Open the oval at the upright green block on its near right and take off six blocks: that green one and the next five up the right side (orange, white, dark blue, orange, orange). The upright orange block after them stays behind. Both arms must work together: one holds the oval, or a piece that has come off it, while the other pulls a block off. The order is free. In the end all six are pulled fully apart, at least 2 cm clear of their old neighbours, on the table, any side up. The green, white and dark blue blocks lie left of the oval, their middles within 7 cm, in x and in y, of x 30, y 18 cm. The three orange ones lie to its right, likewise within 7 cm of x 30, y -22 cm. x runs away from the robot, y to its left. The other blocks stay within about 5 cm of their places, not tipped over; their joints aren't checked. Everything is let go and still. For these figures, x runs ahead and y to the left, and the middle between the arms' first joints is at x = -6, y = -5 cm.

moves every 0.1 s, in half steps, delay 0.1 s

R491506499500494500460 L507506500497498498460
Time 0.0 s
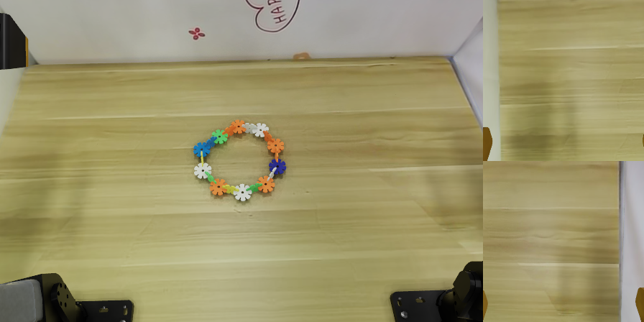C560 R595579335497588547600500506093 L419579329500588548600499502093

R480510498502488501460 L514512499493496496460
R453526493504470500460 L536532498485490491460
R427536489511454502474 L556550496477484484474
R395544484519432504484 L584574492465474477484
R375546483525418505500 L598586489456466472500
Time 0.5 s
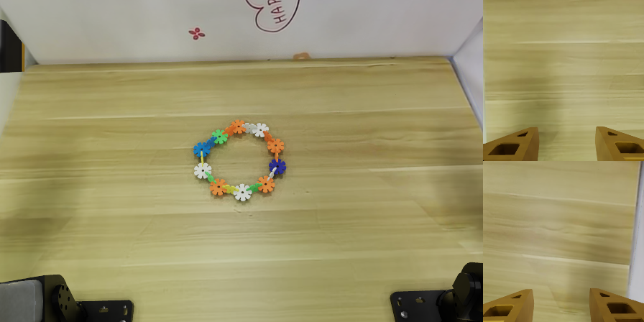C560 R588586333491589544598501520030 L426583330504591542600494504030

R360552489526406506500 L611598485448458469500
R354554492528402507500 L615606483443450466500
R352556493529400510500 L622608480441448467500
R351554492530400513500 L627604483440446464500
R350550490531400514500 L634600487444446462500
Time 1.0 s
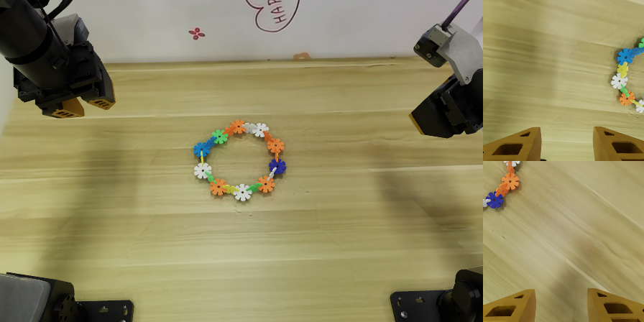C560 R563603327465586536571500570029 L449604328514598512595484527029

R348550489530400516500 L638598492446446458500
R346558489528398515500 L632592493448450462500
R347564488524398514500 L627584494452456467500
R350564485524402514500 L607574496459466475500
R357560482523406516500 L590566491462474482500
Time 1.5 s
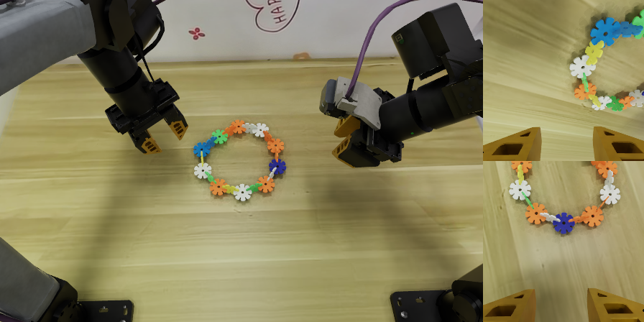C560 R535618323445582515516493598029 L472625327531594487580482557029

R376560482515422514500 L566554491468480488500
R394556483507436511500 L552546487472486493500
R416540492502456508500 L537536485477492496500
R429526497501468510500 L529528482480494498500
R445514498499480509500 L524520484482496499500
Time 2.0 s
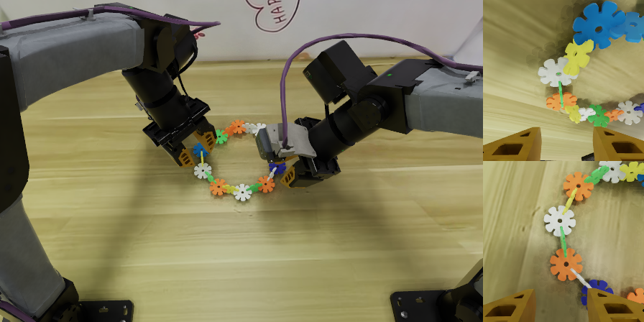C560 R516634319444582493475492596029 L483636327536590477574487566029

R456512495496486507500 L519516484484498500500
R464508495494490506500 L516512484484498500500
R468504495494492506500 L514506488487498499500
R474500494494492506500 L513500489490498497500
R478498494494494506500 L511496490490498497500
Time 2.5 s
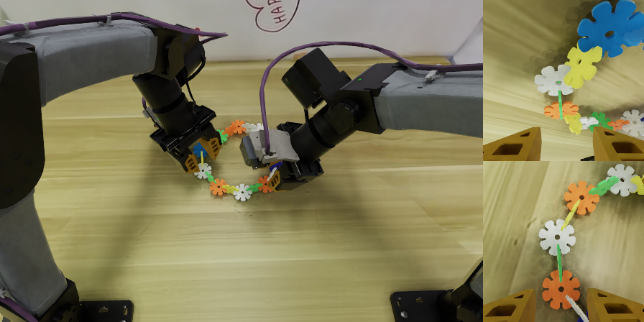C560 R512638320445583489470492595029 L484639326535590473574491567029

R481494493494494506500 L511494490492500498500
R482494494494494506500 L512494488492500498500
R482494494496494507500 L511494490492500498500
R484494492494494506500 L509494489492500498500
R485494491494494506500 L509494489492500498500
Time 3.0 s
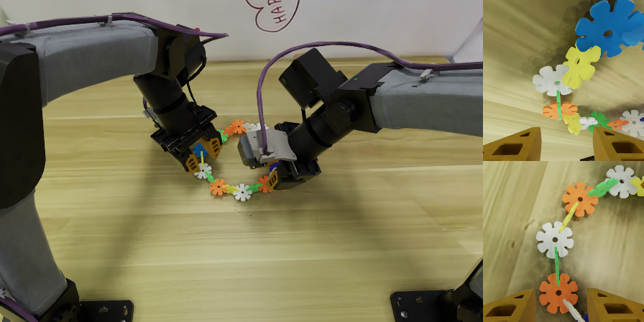C560 R511638320445583489470493595029 L484639326535590473574491567029

R485494491494494506500 L509494489492500498500
R485494491494494506500 L509494489492500498500
R485494491494494506500 L509496489492500498500
R485494491494494506500 L509494489492500498500
R487494490494496506500 L508496491492498498500
R492496490495496504500 L507496492492498498500
R497498493 L507496492492498498500
L505496491492500498500
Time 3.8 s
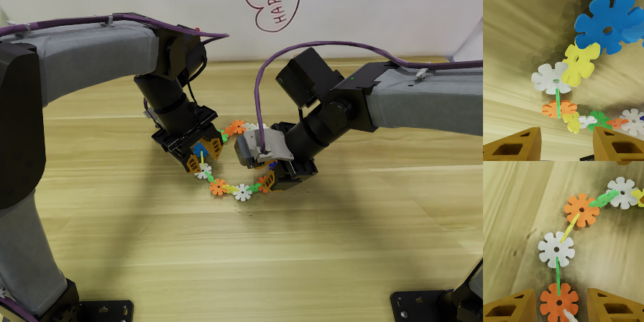C560 R509638319443581486468494595029 L485639326536589473574491567029

L505496491492500498500
L505496491492500498500
L505496491492500498500
L505496491494500499500
L504496493494500499500
L502494492
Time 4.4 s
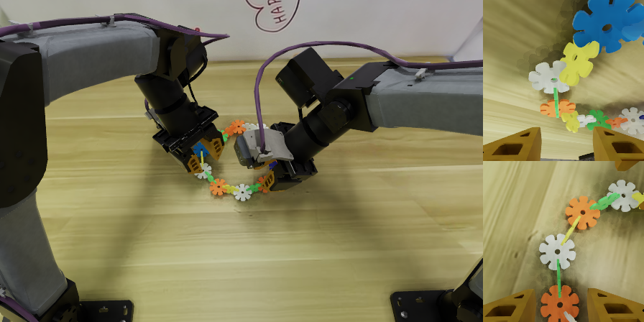C560 R509638319443581486468494594029 L485639326537589472573491567029

L501494494
L500496493
L500496493
R499508497 L500506488491500504500
R497516498498498496500 L501516487488500504500
R493526496494498494500 L501526482484500507500
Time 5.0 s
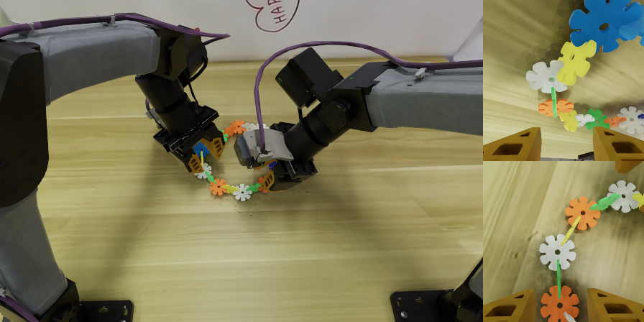C560 R509638319443581485467494594029 L486640326537588471573491567029

R490532497492496493500 L502528480484500507500
R490530497494496494500 L504524481485500505500
R493524496494498494500 L503518483488498504500
R495516497 L501512487491498504500
R495512497497498498500 L502508489491498504500
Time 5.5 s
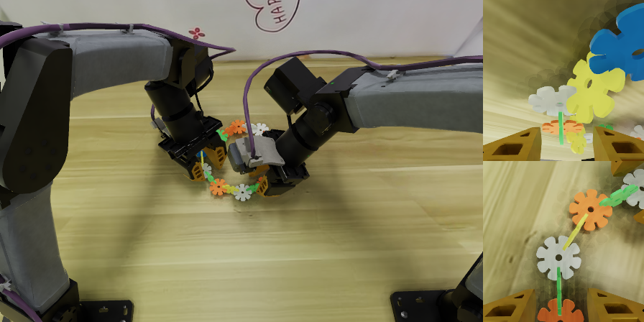C560 R507644319446582481465499594029 L486645324534587465574498568029

R497510498 L501504491493498503500
R498508499 L501502491493500503500
R499506497 L501498491
L500498493
L500498493
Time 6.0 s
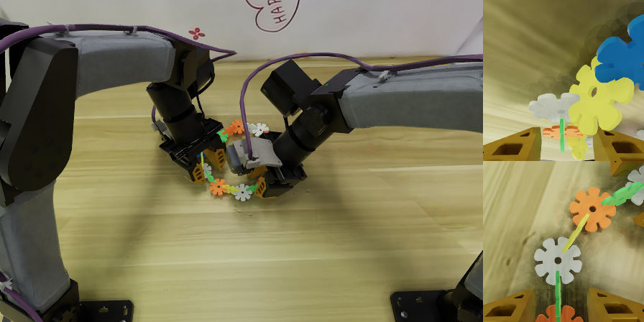C560 R506645318447582479465501594029 L486646324533587464574500568029

L500498493
L500498493
L500498493
L500498493
L498498492
L496498491
L496496491
L496498491
L496498491
L496498491
R501502498499500497472 L496498491496498502471
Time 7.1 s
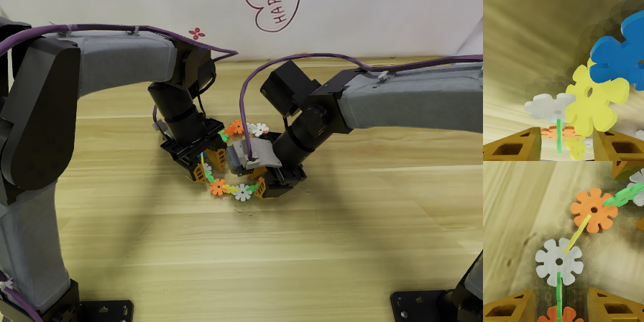C560 R506645318447582479465501594029 L487646324533587464574500568029

R501502498499500497472 L496498491496498502471
R500500500501500498490 L498498492497498501490
L498498492
L498498492
L498498492
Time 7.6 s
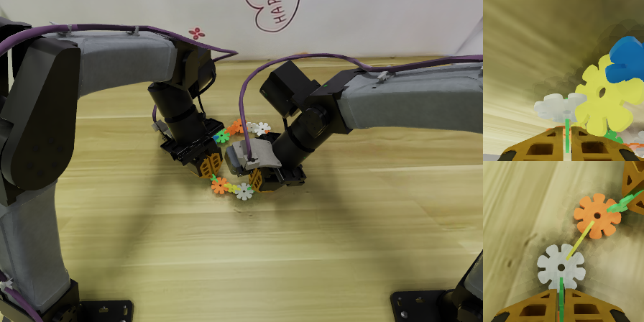C560 R506645318447582479464501593001 L487646324533587464573500568001

R498500511 L498498492
R496500519 L498498492
R503500525 L498498492
R512500531 L497498493
R524500526 L497498493
R533500527 L498498496
R538500506 L496498495
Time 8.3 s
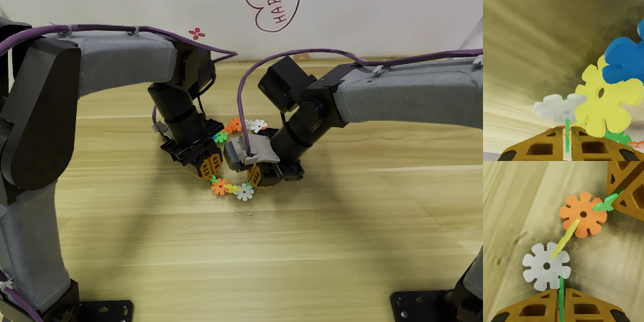C560 R506645321448582479463500593001 L487646323534587463573501568001

R538500488 L497498498
R535500472 L497498498
R537500466 L497498498
R529500478 L497498498
R523500488 L497498498
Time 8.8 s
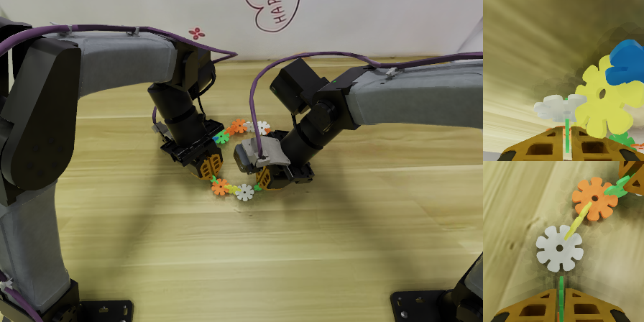C560 R510645319447582478463501593001 L487646323534586463573501568001

R519500495 L497498498
R519500495 L496498500
R518500497 L496496500
R518500497 L496496500
R517500499 L496496500
R514500499 L496496500
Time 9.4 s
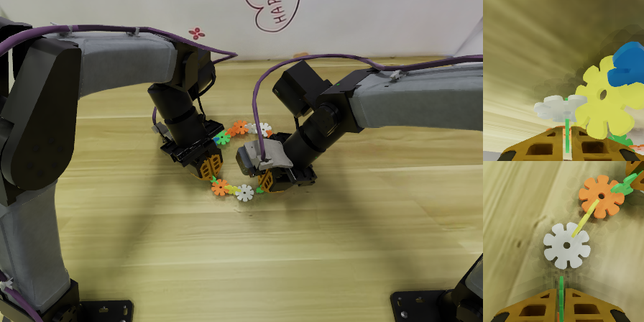C560 R510645318447582478463500593001 L487646323534586463573501568001

R514500499 L496496500
R514500499 L496498500
R516500500 L496498500
R514500499 L497498501
R513500498 L497496501
R512500500 L497496501
R512500500 L497498501
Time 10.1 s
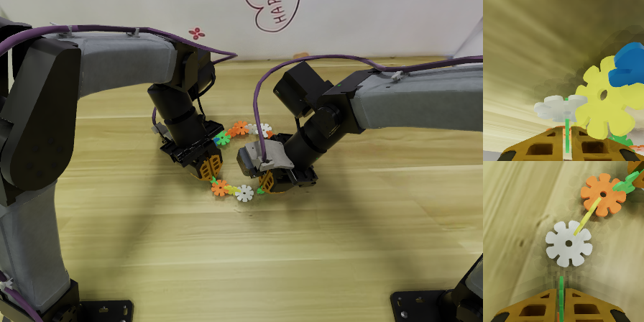C560 R511645317447582478463501593001 L487646323534586462573501568001

R511500502 L497498501
R511500502 L497496501
R511500502 L497496501
R511500502 L496496502
R511500502 L497498501
R509500501 L497498501
R508500502 L496498502
R506500501 L496496502
R505500503 L498496503
R506500501 L498498503
R505500503 L498498503
R506500501 L498496503
R505500503 L498496503
R505500503 L498496503
R505500503 L498496503
R505500503 L498498503
R505500503 L498498503
R505500503499502497528 L498498503
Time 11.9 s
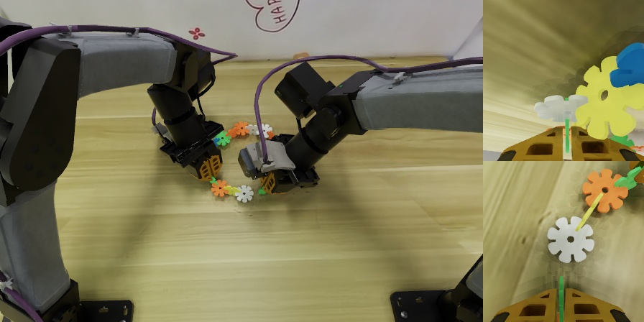C560 R511645317447582479463500593001 L487646323534586462573501568001

R503500502498502499528 L498498503
R502498501500502500518 L498498503
R497496501 L498498503
R495494501 L498498503
R493494503 L498498503
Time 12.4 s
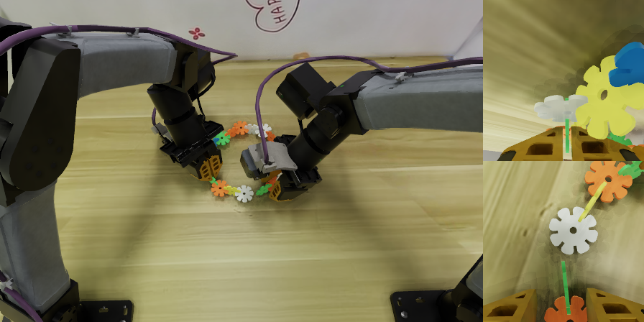C560 R513646317449583479464501593028 L487646322534586462573501568001

R493494503 L498498503
R493494503
R493484503503500507500 L499498502500500500528
R495472504505500508500 L499498502500500500528
R500448507509506512521 L501488503504500498518
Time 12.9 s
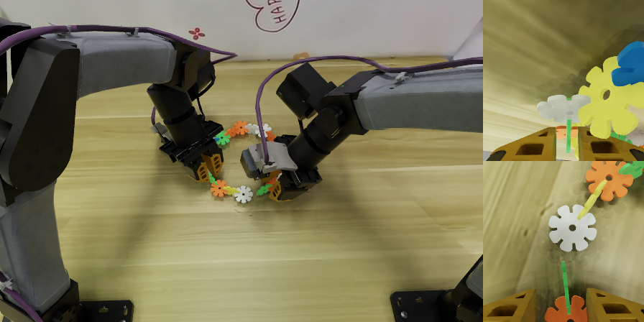C560 R513646317449583479464501593028 L486646322533587462573502568018

R506426510511512513521 L501476505508500495500
R516436512492536502510 L500452507517502491500
R523454516473558491500 L499436509525506489500
R530478516452576478500 L506446501537528489500
R534484518441586474500 L513468494545550492500
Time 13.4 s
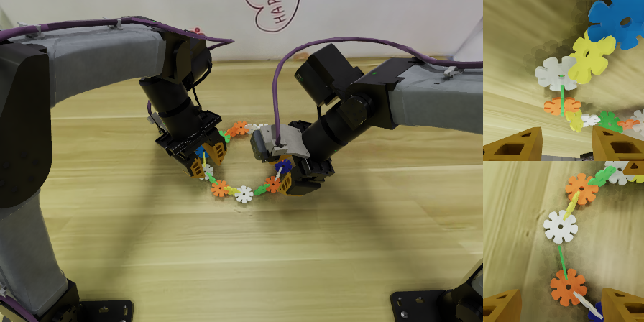C560 R517636319446583487481503598048 L486638324536589471574492567028

R530474525441592474500 L521490489552570494500
R530472525439596473500 L527500493560582494500
R532478521437596469500 L531498507566588491500
R534484518435596468500 L535492519573588488500
R535490516432596469500 L539492524576588485500
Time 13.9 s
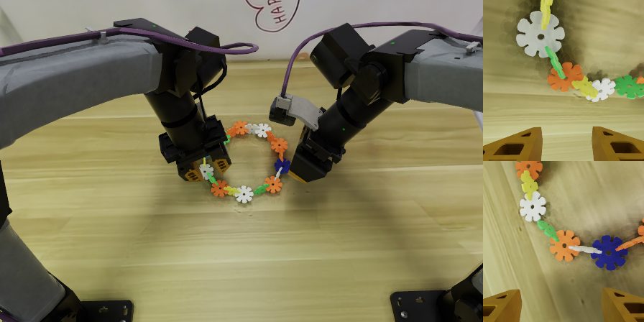C560 R524631323453587486539534586048 L488633318528594483594477526028

R536496514431598468500 L546496525579588484500
R524498510431598468500 L554498527583588482500
R514498508431598471500 L560498531587586480500
R493504500435600473500 L568498534590582474500
R479510497435602475500 L576494536592580471500
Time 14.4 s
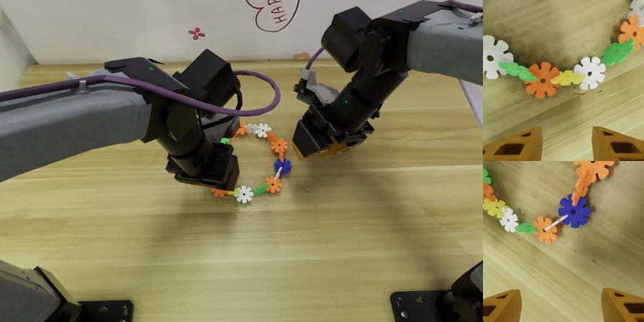C560 R531629325459589479583546532048 L492634313530595503590473465028

R457514493438606479500 L583490540594580468500
R442516496440608483500 L589482542596578464500
R428518492443606487500 L588482543586570465500
R422522493443606489500 L587480542575562468500
R431534494448592490500 L578478544558544474500
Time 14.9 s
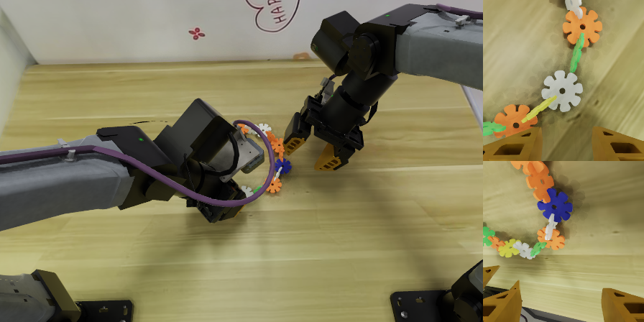C560 R526631323458588477587531461048 L498640311546586522559488420028

R438540498452578490500 L569484541543532479500
R449544500463554492500 L556494536528520484500
R459544499471536494500 L545506527519514488500
R467540497479520497500 L538504523513510489500
R473534495484510500500 L537500520512508488500
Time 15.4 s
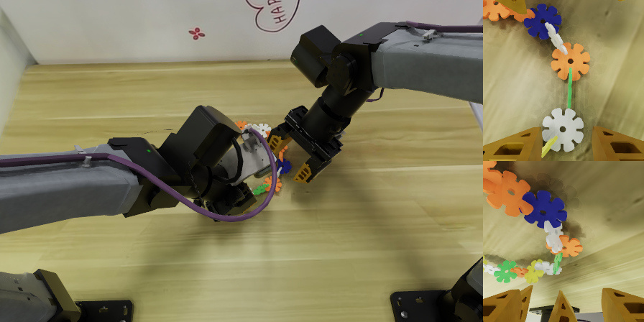C560 R520636323456587476565512425048 L503641314553581527547499412028

R475530495487504502500 L535496519512506488500
R477524496491500504500 L535492519511506486500
R477520496492500505500 L535490519513506487500
R477518496492498505500 L534490521511506486500
R478516494492498505500 L533492519511506486500
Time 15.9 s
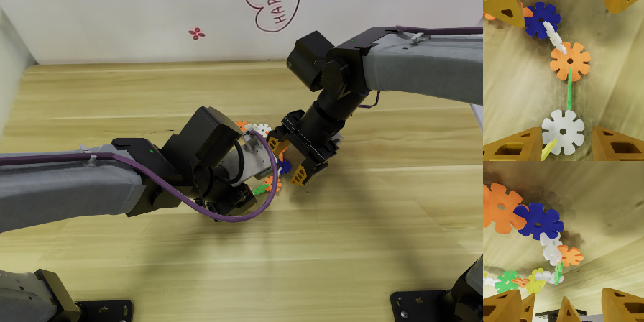C560 R520638323457587475563508422048 L504642314552581526546499411028

R478516494492498505500 L534492518511506486500
R478514494494498506500 L534492518511506486500
R478514494494498506500 L534492518510506487500
R478514494494498506500 L534492518510506487500
R478514494494498506500 L534492518510504487500
R479514492492498505500 L532492517510504487500
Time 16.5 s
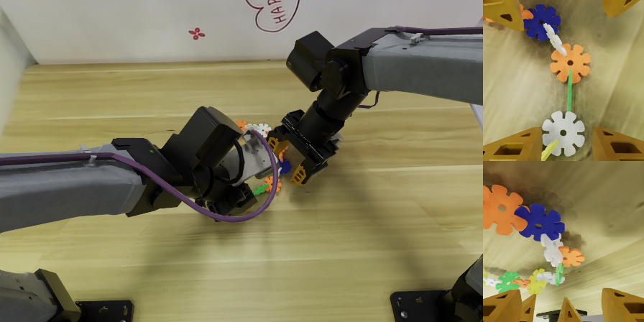C560 R519638323457587475562508422048 L504641315553581527546500411028

R482514494493498503500 L534492518510504487500
R486512496495498504500 L532492517510504487500
R486510496495498504500 L532492517510504487500
R486510496 L531492518510504487500
R486510496 L533492519510504487500
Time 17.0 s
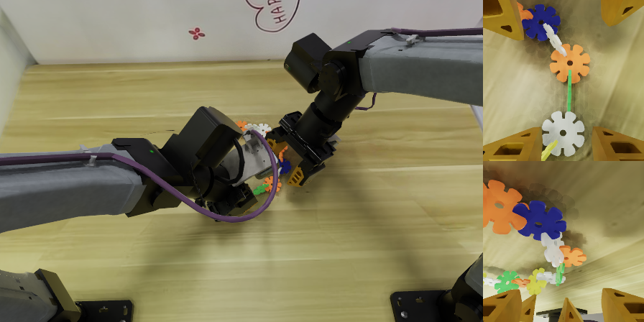C560 R518639323456586474562508422048 L504641315553581527546500411028

R488510497 L532492517510504487500
R488510497 L532492517510504487500
R488510497 L531492518510504487500
R488510497 L532492517510504487500
R488510497 L531492518510504487500
R488508497 L531492518510504487500
R491504499 L532492517510504487500
R493498500 L534492518510504487500
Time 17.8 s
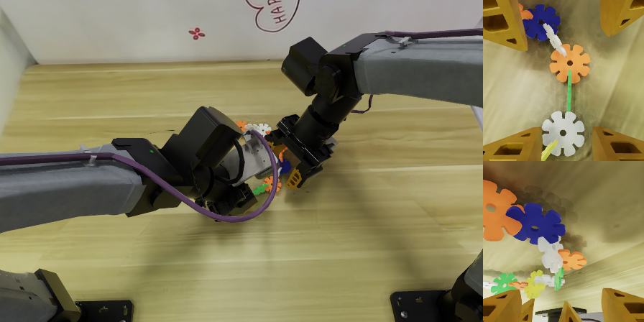C560 R518640322456585472563507423048 L504641315553581527546500411028

R496498502 L531492518510504487500
R496498502 L533492519510504487500
L531492518510504487500
L531492518510504487500
L531492518510504487500
L532492517510504487500
L531492518510504487500
L531492518510504487500
L529488517510504487500
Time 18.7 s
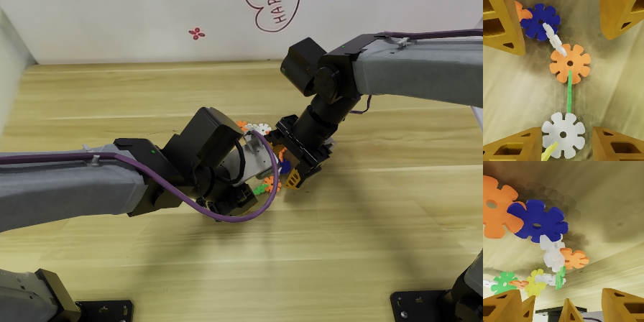C560 R517640322455585472563507423048 L504642315553581527546500411028

L530488516510504487500
L530488516510504487500
L530488516510504487500
R498506499498500499500 L532494517509506489500
R497512498 L535502516508506491500
R494524494496500495500 L536508517504508493500
R493530491492500493500 L541506517504508493500
R494530490492500493500 L542498520506508490500
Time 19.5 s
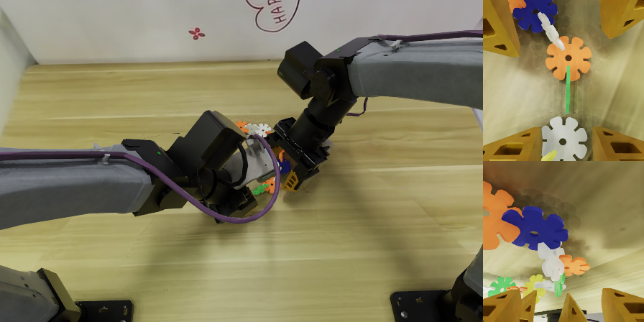C560 R516643321457585470563505423048 L504645314550583525545499411028

R497526493494502494500 L544492519506508490500
R497516498 L543488518507508488500
R498514499498502496500 L541488517507506488500
R499512497 L537486515507506488500
R502512497 L537486515507506488500
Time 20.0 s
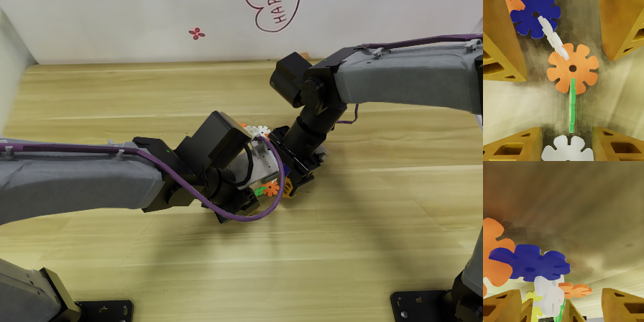C560 R515647320459585467563501423048 L505647315549584523544499410028

R501506498 L536486517507506488500
L536484517507506488500
L536484517507506488500
L536484517508506486500
R503502499 L535484516508506486500
R503502499 L535484516508506486500
R503502499 L535484516508504486500
L535484516507504488500
R503502499 L535484516508504486500
R503502499 L535484516508504486500
R503502499 L535484516508504486500
R503502499 L535484516508504486500
R503502499 L535484516507504488500
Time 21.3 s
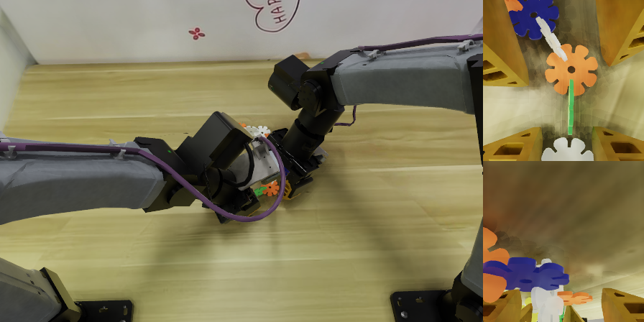C560 R515648320459585467563500422048 L505648315549584523544499410028

L532482517507504488500
L529482517507504488500
L526480515507504488500
L526480515507504488500
L524480514507502488500
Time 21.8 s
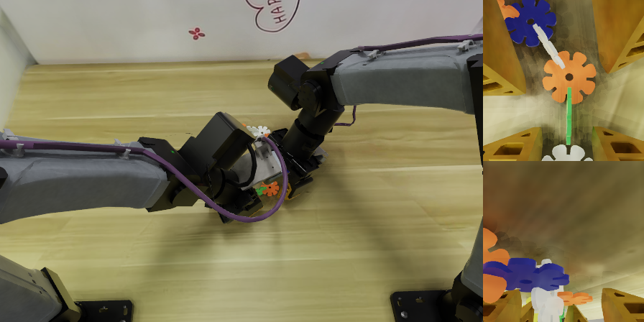C560 R515648320459585467563500422048 L507648315550583523543499410028

L524482514506502490500
L524482514506502490500
L524482514506502490500
L524482514506502490500
L524482514506502490500
L524482514506502490500
L521484512506502490500
L514488508504502493500
L509492505
L503496502
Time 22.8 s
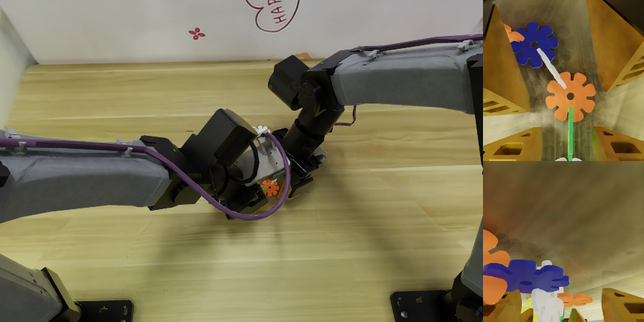C560 R515648320460585467563500422048 L509646316553581524542499409028

L503498502
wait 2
R500500496
R499502495
R496502491498502499500
R496502491
R496502491
R499502495
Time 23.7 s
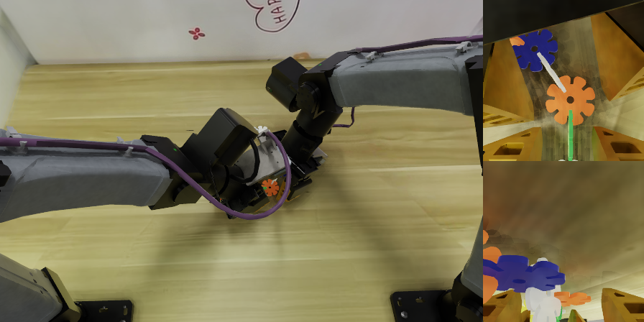C560 R514648319460585466563498422048 L510646317554581524542499409028

hold
hold
hold
hold
hold
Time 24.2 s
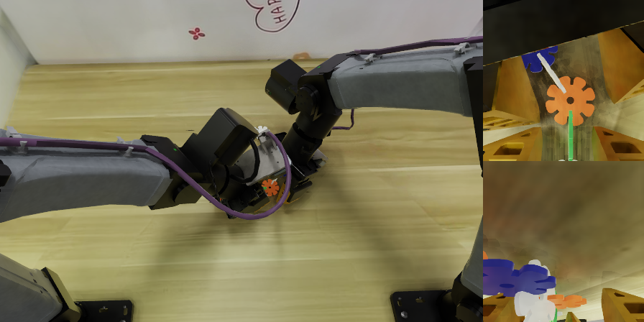C560 R515649318461585465562497422048 L510646317554581524542499409028

R496496502
R496496502
R496494502
R497494501
R499494502
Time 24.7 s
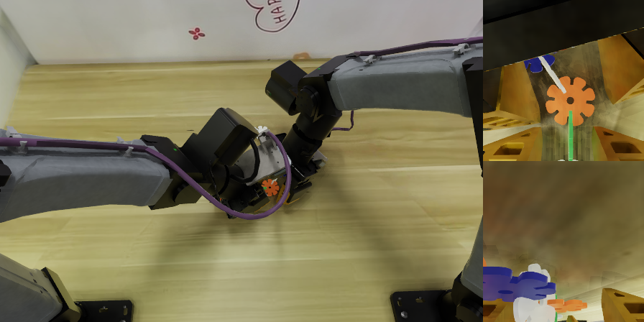C560 R514649318460585466562498422048 L510646317554580524542499409028

R499494502
R499494502
R499494502
R499494502 L497500498
R499494502 L494500494500504500500
R499494502 L491500492
R499494502 L489500491
R499494502 L489500491
R499494502 L488502493
R499494502 L488502493
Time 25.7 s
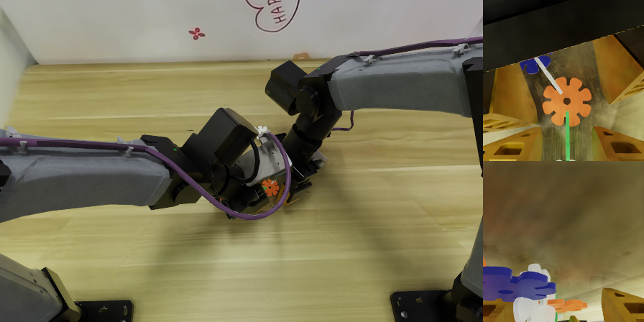C560 R514649318460585466562498422048 L510646316555580523540499408028

R499494502 L488500493
R499494502 L488502493
R499494502 L488502493
R499494502 L488500493
R499494502 L488500493
R499496502 L488502493
L488502493
L488502493
L488500493
L488502493
L488502493
L488502493
L488502493
L488502493
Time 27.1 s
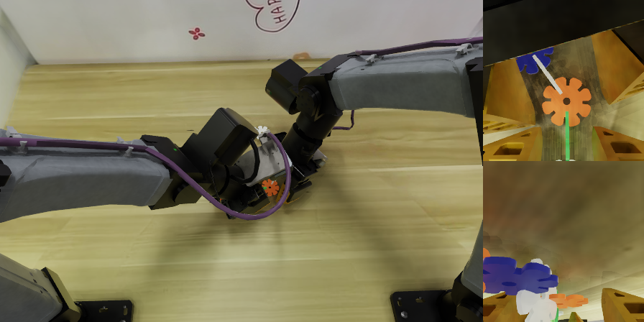C560 R514649318460585466562498422048 L510646316555580523540499408028

L491498495
L496494500
L497494501
L498498499
hold
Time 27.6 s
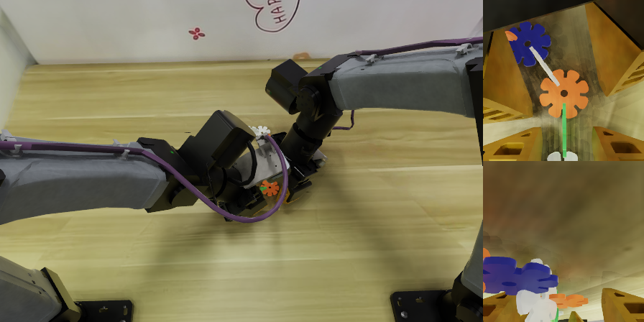C560 R514649318460585466562498422048 L509646315555581523540499408028

R500500500500502500468 L498498499500500500472
R500500500499502502469 L498498499500500500472
R500500500500502500484 L498498499500500500490
R500500500500502500487
R500500500499502502487
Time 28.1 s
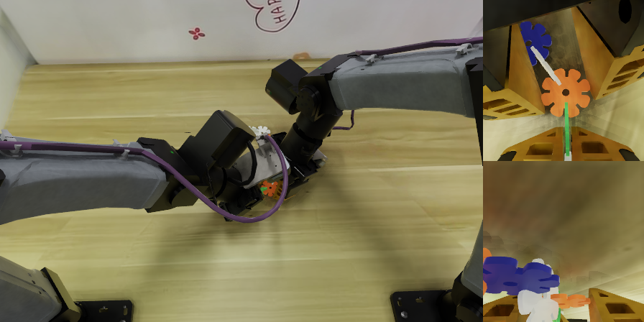C560 R514649318460585466562498422031 L509646315555580523540499408001

R500500500499502502487
L491500495
L484500492
L476490490502498497500
L474482489503498495500
L478460494509498489500
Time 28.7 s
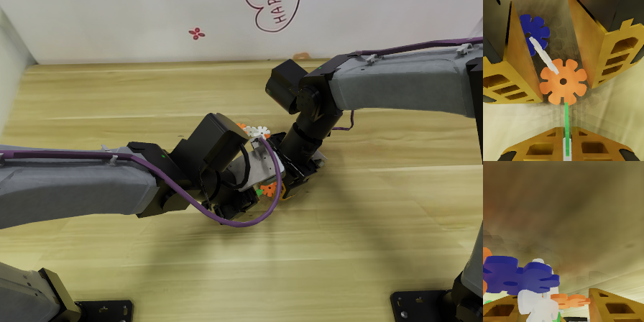C560 R514649318459585466562499422031 L506645314556580524540500408001

L482444499514496485500
L486450501513496487500
L490464501508498491500
L492494505
L493514503498498503500
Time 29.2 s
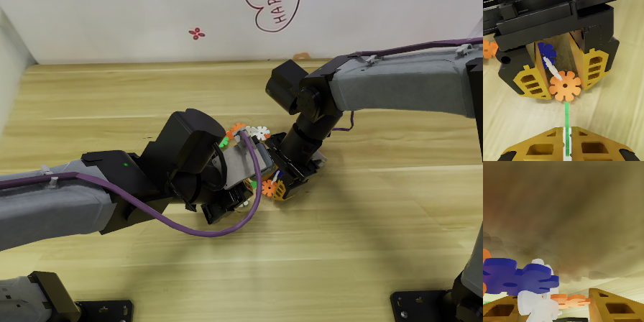C560 R514649318459585466562499422031 L504634313563571531541504409001

L493520503497498505500
L495516504497498505500
L497516505497498505500
L497516505497498505500
L497516505497498505500
L497516505497498505500
L497516505497496505500
L497514505497496505500
L497510505
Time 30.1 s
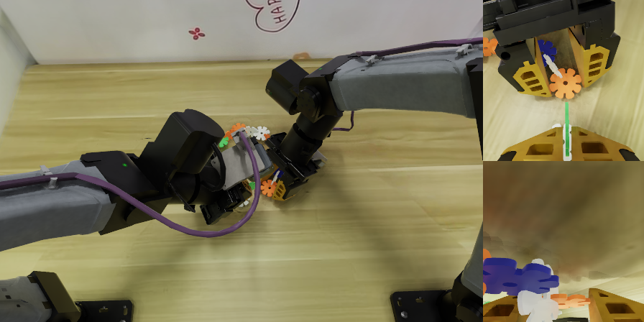C560 R514649318459585466562499421031 L504635312563572530540503409001

L497508505
L497508505
L497508505
L497508505
L497508505
L497506505
L499504506
L500500504
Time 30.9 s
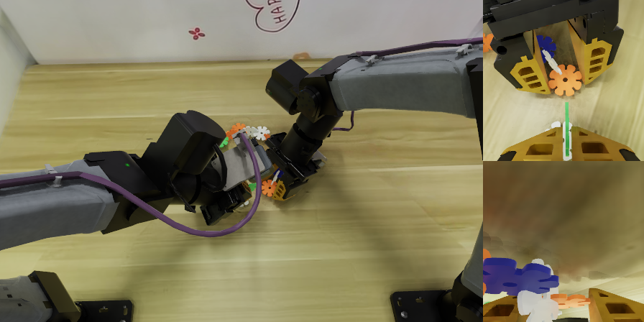C560 R514649318459585466562499421031 L504636312562573530541503409001

L500500504
L500498504
L500498504
L500498504
L500498504
L500498504
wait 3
L492492502497498498500
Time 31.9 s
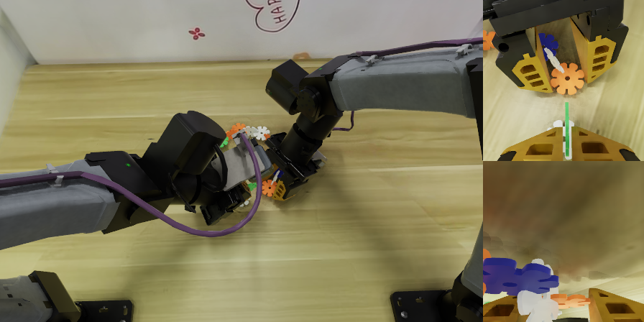C560 R514649318459585466562499421031 L503636313561573531541504409001

L483486501
R500500500501500498519 L457476502489492496500
R500500500500500500519 L439464501484490492500
R500500500500500500514 L408464517472480488500
L389476529462476486500
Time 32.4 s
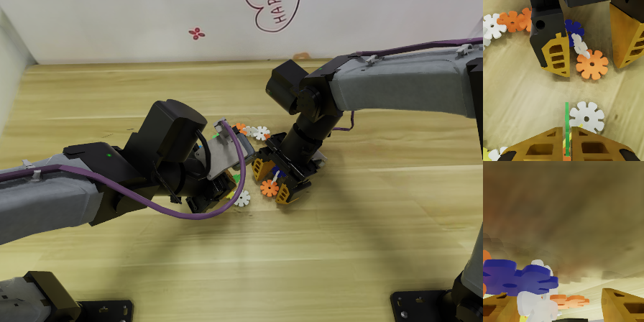C560 R514649318459585467562499421048 L495634317558574533550499413001

R500490500503500502500 L377492538451472485500
R502482501505500503500 L378496537447474483500
R504458505511500509500 L383502535444476481500
R504440509513500513500 L387506530441478478500
R511442521509480512500 L397506525444480476500
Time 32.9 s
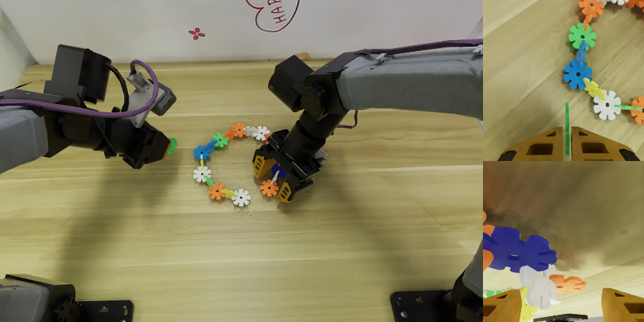C560 R514645318457585469562503421048 L465632334553579532575474439001

R520454533503460511500 L407508519449482476500
R520474537497448510500 L434522505459490478500
R517496526489442507500 L454536498467496481500
R516520500480450502500 L482544487475502483500
R512526488478458501500 L497542486484506484500
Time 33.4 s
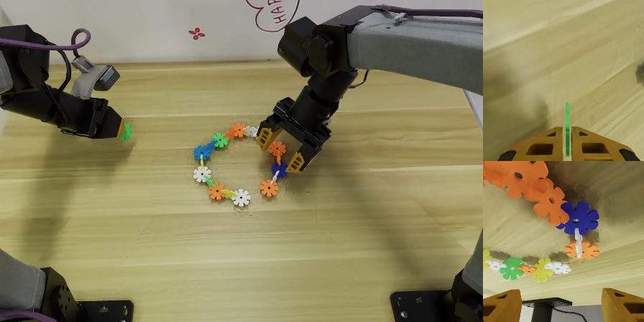C560 R517635327459585466576511436048 L443638344554581522582456463001

R508526484480472502500 L508530486492508486500
R503524488483482501500 L511520490498508487500
R500522493485490502500 L511512493500508488500
R495522497487494502500 L514510492500506488500
R494520499489496503480 L515506490500506488500
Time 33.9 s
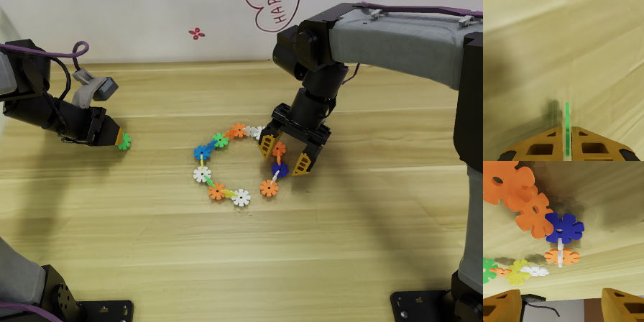C560 R519638325467583455585506448048 L441645343555582517581453465001

R493518500491498504480 L515502490502506489500
R493516500491498504490 L516502489500506488500
R493516500491500504500 L516502489499506490500
R492516502491500504500 L517502487499506490500
R493516500491500504500 L517502487499506490500
R493516500491500504500 L517502487499506490500
R492516502491500504500 L517502487497506489500
R493516500491500504500 L517502487497506489534
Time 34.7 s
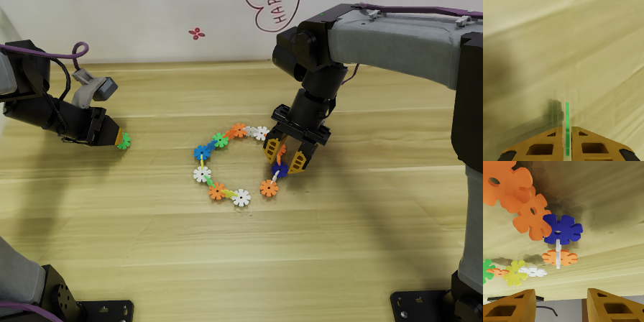C560 R519638324467583454586505448029 L441645344555581518581453465001

R493516500491500504500 L515502486497506489534
R493516500491500504500 L514502488498504492522
R493516500491500504500 L513502489498504492500
R493516500491500504500 L512502488498504492500
R493514503492500502500 L513502487498504492500
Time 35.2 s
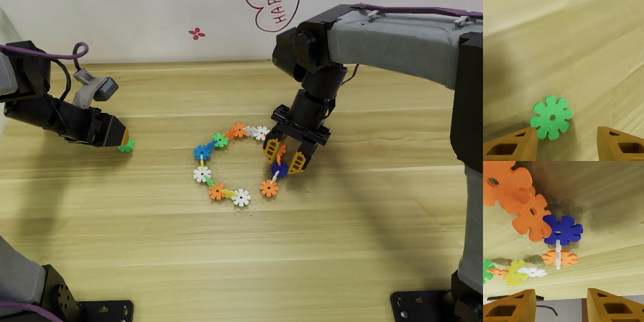C560 R519639324467582454586505448029 L441645343556581518580452464034

R495508501495500501500 L513502487498504492500
L513502487497504493500
L511492486501502494500
L508480486506502494500
L510452483515500498514
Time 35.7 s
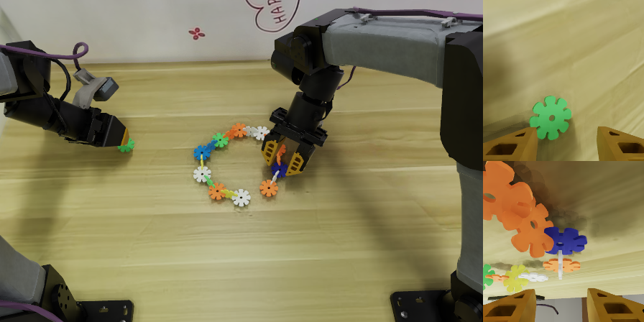C560 R518640325467581451585504448029 L441645343557580518580452463034

L510422483528498500514
L540418472532500505507
L570436465530500509500
L611468447521502512500
L632488439517500515500
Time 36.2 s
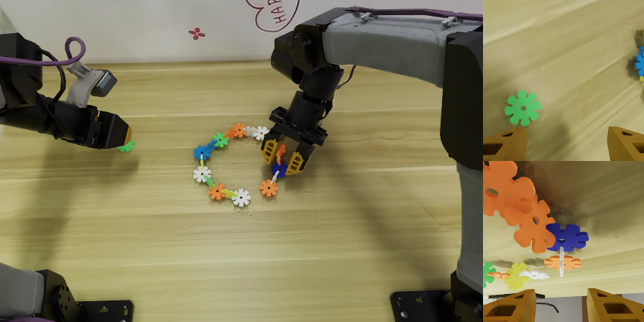C560 R518640325466581451585504448029 L448635338554579529581461456047

L638490440520496517500
L636486451526488518500
L635482464532484512500
L634484475535478507500
L630484485539474500500
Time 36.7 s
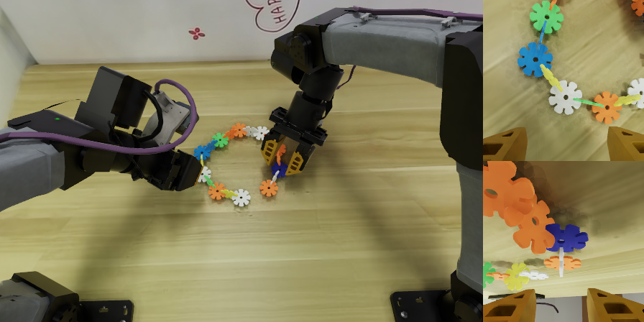C560 R518640325466580451585504448029 L480634322547582532579477443047

L632480490543474495500
L619484499539474493500
L608482506537474492500
L588480520534474490500
L579474528531478488500
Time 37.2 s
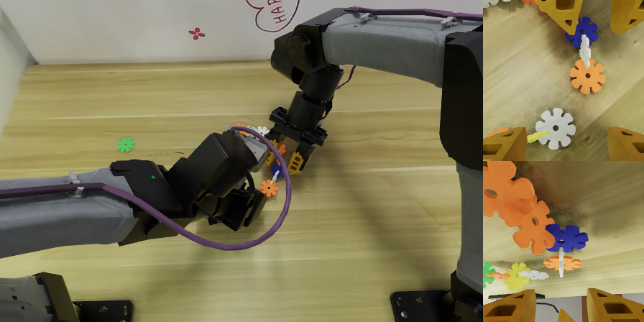C560 R518640325466580451585504448029 L504638312542578546580491441047

L554480535522480490500
L537488531516484493500
L526488527512488496500
L522490522510492494500
L520486517510494494500
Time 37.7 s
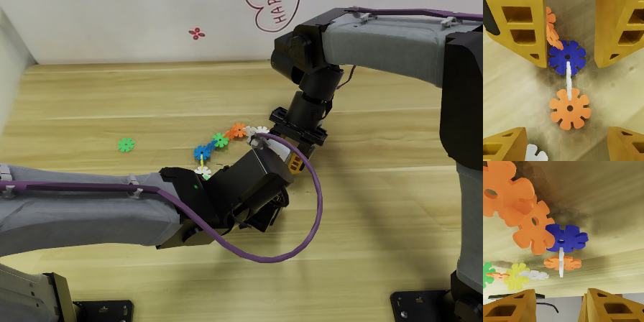C560 R518640325466580451585504448029 L511641315538576554584496446047

L520484514509494493500
L518480513509496493500
L518476513510496492500
L516476512510496492500
L516478512509496493500
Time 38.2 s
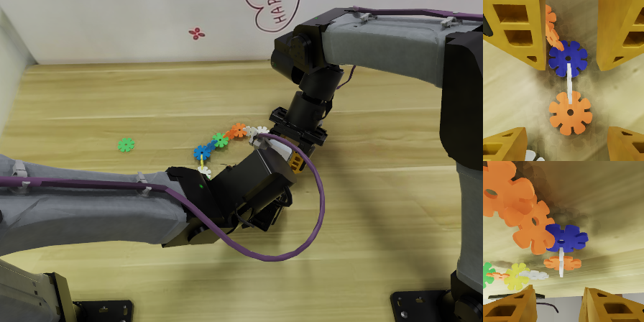C560 R518640325466580451585504448029 L512642316537576554584497447047

L516478512509496493500
L516478512509496493500
L514478511509496493500
L513480510509496493500
L514482508509496493500
L512484507508498495500
L513486505506498494500
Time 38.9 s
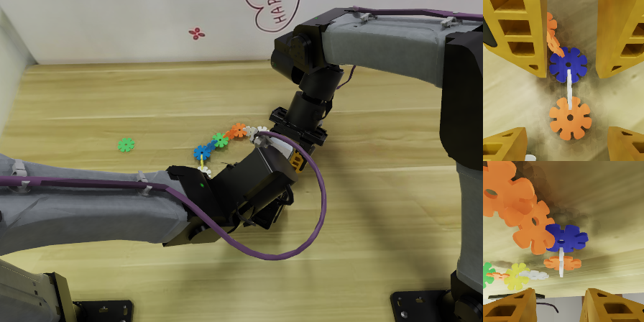C560 R518640325466580451585504448029 L512641317537575555585497447047

L513486505506498494500
L513486505506498494500
L511486504506498494500
L511486504506498494500
L511486504506498494500
L511486504506498494500
L511486504506498494500
L509488505505498496500
L507490504
L505492503
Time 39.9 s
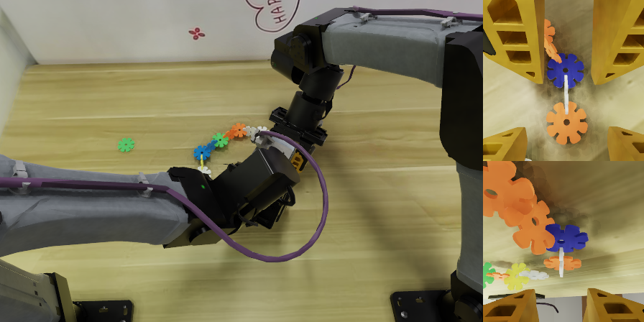C560 R518640325466580451585504448029 L513640317538573557585497448047

L503494502
L503496502
L503496502
L502496501
L502496501
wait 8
R498508499498500499500 L502508501499500502500
R498516496497500498500 L502516504498500503500
R495524492493500496500 L504528505498500508500
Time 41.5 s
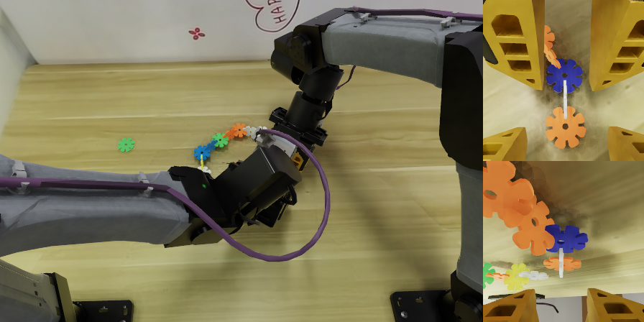C560 R518640324467580451585504448029 L514639318538572558585497448047

R495526492493500496500 L503536507497500510500
R492522493495500497500 L502534508497500510500
R490516494497500498500 L500530507496498507500
R490510494 L500522507
R489508496 L499518506498498503500
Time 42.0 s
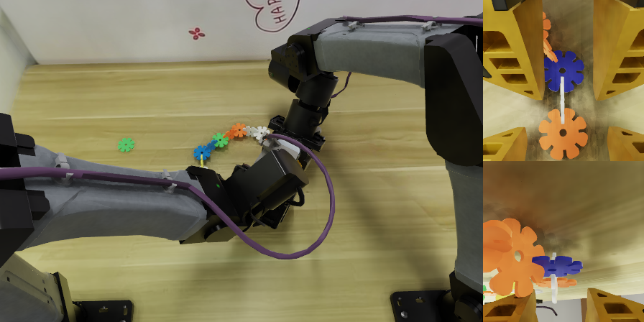C560 R519645323469579447586499448029 L515645318534576556586499448047

R490506497 L499516506
R491506499 L499514506498498503500
R492506498 L497510505
R492506498 L494508506
R492504498 L492508505
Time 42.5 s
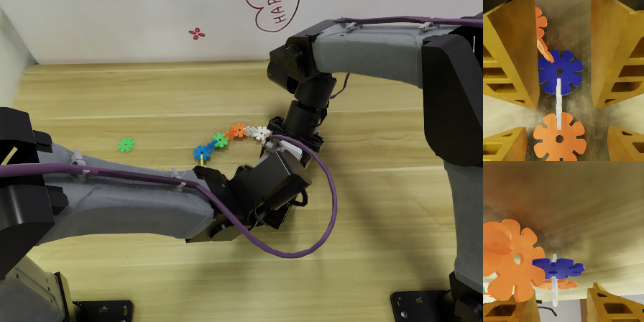C560 R518645323469579447586499449029 L516646319534576556586500448047

R492504498 L491510504
R492504498 L492510502
R492504498 L492510502
R492504498 L492510502
R492504498 L492510502
R494504499 L493508500
R497504498 L495508501
R498504499 L495506501
R501504498 L495506501
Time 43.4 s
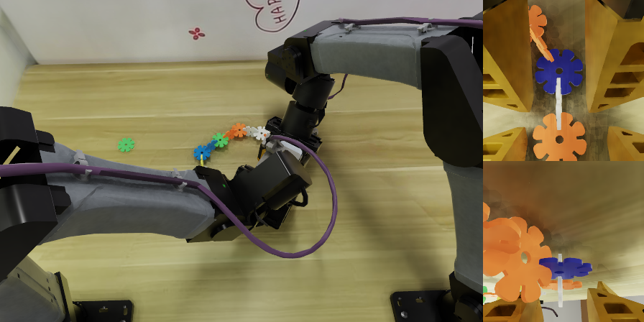C560 R517645323469579448586500448029 L516647319533576555586500448047

R501504498 L495504501
R502504497 L495504501
R502504497 L495504501
R502502497 L495504501
R502502497 L495504501
R502504497 L495504501
R502502497 L495504501
R502502497 L496504500
R502502497 L496502500
R502504497 L497502498
R502502497 L497502498
R502504497 L497502498
R502504497498502499472 L497502498499500502469
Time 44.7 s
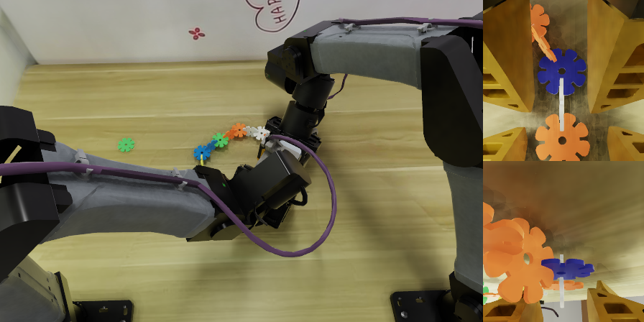C560 R517645323469579448586500448029 L515647319533576555586500449047

R502502497498502499472 L497504498499500502469
R502504497498500499490 L497502498499500502483
R501502498 L500502496500502500486
R501502498 L500502496499502502486
L500502496499502502486
R501502498 L497502489
R501502498 L493502484499504502490
R501502498 L488500477500506500490
R501502498 L483496469500508500490
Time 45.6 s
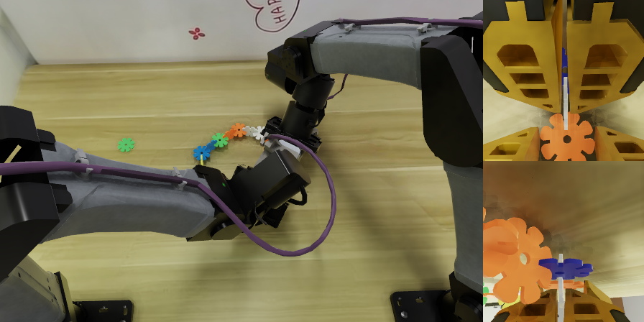C560 R517645323469579448586500448001 L515647319532576556586501450031

L482476468503508495490
R504502498 L483456466503508490490
R506504501 L487438471506508485490
R506504501 L494428475509508482490
R506502501 L494448475505508487490
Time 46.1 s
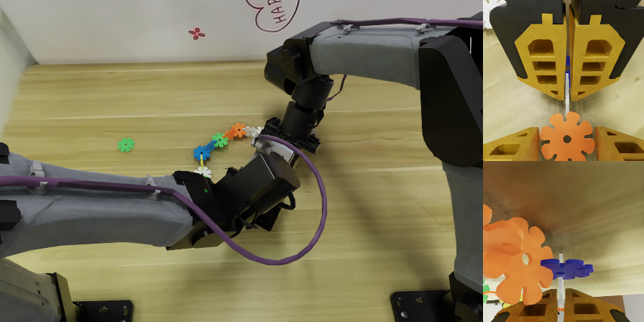C560 R516645323468578447585500448001 L513641317537572558586497449031

R507502500 L494468475504508493490
R506502501 L493490477500506500490
R506502501 L493502480498506503490
R506502501 L492502481498506503490
R506502501 L492502481498506503490
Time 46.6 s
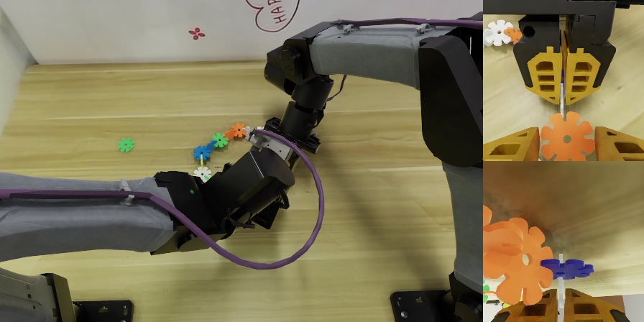C560 R516645323468578447585500448001 L513636316541569559585494448031

R506502501 L492502481498506503490
R506502501 L492502481498506503490
R506502501 L492502481498506503490
R506502501 L494502483
R506502501 L496500488
R506502501 L500498493
R504502500 L499500495
R504502500 L499500495
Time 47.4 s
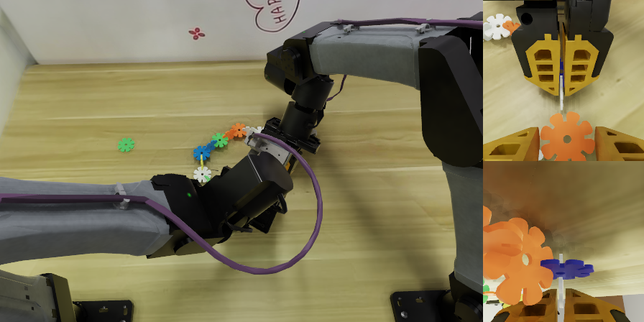C560 R516645323468578447585500448001 L512636315541570558585495447031

L500500496
L500498496
L500498496
L500498496
L500498496
L500498496
L500498496
L500500496
L500500496
R503502499498500499530 L500500496
R503502499498500499530 L500500496
R499498497499500502519 L502500497
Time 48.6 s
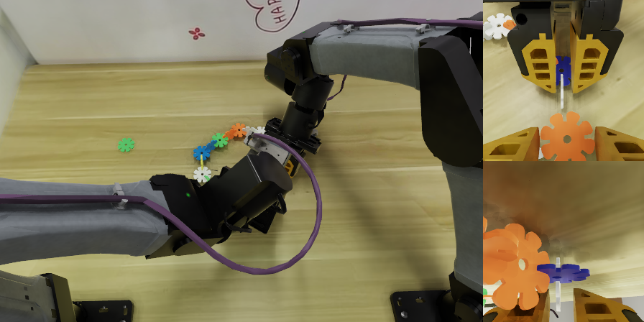C560 R517646323470579448586499449020 L512636314541570558585495447031

R495496497 L502500497
R493494496
R489492498497502505500
R489492498497502505500
R489492498497502505500
R490482501500502507500
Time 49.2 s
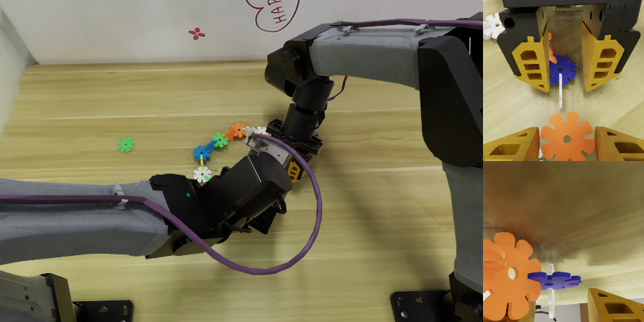C560 R518647323471580447586497449030 L512636314542570558584495446031

R492472502502504508500
R496448507509504512500
R498424511516504516500
R521416515521502515519
R543416521524502510519
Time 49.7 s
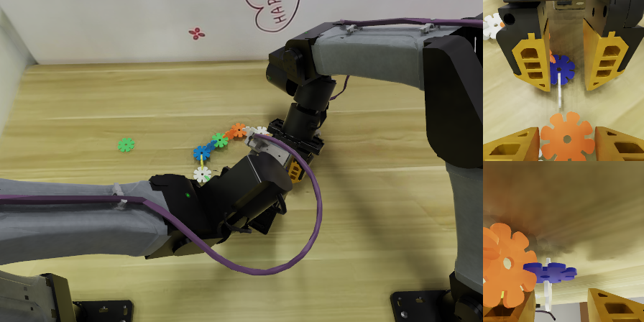C560 R519644323470581449586499449034 L512636314542570558584495446031

R584428522528498500510
R612440520528492491500
R640442519533488485500 L510500503
R655438521537484480500 L519500507
R663436520538482479500 L547500523495500504490
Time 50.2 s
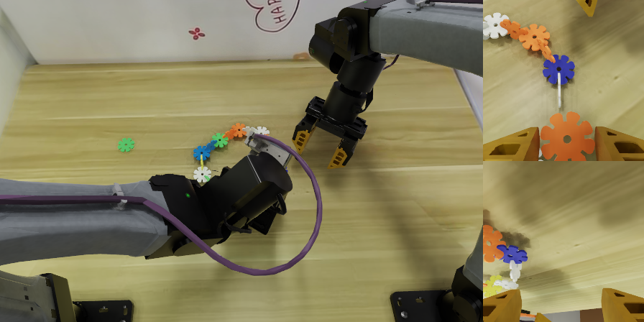C560 R538635328474589463586503449048 L512636314542570558584495446031

R663436520539480477500 L572500539491500507490
R649444517537478478500 L601502572478500517490
R636450514534478478500 L604510595467500527490
R609458512527480481500 L593522614460500536490
R590462509525482485500 L573540609453502544490
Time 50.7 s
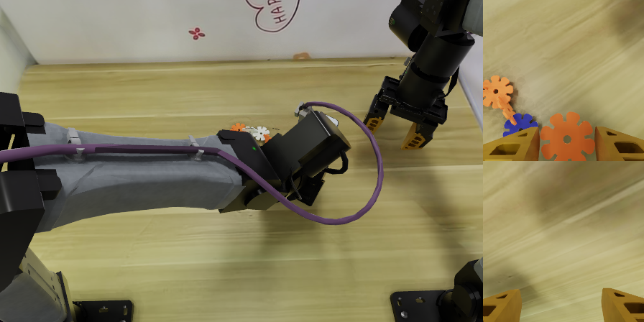C560 R567627333489598481589501454048 L531633326539577551584494445031

R561468506521484489500 L545570581454504545490
R542470504517488494500 L524592554457504544490
R522474506515490498500 L497604521464504537490
R510476506513494501500 L488602509473502530490
R504478505511494502500 L479586504480500521490
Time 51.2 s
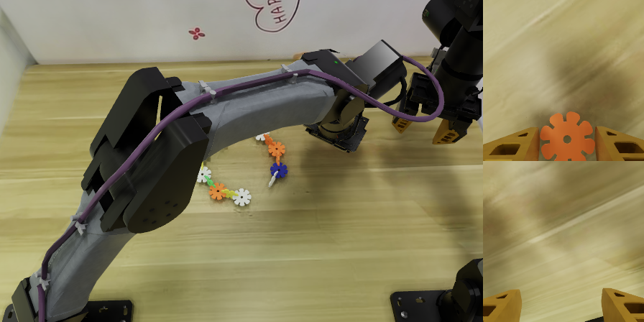C560 R578625333497599486591497459048 L546640343525590535584498445031

R501478505512496503500 L489566510488500512490
R501478505512498503500 L492550514493498508490
R501478505512498503500 L494544518494498506490
R501478505512498503500 L496540519495496504490
R501476505512498503500 L494538518495496504490
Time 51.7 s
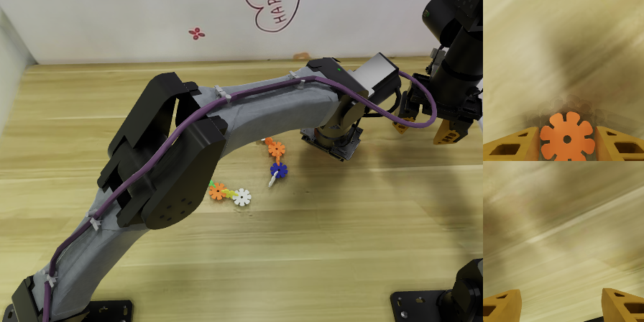C560 R578625333498599486592497461048 L545646342521593530583500444031

R500476507512498503500 L492536516495496504490
R501476505512500503500 L494534515495496504490
R500476507512500503500 L495534516495496504518
R500476507512500503500 L495534516495496504518
R500476507512500503500 L494534515495496504514
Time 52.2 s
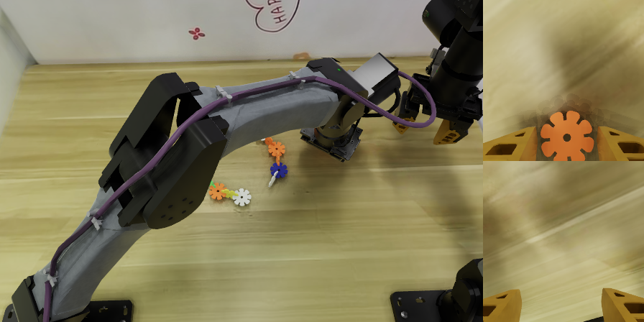C560 R578625333498599486592497461048 L545646342521593530583500444041

R500476507512500503500 L492536514495496504500
R500476507512500503500 L492536514495496504500
R501480505511500502500 L492536514497496505500
R500486507508498502500 L491536515497496505500
R499494506 L491536515497496505500
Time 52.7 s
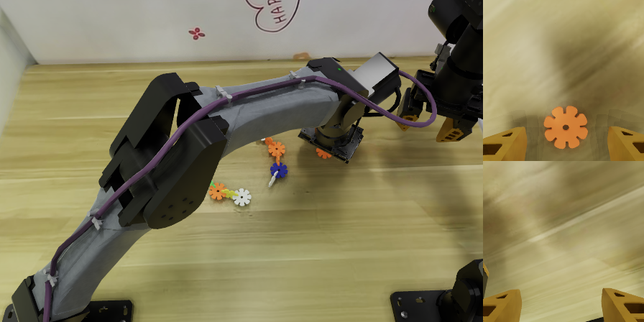C560 R579623333497599489592498460048 L545646342521593530583500444048

R499498506 L492526514497496505500
R499498506 L490518513498496503500
R499498506 L488490509501496498500
R499498506 L486464503503496495500
R499498506 L476448478513496489500
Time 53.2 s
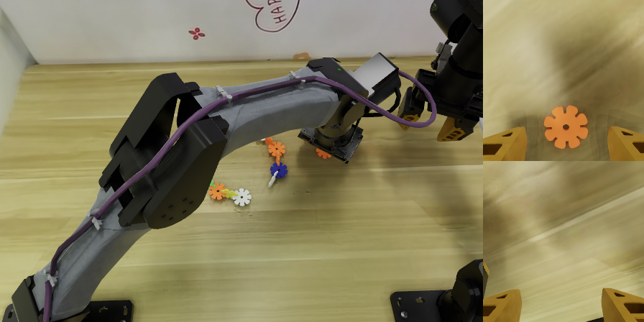C560 R579623333497599490592499461048 L544646342520593530583500444048

R497498505 L474426459525494482500
R497498505 L464420436537492473478
R497498505 L470420426550490463478
R487500506 L452440441553488455488
R476502504500500504500 L436452466554486448500
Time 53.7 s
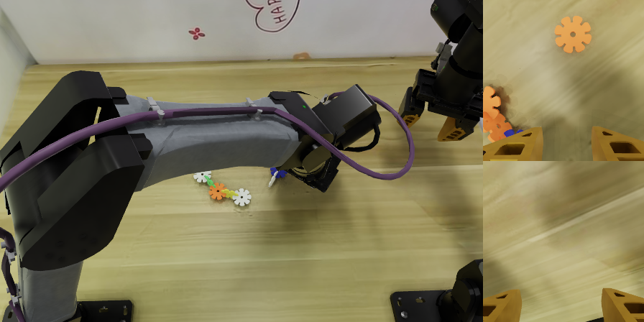C560 R579623333497599490592499461048 L530639324525589539581503442027

R446506505498498508500 L440458499550486448500
R418510505494498510500 L450458517547484449500
R377516503491498515500 L483464529537486457500
R352526502483500520500 L496476535529488466500
R335534499479502523500 L512482538521490477500
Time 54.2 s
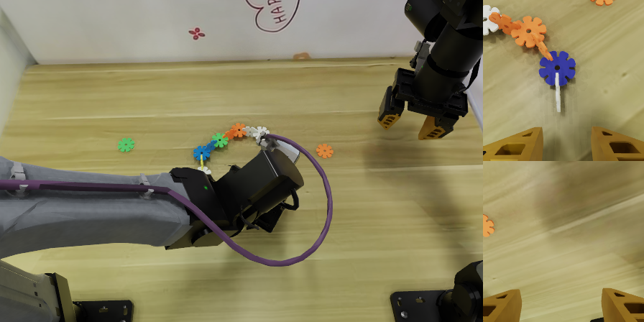C560 R568623333495599489594501467048 L514640316538573556583499444027

R329536498478502524500 L514490534516492484500
R329534498477504526500 L514492534513492489500
R329532498477506526500 L511504532510492494500
R349538496478506522500 L504512528507492500500
R366544490476506516500 L502514527504492500500
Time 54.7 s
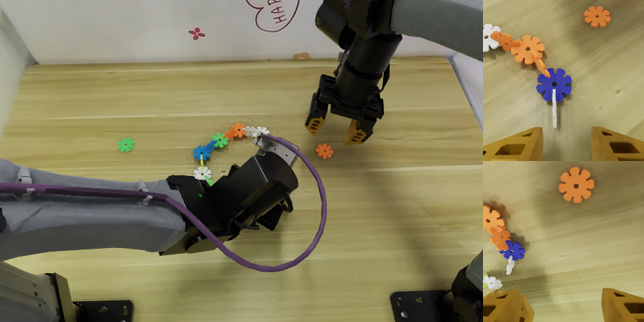C560 R537628333484596479595509471048 L515639317543568560583497445027

R403552484476506509500 L502508527505492499500
R429556483475504503500 L502504527505492499500
R455554482478504501500 L503502525505492499500
R467548485480504498500 L503502525505492499500
R475540483482504499500 L503502525505492499500
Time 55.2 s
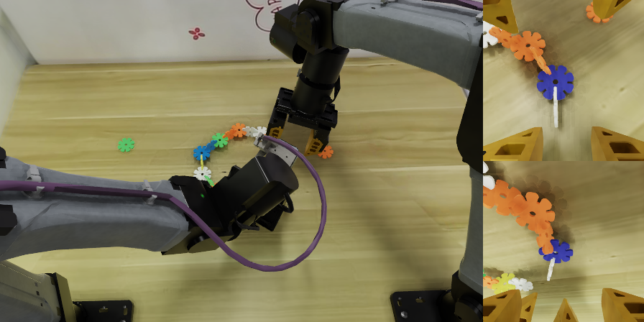C560 R524635332482593469595509471048 L515640317542568560583497445027

R477536484485502498500 L503502525505492499500
R478532482487502499500 L503502525505492499500
R480528483488502500500 L506498522507492497500
R480524486488502500500 L509490517506496494500
R482524487488504500500 L512486512504498493500
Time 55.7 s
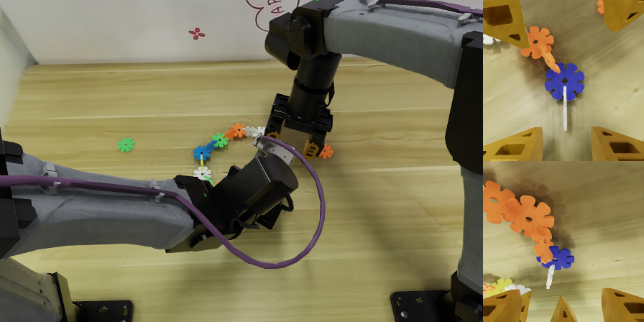C560 R523638331483593467595507471048 L514642319539569561585499447027

R482524487488504500500 L510486511503498495500
R482522487488504500500 L509488508
R482522487488502500500 L509490508
R482522487488502500500 L508490507
R482522487488502500500 L508490507
R483522485488502500500 L508490507
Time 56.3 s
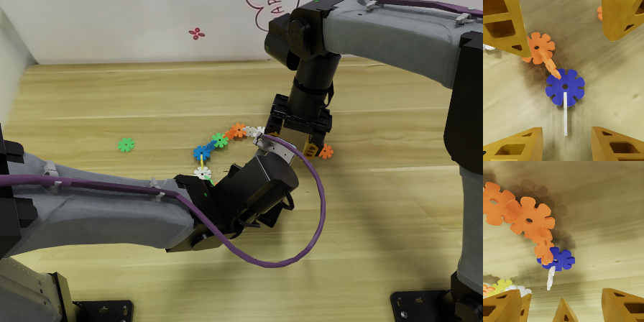C560 R523638331483593466595507471048 L515642320539568562585499447027

R483520485490502501500 L509490505
R485518486491502499500 L508490507
R487512490493504500500 L508490507
R489512491493504500500 L509490505
R489512491493502500500 L509490505
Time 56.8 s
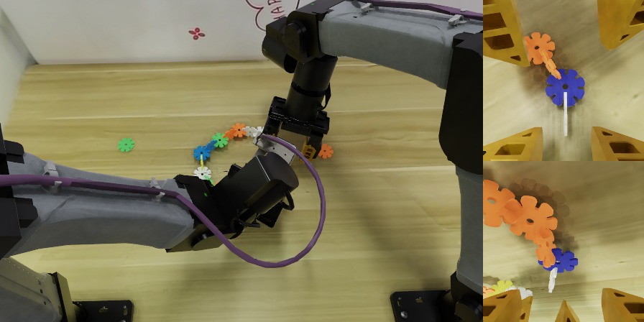C560 R522639331483592465595507470048 L515642320539568562585499447027

R489512491493502500500 L509490505
R489512491493502500500 L509490505
R489512491493502500500 L508490507
R489512491493502500500 L507492504
R491512492493502500500 L505496503
R493512491
R494506494 L503498502
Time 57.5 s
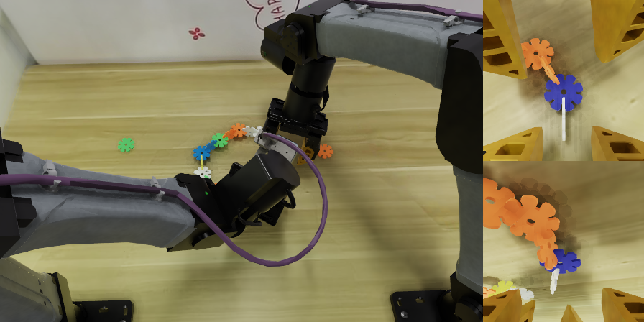C560 R521640330482591463595506470048 L515641320540567563585499447027

R496502495
R496502495 L503498502
R498504496
R498504496
R498504496
R498504496
R498504496
R498504496
R499504497
R498504499
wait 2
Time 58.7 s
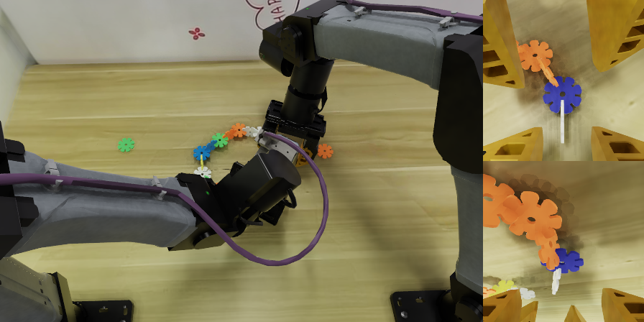C560 R520640330482591462595506469048 L516641320540567563585498447027

hold
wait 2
R501508498498500499500 L501508503
R499514497498502496500 L501514505498500503500
R497524493494502494500 L500522507
R496532491492504493500 L502522508497502505500
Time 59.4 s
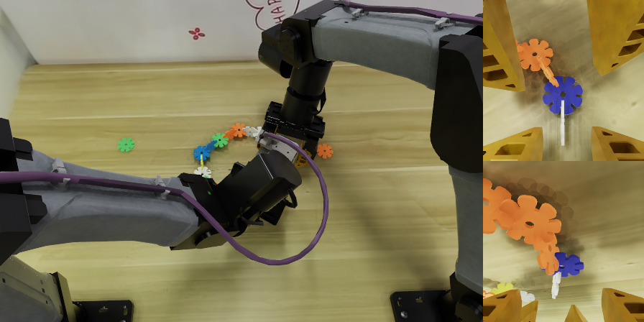C560 R520642329483591461595505469048 L516642321539567563585499448026

R498530492492504493500 L501520505497502505500
R499526495493504496500 L505516503497504505500
R500518496495502497500 L504510500498506503500
R501514494 L503510499498506503500
R501510494497502498500 L502508497498506503500
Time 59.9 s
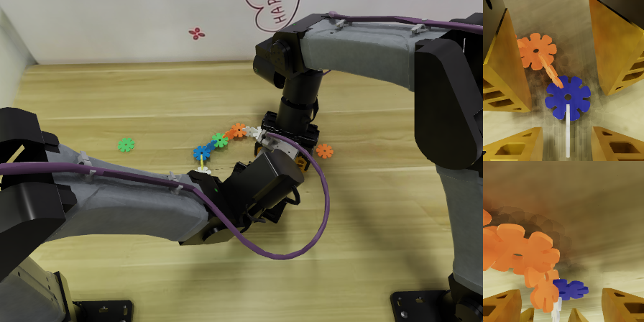C560 R519647328485589458594500467048 L516645323537569563586500449026

R501508494 L503506495496506502500
R502508492 L504504493497506501500
R504508493 L504504493497506501500
R505506491 L502506492497506501500
R507506492 L502506492497506501500
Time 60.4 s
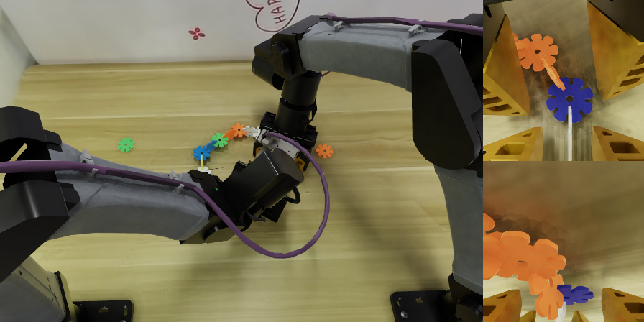C560 R519648328484589458594501467048 L516645323537569563586501449026

R507506492 L502506492496506502500
R507506492 L502506492496506502500
R507506492 L500506493496506502500
R507506492 L500506493496506502500
R507506492 L501508491496506502500
R507504492 L501508491496506502500
R507504492 L501508491496506502500
R507504492 L501508491496506502500
R507504492 L501508491496506502500
R507504492497500498468 L501506491496506502474
R507504492497500498468 L500506493498504503474
R506504494497500498483 L499506495498502503491
R503504495497500498486 L500506493
R503504495497500498486 L500506493
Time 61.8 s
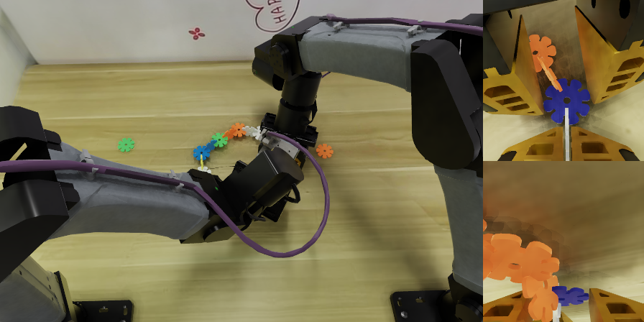C560 R519648328485589458594500467031 L516645323537569562586501448001

R503502495497500498486 L500506493
R503504495 L497506486
R503504495 L492506479496506502500
R503504495 L486506468496508502500
R503504495 L479506462496508502500
R503504495 L473492456498510499500
R507502497 L474480454499510497500
R510502499 L479456457505510491500
R510502499 L485436467506508485500
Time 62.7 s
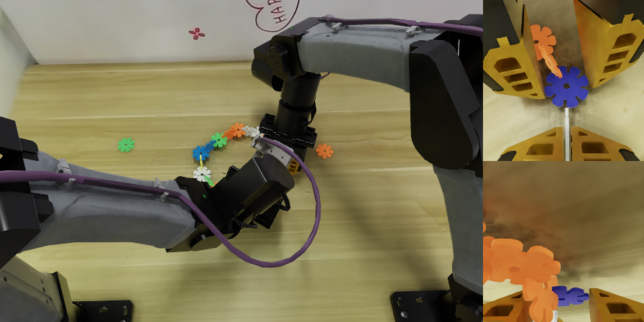C560 R518648328484589457594501466031 L514644320540568562584499446001

R510502499 L486444473505506487500
R510502499 L487458476505504491500
R509502501 L486492477
R509502501 L484514476497504505500
R509502501 L484516481496502507500
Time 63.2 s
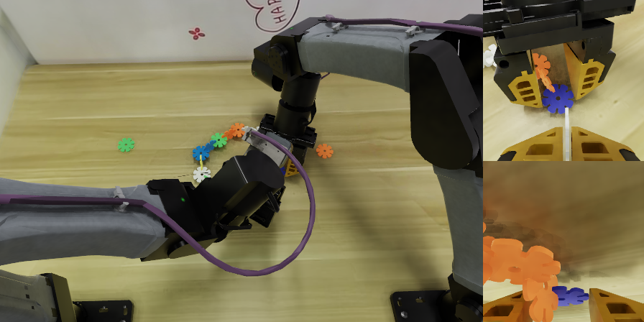C560 R518648328484589457594501466031 L514634318547561564583494444001

R509502501 L486510485497502505500
R507502500 L486510485497502505500
R507502500 L487510483497502505500
R507502500 L487510483497502505500
R507502500 L486510485497502505500
R507502500 L486510485497502505500
R507502500 L487510483497502505500
R505502499 L487510483497502505500
R505500499 L487510483497502505500
R505500499 L487510483497502505500
R505502499 L486510485497502505500
R504500498 L486510485
R505502499 L487506490
R505500499 L492500493
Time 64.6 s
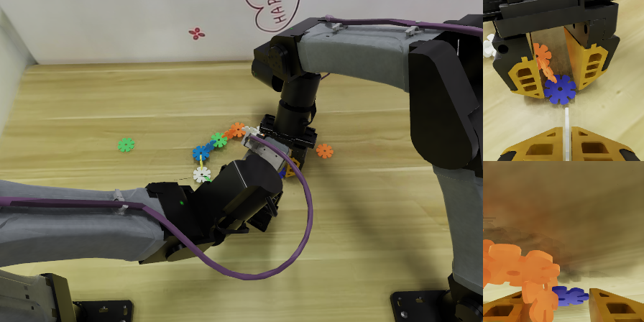C560 R519648327484588456594500466031 L513636317546563563583495444001

R505500499 L492498493
R504500498 L492498493
R504500498 L494498494
R505500499 L494498494
R505502499 L494498494
R505502499 L494498494
R505500499 L494498494
R505500499 L494498494
R505500499 L494500494
R504500498 L496502495
R504500498 L498504496
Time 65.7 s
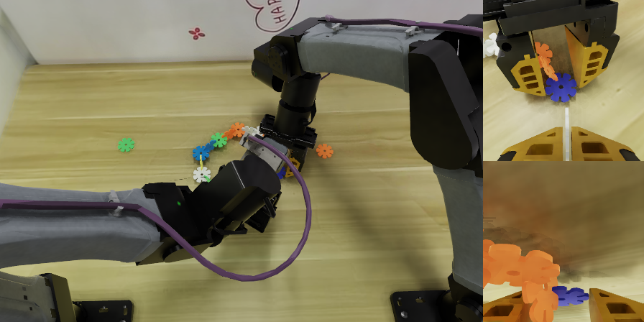C560 R519648327484588456594500466031 L512635316546563563583495444001

R504500498 L499502497
R505502499
R504500500
R505500499
R504500498
R504500498 L489498498
R504500500 L479496499497500498500
R504500500501500498518 L455490506490500497500
R505500499501500498518 L436486513484500495500
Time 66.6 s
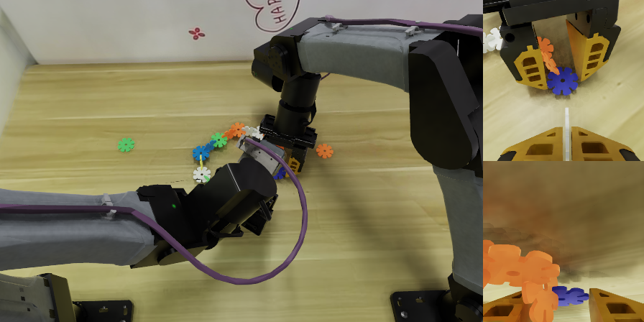C560 R519648327484588456594500466033 L510635315547563562582495443001

R504500498501500498514 L409492543475500495500
L396502561470502496500
R501488498502500501500 L389516573463508496500
R502478501505500503500 L391522570457514493500
R501454505511500509500 L402512570456520488500
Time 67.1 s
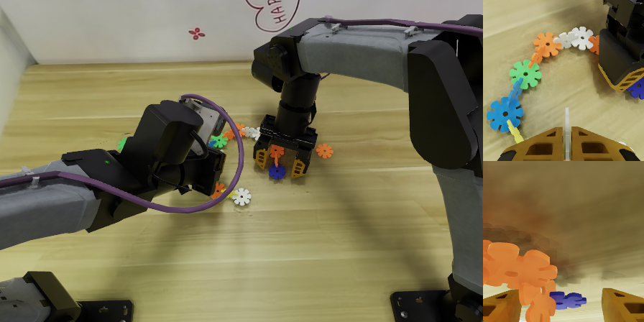C560 R519649327485589456594499467048 L487633329544570556587482454001

R502428508518500513500 L413500576458524484500
R498420522529478510500 L415502575457526482500
R495414539539458509500 L411506570456526481500
R493428547541448506500 L414510563456524481500
R493442543537444504500 L415512556458522480500
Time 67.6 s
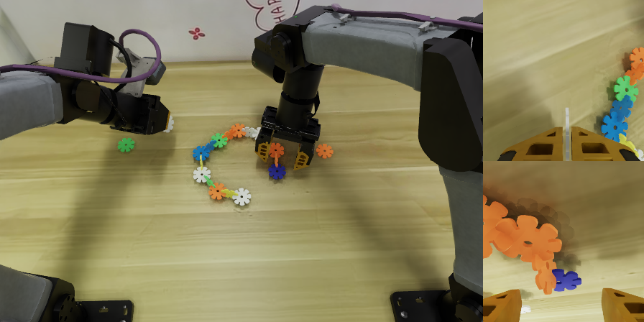C560 R520643331488592463597503475048 L463634350549579537585465461001

R496466526526452499500 L434528537465520481500
R499484518518460497500 L446542524468516483500
R500500512511472497500 L469550505474514485500
R499508506507480497500 L482550499480510486500
R497504505504486500500 L490540497488508488500
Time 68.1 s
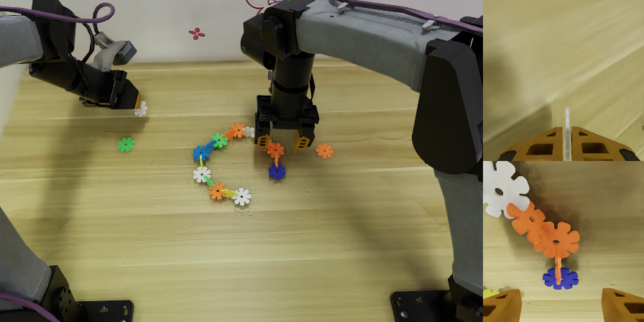C560 R520640335497596472600503497048 L448640360555581522581455463001

R492496505505488503500 L495532501492506490500
R491492504505492503480 L497524505494504490500
R490490506505492503480 L497520505494502490500
R490490506505494503489 L497516505496502491500
R490488506505494503500 L497512505496502491500
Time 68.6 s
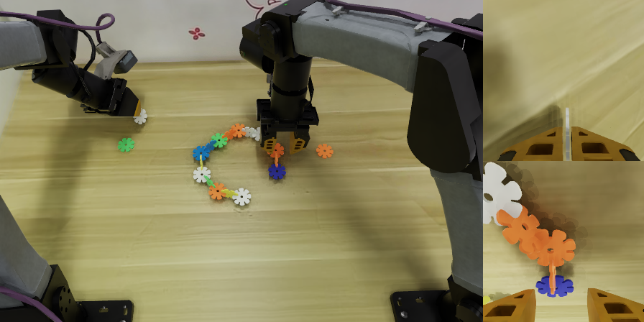C560 R520642335499596472600501500029 L448644360556581518580453463001

R488486504506494506500 L499512506496502491500
R488486504506494506500 L499512506496502491500
R488486504506494506500 L499512506496500491534
R488486504506494506500 L499510506496500491534
R488486504506494506500 L499510506496500491521
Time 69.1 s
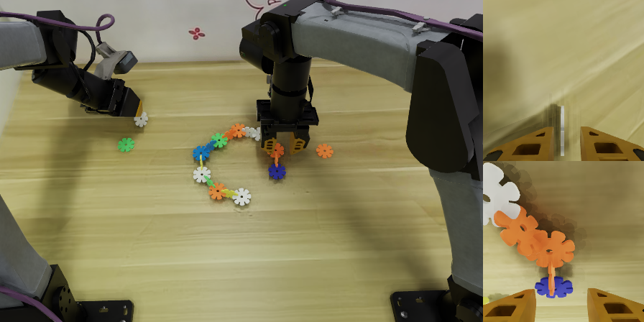C560 R520642335499596472600501500029 L447644360556581518580453462023

R490486506506494506500 L499510506496500491500
R490486506507496504500 L499510506496500491500
R493488508505498503500 L499510506496500491500
R494490506 L499510506495500492500
R496490507 L501504503497500493500
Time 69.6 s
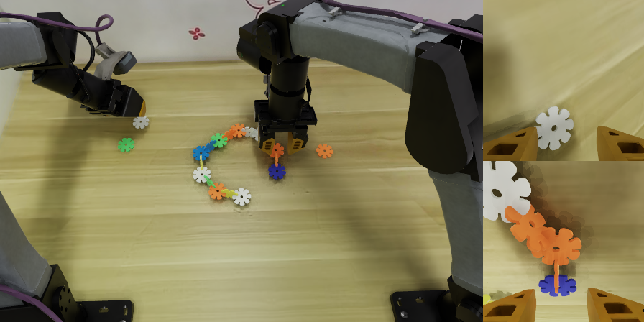C560 R519641335499596472600502502029 L447645360557580517579451463034

R497492505 L501488498502500497500
R498492503 L499476495
R498492503 L497450493513498501500
R498492503 L497424489521496503500
R498492503 L523418469528488507515
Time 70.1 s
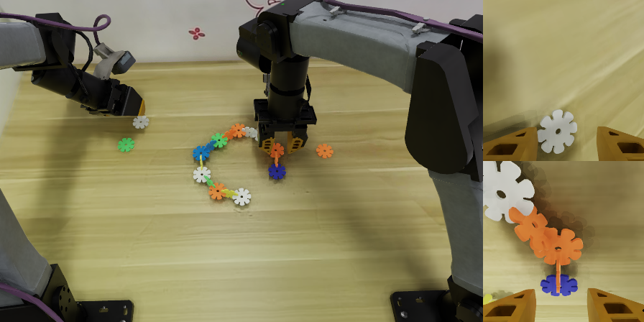C560 R519641335499596473600502502029 L447644361559579518578450463034

R498492503 L547428456531482511515
R498492503 L580456441532472517507
R498492503 L603474440534466521500
R498492503 L610480440538454523500
R498492503 L606472451545444522500
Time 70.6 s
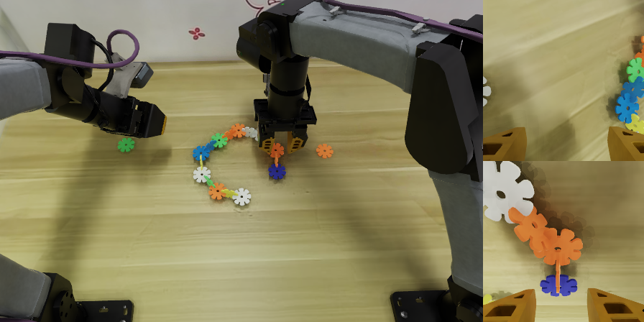C560 R519641335499596473600502503029 L462637344551580531584462461048

R498494503 L605466465551438519500
R499494502 L604464471554432516500
R499494502 L603466484556430508500
R499494502 L602466493559428503500
R499494502 L599472506558428497500
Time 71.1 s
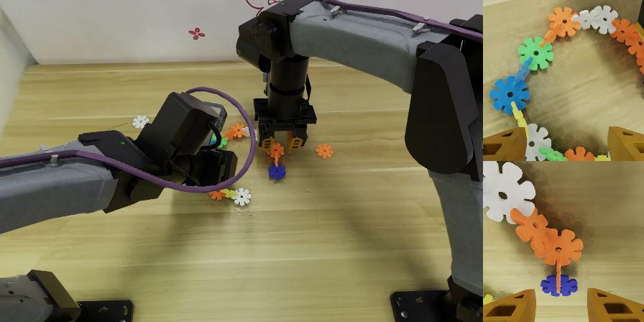C560 R519641335499596473600502503029 L491637326532578554593484468048

R499494502 L608462511561432492500
R499494502 L603444519560440485500
R499494502 L593442516557448483500
R499494502 L559460522547454488500
R499494502 L532482521539460498500
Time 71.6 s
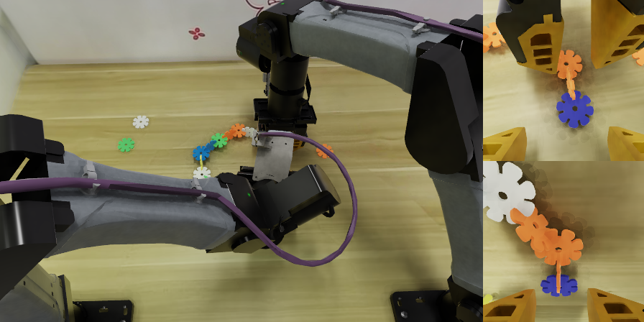C560 R519641335499596473600502503029 L517637322515562577599492487048

R499494502 L501498522527468505500
R499494502 L489502519522474506500
R499494502 L484496516519480507500
R499494502 L486492515518484506500
R499494502 L486488512516486505500
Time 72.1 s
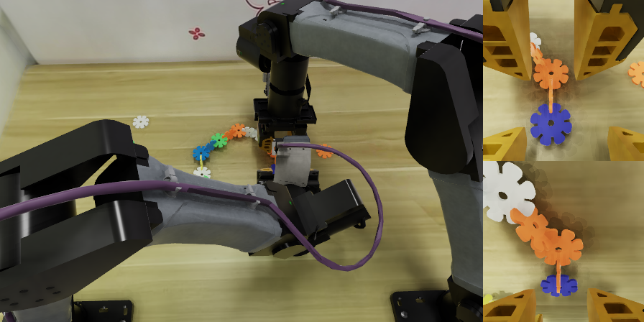C560 R519641335499596473600502503029 L521641324505556582600494498048

R499494502 L486488512514488504500
R499496502 L487484511514488504500
R499496502 L487484511515490502500
L488482509515490502500
L486482508515490502500
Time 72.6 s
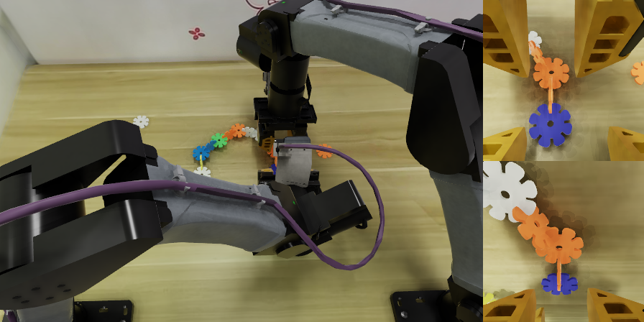C560 R519641335498596474600502503029 L521642325504556582600495499048

L486482508515490502500
L486482508515490502500
L486482508515490502500
L486482508515490502500
L488484509514490504500
L489488507512492503500
L492492505508496502500
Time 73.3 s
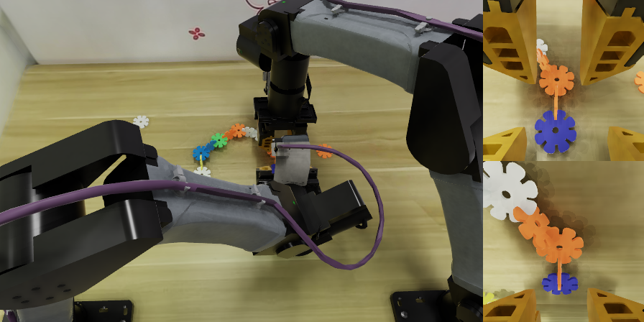C560 R519640336498596474600502503029 L520640326501553585600495502048

L496494502505498503500
L496494502
L496494502
L496496502
L496494502
L496494502
L496494502
L496494502
L496494502
L497496501
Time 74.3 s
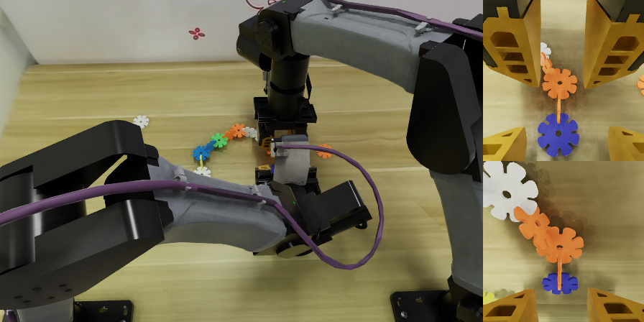C560 R519640336498597474600503503029 L520640326500552585600496502048

hold
hold
hold
hold
R499508497498502499500 L499508502
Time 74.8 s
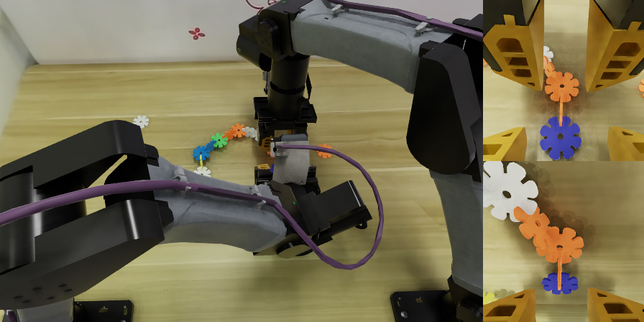C560 R519640336498597474600503503029 L519639326499551586600496503048

R500516496497502498500 L498516503500500504500
R499524495495504497500 L498526508
R498532492493506496500 L496534511499502506500
R499536490491506495500 L497530512499502506500
R498540487490506494500 L499526513
R499542486491506492500 L497524512
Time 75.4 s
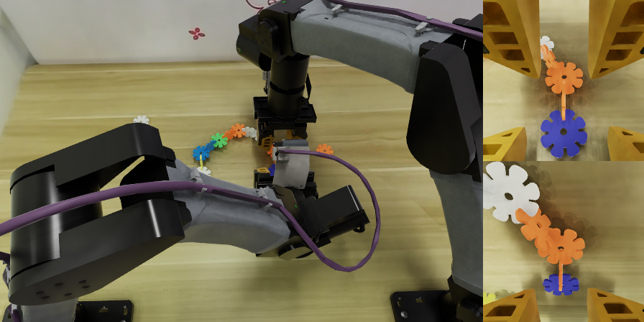C560 R519640336498597474600503502029 L519644326498552586600501502048

R499544486489506491500 L499520513498502499500
R501544487488506493500 L498516511
R503544488488506493500 L497516510
R503544488488506493500 L496516507
R504544489488506493500 L495518504
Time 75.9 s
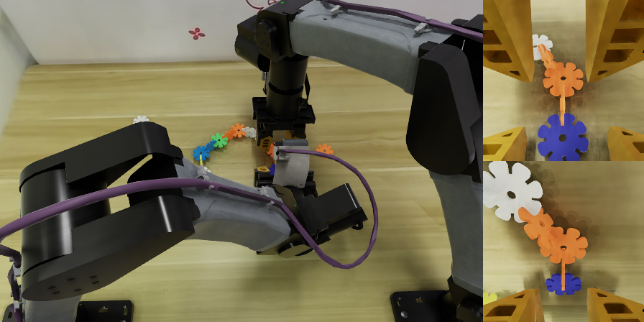C560 R518640336498597474600503502029 L519645328497551586600502502048

R504544489488506493500 L495518504
R504544489489506491500 L493518503
R504544489489506491500 L493518503
R504544489488506493500 L493516503
R503544488488504493500 L493516503
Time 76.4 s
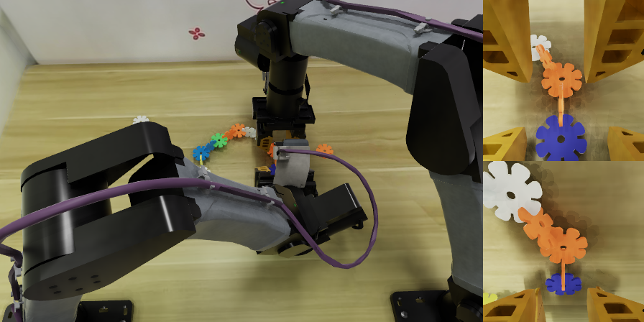C560 R518640336498597474600503501029 L519645328498551586600502502048

R503544488488504493500 L493516503
R504544489488504493500 L493516503
R504544489488504493500 L493516503
R503544488488504493500 L496514502
R504544489488504493500 L499512502
R504544489488504493500 L499512502
R504544489488504493500 L497512501
R504544489488504493500 L497512501
R504544489488504493500 L497514501
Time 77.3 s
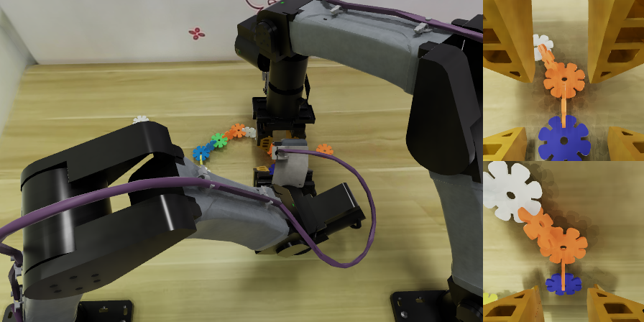C560 R518641336498597474600502501029 L519646328497551586600502502048

R504540489491504492500 L497512501
R503530490493504496500 L497512501
R502514492 L497514501
R500506496 L497512501
R500504496 L497512501
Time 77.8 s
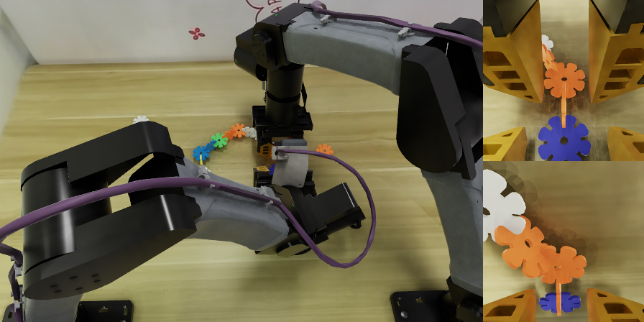C560 R519646335501596471600499500029 L519646328497551586600502502048

R500502496 L497514501
R501502494 L497514501
R501502494 L497512501
R501502494 L497512501
R501502494 L497512501
R501502494 L497512501
R501502494 L497512501
R501502494 L499510502
R501502494 L500508500
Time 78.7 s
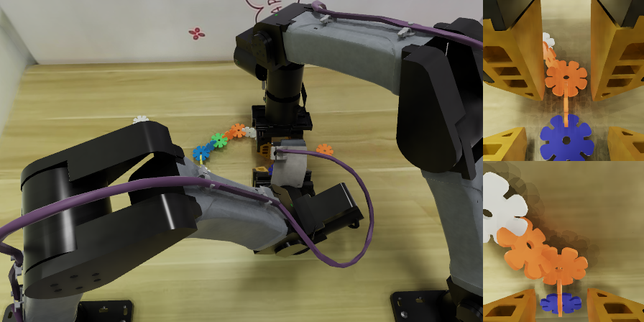C560 R519646335500596471600500500029 L518646328498551586600502502048

R501502494 L503504499
R500502496
hold
hold
hold
R499500497498500499472 L501502498500500500468
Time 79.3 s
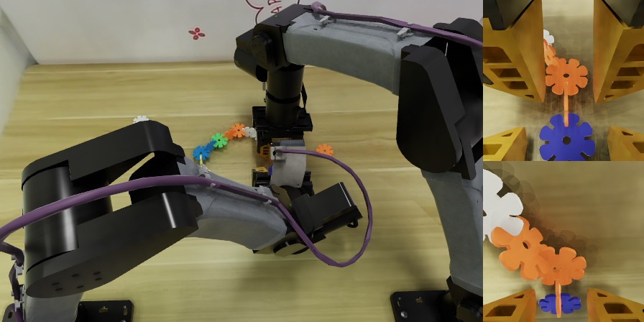C560 R519646335501596471600499500029 L518647328498552585600501501048

R499500497498500499472 L501500498500500500468
R499500497498500499490 L500500500500500500484
L500500500500500500486
L500500500500500500486
L500500500500500500486
L499500490499502502490
L500500481499504502490
L500500469500508504490
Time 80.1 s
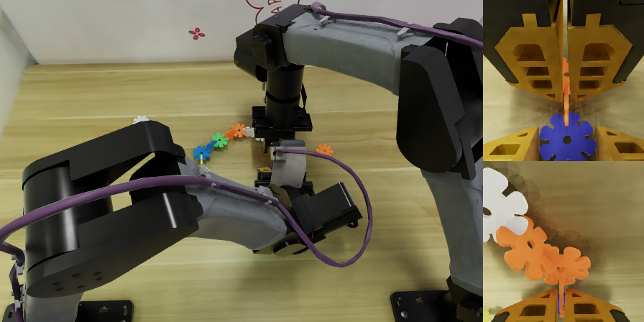C560 R519646334500596471600500499001 L518647328498552585600501501031

L498498461500510504490
L498482457499512502490
L499466455498512496490
L505428468502510485490
L507402476504508477490
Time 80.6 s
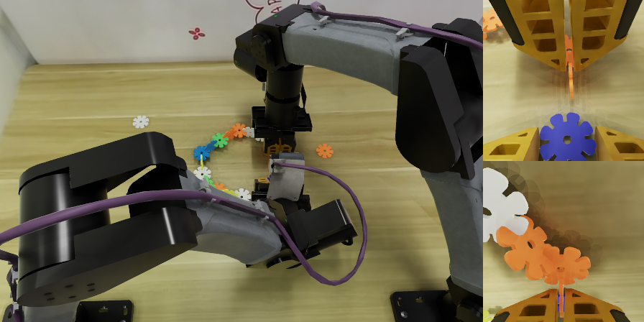C560 R519646334501595470600499499001 L517648323501552585600503497031

L507406481505506480490
L508424484505504484490
L504458486502504492490
L499478486500504500490
L498482487
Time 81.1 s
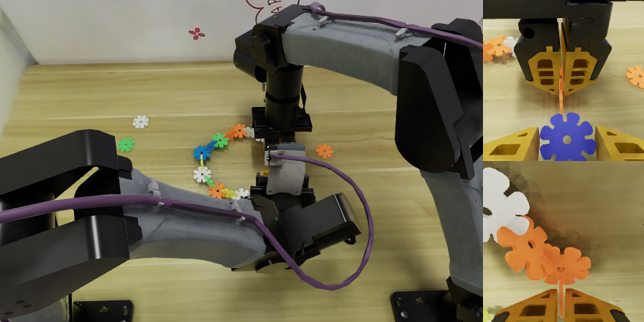C560 R519646334501595470600499499001 L519638322508550586600493495031

L500478488
L500478488
L500478488
L500480488
L500478488
L499478490
L500478493
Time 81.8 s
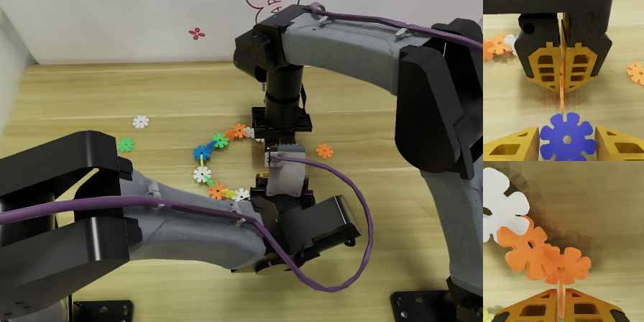C560 R519646334501595470600499499001 L519638321508550586600494494031

L500478493
L500478493
L500478493
L500478493
L500478493
L500482496
L499490497
hold
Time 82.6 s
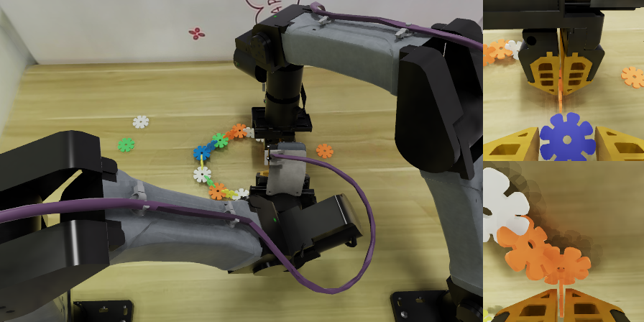C560 R519646334501595470600499499001 L519635321509550586600493494031

hold
hold
hold
L490500497
L481500496
R502500501500500500530 L455498489
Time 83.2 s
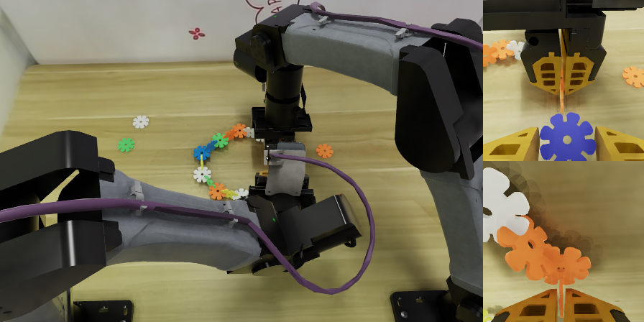C560 R519646334501595470600499499001 L518636320509550586600494494031

R502500501500500500530 L435492487498498499490
R500500500500500500520 L410488486497498498490
L399484489496498495490
R501490503503500502500 L386490507491496499490
R501480503505500503500 L381496527486494501490
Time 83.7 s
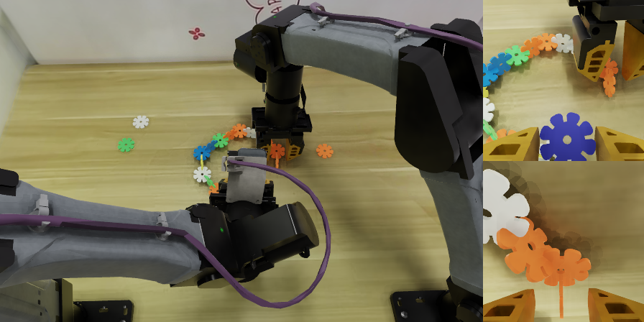C560 R519646334501595470600499499030 L501634316509552585600494493031

R500456504511500509500 L383504563476494504490
R499434506516500512500 L387512584469498509490
R498432503536502514500 L396518596462502512490
R500432500556502515500 L406524595458508512490
R496448500575502515500 L427526587460512509490
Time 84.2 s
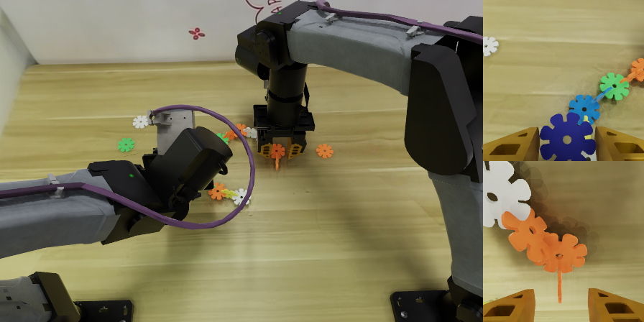C560 R520643332500597474600500500030 L473633331497565576600496507031

R483462518589504516500 L448520588467514504490
R476474532596506515500 L471542569475516503490
R476476544599508517500 L480562553480516502490
R476472548603510519500 L495562539489514498490
R475462550605512523500 L504548540499510495490
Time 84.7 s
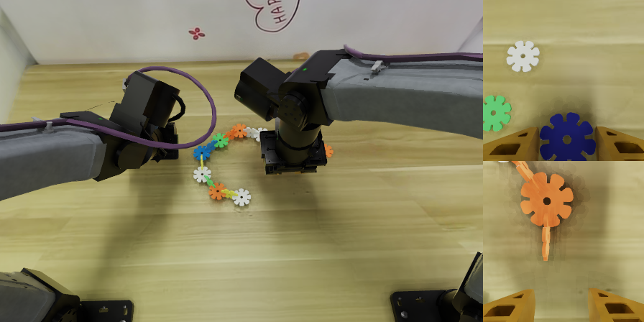C560 R522642325500599514600499505030 L459642343494580560600504505031

R472452551606512526500 L510530538508506491490
R472446551607512527500 L508528533508504491490
R473442549599514529500 L507524527507502492490
R474438547590514528500 L505518526507502492490
R476440548574514528500 L506512525507500492490
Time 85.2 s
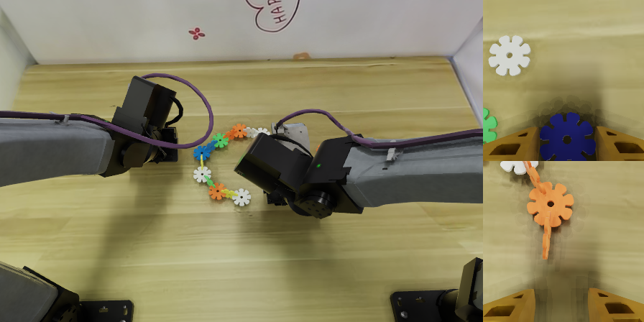C560 R522646324498581559600496509030 L459648345496581559600503502031

R479444546562514525500 L506508522506500494490
R484456542545512522500 L504508521506500494490
R489468533532510517500 L503510518505500496490
R492478525523508512500 L503510518505498496518
R495482520518508509500 L503510518503498495518
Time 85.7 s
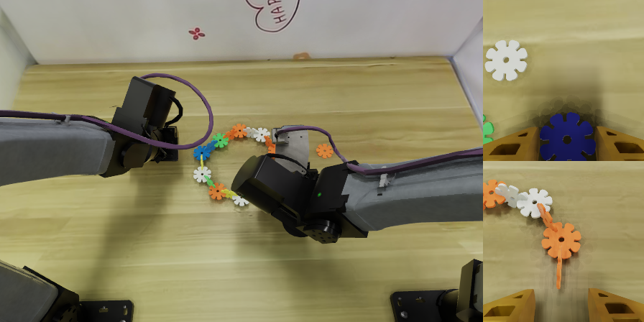C560 R519643328496565576600500505030 L459648346497580560600503501033

R497480517515506509500 L503510518503498495514
R495476516514506511500 L503510518503498495500
R495472516516504512500 L503508518503498495500
R495472516516504512500 L503508518503498495500
R495472516516506512500 L504504516506498494500
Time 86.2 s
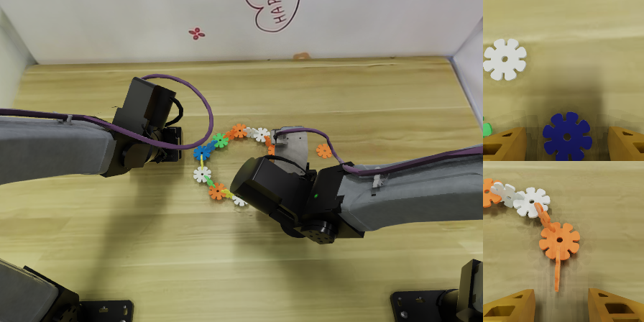C560 R520644328497565576600499505030 L459649346497580559600503501048

R495474516514506511500 L504488516510498492500
R496474514514506511500 L503478514512500491500
R496474514514504511500 L509450508516500489500
R496474514514504511500 L514420504521498485500
R496474514514504511500 L548414510498494485500
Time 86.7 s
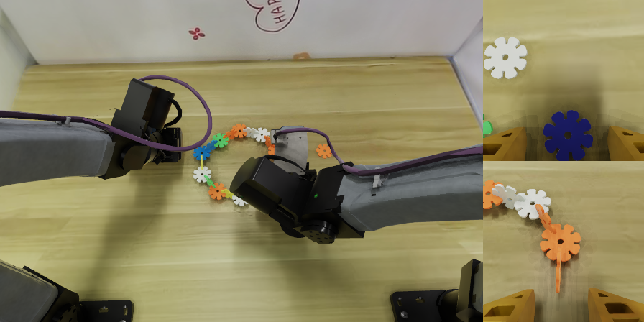C560 R519644328497564577600499505030 L459647346498579562600501501048

R496474514514504511500 L577434508466488487500
R496474514514504511500 L609458509433484491500
R496476514513504510500 L614486496411480493500
R496476511513504510500 L616516462395478496500
R496478511511504509500 L619526434388478496500
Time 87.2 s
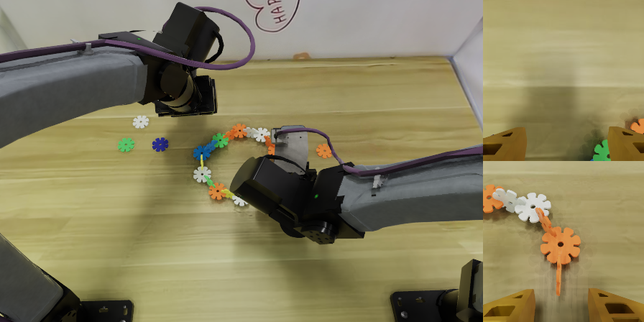C560 R519643329497563577600500504030 L480630356504588547600492506048

R496478511511504509500 L626526410399480493500
R496478511511504509500 L629520398413480490500
R496478511511504509500 L612518395426480491500
R496478511511504509500 L600514406437482493500
R494480510510502511500 L571528424447482499500
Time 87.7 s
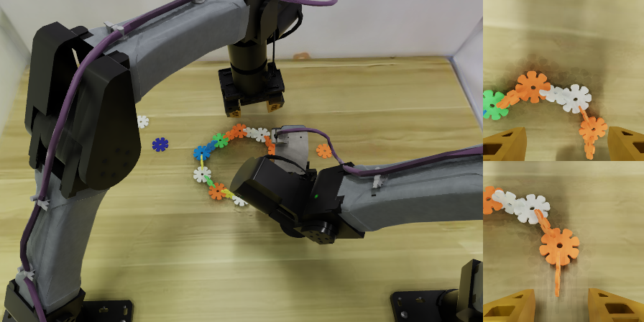C560 R520643329497563578600500504030 L509632350512599506598488516048

R494480510510502511500 L549540438453484505500
R495482509508502510500 L520548447460488509500
R499484506508502507500 L507548457468490511500
R499484506508502507500 L497540463472492511500
R499484506508502507500 L499534471479494508500
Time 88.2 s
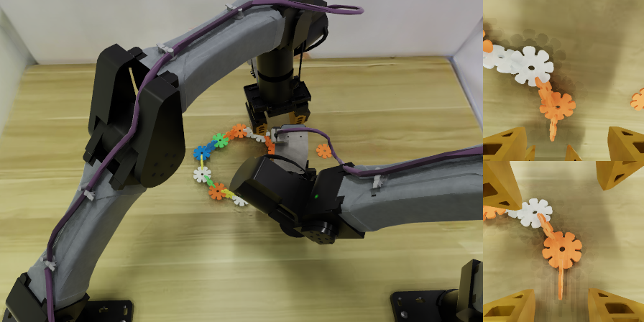C560 R519643329497562579600501503030 L518637344513599489597490523048

R499484506508502507500 L498528476483496509500
R499484506508502507500 L497526475483496509500
R499484506508502507500 L497526475483498509500
R497484505506502506500 L497524477486498508500
R497486505504500505500 L499520478487498506500
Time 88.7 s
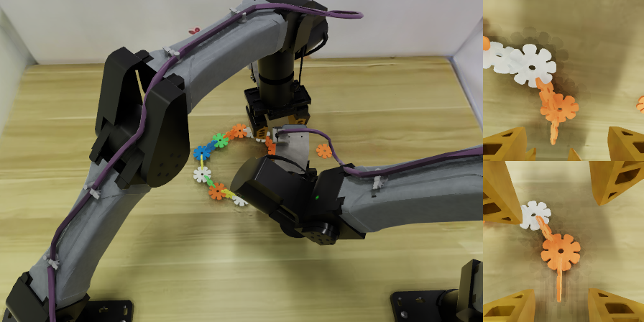C560 R519642330497561580600502503030 L518638343512598486597492524048

R496488502 L499518478487498506500
R496488502 L497518477487496506500
R499490502 L496518479487496506500
R499490502 L499518478487496506500
R499490502 L498518480487498506500
R499488502 L496518479487498506500
R499490502 L498518480487498506500
R499490502 L496518479487498506500
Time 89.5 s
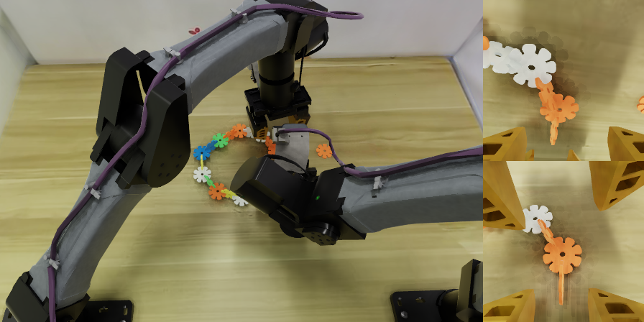C560 R519642330496560580600503503030 L518638343512598486597492524048

R500492500 L497520477487498506500
R500492500 L497520477487498506500
R500492500 L496520479487498506500
R500492500 L496520479487498506500
R500492500 L496520479487498506500
R500492500 L497520477487498506500
R499494502 L496520479487498506500
L498518480487498506500
L497518482487498506500
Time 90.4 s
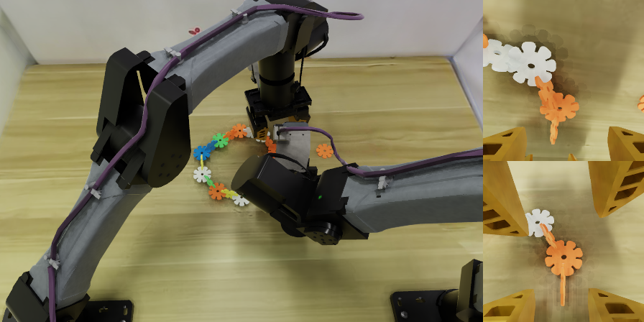C560 R519641330495559581600504503030 L518639343511598485597492524048

L499516483490498506500
L498512485491498504500
L498510485491496504500
L498510485491496504500
L498512485491498504500
L498510485491498504500
L498510485491498504500
L498510485491498504500
L498510485491498504500
L497510486491498504500
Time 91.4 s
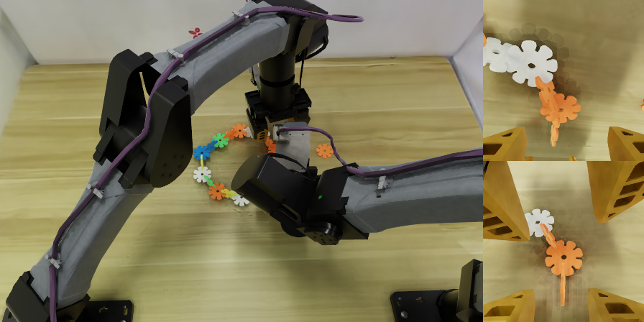C560 R519641330495559581600504503030 L518639342511598484597493524048

L497510486492498505500
L498510492495498504500
L500506493
L499504495
L499504495
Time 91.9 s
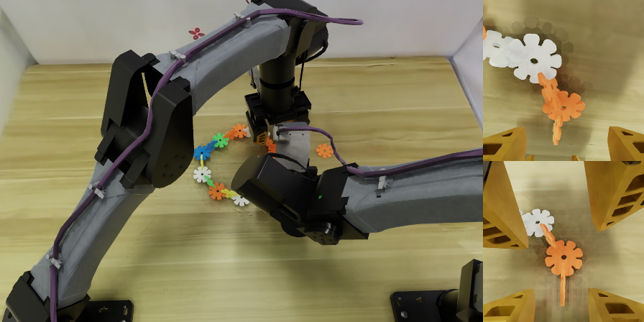C560 R519641330495559581600504503030 L518640341510598482597495525048

L498504496
L498504496
L498504496
L498504496
L498504496
R501508503498502499500 L499512495
R500514504498504496500 L500520493495500504500
R500522507497506493500 L502532489491500507500
R499530509495506492500 L501542487490500508500
R504532509496508491500 L501542487490500508500
R507528509495508492500 L500534488491500507500
R508522510497508493500 L501522491495500504500
R509518508497508493500 L500520493495498504500
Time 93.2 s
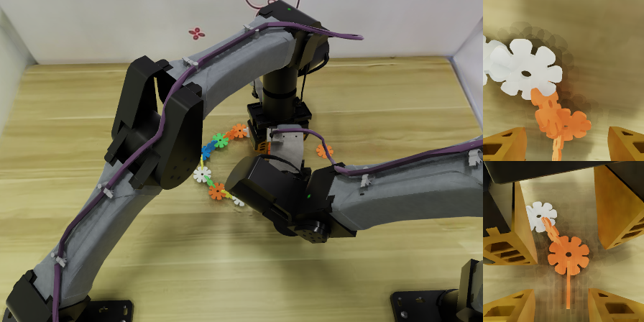C560 R518644331498560580600501502030 L519646339506597478597499524048

R510516506499508495500 L501516494
R509514505499506495500 L501518494
R510514503499506495500 L500516496
R510512503499506495500 L500514496
R510512503499506495500 L499512497
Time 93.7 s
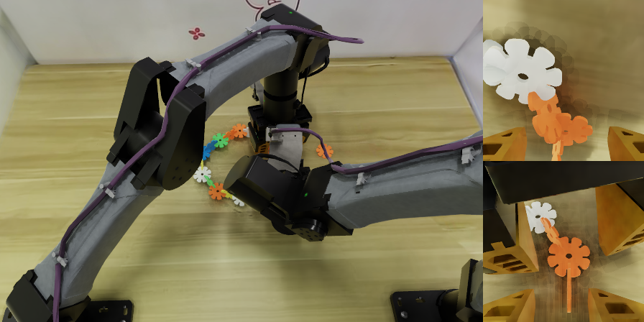C560 R517644331498560580600501502030 L519647339506597477597500525048

R510512503499506495500 L500512496
R510512503499506495500 L500512496
R510512503499506495500 L500512496
R510512503498504496500 L499512497
R508508502 L499512497
R504502500 L499512497
L499512497
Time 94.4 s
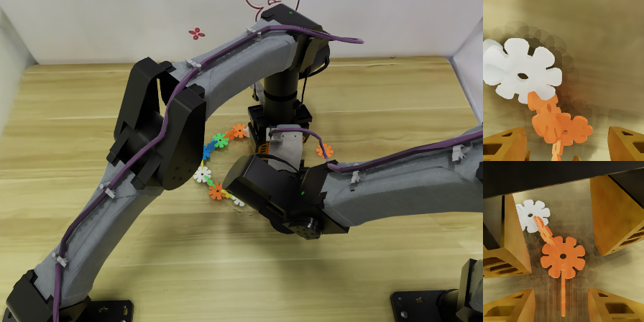C560 R518646332501561579600499499030 L519647339506597477597500525048

L499512497
L499512497
L499512497
L499512497
L499512497
L499512497
L499512497
L499512497
L499512497
L499512497
L499508497
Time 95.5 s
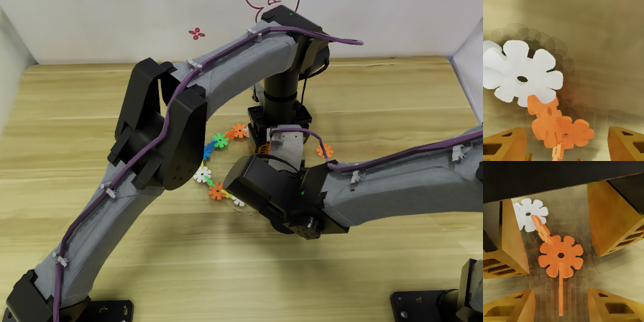C560 R519646332502561579600499499030 L519648339505597477597501525048

L501504498
L501504498
R500500500500500500470 L501504498499500502468
R500500500500500500470 L501504498499500502468
R500500500500500500489 L501504498500500500483
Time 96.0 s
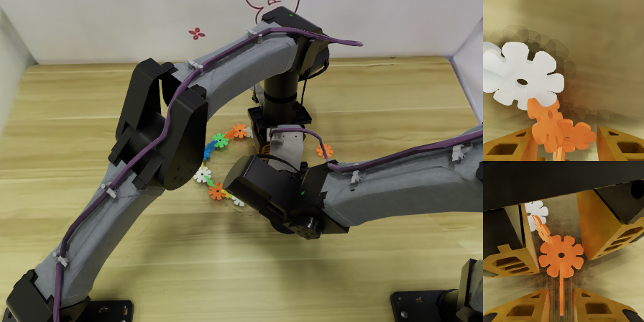C560 R519646332502561579600499499006 L519648338505597476597501525032

L501502498500500500486
L501502498500500500486
L501504498500500500486
R498502492
R498500485501494498500
R499500474499492497500
R500500465499488497500
R500488458501488503500
R497476454500486507500
R494452459502486515500 L499502506
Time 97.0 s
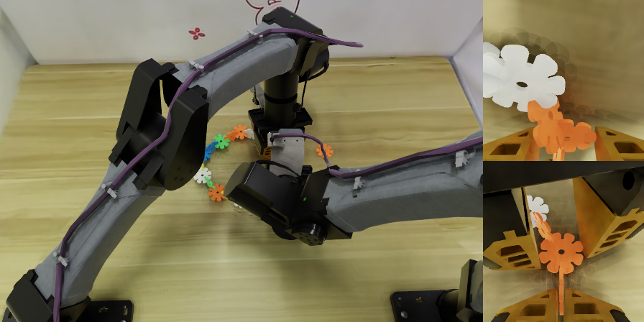C560 R519646329501560580600498501001 L519649337506597474597501525031

R495434469506488522500 L499500506
R502442478505492519500 L498500508
R501458479502492515500 L498500508
R501488482499494506500 L498500508
R502506485497494501500 L498500508
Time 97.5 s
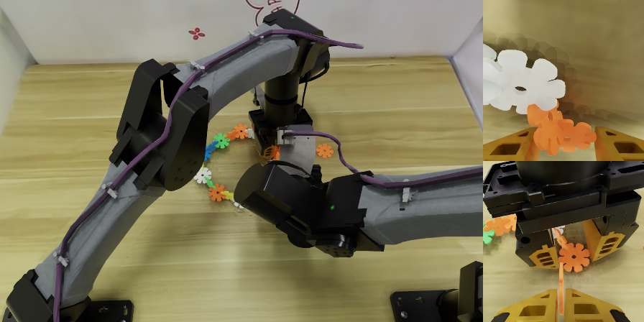C560 R518635326491556582599509505001 L519649337506597474597501525031

R504508486497494498500 L498500508
R504508486 L498500508
R504508486 L496500507
R504508486 L496500507
R504508486 L498498508
R500504488 L498496508
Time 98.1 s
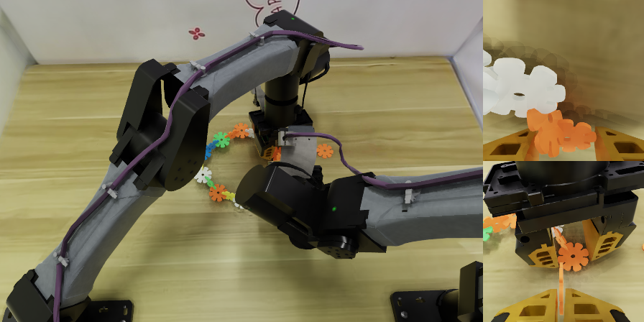C560 R519636325491557582600508506001 L519649337505596474597501525031

R497498493 L498496508
R496496495 L498496508
R497494498 L497496510
R497494498 L497496510
R497494498 L498496508
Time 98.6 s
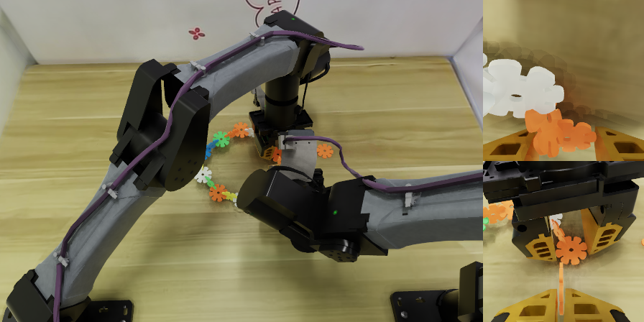C560 R519637324490557581600507507001 L519649337505597475597501525031

R497494498 L499496506
R497494498 L500496504
R498496499 L500496504
L500496504
L500496504
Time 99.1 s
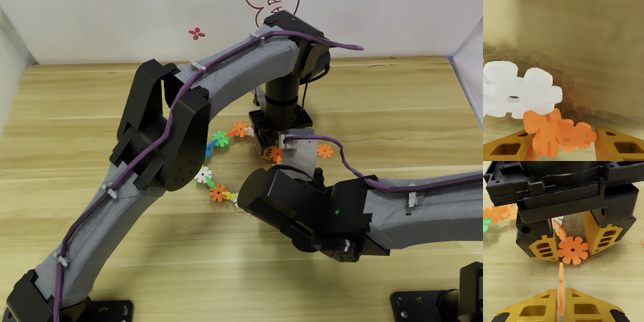C560 R518636324489557581599508507001 L519649337505597475597502525031

L500496504
L500496504
L501494503
L501494503
L501494498
L499494497
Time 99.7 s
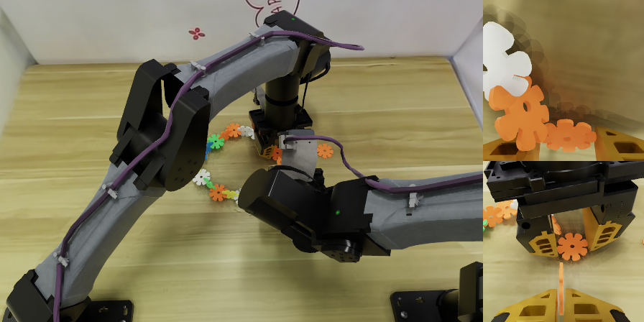C560 R519636324489558581599507508001 L519650338504597477597501524031

L500494496
L500492496
L502490497
L502490497
L502488497
R510498499 L502488497
R520498498 L502488497
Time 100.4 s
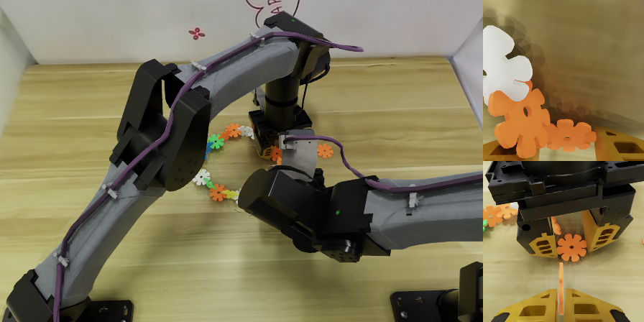C560 R519636324489558581599507508001 L519650338504597477597502524031

R551498493498500503500 L502488497
R572496492497500505500 L502488497
R600496497492500509500 L502488497
R612496504491500511500 L501488498
R609500535476496521500 L502490497
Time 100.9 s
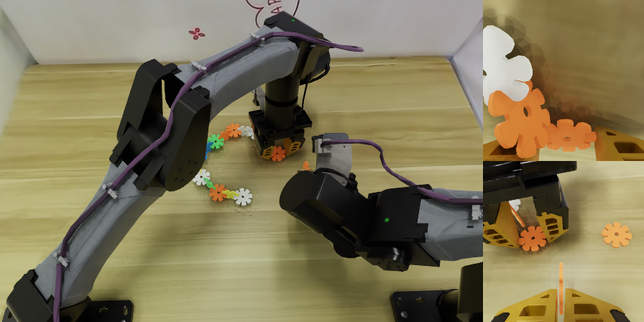C560 R533636322488559580599510507001 L519650338504597477597502524031

R598506563462490529500 L502490497
R574512595446482540500 L502490497
R545522604437468546500 L502490497
R507520597440460550500 L505480496503502499490
R485514587450458552500 L509470493509506501490
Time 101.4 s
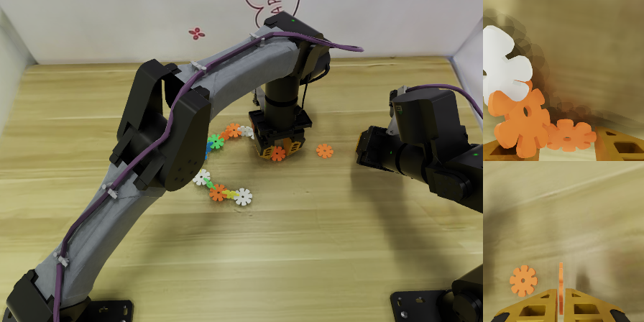C560 R561638341483575564595530490001 L519650338504597477597502524031

R476522551465462542500 L510454494522512502490
R477530531476470532500 L514438492531518502490
R480534514484478523500 L518418497547532500490
R486530512489484514500 L523402509559544495490
R488516516496490511500 L518406520560548494490
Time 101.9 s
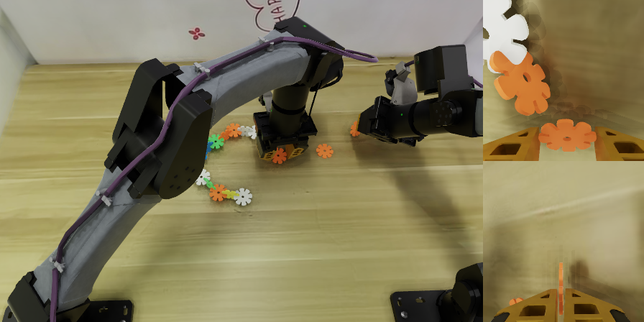C560 R561644351461581544589546495001 L519647335497599488599505515031

R490506520499494509500 L517416526558546493490
R492498521502496508500 L515438530545536494490
R492498521503496507500 L511454528535526495490
R493498519503496507500 L513464524525518494490
R493498519503498507500 L511468516517512494490
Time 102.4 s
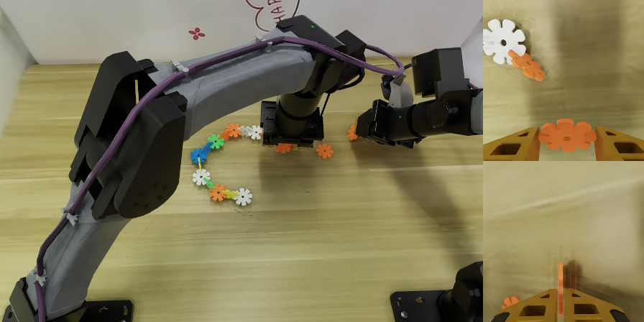C560 R561646350459581541588547496001 L520638337497599513600504494031

R493498519500498507534 L512464512514510492490
R494498518500498507534 L511462509511508493490
R494500518500498507521 L510462506510506492490
R494498518500498507500 L510460506510506492490
R494498518500498507500 L511462504510506492490
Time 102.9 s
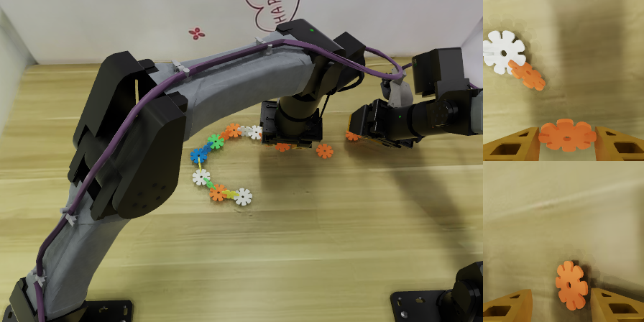C560 R560646351458581541588547497034 L520639338497599515600504492031

R494498518501498505500 L510462506510506492490
R494500518501498505500 L510462506510506492490
R496498519501498505500 L510462506510506492490
R497490517503498507500 L511462504510506492490
R497480517508498507500 L509460505510506492490
R502452513515498506500 L510464503509504493490
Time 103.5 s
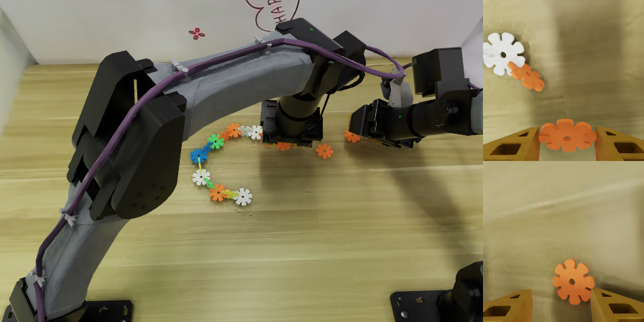C560 R560646351458581542588547497034 L521638338498599516600503492031

R505424508525496505500 L508474502508504495490
R517404491527480493537 L506480501505504496490
R528408473520466479537 L506480501505504496490
R537430454507452465519 L506480501505504496490
R537440450501442456500 L506480501505504496490
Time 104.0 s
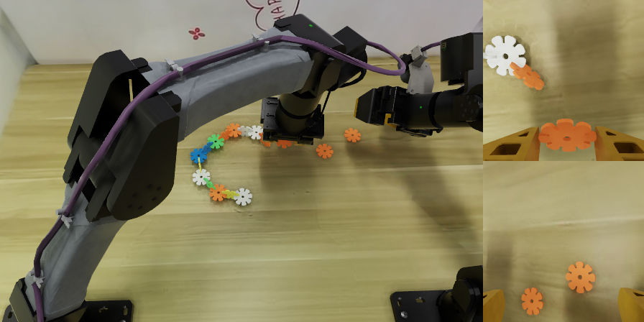C560 R564631350459576551590541511070 L521636338499599517600503491031

R538444444499438451500 L506480501505504496490
R542446437497436447500 L506480501505504496490
R545450436496440449500 L506480501505502496490
R548454440495444450500 L506484501
R538466448494456459500 L503492502
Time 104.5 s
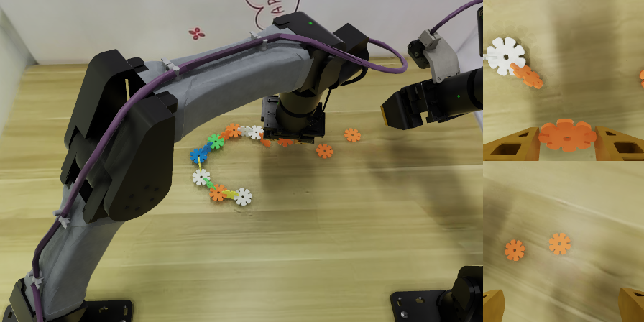C560 R571619343467585541589513545070 L521635338500598518599502490031

R529476459493466468500
R519488472492478481500
R513490482494488490500
R510492492496496495500
R507490497
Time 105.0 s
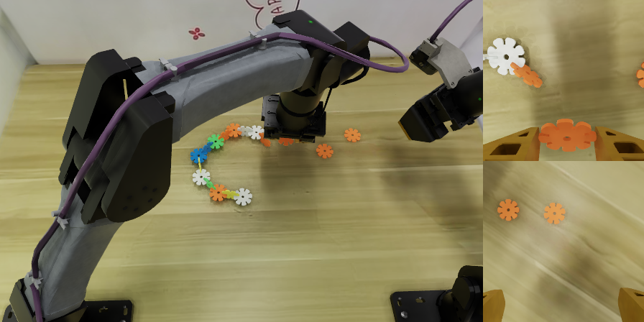C560 R574616337473590534580501560070 L521634338500598519599501490031

R507488500
R506488501
R504488500
R506488501
R506488501
R504488500
R504488500
R504488500
R504486500
R504488500 L508502507503508499490
R505488503 L515504514505514499490
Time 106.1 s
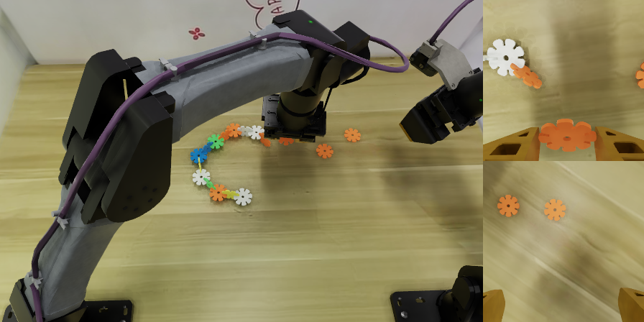C560 R575616337474591533580501561070 L522634338501598519599501490031

R505490503 L536508533512532496490
R503490502 L554514551517546494490
R503492502 L575528570524564491490
R503492502 L585552584526574492490
R503492502 L576586576521566496490
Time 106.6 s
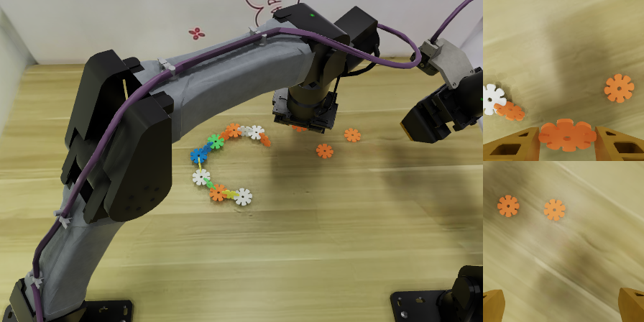C560 R575616337474591533580501560070 L530631345512595528594498467031

R503492502 L567602568515554498490
R503492502 L546596551508536498490
R503494502 L537584539502522497490
R502496501 L530568527500512496490
L524560522499508495490
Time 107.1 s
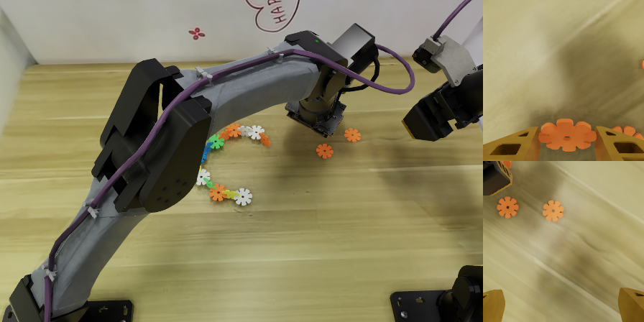C560 R575615337474591534580500560070 L538643354519592533582503443031

L518554517496504495490
L513554513495502497490
L508552510492502498490
L507548509492502498490
L507544509492502498490
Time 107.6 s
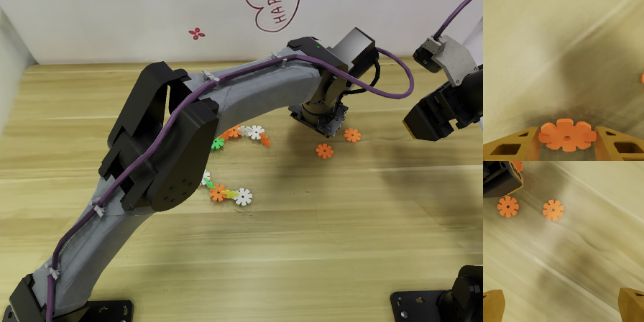C560 R575614337474591534580501560070 L540645355521592534581503442031

L507544509494502499490
L505544508494500499518
L505546508494500499519
L503546507492500498514
L503546507491500499500
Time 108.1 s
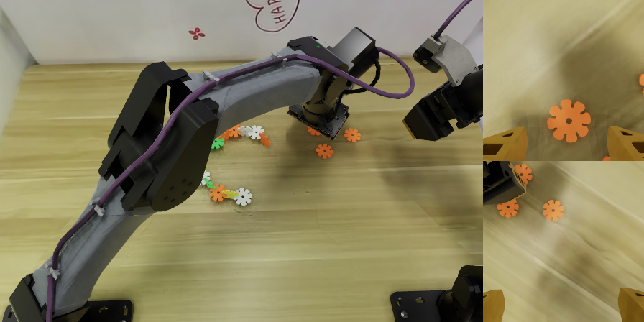C560 R575614337474591534580500560070 L541645355522591534581503441047

L501548505491500499500
L501548505491500499500
L501548505491500499500
L501548505491500499500
L500538504494500499500
L501528503494500499500
L497500501497500493500
L495470497499500490500
L472442485499494490522
L452408478500486488522
L423394468499474490512
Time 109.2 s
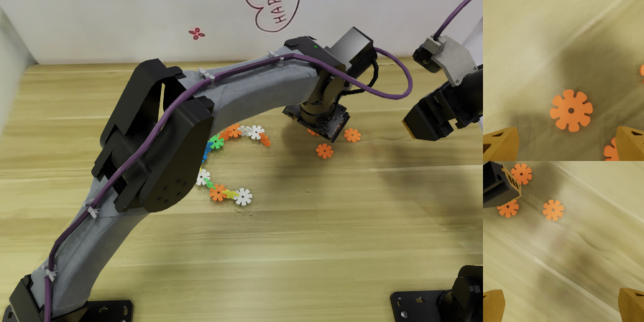C560 R575615337474591533580501560070 L538642353522591534581503441064

L397400462497464493500
L369422454490456501500
L355442451486452508500
L349454449485450510500
L346460445485450510500
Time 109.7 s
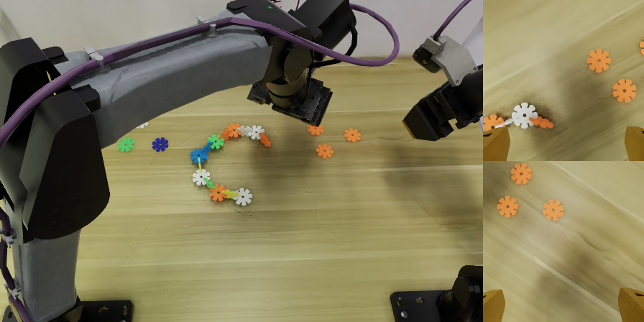C560 R575615337474591533580501560070 L520619346520589540591499458070

L344462446488450509500
L342460448489450507500
L349466452490452506500
L358472453490454506500
L380486459489460507500
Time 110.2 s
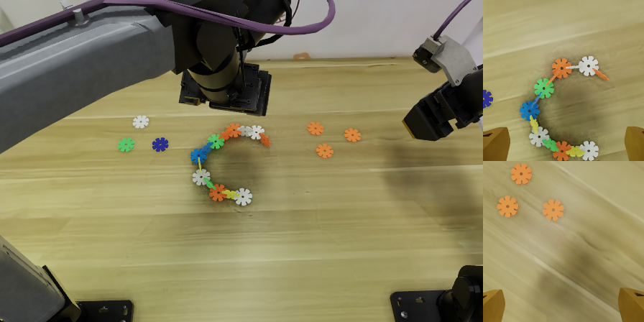C560 R575615337474591533580501560070 L493606338509590543599498484070

L399494463488466509500
L427506470488476509500
L443514475488482509500
L460520481488486509500
L470522484489490507500
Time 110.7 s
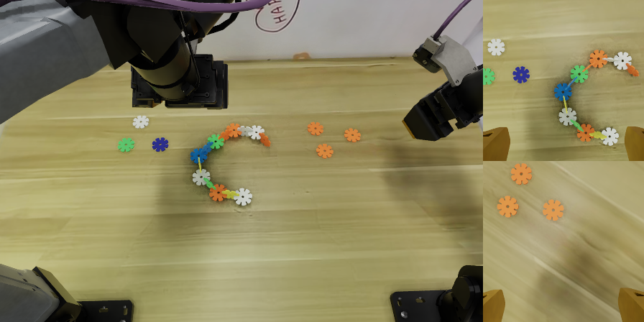C560 R575615337474591533580501560070 L480600333503590543600498499070

L477520488490492506500
L478520489491492507500
L478520489491492507500
L481520489491492507500
L481520489491494507500
L481520489491494507500
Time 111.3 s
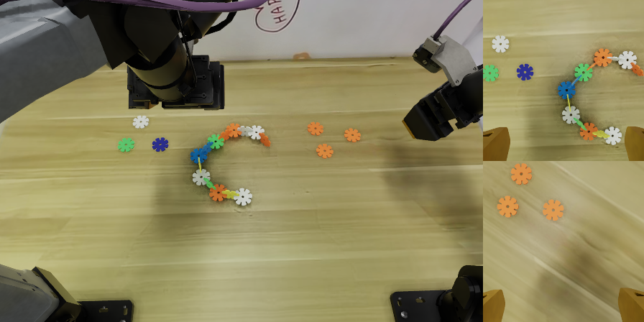C560 R575615337474591533580501560070 L479601333501590543600498500070

L481520489491494507500
L481520489491494507500
L481520489490494506500
L481520489490494506500
L485516491492494505500
L488514493493496503500
L488514493493496503500
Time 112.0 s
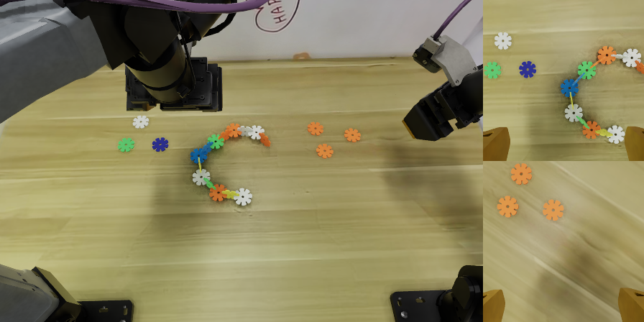C560 R575615337474591533580501560070 L478601333500591541600500501070

L488514493493496503500
L488512493493496503500
L488512493493496503500
L488512493493496503500
L490512494493496503500
L490512494493496503500
L491512495496496502500
L491510495
L493510496
L494506499
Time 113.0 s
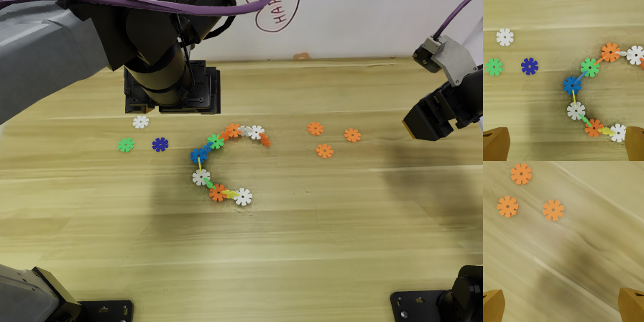C560 R575615337474591533580501560070 L477602332499592540600500502070

L494506499
L494506499
L494506499
L494504499
L494504499
L494504499
L495504497
L497504498
L496502500
L496502500
L496502500
L496502500
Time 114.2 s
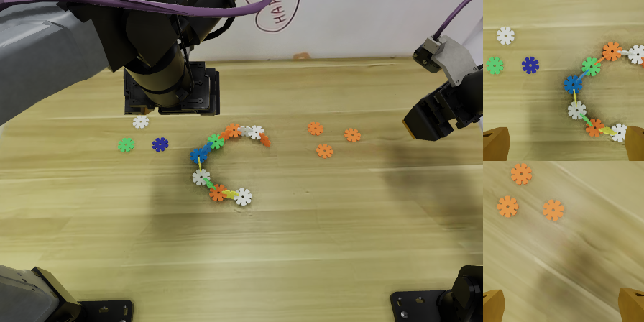C560 R575615337474591533580501560070 L477603332499592540600501502070

L496502500
L497502498
hold
hold
hold
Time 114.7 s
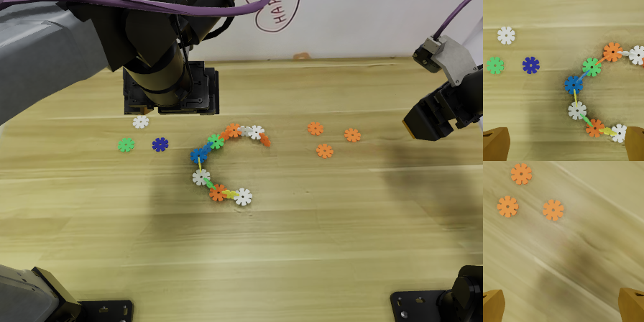C560 R575615337474591533580501560070 L477603332498592540600500503070

hold
hold
hold
hold
hold
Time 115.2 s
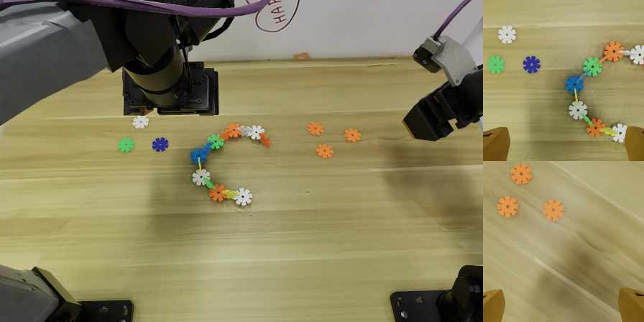C560 R575615337474591533580501560070 L477603332498592540600501503070

done
